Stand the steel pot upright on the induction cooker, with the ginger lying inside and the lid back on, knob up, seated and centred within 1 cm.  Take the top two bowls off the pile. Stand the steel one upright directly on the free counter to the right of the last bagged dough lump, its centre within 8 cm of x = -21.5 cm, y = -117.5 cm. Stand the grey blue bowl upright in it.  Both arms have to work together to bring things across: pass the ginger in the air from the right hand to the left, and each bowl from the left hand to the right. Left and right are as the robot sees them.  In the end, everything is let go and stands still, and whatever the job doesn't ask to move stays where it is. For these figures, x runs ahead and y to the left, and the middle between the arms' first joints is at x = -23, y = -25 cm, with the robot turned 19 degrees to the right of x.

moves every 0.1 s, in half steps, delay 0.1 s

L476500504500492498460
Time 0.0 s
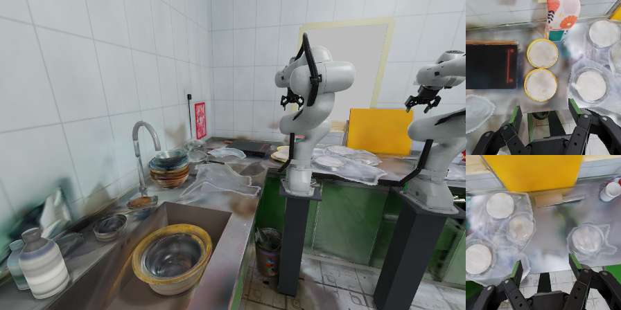C520 R776546549513588546597500474088e723501408 L600548593512589544598498478086e584500444

L454502506502486496460
L413504511501474494460
L395506515503466490461
L377506514503462490470
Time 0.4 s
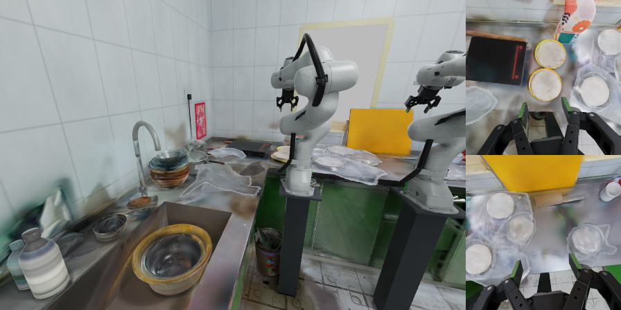C520 R776546549513588546597500474088e723501408 L582549595508588547600491499053e589499445

L375508513503460490479
L372508507501458488488
L372508503503458488500
L373508495503456488500
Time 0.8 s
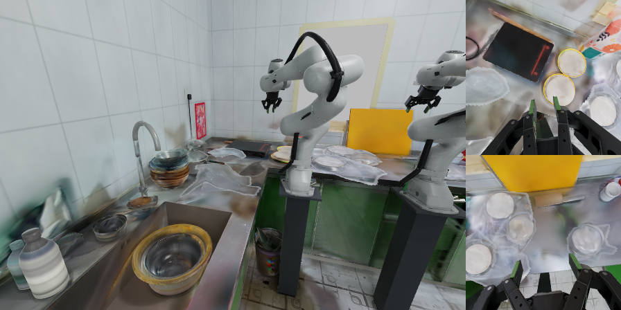C520 R776546549513588546597500474088e723501408 L555550595501586551593481530036e596494450

L373512489503454488500
L374514483503454488500
L374514479503454486500
L379514470503452486500
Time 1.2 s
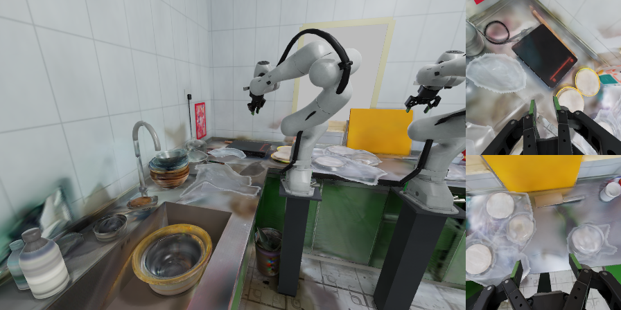C520 R776546549513588546597500474088e723501408 L531553591493586551578473557036e600488457

L381514464503452486500
L384518454503450486500
L385520448503450486500
L390520439503452486500
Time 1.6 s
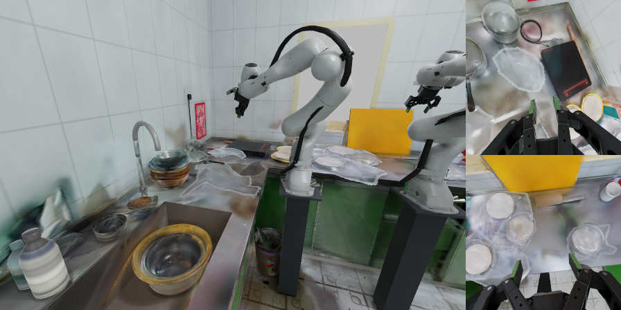C520 R776546549513588546597500474088e723501408 L503557579482586548543463582036e600482468

L396520437503452486500
L401522426503450486500
L405522422503450486500
L410524415503452486500
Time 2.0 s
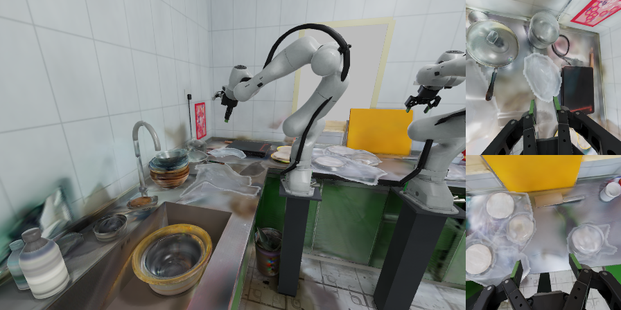C520 R776546549513588546597500474088e723501408 L485561565476587543510458590036e598479475

L414524411503454486500
L422526406503454486500
L425526402503456488500
L431526397503456488500
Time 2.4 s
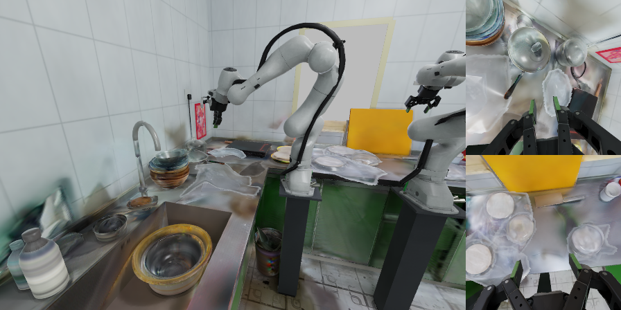C520 R776546549513588546597500474088e723501408 L469567545471589536474457587036e594476483

L435526395503456486500
L439526393503458486500
L443526392501460488500
L448526390501462488500
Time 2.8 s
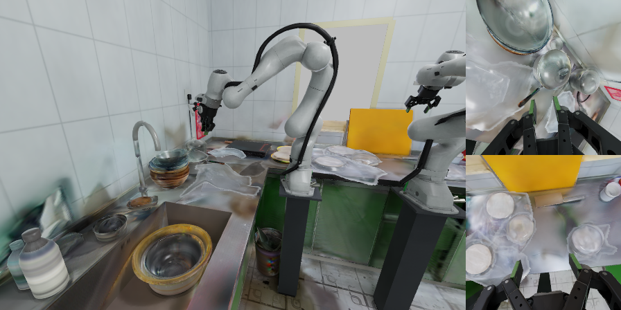C520 R776546549513588546597500474088e723501408 L456572521469591528444459572036e587475490

L452526390503462488500
L453524392503464488500
L455524397503464490500
L465518425501474492500
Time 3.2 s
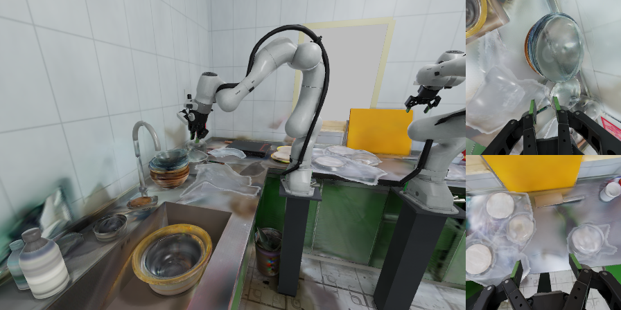C520 R776546549513588546597500474088e723501408 L446578496471593520421464550036e576476498

L475514446501482494500
L488504477502492496500
L495502490
hold
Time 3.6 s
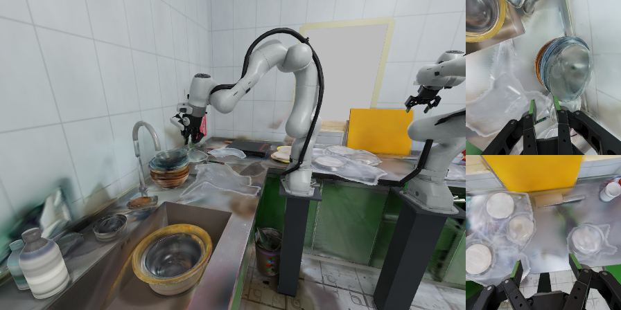C520 R776546549513588546597500474088e723501408 L444580491472594519418466546036e571477503

hold
hold
L484514503498500500491
L468530505498500498491
L455554508496500498493
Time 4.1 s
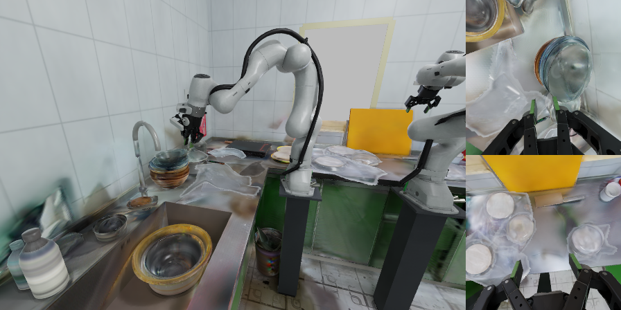C520 R776546549513588546597500474088e723501408 L441582491472594518417467546027e567479507

L455562510
L470552507
L482538504
L489530507
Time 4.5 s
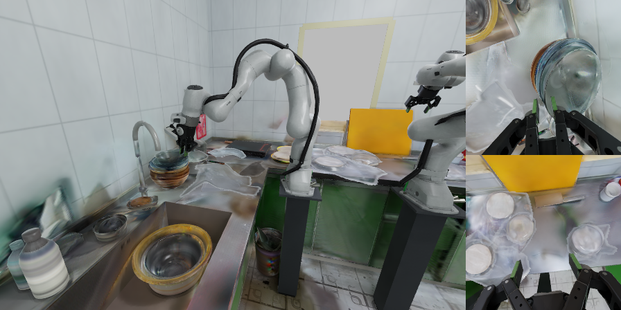C520 R776546549513588546597500474088e723501408 L435594493473595517417468546026e555484516

L488532505
L490520503
L494504501
L498496498
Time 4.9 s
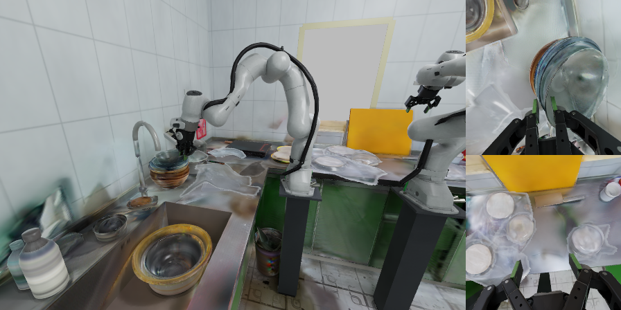C520 R776546549513588546597500474088e723501408 L433597494472595517417468546026e553486518

hold
hold
hold
hold
L500500500500500498474
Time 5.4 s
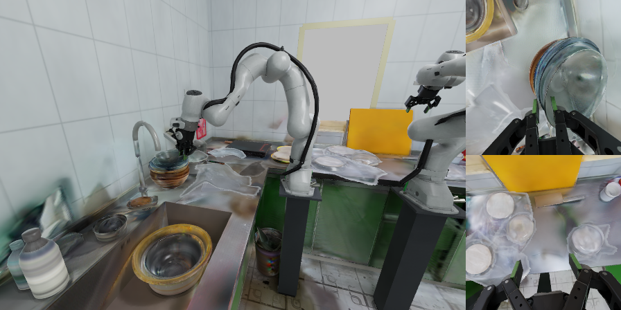C520 R776546549513588546597500474088e723501408 L434597494473595517417468546024e553486517

L500500500500500498474
L500500500500498500478
L500500500498498500487
hold
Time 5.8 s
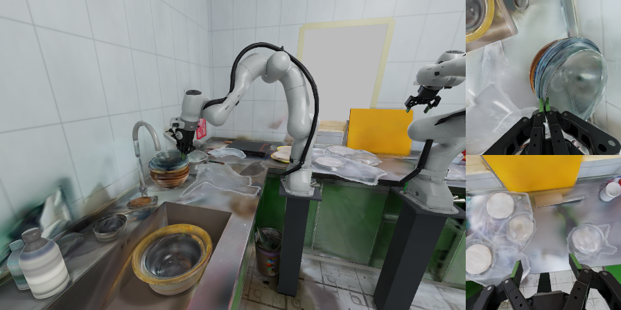C520 R776546549513588546597500474088e723501408 L434598494473595517417468546004e553486517

hold
hold
R500500500500500500460 L500476498
R500500500500500500460 L500452500
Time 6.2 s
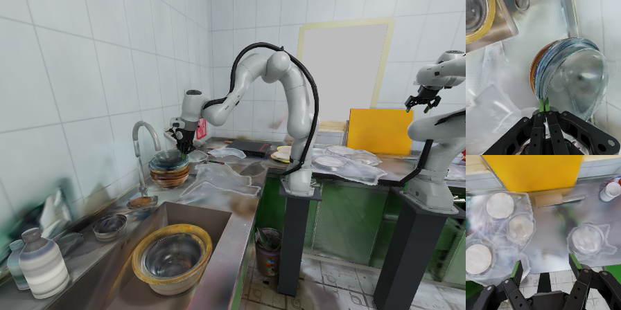C520 R776546549513588546597500474085e723501408 L433596494473595516417468546004e555485516

R500500500500500500460 L507412509502504500497
R500500500500500500460 L514394519502506500497
R500500500500500500469 L529400554500514498497
R500500500500500500479 L543418581500524498497
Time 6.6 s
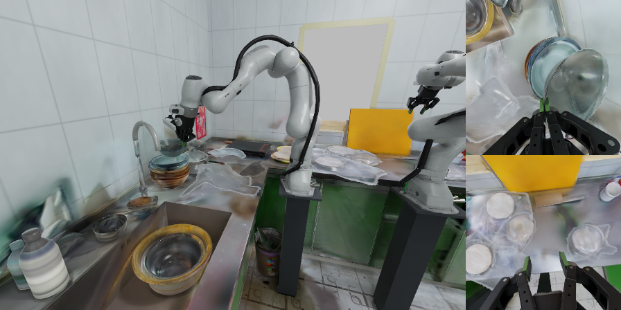C520 R776546549513588546597500474048e723501408 L436576499474595519420468551004e564480510

R500500500500500500488 L555450606500528500497
L559468605500530500497
L561490609500532500497
L556496614502532500497
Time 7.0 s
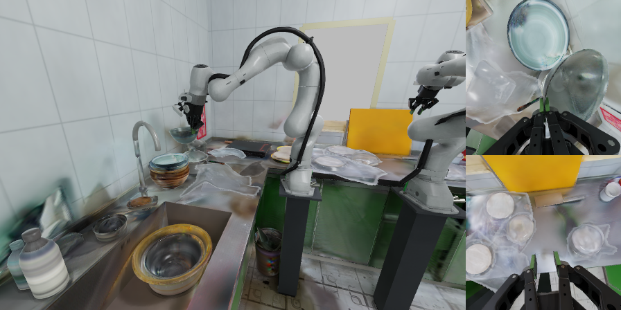C520 R776546549513588546597500474036e723501408 L448568522480595525434468568004e576476501

L558502614502532500497
L560502613502534502497
L560502611502534502497
L558504612502532500497
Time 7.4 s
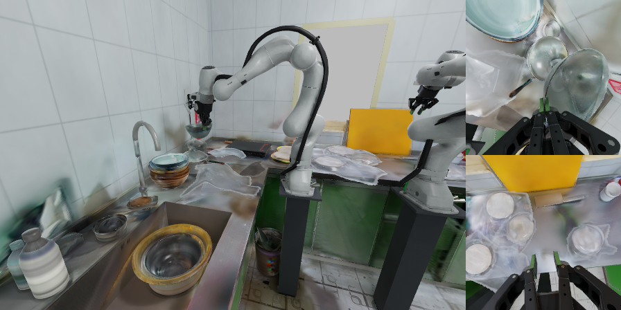C520 R776546549513588546597500474036e723501408 L462569549488594531456467583003e580475498

L561504609500534500497
L569502609502536500497
L581502600504536500497
L588502591504536500497
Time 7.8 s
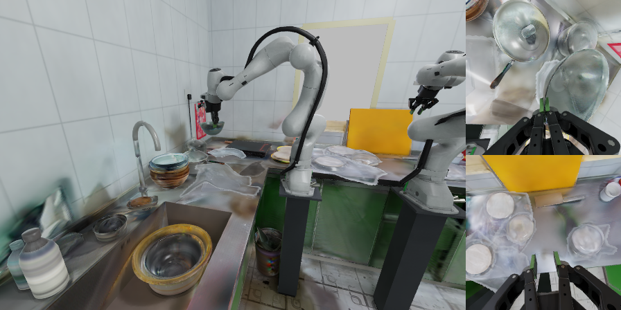C520 R776546549513588546597500474036e724500408 L478570571497594534480466592004e582475497

R488502505498500502500 L596502586504538500497
R477502510498502504500 L599500580502538500497
R460504520497502506500 L606500569502538500497
R452504524495502508500 L612500563502540500497
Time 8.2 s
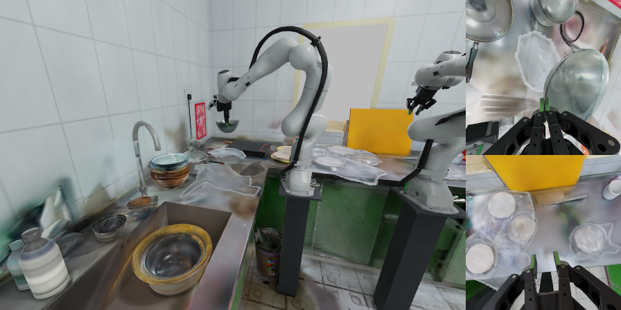C520 R770547552510589544596502473036e725498410 L499570588508594535508465593003e584475494

R436506531493504513500 L617502552502540500497
R429504536493504513500 L617502548502538500497
R423506539493504513500 L620500542502536502497
R425508538491504513500 L621500536502538502497
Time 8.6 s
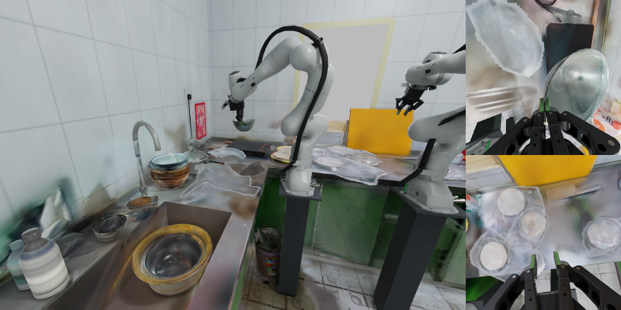C520 R755549559503592539595510470036e728492416 L525571598517593532535464586003e587475489

R425508538491504515500 L625500530502538500497
R423506539491504515500 L625500526502536500497
R423506537493504513500 L626500523504536500497
R423506537493504513500 L628500519504536500497
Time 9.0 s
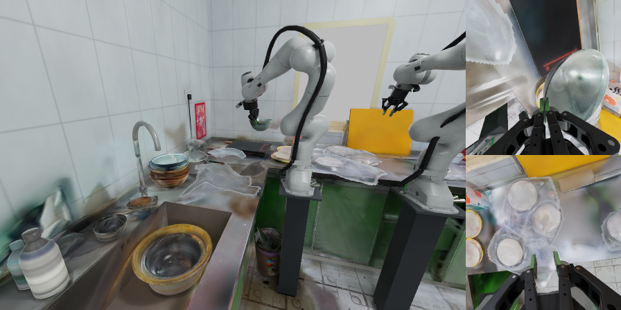C520 R741551566495594534593517467036e731486424 L548571603525593528556463574003e587476484

R423506539493504515500 L628500513502534498497
R423506541493504515500 L627498511502534498497
R423506541493504513500 L629498507502534500497
R423506539493504513500 L629500503502534500497
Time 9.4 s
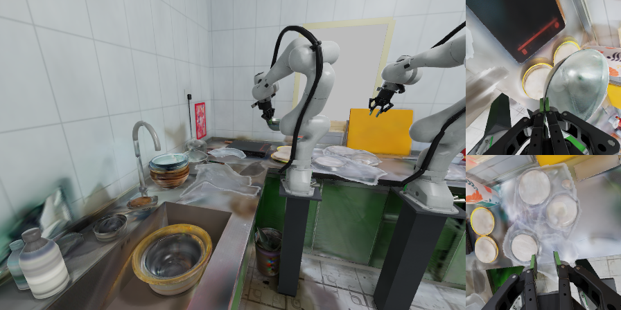C520 R725553573487595530590524464036e733481434 L576571605532593521573462557003e587477481

R423506539493504515500 L629500501502534500497
R423508541493504515500 L627498501502532498497
R423508541493504513500 L628498499502532498497
R423506541493504513500 L630498499502532498497
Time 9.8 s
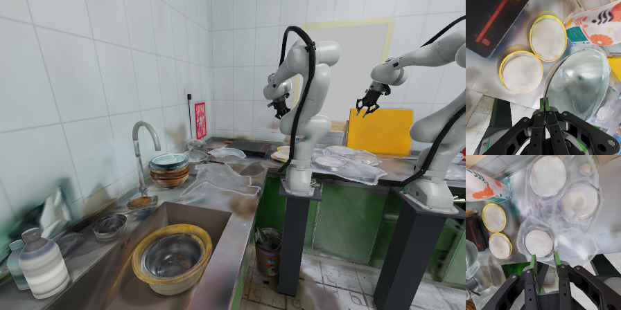C520 R708555581478594525586531460036e734477446 L603571605536592513585461536003e586477482

R425506538493504515500 L628500499502532500497
R425506538493502515500 L627500503502532500497
R437506533493502511500 L623500504502532500497
R442504531495504508500 L617500504502530498497
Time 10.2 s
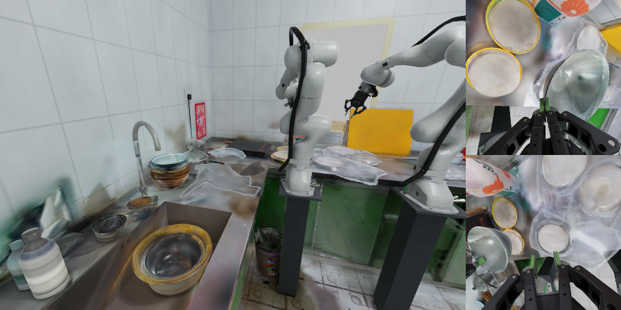C520 R692557589469593520582537455036e734474459 L633571604538592504592461510003e586475488

R460502521497502506500 L589500503502522498497
R467502517499502506500 L564500503500516500497
R485500509 L528498502500508500497
R494498504 L512498503
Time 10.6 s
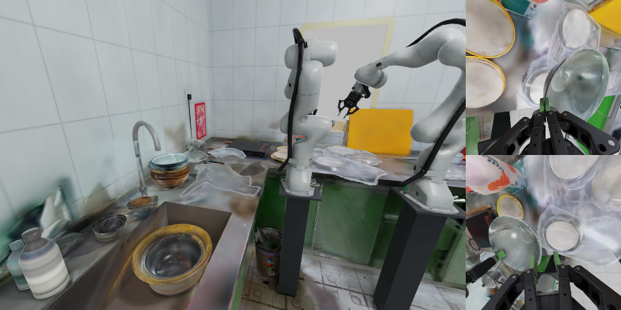C520 R687557592466592519580539454036e734474464 L645571605539592500592461501003e587474494

hold
hold
hold
hold
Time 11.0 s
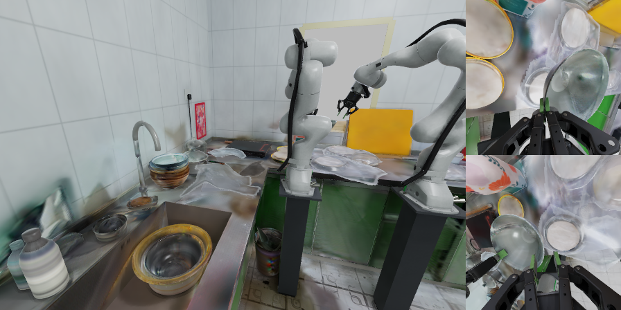C520 R687557592466592519580539454036e733474465 L644571605539592500592461501003e588474495

R490518503498500500500
R481538508
R473554514498500502500
R475554514
R483540509
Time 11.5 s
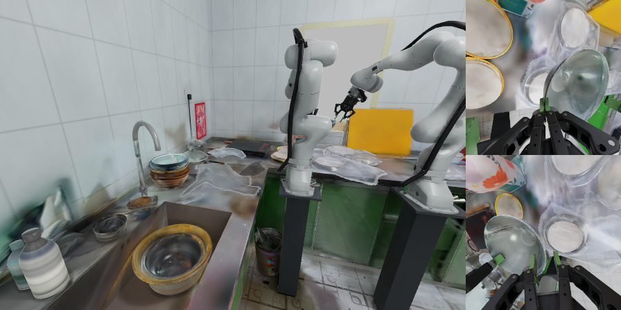C520 R682567594466592518579539453036e733474471 L644571605539592500592461501003e588474495

R485532507
R492516505
R496506502
hold
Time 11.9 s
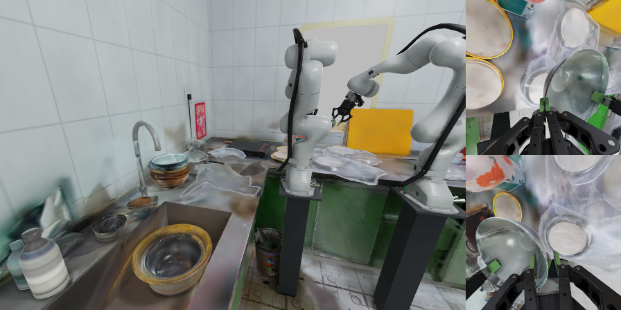C520 R681570595466592518579539453036e733474473 L644571605539592500592461501003e588474495

hold
hold
R500500500498498500464
R500500500498498500464
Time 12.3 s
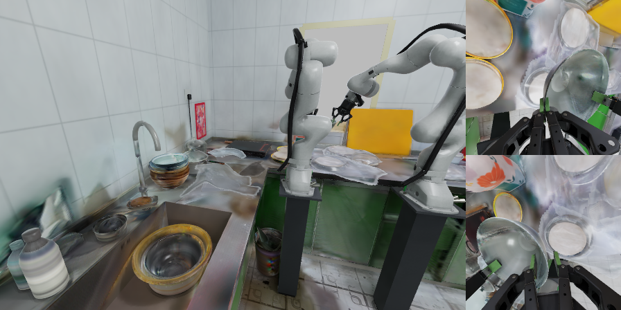C520 R681570594466592518580539453034e733474473 L644571605539592500592461501003e588474495

R500500500498500500466
R500502500500500500476
R500502500500500500485
R498500500500500500494
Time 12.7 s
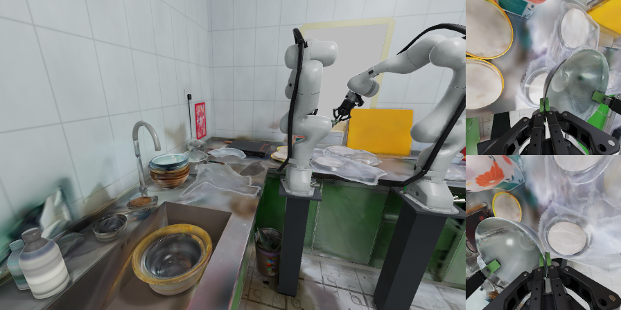C520 R681570594466592517580538453004e733474474 L644571605539592500592461501003e588474494

hold
hold
hold
L502500498500500500531
L502500498500500500531
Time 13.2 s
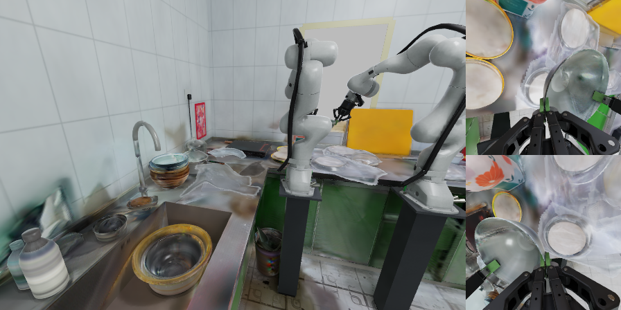C520 R681570594466592517580538453004e733474474 L644571605539592500592461501006e588474494

L500498498500500500528
L496500500500498500519
R504500502 L486478501500500500511
L478456500
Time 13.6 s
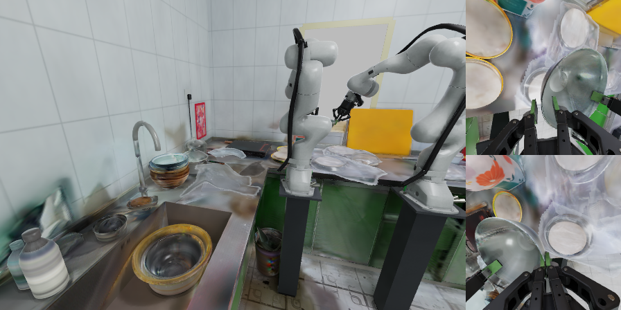C520 R680570595465592517580539453004e733474474 L644570605540592501592460501034e587475492

R526500498 L440440501500492500500
R548504494500504500497 L408444502500482502500
R587504489500508500497 L380466500502474502500
R603504485500508500497 L373480499502468500500
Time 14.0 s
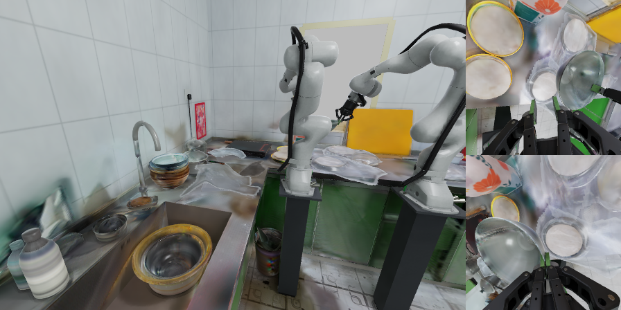C520 R690571594466592519578538451004e734474471 L627558605539592506591460512034e585476485

R621504484500508500497 L369496499502466500500
R623504484500510502497 L370494501502468500500
R623506482500510502497 L372494501502468502500
R623506480500510500496 L370494501502466502500
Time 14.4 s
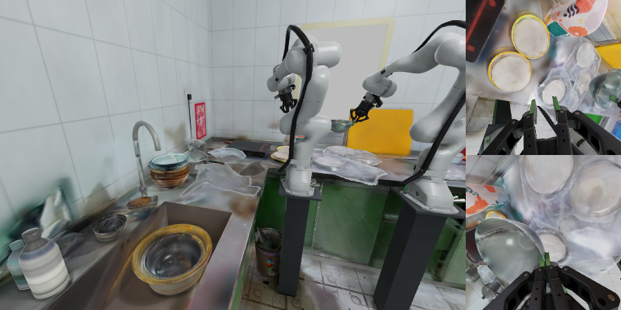C520 R717572592468592521574539445004e736474465 L600557606537591517585459534034e585479476

R621508480500510500496 L370494501502466502500
R620508476500508500497 L370494501502468500500
R622508472500508500497 L370492503502468500500
R622508472500510500497 L368492503502466500500
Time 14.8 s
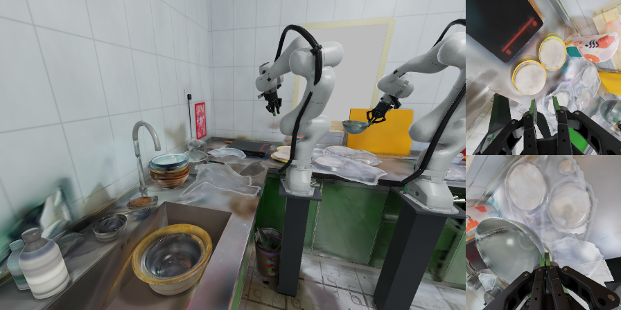C520 R743574588470592524569539439004e738474462 L572555606532591528573458553034e587480474

R620508468500510500497 L369496499502466502500
R618510466500510500497 L369498495502466502500
R619512464500510500497 L370500485502464500500
R617514462500510500497 L372502479500462500500
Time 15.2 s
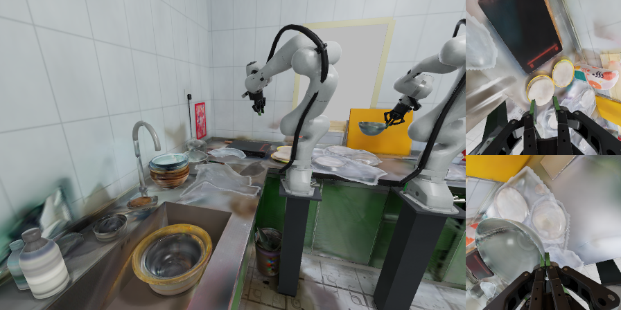C520 R769576581472592527564539433004e740474462 L544554604523590537556456570034e588479476

R617514460500510500497 L373506467502462500500
R615512458500508500497 L376506460502462500500
R615512454500508500497 L379512448502460500500
R612514452498510500497 L383512444500460502500
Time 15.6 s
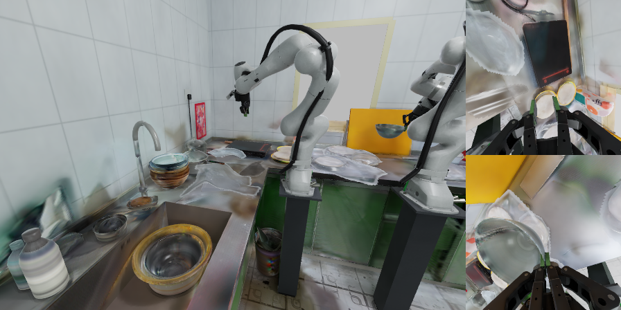C520 R794579572475592529559539429004e744474464 L518555596512589544532454583034e589478478

R612516448500510500497 L390518435502460502500
R610516446500510500497 L394520429502458500500
R608516445500510502497 L399524418502460500500
R606516443500508502497 L403524416500460500500
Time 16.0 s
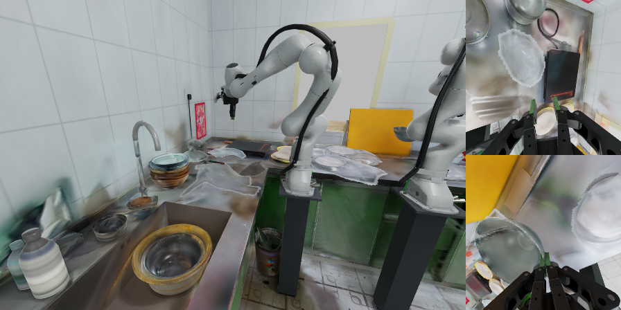C520 R822583558478593531552538423004e750474470 L493560578496588548502452588034e590477479

R603518441500510502497 L410526409502460500500
R603520437500510502497 L414528405502462500500
R599518433502508502497 L421530400502462500500
R601518431502510500497 L423530400500462500500
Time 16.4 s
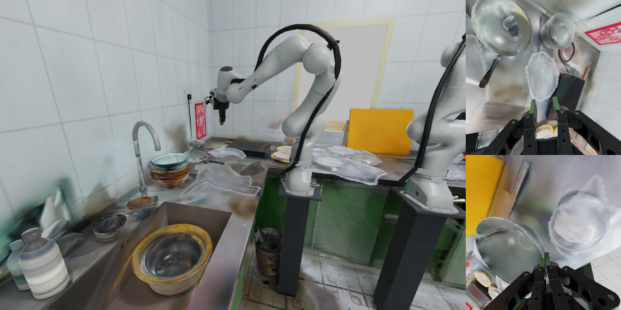C520 R841587546480593532546538420004e757476475 L477565560485587547479451585034e591477480

R596520430502510500497 L431530397502462500500
R594522430500508502497 L433532393502464500500
R596522428502508502497 L439534391502464500500
R598520425502510502497 L441534391502464500500
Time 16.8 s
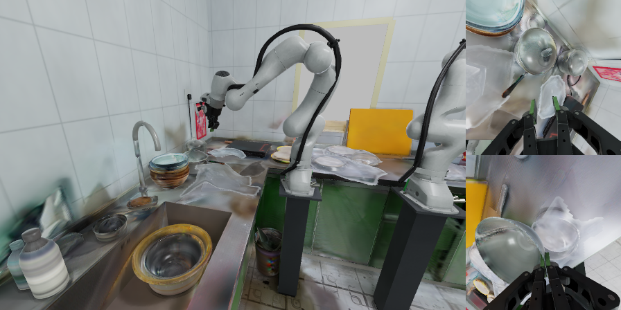C520 R865592528484593534539538416004e769481483 L462572534471586541453450573034e588477483

R594520428502510502497 L442534388502466500500
R596520430502510502497 L444534386500468500500
R598520429502510500497 L446534386500468500500
R598520425502508500497 L448534388502466500500
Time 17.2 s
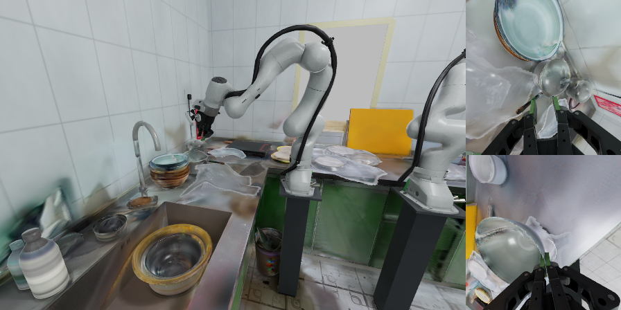C520 R883597513486592536532538413004e781489488 L452578513463586535438449560034e583476488

R596522428502508502497 L450532390502468500500
R596528430502510502497 L453530396500470500500
R587544438502508500497 L461522423500478500500
R578552445502508500497 L469516444500486502500
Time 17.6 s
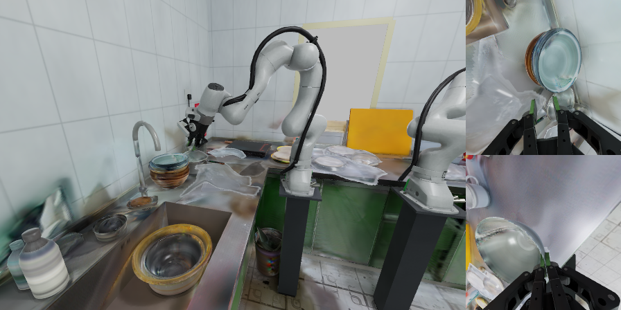C520 R902604497489592537526538411004e797501488 L444585491457586527426449544034e574476500

R548570470 L484508475500494502500
R525580486 L495500486
R506574503 L500494500
R504562504
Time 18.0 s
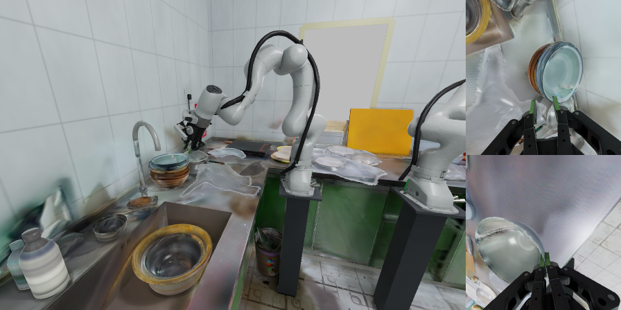C520 R909622493489592537524538411004e806513486 L442586488455585526425448542034e568478511

R502538502
R502522500
R502510502
R502512502
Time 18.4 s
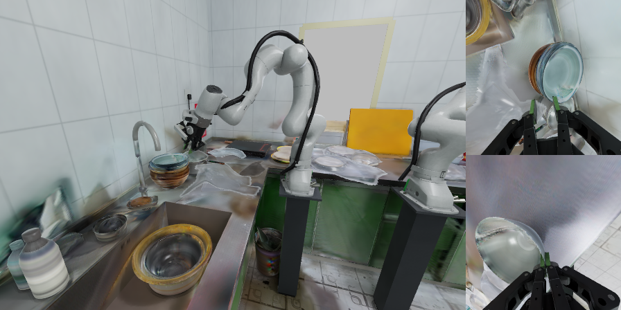C520 R909627493489592537524539411004e808516486 L442586488455586526425448542034e568478511

R502510500
hold
R500496502
hold
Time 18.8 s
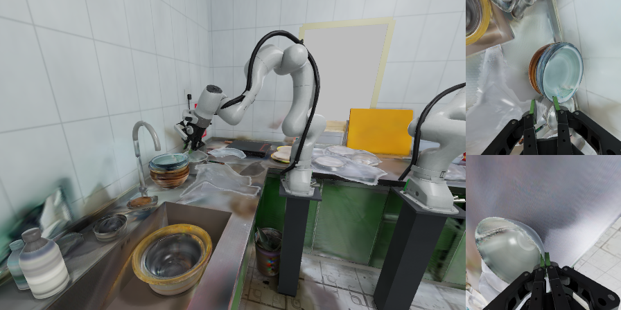C520 R909628493489592537524539411004e808517486 L442586488455586526425448542034e568478511

hold
hold
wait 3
R500500500500500500531 L492514505500500500482
R500500500500500500531 L483530509500500500482
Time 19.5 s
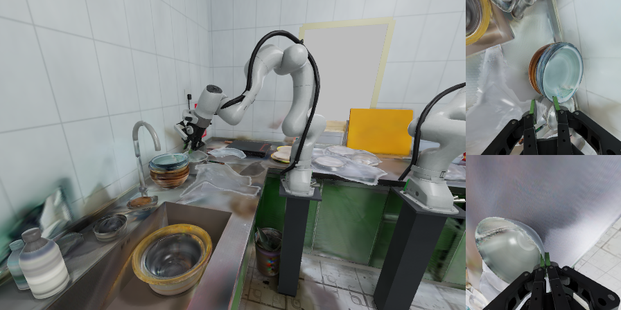C520 R909628493489592538524539411005e808516486 L442586488455586526425448542031e566479513

R500500500500500500529 L471552514498500500486
R500500500500500500520 L465562519498500500495
R501482492500500500512 L471552516
R505464484 L477538510
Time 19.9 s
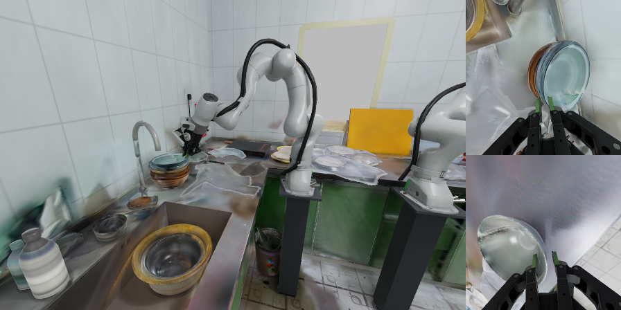C520 R909627493490592538524539411034e808515486 L436597492456586524425450543017e558484521

R506438471 L482524506
R507426467 L484526505
R508436473 L487528507
R506452481 L485526507
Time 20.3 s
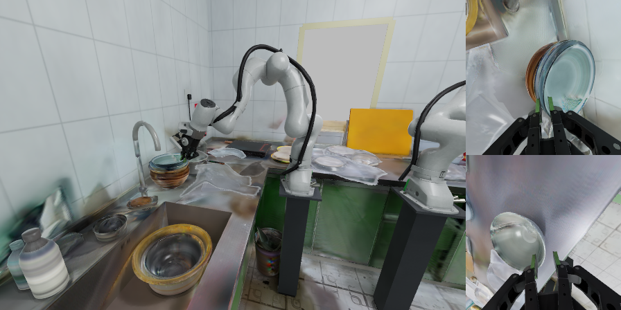C520 R911612487490592538524540412034e806512483 L433602493455586525425449543017e553488524

R503484492 L490516503
L496506500
hold
hold
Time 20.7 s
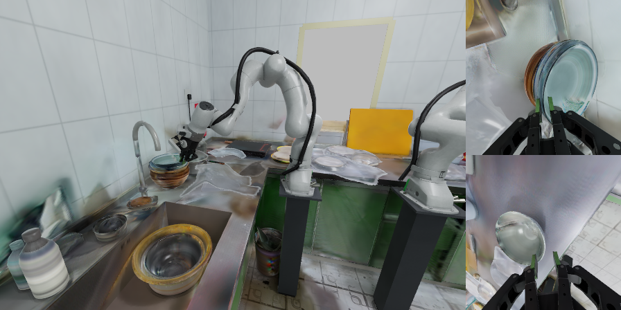C520 R911610486489592538524540411034e806511482 L432604494455586525425449542017e551489526

hold
hold
hold
hold
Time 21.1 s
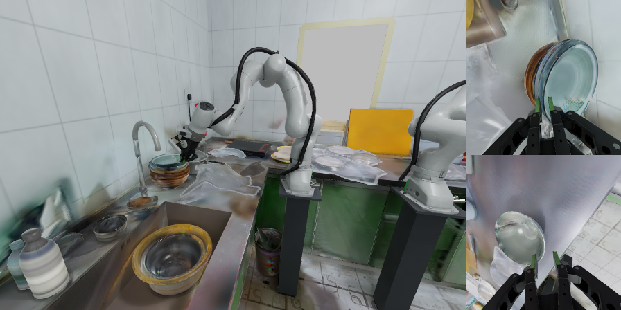C520 R911610486489592538524539411034e806511482 L432604494455586525425449542017e551489526

hold
L498502500500500500484
L498500500500500500484
L498500498498500500487
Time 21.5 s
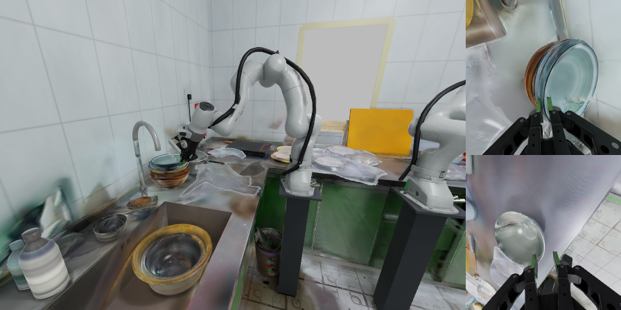C520 R911610486489592538524539411034e806511482 L432604494455586525425449542004e551489525

hold
hold
hold
R485492513 L502478500
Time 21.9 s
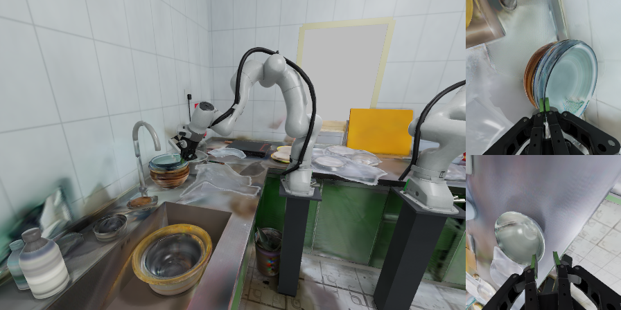C520 R911610486489592538524539411034e804509483 L432603493455586524425449543004e552488525

R470482527500496500500 L502454500
R446466551500494500500 L507414511502502500497
R433458562500492502500 L512390519502506500497
R422456571502492502500 L530394552502516500497
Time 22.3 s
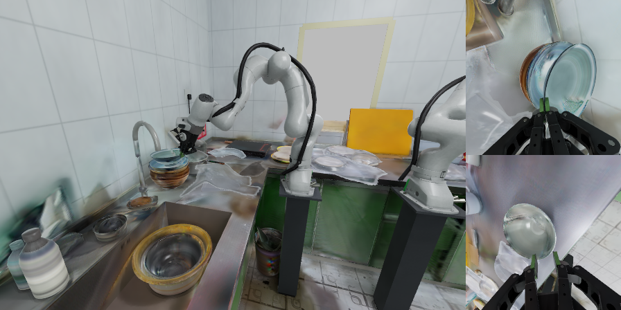C520 R902604495487592537528540412034e798502485 L432589495455586525426449544004e560484518

R420454573502492500500 L545410578502522500497
R416452573502492500500 L554442592502526498497
R449472540 L537472557500516500497
R451474540500494500500 L539478561502520500497
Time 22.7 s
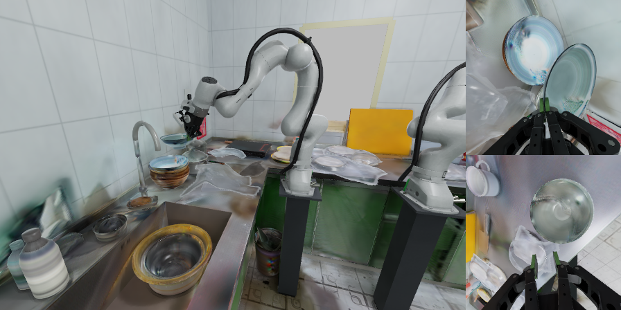C520 R887595510485591538532541415034e785491486 L441575511460586533434449555004e575476499

R438470553502492502500 L548482594500528500497
R411448584502488502500 L559480627502534500497
R412446578500490500500 L561492609500532500497
R415458567500492502500 L561494609500534500497
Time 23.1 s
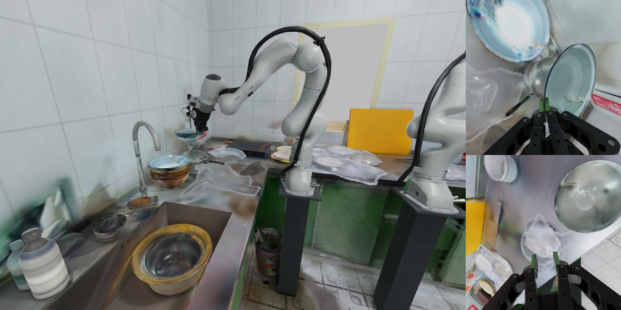C520 R873586524481591537538542418034e774484484 L452574533469586540448449569004e580476488

R414460570502492502500 L560490613502534500497
R412458572502490500500 L560492613502534500497
R409460566502490500500 L565492609502534500497
R407462564502490500500 L569490607502536500497
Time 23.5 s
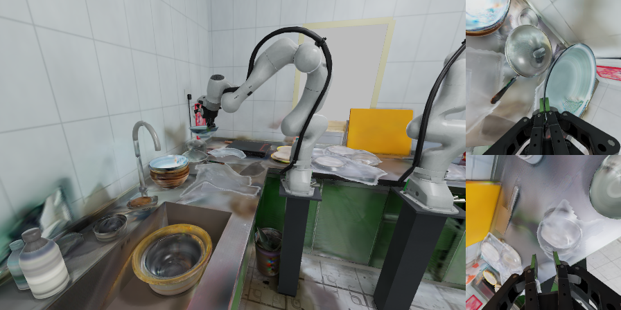C520 R855577539477590537544543421034e762478478 L465573557481586547468449580004e581476486

R405464562502490502500 L579490600502538500497
R403464560500490502500 L584492595502538500497
R400466557500490500500 L594492586502538500497
R398468555502490500500 L599492578502538500497
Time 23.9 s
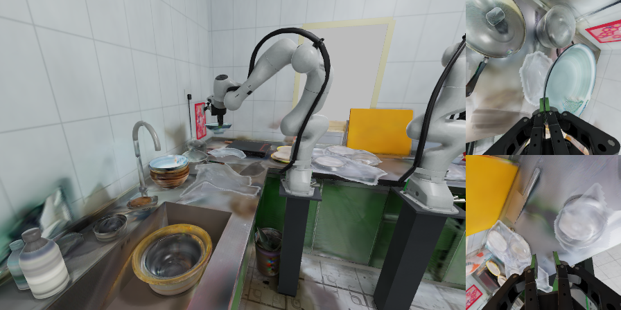C520 R835569553473589536549545425034e753475471 L483572578495586550492449586004e581477485

R396470553502490500500 L606490569502540500497
R398474551502490502500 L610492565502540500497
R396474551502490502500 L615492556502540500497
R394476547502490502500 L619492550502538500497
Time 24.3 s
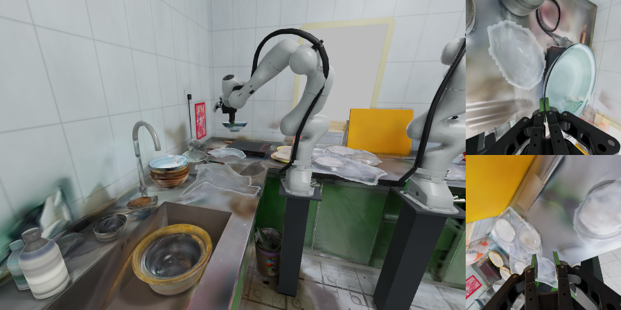C520 R813563564469589535554546430034e745474464 L507571592511586550518449584004e581478481

R389476544502490500500 L622490542502538500497
R389480544502490500500 L622492538502538500497
R389482540502492502500 L623492532502538498497
R389484538502492502500 L625492528502538498497
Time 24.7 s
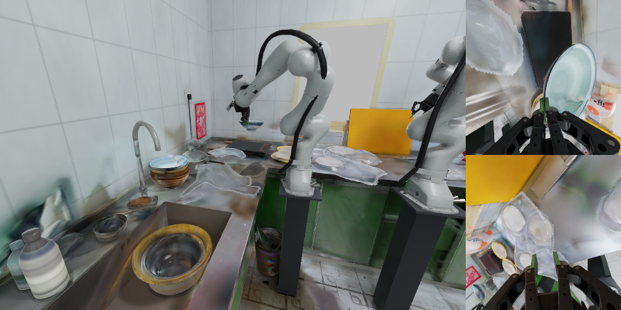C520 R790558573466588533559547435034e740474459 L533571601525586545541449576004e581479477

R386486534502490502500 L626490521502538500497
R384488532502490502500 L626492519504536500497
R384492528502490502500 L628494513502536500497
R384492528504490500500 L627492511502536498497
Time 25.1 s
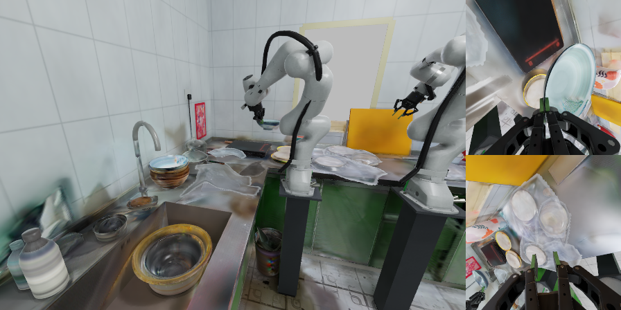C520 R765555581462587531564549440034e736474455 L560571605537586536560448561004e579480475

R382494524504490500500 L629490507502534498497
R381496522502492502500 L629492505502534498497
R381498518502492502500 L629494501502534498497
R383500516502490502500 L629492501502534498497
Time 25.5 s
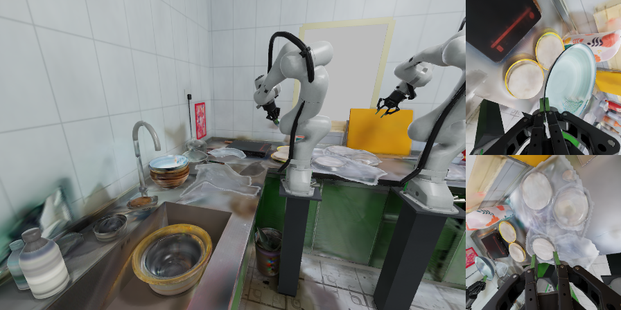C520 R737554586459586530568550447034e734475453 L591570606546585524575448541004e576480476

R383502512502490502500 L626492499502534498497
R383504512502492502500 L628494499502534498497
R383506512502492500500 L627494501502534498497
R380508508502490500500 L629492501502534500497
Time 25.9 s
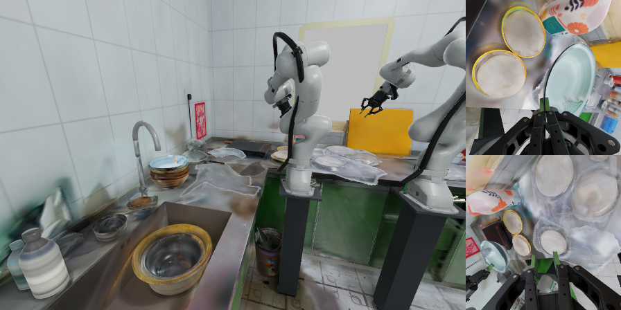C520 R715555588457586528571551452034e733475453 L615570605551585513582447522004e575479482

R388506509502492502500 L623492502502532500497
R396506509502492502500 L616492500500530498497
R422506507502494502500 L586494501500522498497
R442504505500496502500 L562494503500516498497
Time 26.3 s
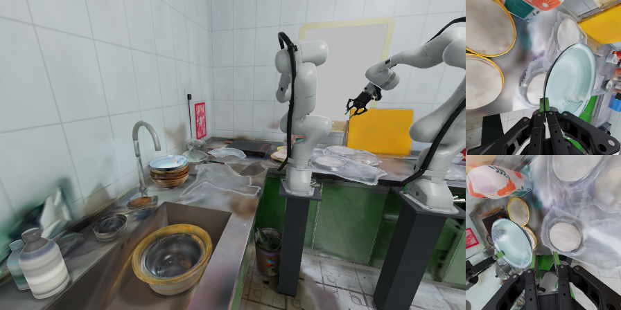C520 R693556589454585526573553457034e733475456 L639570604552585501585448504004e576476491

R476500502 L528492502502508498497
R492500501 L508494499
L498494500
L500494498
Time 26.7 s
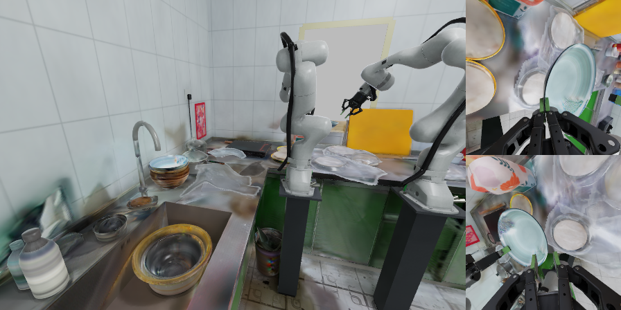C520 R690556590454585526573553457034e733474457 L642569605553585500585447502004e578476495

L502494498
L502494498
L502496498
hold
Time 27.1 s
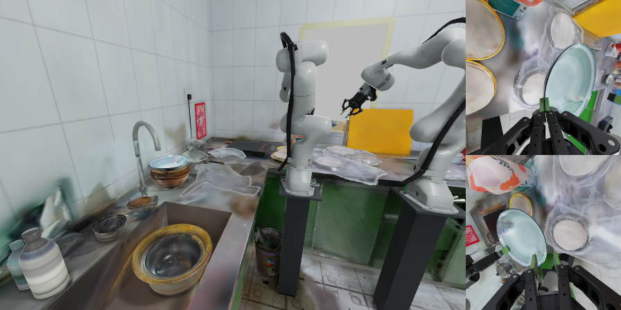C520 R690556590454585526573553457034e733474458 L642569605553585500585447501004e578476494

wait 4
R491520507
R481542512502500504500
R473560518
R472562520503500506500
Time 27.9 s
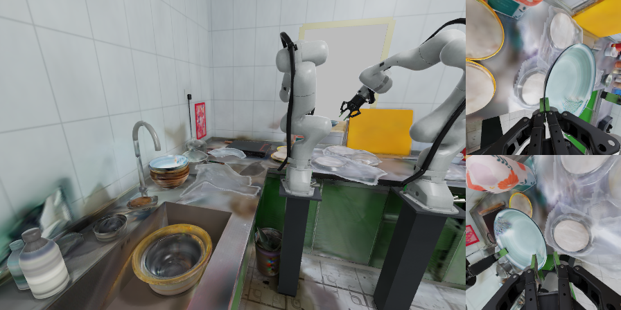C520 R687564591452584526573554458034e733474461 L642569605553585500585447501004e578476494

R473544516
R479534514
R491514507
R494502504
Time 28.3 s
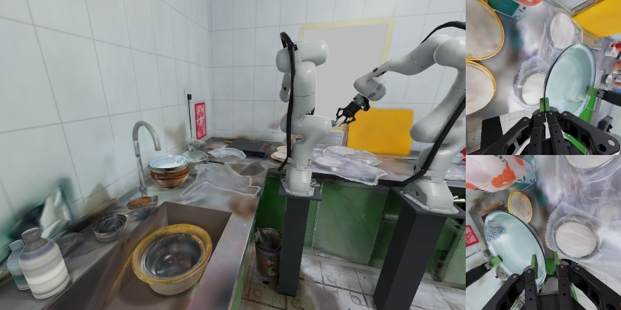C520 R683571593451583526572556458034e733474468 L642569605553585500585447501004e578476494

R500498504
hold
R500500502500500500466
R500500502500500500466
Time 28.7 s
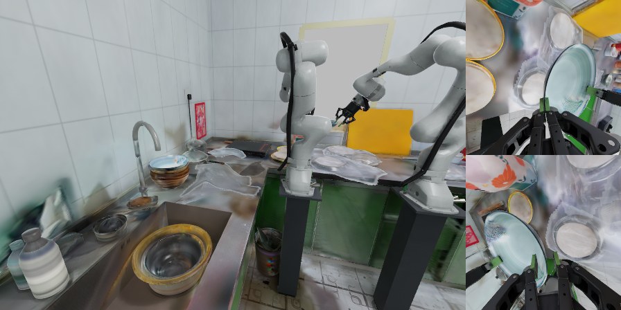C520 R683571594451583527572556458031e733474468 L642569605553585500585447501004e578476494

R500500502500500500469
R500500500500500500478
R498500500500500500487
R498498500500500500495
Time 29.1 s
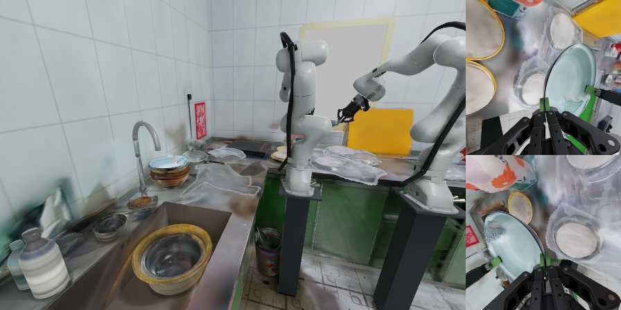C520 R683571594451583527572556458005e733474468 L642569605553585500585447501004e578476494

R498498500500500500495
R498498500500500500495 L502500500500500500540
L500500500500500500540
L500498500500500500540
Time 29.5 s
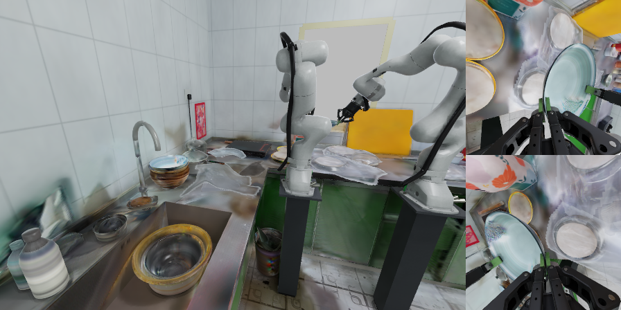C520 R683570594451583527572556458004e733474468 L642569604553585500585447501020e577476494

L498498500500500500535
L486480501500500500526
L474462500500500500518
R524502498500502500496 L436450501498496502509
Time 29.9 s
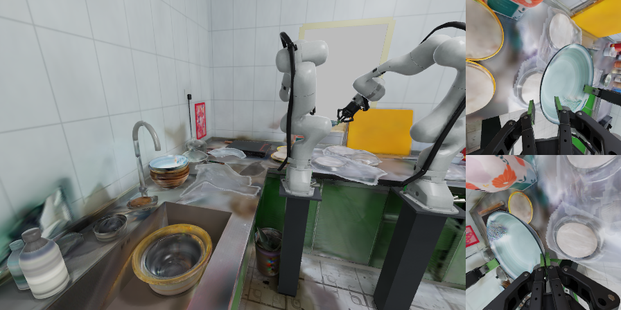C520 R683571594451583527572556458004e733474468 L640565605554584501584446501049e577476492

R548502496500504500496 L408452504499494506500
R590502490500508500496 L382470508497492508500
R607502487498508500496 L378482508497492508500
R623504486500510500496 L372498511497490510500
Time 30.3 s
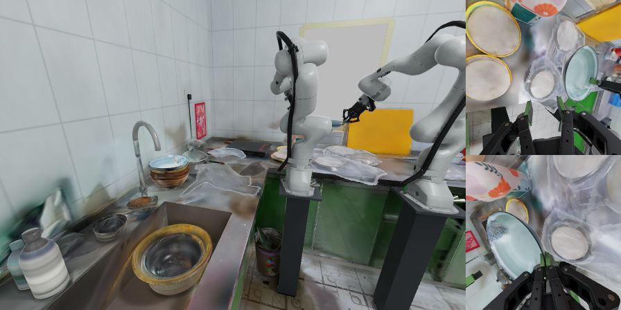C520 R700571593453583529569555454004e734474465 L618557606550587502586450507050e575477487

R625504485500510500496 L375498513497490510500
R627504483500510500496 L375498513495490510500
R627504479498508500496 L373498513495492510500
R625506479500508500496 L372498511495492510500
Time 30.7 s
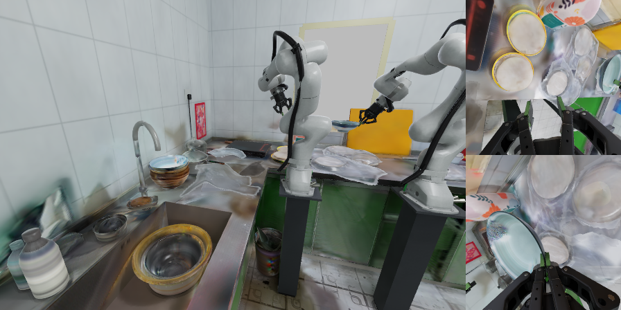C520 R730573589456583533565555447004e736474460 L588557609543590504589457516050e576477488

R623506478500510500496 L372500507497490510500
R622506472500510500496 L371506499497490510500
R624504469500510500496 L373508493495490510500
R624506467500510500496 L374512487495490510500
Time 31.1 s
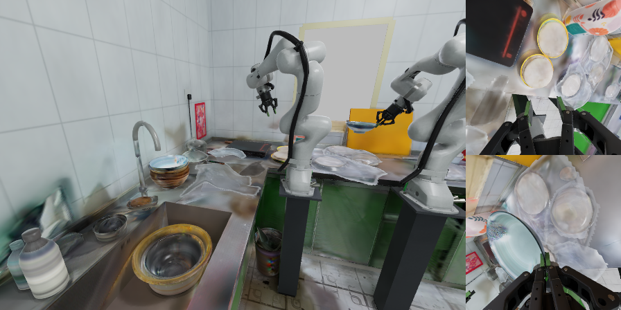C520 R754574584459584536561555443004e738474460 L565557609537593505590463524050e577476492

R622506468500510500496 L376512484497490510500
R620508466500508500496 L378518476497488508500
R621506462500508500496 L375518472495488510500
R619506458498510500496 L377522468495490510500
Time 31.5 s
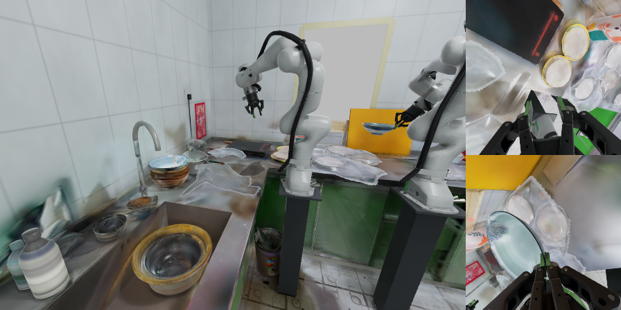C520 R780576577462584540556555438004e741474461 L539561604530595506590470533050e577476497

R617506456498510500496 L381524466495490510500
R615508454500510500496 L380526460497490510500
R616510450500510500496 L382528458497490510500
R616508444500510500496 L384528456497490510500
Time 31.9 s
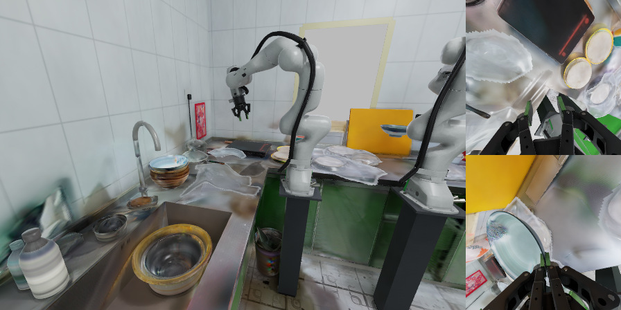C520 R806578566467584542550554432004e746474465 L514566596523597506588477541050e577475505

R614508444500510500496 L384530456497490508500
R609508441500510500496 L388532453497490508500
R607510437500508500496 L387534451495490510500
R607510433500508502496 L391534449497490510500
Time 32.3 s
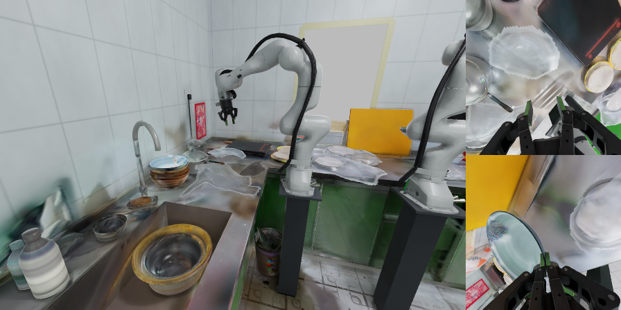C520 R833580551471585545544553428004e754475471 L488573584514599504586486549050e576478520

R607508431500510502496 L391532447497490508500
R602510429502510500496 L391534443497490508500
R600508429502510500496 L391534445497490508500
R600510425502510502496 L391536447497490508500
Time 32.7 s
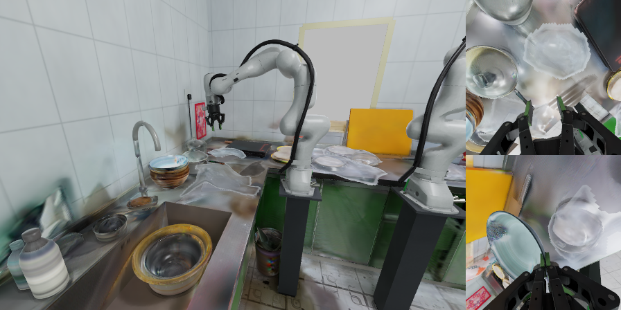C520 R855582534475585547538553424004e764479478 L465581572508600503582492557050e570484534

R602510425500508500496 L391534445497490508500
R600510425500508500496 L395532449497490508500
R598508425502510500496 L402530452499490508500
R600508423502510502496 L425524462499494506500
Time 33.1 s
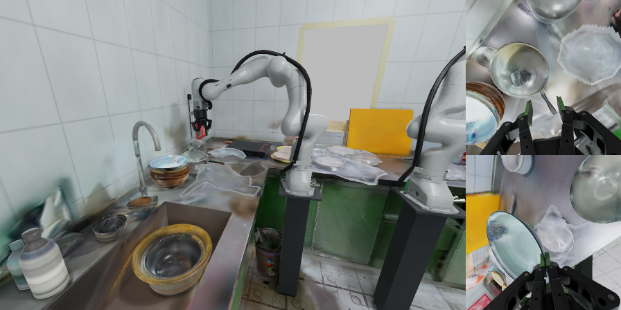C520 R876585517480585548532552421004e778486483 L444587561502600501578498563050e561492543

R602510423502510500496 L445518473498496504500
R602512427502508500496 L475506492
R602516427502508500496 L490502497
R596534428502508502496
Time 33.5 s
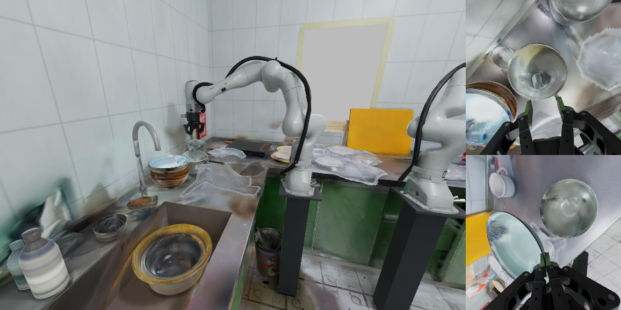C520 R894588502483585549526552419004e792496484 L439589559501600501577499564050e556495544

R595548434502508500496
R567576456502506500496
R544592474
R518584494
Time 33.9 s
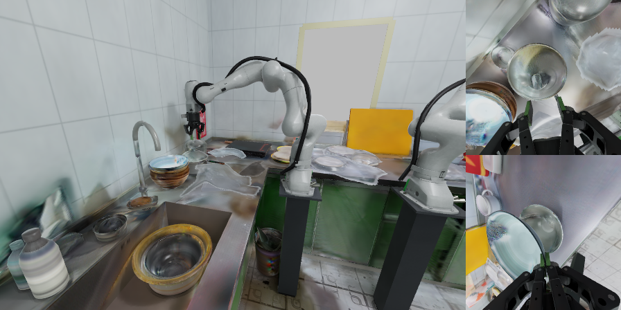C520 R908604491485585550522553418004e805509481 L439589559501600501577499564050e556495544

R510562501
R501520506
R500502504
R500496502
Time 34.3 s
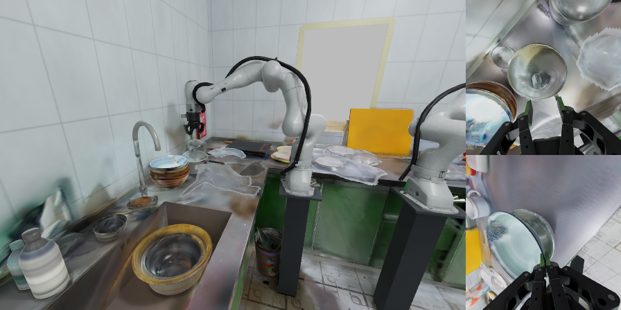C520 R909612491485585550522552418004e809514480 L439589559501600500577499564050e556495544

hold
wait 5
R502514502502502500496 L488516505500498500500
R502530502506500499496 L479532508500494500500
R504540502506500499496 L473560510500494500500
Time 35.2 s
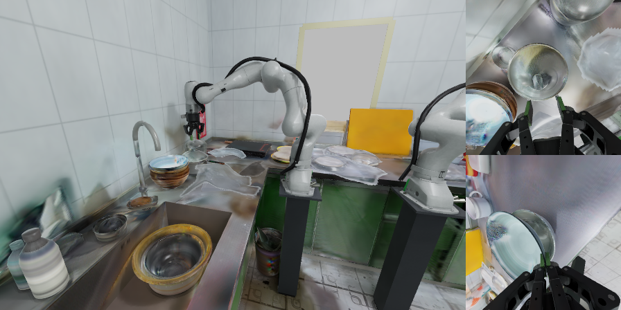C520 R909615491486584553522555419004e809516480 L437594559501600500575499566050e553499546

R506536499506500499496 L475572510500494502500
R506520501 L485564507
R502514502 L494548504
R502514502 L500532504
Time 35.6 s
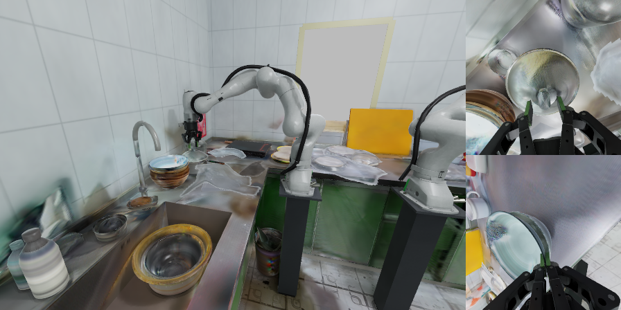C520 R909619491486583555522556421004e811518479 L434605560500600499574500567050e549504549

R502516502 L500532502
R502510500 L498520502
R502504500 L498506502
R502500500 L498496502
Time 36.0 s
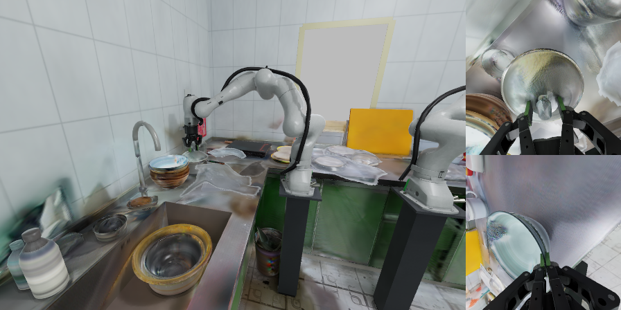C520 R910621491486583555522556421004e811519479 L434609560500600500574500567050e548505549

hold
hold
hold
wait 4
R500500500500500500530 L500500500500500500460
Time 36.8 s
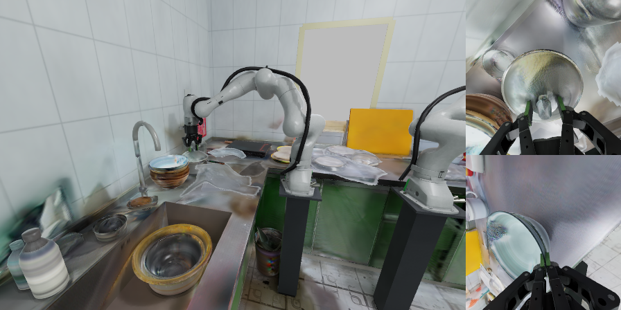C520 R910621491486583555522556421004e811519479 L434609560500600500574500567050e548505549

R500500500500500500530 L500500500500500500460
R500500500500500500529 L500500500500500500460
R500500500500500500520 L500500500500500500463
R500500500500500500511 L500500500500500500472
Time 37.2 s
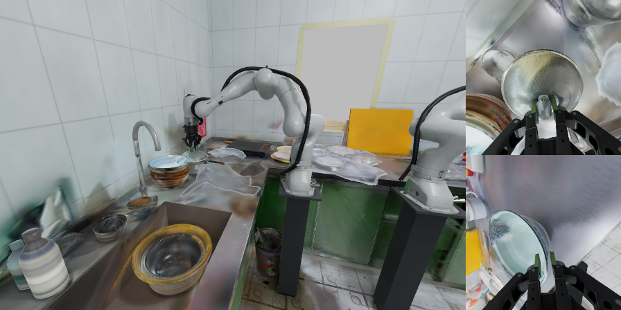C520 R910621491486583555523556421031e811519479 L434609560500600500574500567024e548505549

L500500500500500500477
L500500500500500500477
L500500500500500500477
R503480486500500500532 L500484500500504500490
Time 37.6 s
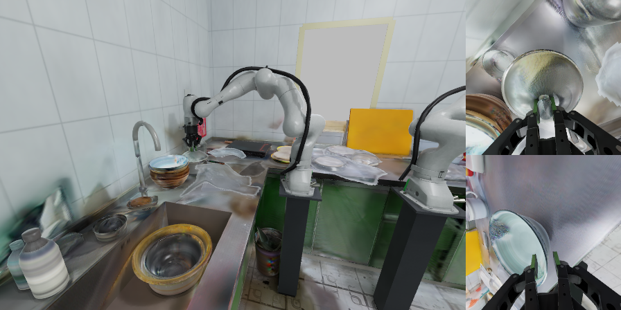C520 R910621491486583555523556421034e811518478 L434609560500600500574500567023e548504549

R508460473500500500532 L500470500500508500490
R487428483502490496530 L514450501500516500490
R462416507503480492521 L526442500500522500490
R430430552505472488512 L560456501498524500490
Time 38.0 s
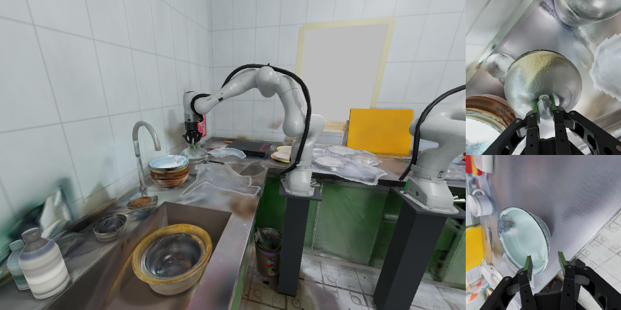C520 R906606491484582555533557425064e806510478 L438599561500600501583499556023e554498545

R414452578507468483500 L582472499498526500490
R409472590506468481500 L597490502498526500490
R411470588504468482500 L596496500500526500490
R411466586506466481500 L596498498500526500490
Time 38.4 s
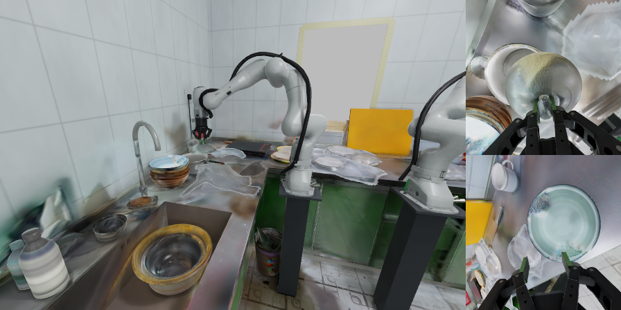C520 R890599508481581555555556438066e794497482 L455597562501600500591499541023e564488537

R413468586506466481500 L596498500500524502490
R411476588506468481500 L596496500498524502490
R411480590506468481500 L596498500498524502490
R411486590506466481500 L594498498500524502490
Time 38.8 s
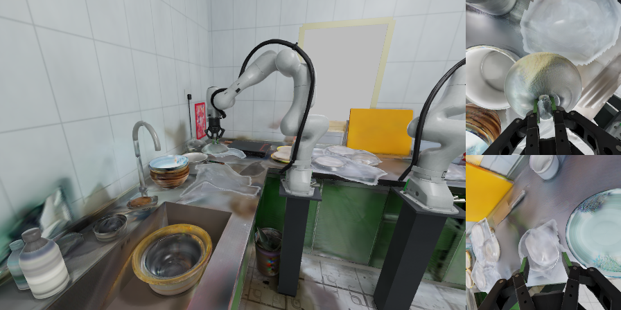C520 R872592527477581555576550458066e780486483 L476597563501600500597499522023e574479520

R413492588506466481500 L592498498500524502490
R413500590506466481500 L592496498500522502490
R411504592506466481500 L593498502498522502490
R413510592506466481500 L595500502498524500490
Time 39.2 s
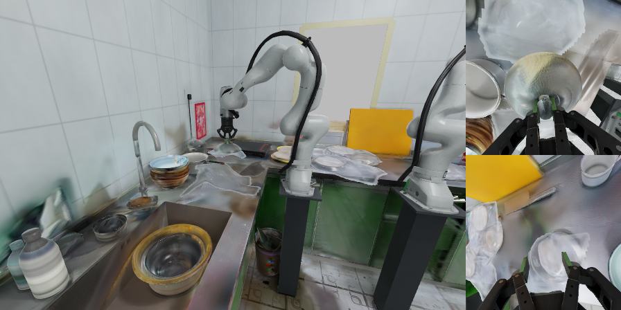C520 R853591547474581553590540483066e770481483 L496597564500600501600500504023e578476497

R415514591508466481500 L594500498498524500490
R415522591508468481500 L592498498500524502490
R417524591508468481500 L592500500500524502490
R417530591508468481500 L586522499500520500490
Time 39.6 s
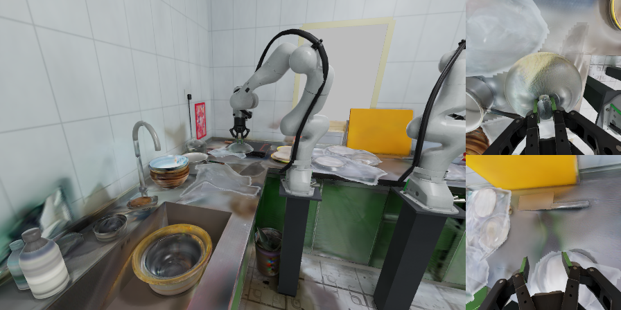C520 R835595568471582550596528510066e764480486 L517597565500600501599500484023e582477483

R419532591509468483500 L576542500498518500490
R421540589507468483500 L544572500500512502490
R421540591507468483500 L520586502
R423544591509470483500 L498594500
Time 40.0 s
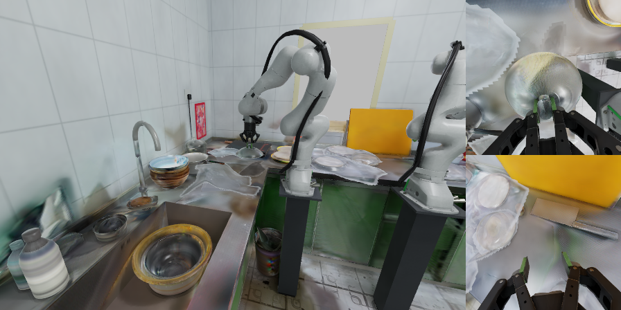C520 R817602587469583547592515536066e762482493 L528610564500600501597500475023e582477484

R425548589509472483500 L496588504
R427560584507476485500 L494568504
R427564583505478488500 L496554500
R436576570503484490500 L498534500
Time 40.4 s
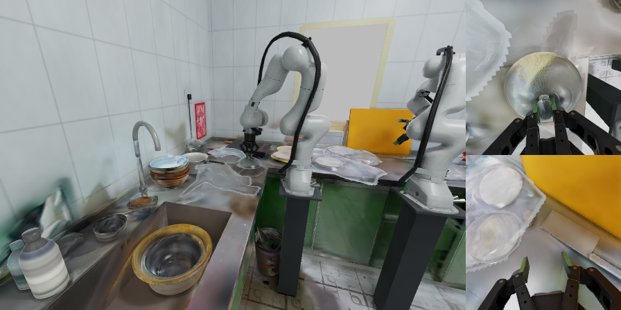C520 R800613605468584545584503554066e763487504 L528625565500600500597500475023e578475502

R445582557503490494500 L496524500
R463572537 L496518500
R476554524 L496518500
R493520509 L496512500
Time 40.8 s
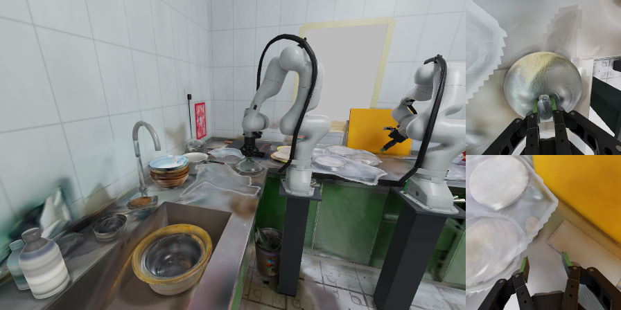C520 R791628614468584544582501558066e764493514 L528630565500600501597500475023e578475510

R498504502 L496504500
hold
hold
hold
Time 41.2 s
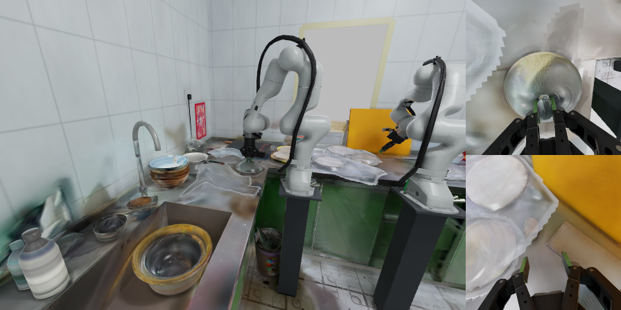C520 R791629615468584545582500557066e765495515 L528630565500600501597500475023e578476512

hold
hold
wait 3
L500500500500500500522
L500500500500500500522
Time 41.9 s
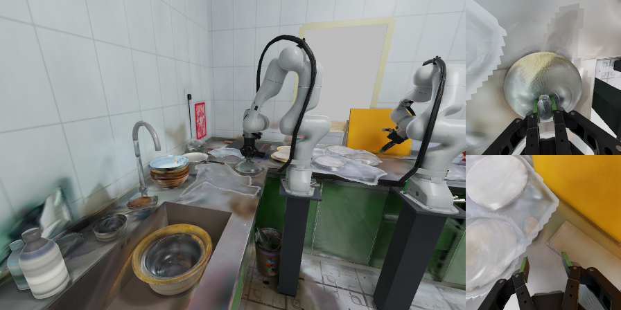C520 R791629614468584545582500558066e765495515 L527630565500600500597500475023e578476512

R494510504 L500500500500500500522
R489522509 L502500500500500500514
R481534514500498500500 L502478500500500500505
R482538520 L500454500
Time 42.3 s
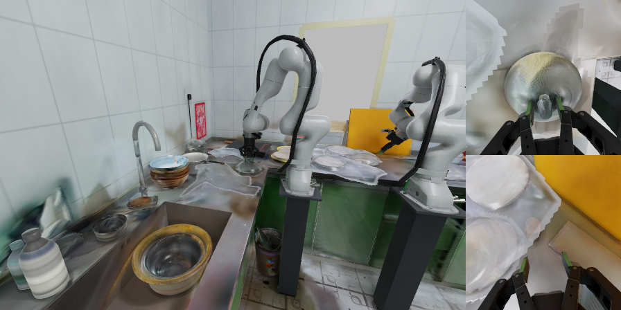C520 R788632615468584544581500558066e765496517 L528629565500600500597500475045e578476506

R480530522 L492416499
R478524524 L488396497498498500500
R474514524 L448410504497484506500
R474510524 L408438508497472512500
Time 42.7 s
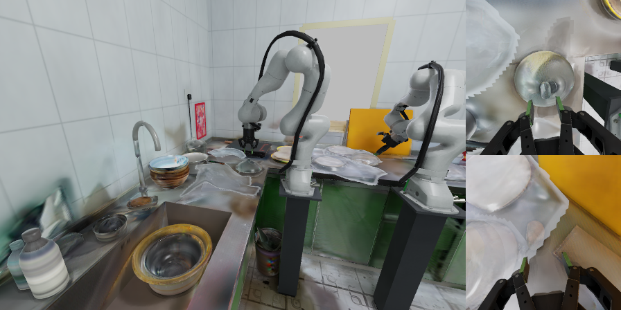C520 R783637619468584544581500559066e765500521 L523610565499600501598501481045e579476491

R476508524 L379480512495468516500
R478508522 L379498516497466514500
R484508519 L375508515499466514500
R487506517 L375506517499466514500
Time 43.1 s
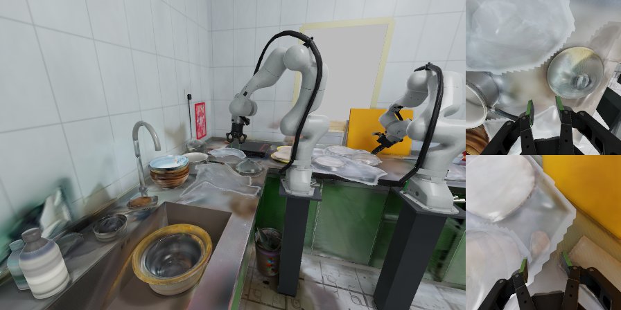C520 R778639623468584544581500559066e764502524 L497607567488599497599513506045e578476505

R489506517 L377506516497466516500
R489508517 L375506517497466516500
R489510515 L381508516497468514500
R491510517 L385508514499470512500
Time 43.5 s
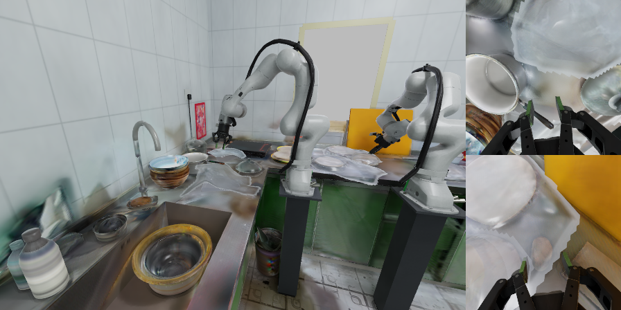C520 R776640626468584544581500559066e763504525 L468608570476597490591525533045e573482531

R491508517 L415506513499478508500
R489508517 L439506509501484506500
R493506511 L474502506500492502500
R499502506 L492504503
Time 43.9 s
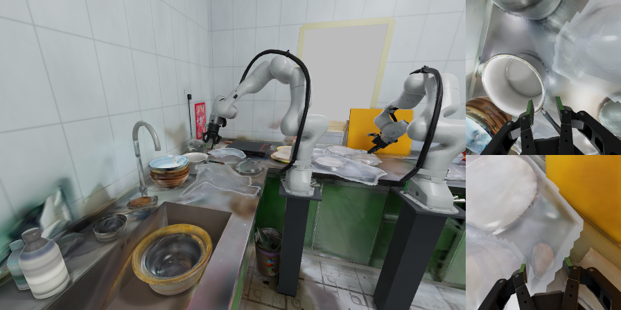C520 R774641628468584544581500559066e763505527 L457608571474596487586529542045e570487542

R502500504 L504506504
L502504502
L500504500
L500504502
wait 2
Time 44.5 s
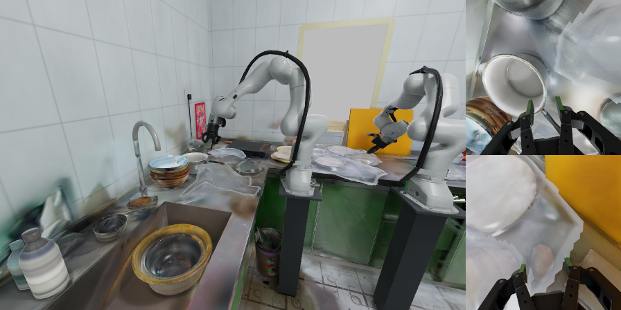C520 R774641629468584544581500558066e763505527 L457609571474596487586529542045e569487542

hold
hold
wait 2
R502500500500498500460 L500506498500500500491
R502500500500498500460 L498510498500500500491
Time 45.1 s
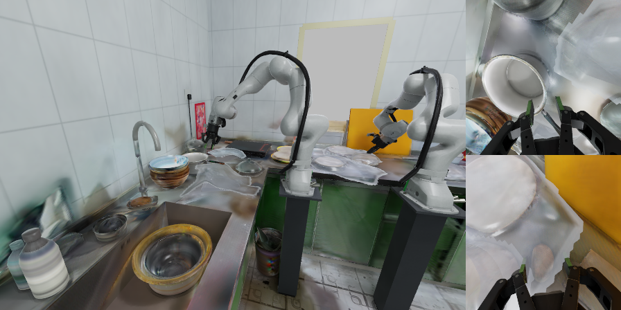C520 R774641629468584544581500559063e763505527 L457609571474596487586529542042e569488543

R500500500500500500460 L496516496500500500494
R500500500500500500460 L494520499
R500500500500500498460 L492524497
R500500498500500500460 L492526497
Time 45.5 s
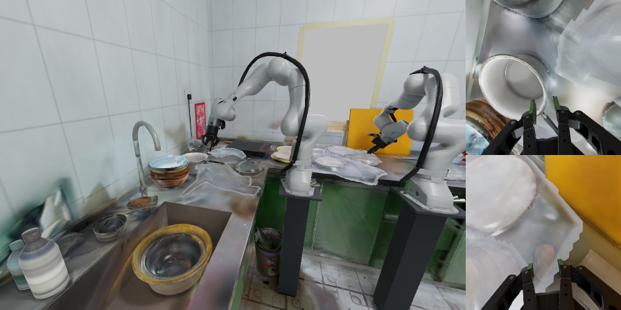C520 R774641629468584544581500559042e763505527 L456613570474596487586529542036e567490545

R513494491500500500460 L492528497
R529488484500500500460 L490530499
R552488477 L490530499
R564492476 L492528497
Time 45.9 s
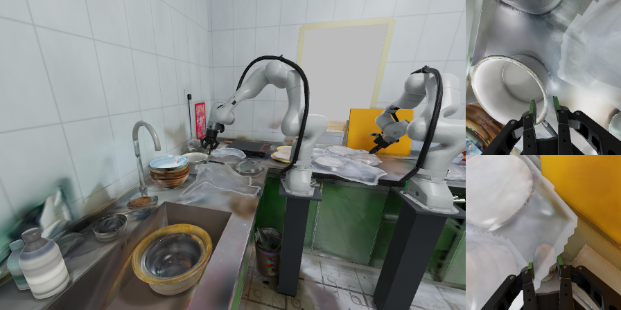C520 R780640626469584544581500558042e764504525 L454620570474596487586529542036e564493547

R564482474 L494520499
R556466477 L494516499
R533432481 L494514501
R512414479 L496514498
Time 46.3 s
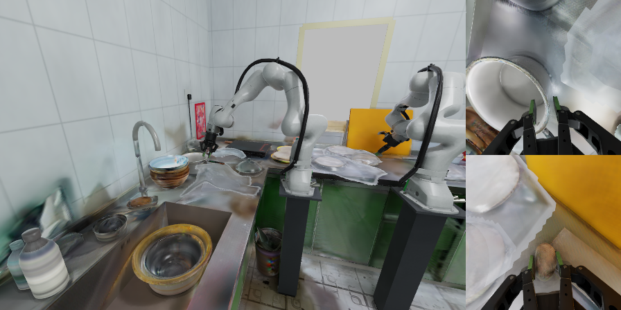C520 R792633622468584545581500558042e766500520 L453624569474596487586529542036e562495549

R500404480 L496512498
R500408482 L496512498
R501430484 L496512500
R499448488 L498512500
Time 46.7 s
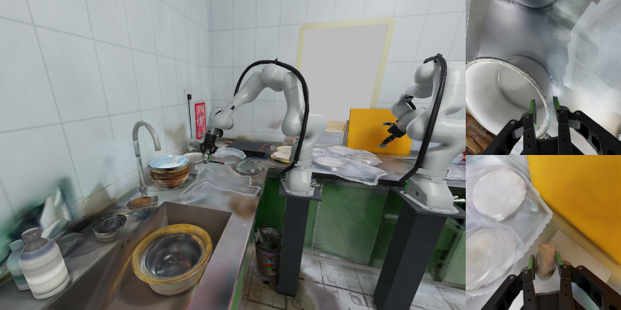C520 R793614619468584545581500559042e763491512 L452626569474596487586529542036e561497550

R499478492 L498504500
R500494496
hold
hold
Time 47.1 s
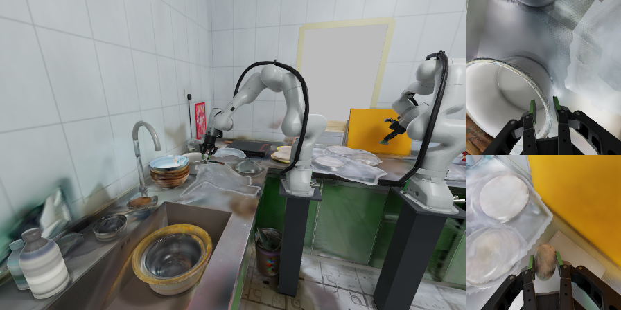C520 R793612618468584544581500559042e761489509 L452627568474596487586529542036e560497550

hold
hold
L502500502500500500464
L502500502500500500464
L502500500500500500468
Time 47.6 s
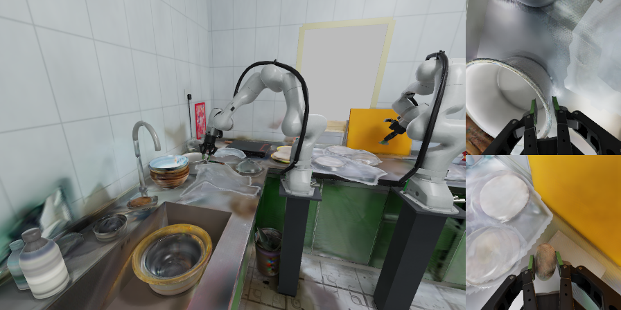C520 R793611618468584544581500559042e761489509 L452627569474596487586529542024e560497550

L500500498500500500477
L500498498500500500486
L498498500500500502491
L498498500500500502491
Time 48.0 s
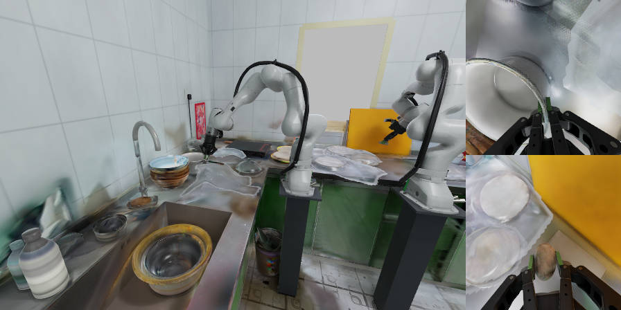C520 R793611618468584544581500559042e761489509 L452627569474596487586529542009e560497550

R486492499496502504490 L498476500500500502491
R472484498493504509490 L498454500
R452472498491508515490 L500420500
R442466497489512517490 L502404498
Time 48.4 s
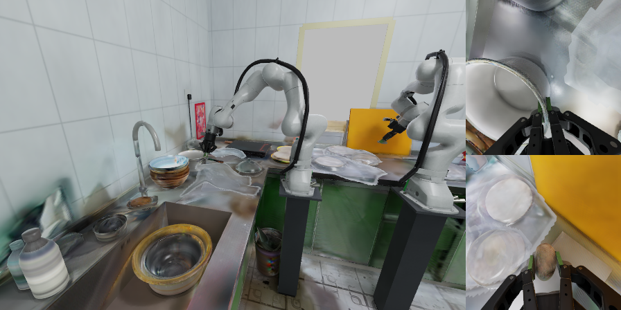C520 R787608618464583542583508556042e759487508 L452619569473596488586529542009e563493547

R425460496486514521490 L506398501
R415456497482516526490 L510402505
R411456497482516528490 L541424531498504500492
R415458497484516525490 L567442553498508500491
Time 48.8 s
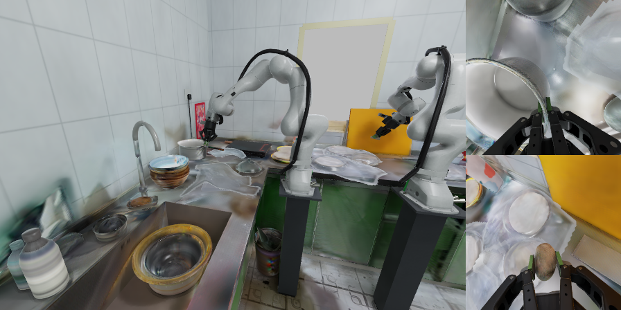C520 R770599617453581536585530543042e755484503 L455599571474596488587529541009e570485538

R413458497484516525490 L592474572500512500491
R409458498484516527490 L592490570500512500491
R411460497484516527490 L592500570500512500492
R412464499484516527490 L593496576498512502491
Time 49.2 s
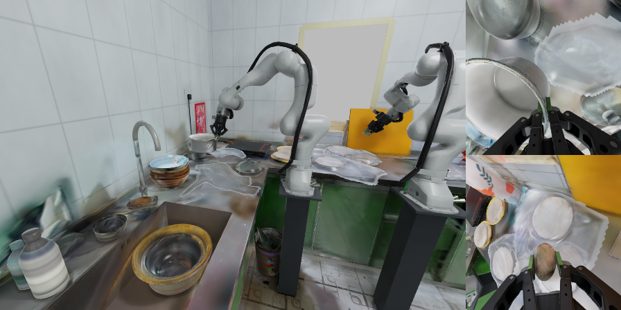C520 R748589617440573533580554526042e750481499 L477596589473596491591528531009e578480530

R408466500482516526490 L593494578498510502492
R408466500482516528490 L593496576500510502491
R410466500484518527490 L589496579500510500492
R410468500484518527490 L589496581500510500492
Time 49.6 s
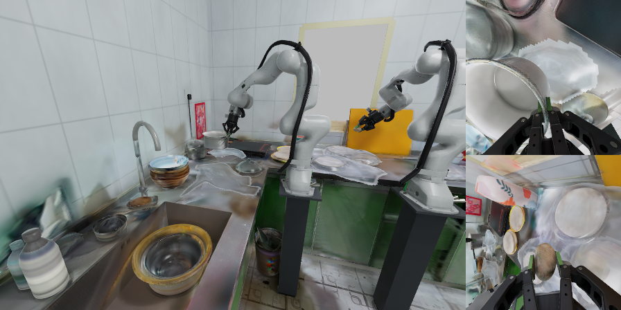C520 R729582616430565531570571508042e747480497 L498596606472596494593528524009e582479529

R406470500484516525490 L588494585498510500492
R404472500484516527490 L586496585498510502492
R408474500484518527490 L582496585498510502492
R410476500484518527490 L582496589500510500492
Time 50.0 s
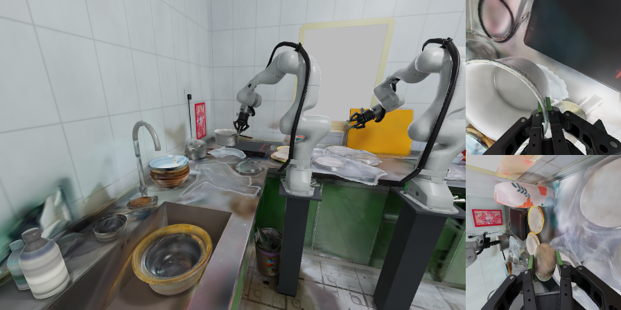C520 R711577616423555532556583492042e744479495 L514595622471596495594529517009e586479533

R406476502484518525490 L582496589500510500492
R406478502484518525490 L582496591500510500492
R406482502484518525490 L582496591500508500492
R406484502484518527490 L580496592498508500491
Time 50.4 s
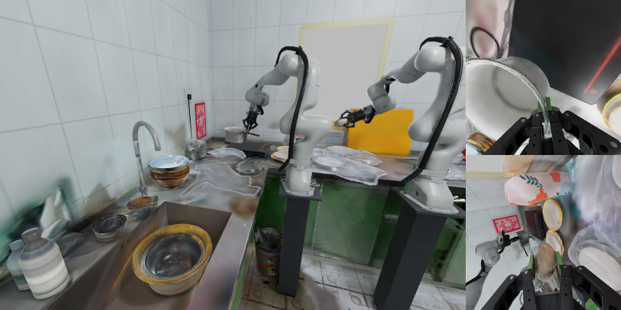C520 R688571616417542536534590473042e739478494 L535595643471596498595529509009e593484543

R406486504484518527490 L580502592498508500491
R406488504484518525490 L584508593498510500492
R406490506484518525490 L567530575500508500491
R404490504484518525490 L549548558500506500492
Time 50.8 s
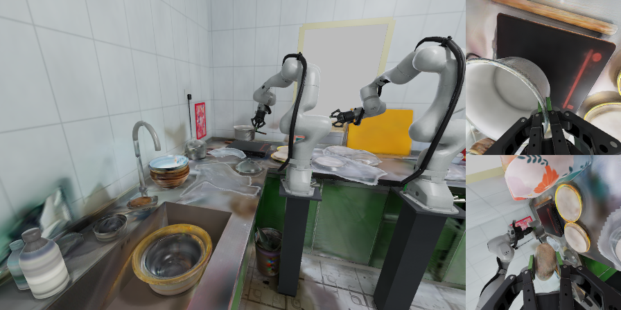C520 R670569616414531541514591460042e736479495 L550598659471596500596529503009e597489552

R404494506484518525490 L518560527
R406492506484518525490 L503558512
R416494507486518523490 L496536500
R426494506488516519490 L498520502
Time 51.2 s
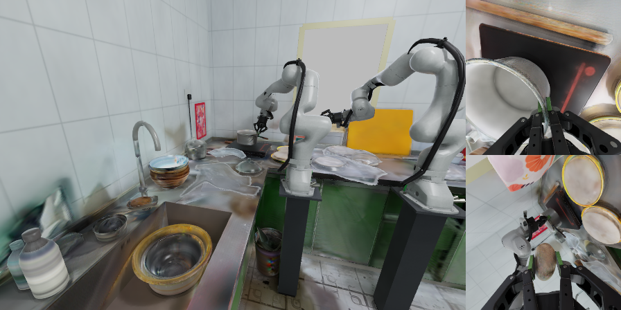C520 R650567616414520548492585449042e733480498 L552610662471596500596529502009e599495558

R446496507491512515490 L502510502
R460498505493508511490 L500514502
R484502505496506504490 L500510502
R496502504 L502502502
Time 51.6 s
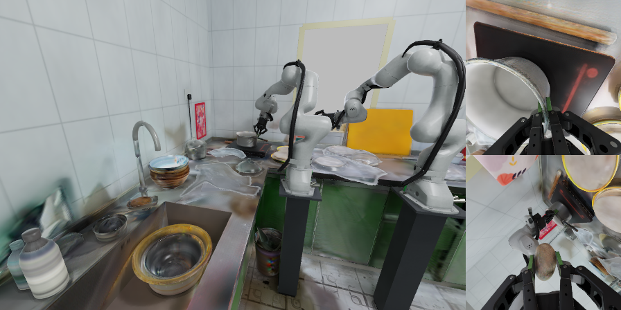C520 R641566616416516552482581445042e731481500 L552612663471596500596529501009e599496559

L500496502
hold
L500498500500500500540
L500498500500500500540
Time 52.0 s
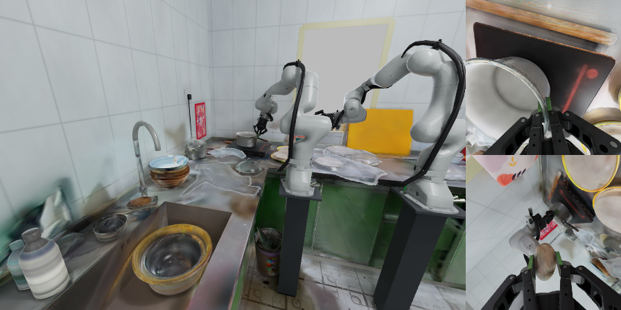C520 R641566616416516552482581445042e730481500 L552612663471596500596529502016e599496559

L502500500500500500540
L500504498498500500540
L508480499498500500540
L514456501500500500540
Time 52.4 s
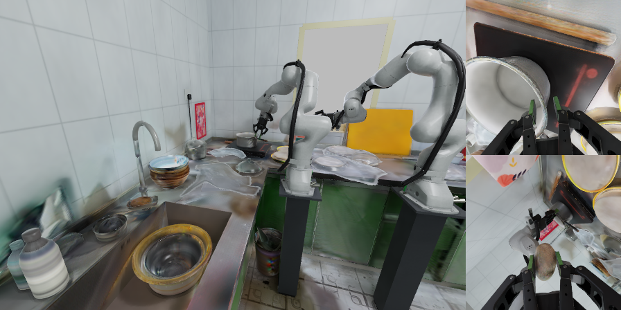C520 R641566616416516552482581445042e730481500 L552611663471596500596529501045e599494558

L532418495502502496540
L541400488501504494534
L561404467506514475525
L578420451511522459517
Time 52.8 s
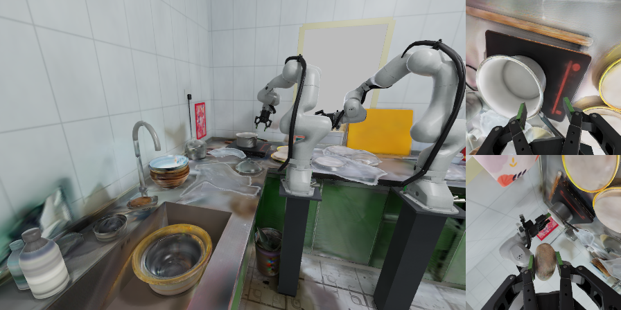C520 R641566616416516552482582445042e730481500 L564589660483598505598517495084e596486545

L581444439514526447508
L577456443516528448500
L582468449516528448500
L580468447516528448500
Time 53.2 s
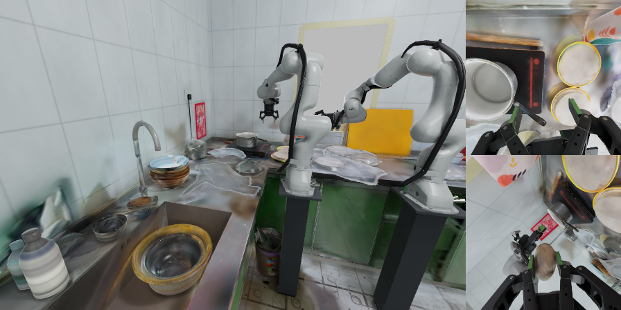C520 R641566616416516552482581445042e730481500 L581580648522596515595482475088e591478528

L578462445514528449500
L578460445514528449500
L578464447516528448500
L576466445516528446500
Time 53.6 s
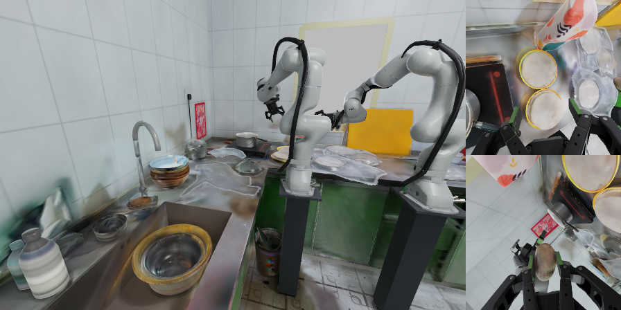C520 R641566616416516552482581445042e730481500 L596572638555582515578456455088e588475520

L576466447516526446500
L578466449516526448500
L580472451516526448500
L580474451514528449500
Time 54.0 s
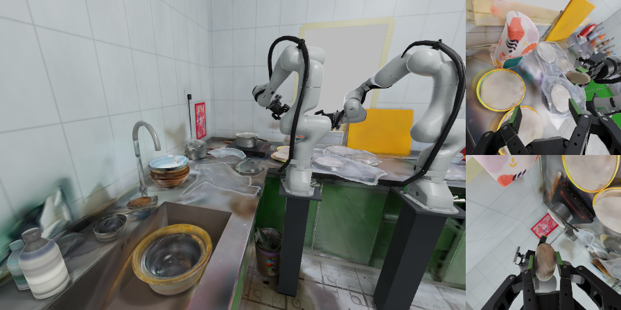C520 R641566616416516552482581445042e730481500 L613565626584554508546438437088e587475519

L577484457514526451500
L577490463514526453500
L564500472511520461500
L549504484508514471500
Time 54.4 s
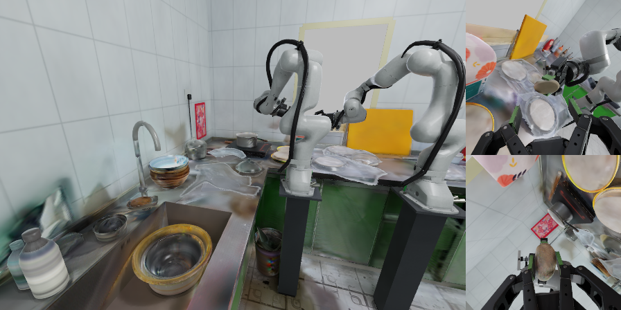C520 R641566616416516552482581445042e730481500 L630563617598520493508434425088e588477527

L522502496505506486500
L506498499
L496496502
L500498500
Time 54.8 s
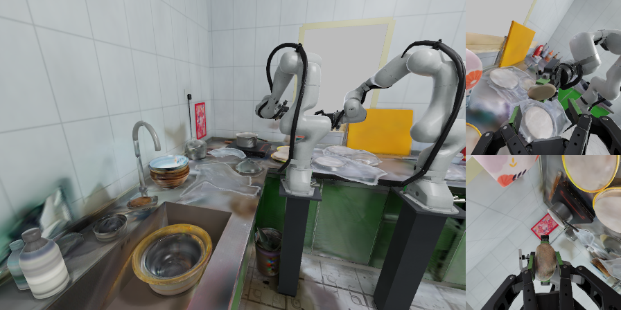C520 R641566616416516552482581445042e730481500 L631563616598516491504435424088e589478531

hold
hold
L518504498
L534508499498500500500
L550512500
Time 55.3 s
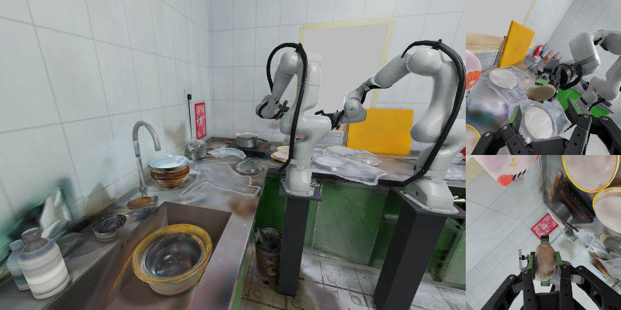C520 R641566616416516552482581445042e730481500 L635564616598516491504435424088e590478531

L550512502496498500500
L538508501
L528506500
L524504500
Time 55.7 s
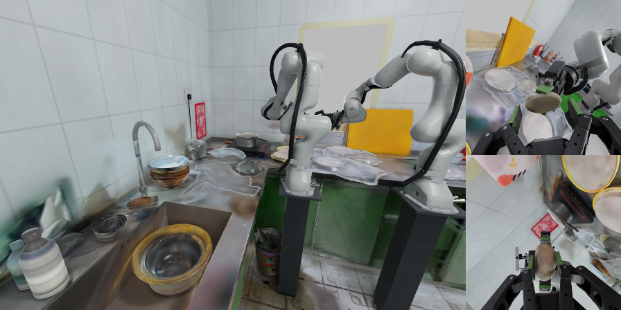C520 R641566616416516552482581445042e730481500 L643566616598516491504433426088e592478531

L526504498
L516504501
L504500502
hold
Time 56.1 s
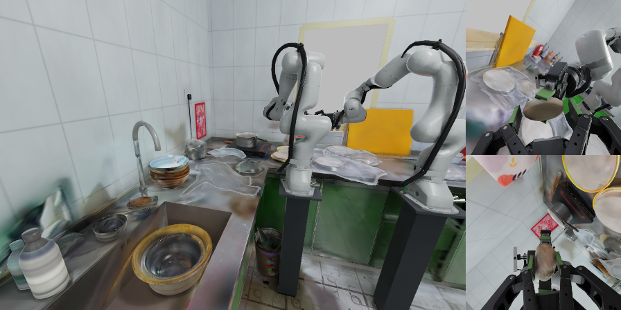C520 R641566616416516552482581445042e730481500 L646566615598516491504433426088e592478530

hold
L500500500500500500460
L500500500500500500460
L500500500500500500460
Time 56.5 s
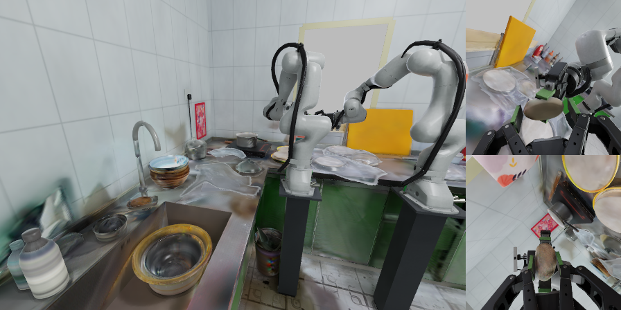C520 R641566616416516552482582445042e730481500 L646566615598516491504433426075e592478530

L500500500500500500460
L504498498500502500460
L504498498500502500460
L504498498500502498460
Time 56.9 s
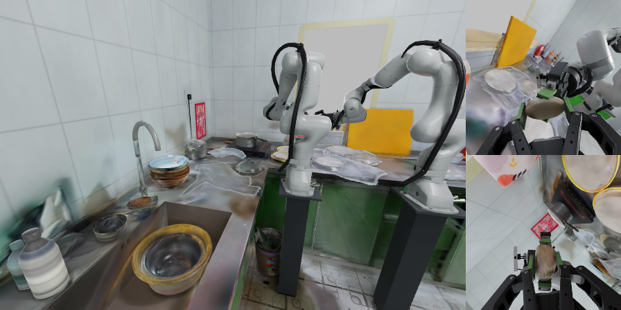C520 R641566616416516552482582445042e730481500 L646566616598517492505434425071e592478530

L502498496
L502498496
L502498498
R500500500500498500524 L502498498
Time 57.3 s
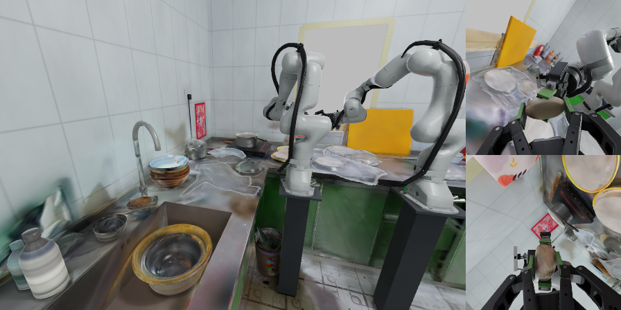C520 R641566616416516552482582445042e731481500 L646566616598517491505433425071e592478531

R500500500500498500524 L502498498
R500500500500500500524 L502498498
R500502498500500500518
R515498489500500500510 L498502502
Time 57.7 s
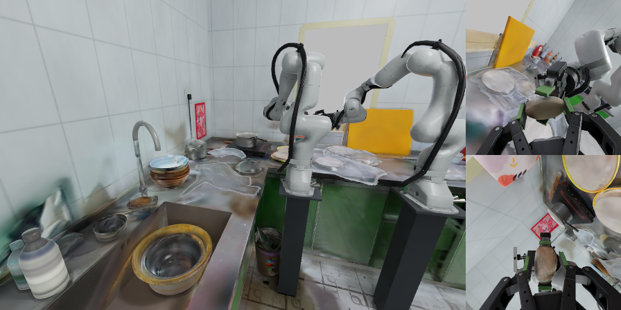C520 R641566616416516552482582445065e731481499 L646566615598516491504433426071e592478531

R530496479
R553488465 L476498502
R563484459 L456494504
R566484454 L421490513499496508490
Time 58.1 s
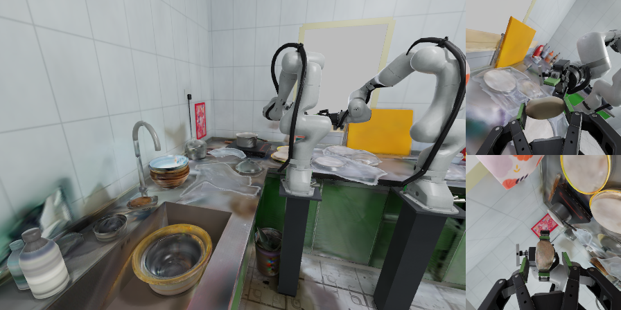C520 R650565611417517553482582445066e732478493 L642566616598516492505433426071e591478530

R564486454 L403492520495494516490
R551490462 L388496532492490529490
R542492470 L387502536491488537490
R519496484 L389506542489486541490
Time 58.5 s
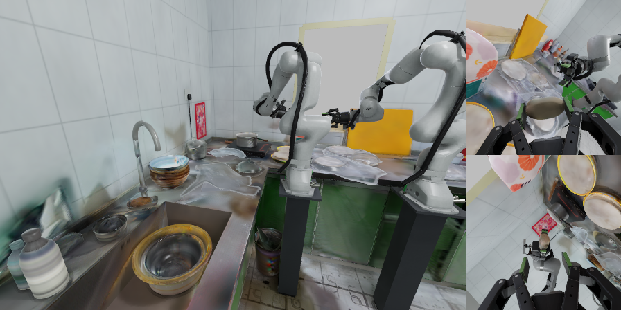C520 R662562604416516552482582445066e733475483 L616566624592538499527433431071e588478528

R505498494 L389506542489486541490
L387514544490484543490
L387518546488484543490
L394526547488484543490
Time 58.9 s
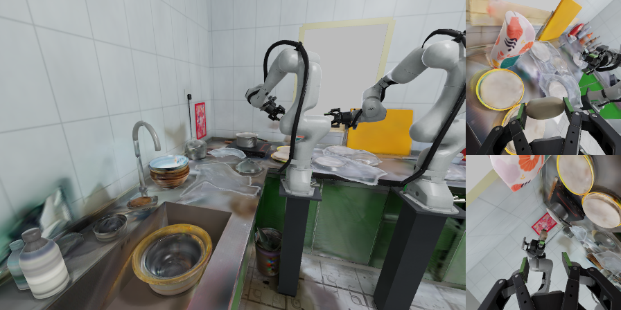C520 R662562603416516552482582445066e733475481 L595568632578562505552439440071e586478529

L392532549488484543490
L392534549490484543490
L392536547490484543490
L392538549488484543490
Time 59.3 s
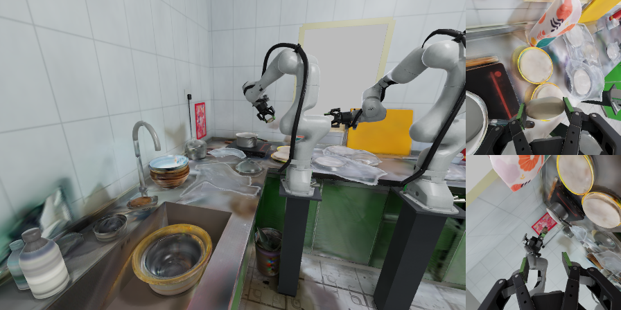C520 R662562603416516552482582445066e733475481 L571575642554584508576456453071e587481536

L394540551488484543490
L394540551488484543490
L394542551490484543490
L402540547489486541490
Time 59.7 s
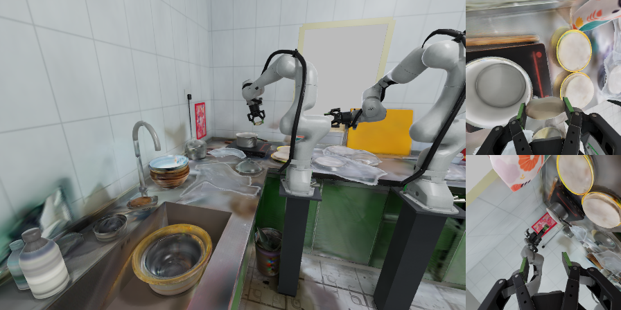C520 R662562603416516552482582445066e733475481 L548584653524597505592479466071e588487547

L408540546489486539490
L431528536492488529490
L448518526496492520490
L473506510497496510490
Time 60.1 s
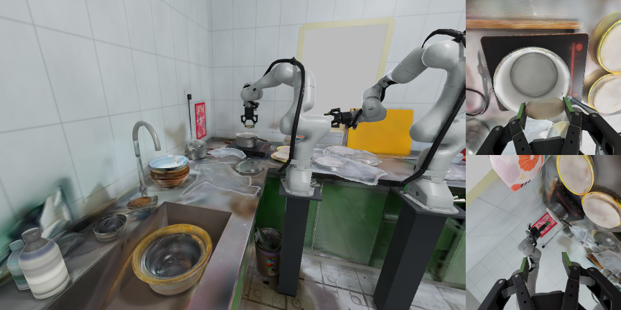C520 R662562603416516552482582445066e733475481 L533591660502600501597498475071e589494557

L490500503
hold
hold
hold
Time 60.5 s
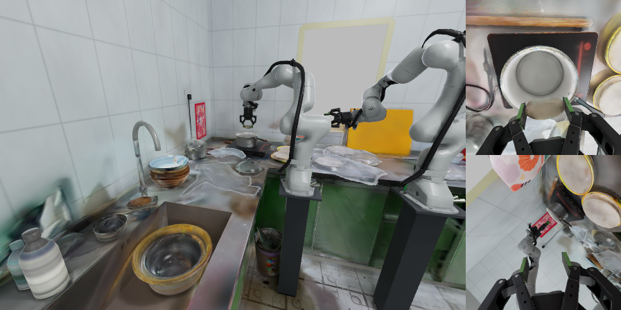C520 R662562603416516552482582445066e733475481 L532591661501600500597499475070e589496559

L498518500
L496538500
L494570503
L495584506
L495588506
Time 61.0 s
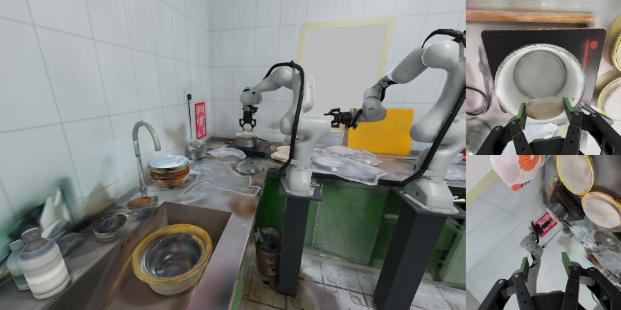C520 R662562603416516552482582445066e733475481 L531604660500600499597500476070e589499562

L497582506
L500576504
L500574502
L500556502
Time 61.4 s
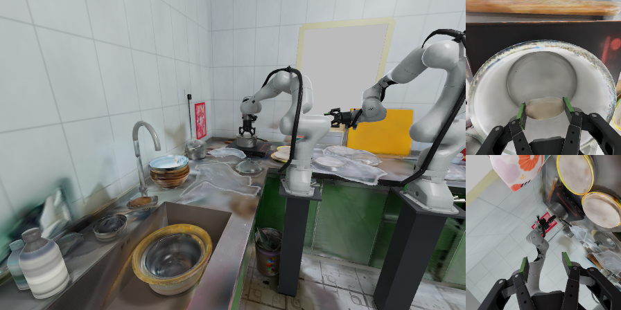C520 R662562603416516552482582445066e733475481 L531620661500600499597500475070e588504567

L498540504
L500524504
L500524504
L500516504
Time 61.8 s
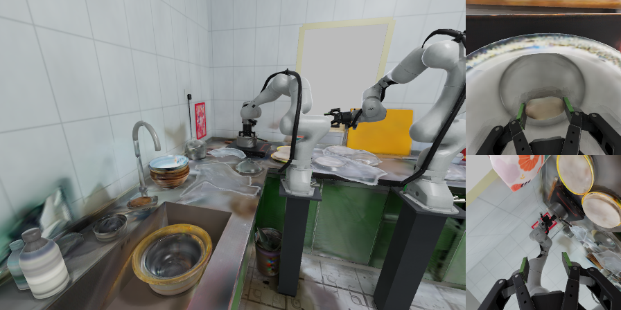C520 R662562603416516552482582445066e733475481 L530627661500600499597500475070e587507570

L500506504
hold
hold
L500500500502500500514
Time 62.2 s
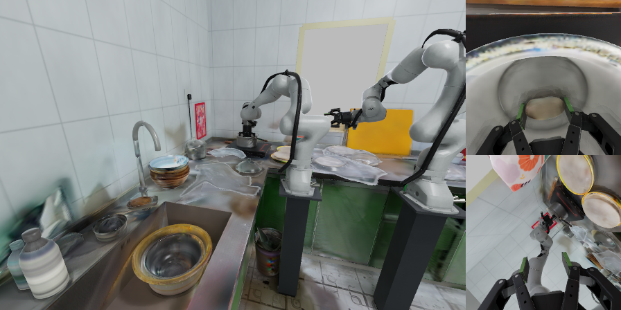C520 R662562603416516552482582445066e733475481 L530628661500600500597500475070e587508570

L500500500502500500510
L500500500500500500510
hold
L500476500
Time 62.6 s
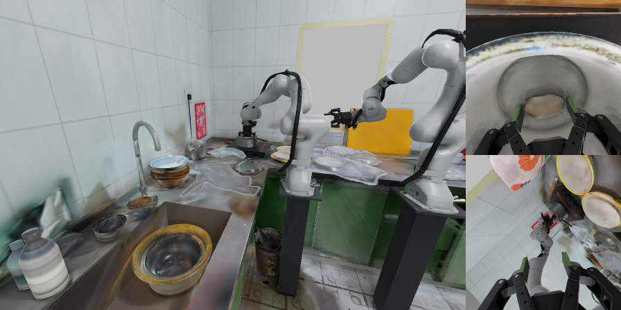C520 R662562603416516552482582445066e733475481 L531628661501600500597499475081e587507569

L498452500
L500410496
L502388496
L501378484
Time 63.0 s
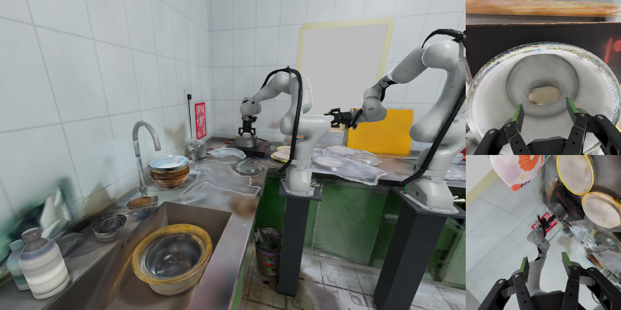C520 R662562603416516552482582445066e733475481 L530608661501600501597500475081e587500563

L499380470
L498416424
L498450386
L498488364
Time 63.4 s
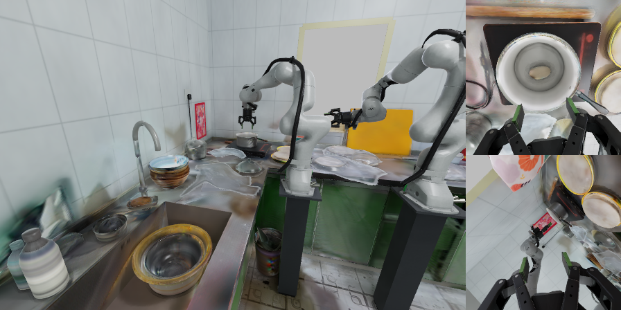C520 R662562603416516552482582445066e733475481 L530592648501600499597499476081e587489549

L499494368
L499502368
L499506368
L499508368
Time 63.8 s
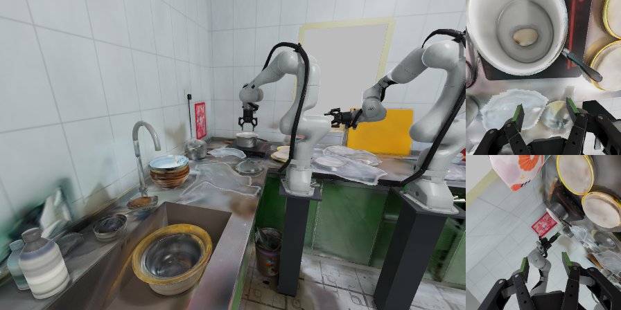C520 R662562603416516552482582445066e733475481 L529592620501600499597499475081e584478525

L499508370
L497510370
L497514368
L497524372
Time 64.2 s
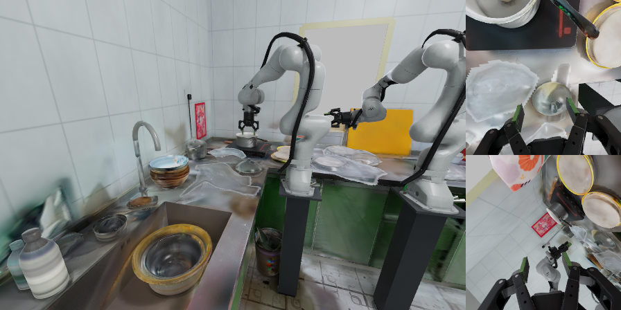C520 R662562603416516552482582445066e733475481 L528594592501600499597499476081e581475500

L497530374
L499552390
L500566406
L499568442
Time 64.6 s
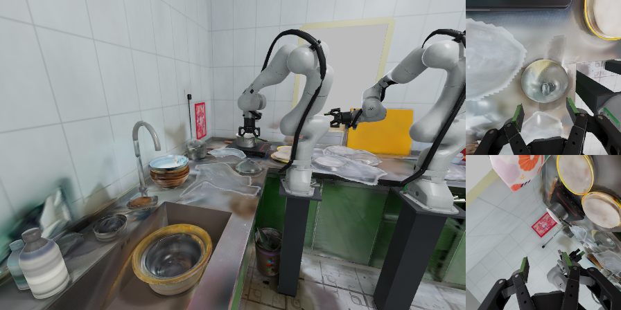C520 R662562603416516552482582445066e733475481 L528604569501600500597499476081e582477484

L499558470
L497530492
L500512500
hold
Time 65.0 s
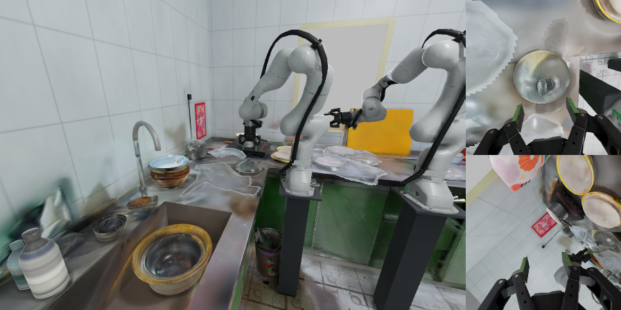C520 R662562603416516552482582445066e733475481 L528611565500600500597500475081e582477485

hold
hold
hold
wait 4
L500516500500500500469
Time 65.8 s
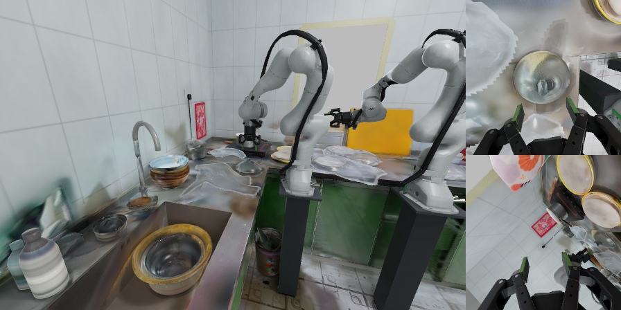C520 R662562603416516552482582445066e733475481 L528611565500600500597500475081e581476486

L500532500500500500469
L498558502498500500473
L498568504498500498482
L496560504498502498491
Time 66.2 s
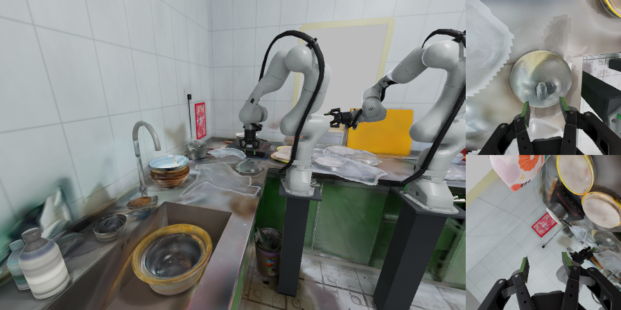C520 R662562603416516552482582445066e733475481 L528621564501600498597499476050e579476495

L496546504
L496534502
L496532500
L498518500
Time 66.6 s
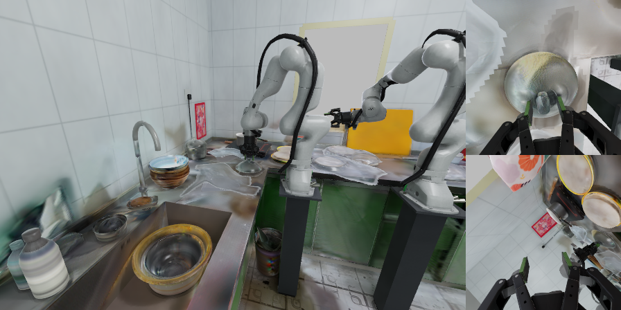C520 R662562603416516552482582445066e733475481 L528629565501600498597498475050e578475509

L498506502
hold
hold
hold
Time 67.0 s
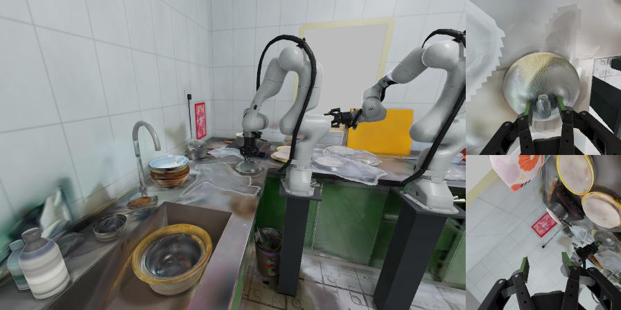C520 R662562603416516552482582445066e733475481 L528630565501600498597498475050e578476512

hold
L498500500500500500460
L500500500500500500460
L500500500500500500460
L500500500500500500463
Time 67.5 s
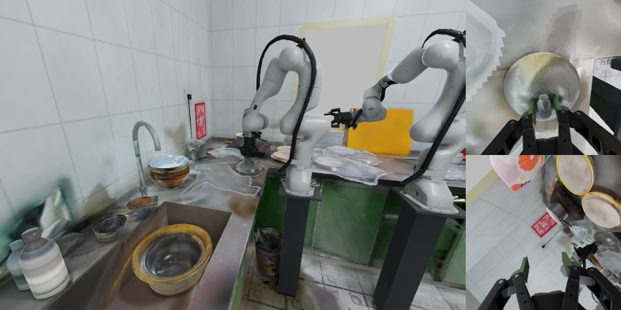C520 R662562603416516552482582445066e733475481 L528629565501600498597498475028e578476512

L500500500500500500472
L500500500500500500477
L500500500500500500477
L500476500500500500477
L500454500
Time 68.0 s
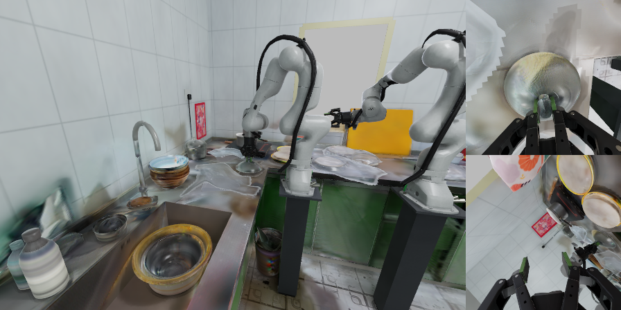C520 R662562603416516552482582445066e733475481 L528627565501600498597498475023e579476503

L498412498
L498392496
L500376502
L501374506
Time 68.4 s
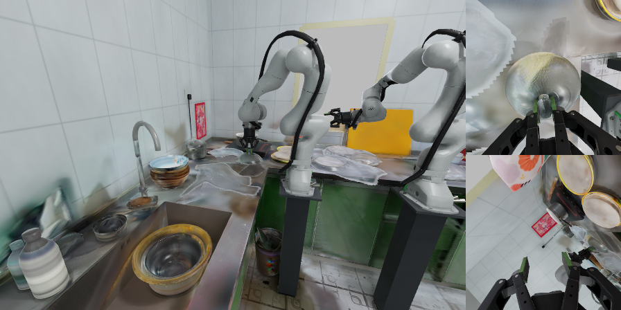C520 R662562603416516552482582445066e733475481 L528604566502600499597498475023e581477484

L501384534
L501394558
L504430596
L502456614
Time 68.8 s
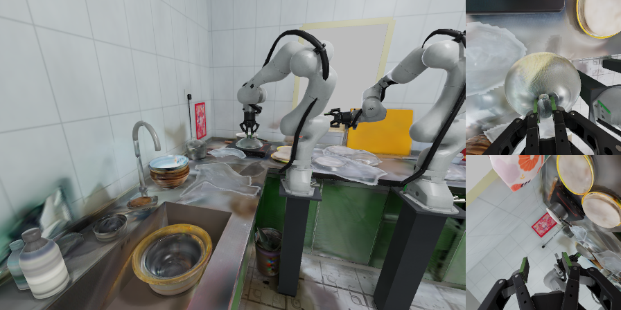C520 R662562603416516552482582445066e733475481 L528586577501600499597499474023e583478481

L499486627
L499494629500498502490
L497498625
L497498625
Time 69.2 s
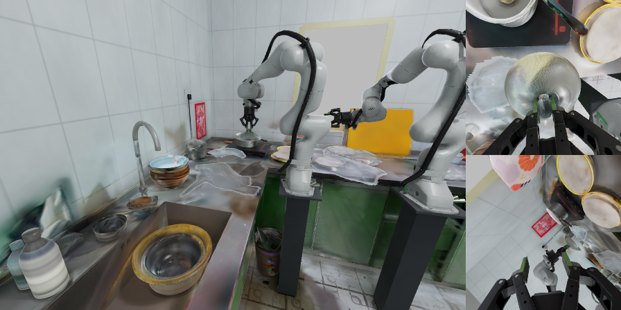C520 R662562603416516552482582445066e733475481 L529584603500600499597500475023e582475505

L495498627
L497498629502500500490
L499496627
L499494625
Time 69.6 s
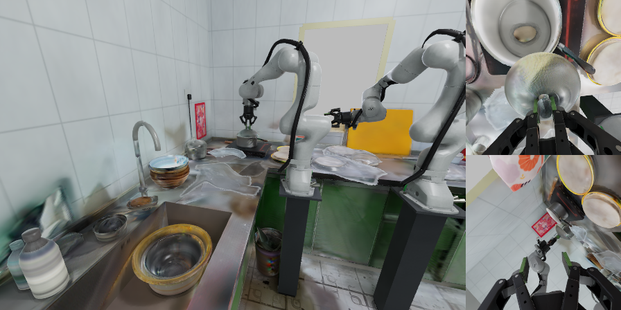C520 R662562603416516552482582445066e733475481 L530585630500600500597500475023e586479531

L498494619
L496496615
L495494585
L495492563
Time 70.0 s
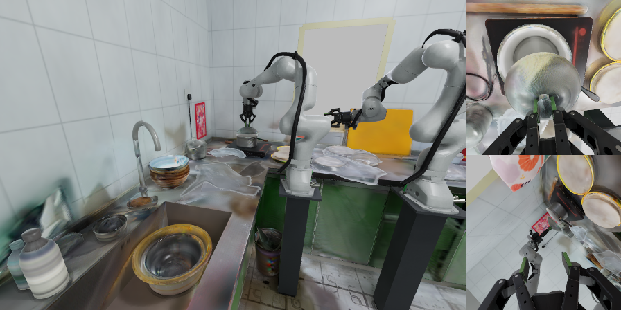C520 R662562603416516552482582445066e733475481 L530585653500600500597500475023e588488550

L496492526
L495494508
L496496496
L496494498
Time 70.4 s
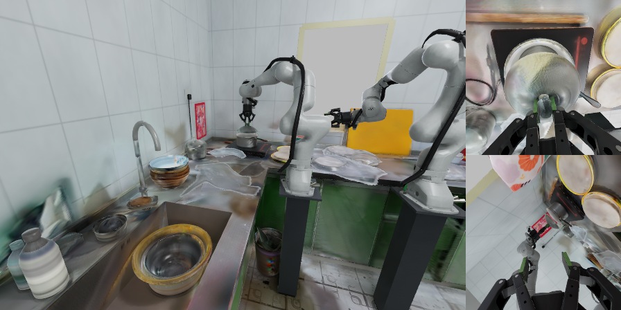C520 R662562603416516552482582445066e733475481 L530585657501600499597499475023e587492555

L498494500
L498496500
hold
hold
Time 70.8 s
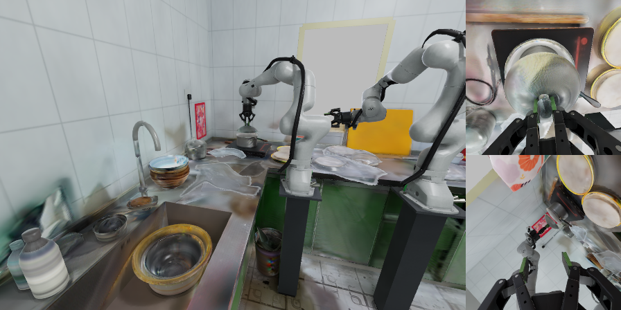C520 R662562603416516552482582445066e733475481 L530584657501600500597499475023e587492555

hold
L501508512
L504518526
L507528532
L504528528
L501518516
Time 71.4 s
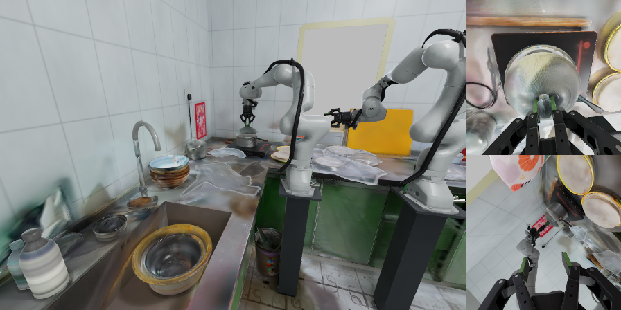C520 R662562603416516552482582445066e733475481 L531589662500600499597500475023e587495558

L501514510
L501516506
L501518506
L500516504
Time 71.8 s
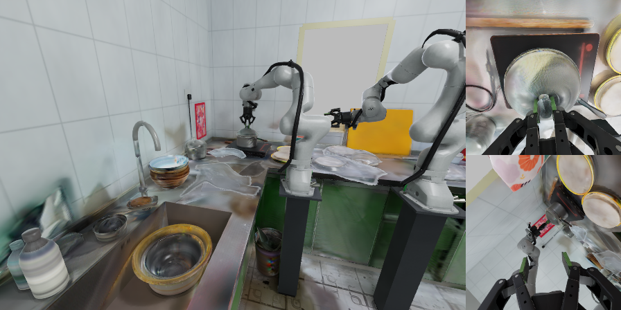C520 R662562603416516552482582445066e733475481 L531592663500600499597500475023e587497560

L502516504
L500510502
L500506502
hold
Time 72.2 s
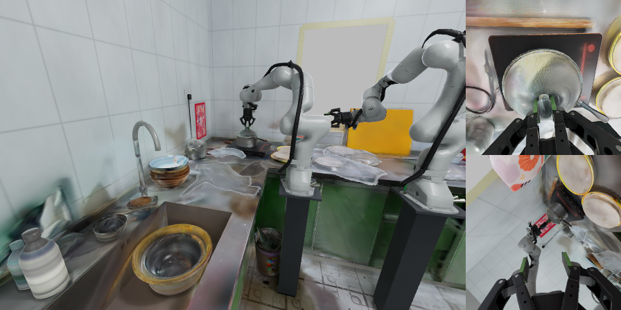C520 R662562603416516552482582445066e733475481 L531594663500600499597500475023e587497561

hold
hold
L500500502502502498527
L500500502500500498527
L500500500500500500527
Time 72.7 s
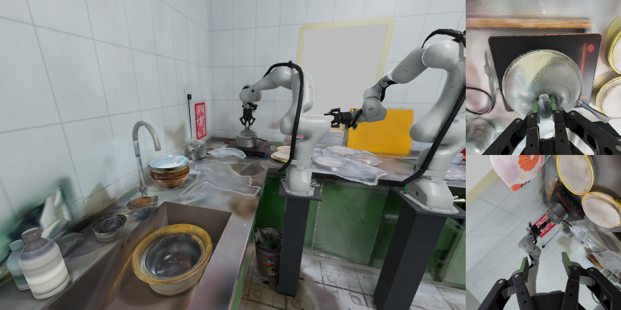C520 R662562603416516552482582445066e733475481 L531594663501600500597499475036e587497561

L502502500500500500518
L500486500500500500509
L498468498
L500442498
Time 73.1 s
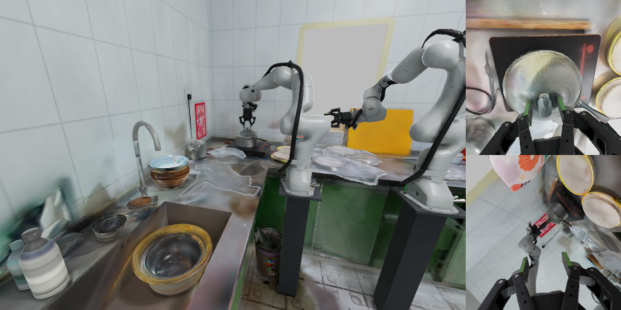C520 R662562603416516552482582445066e733475481 L531591663501600500597499475050e587497560

L500434498
L500430498
L500432498
L500446498
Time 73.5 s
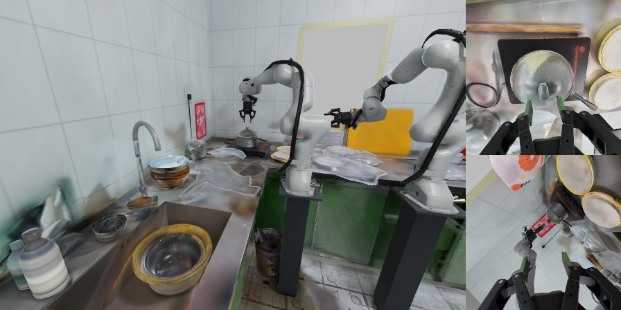C520 R662562603416516552482582445066e733475481 L531577663501600500597499475050e586494558

L500458498
L500482498
L500494498
hold
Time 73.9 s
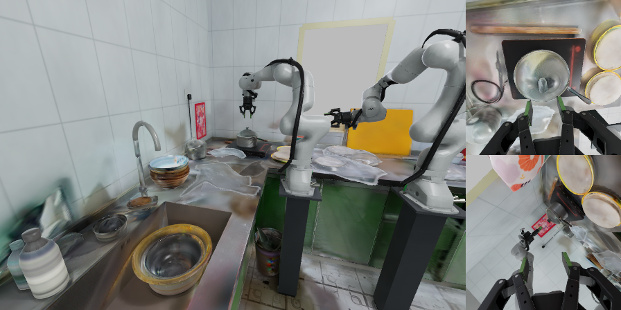C520 R662562603416516552482582445066e733475481 L531571663501600500597499475050e586494557

hold
hold
hold
hold
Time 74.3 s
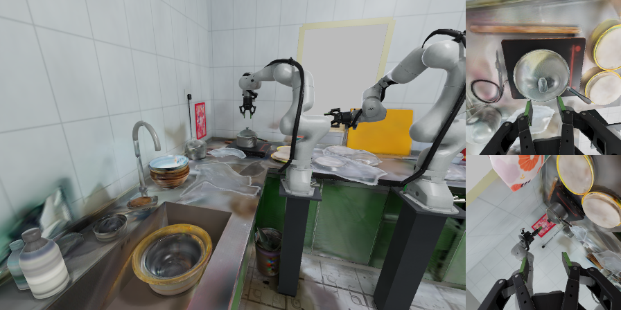C520 R662562603416516552482582445066e733475481 L531571663501600500597499475050e586494557

hold
hold
hold
hold
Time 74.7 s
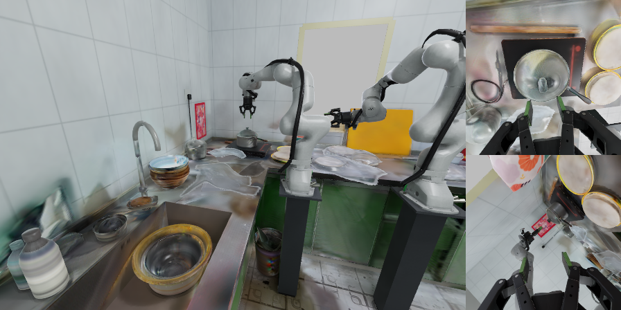C520 R662562603416516552482582445066e733475481 L531571663501600500597499475050e586494557

hold
hold
hold
hold
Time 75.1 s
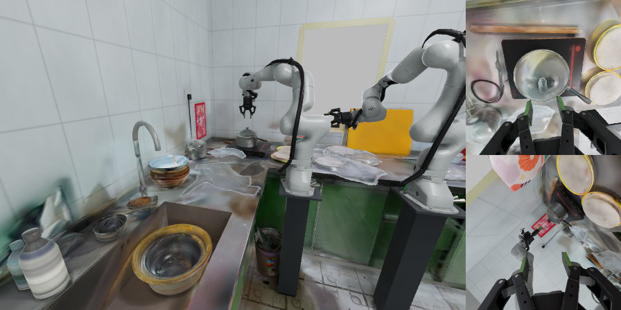C520 R662562603416516552482582445066e733475481 L531571663501600500597499475050e586494557

done
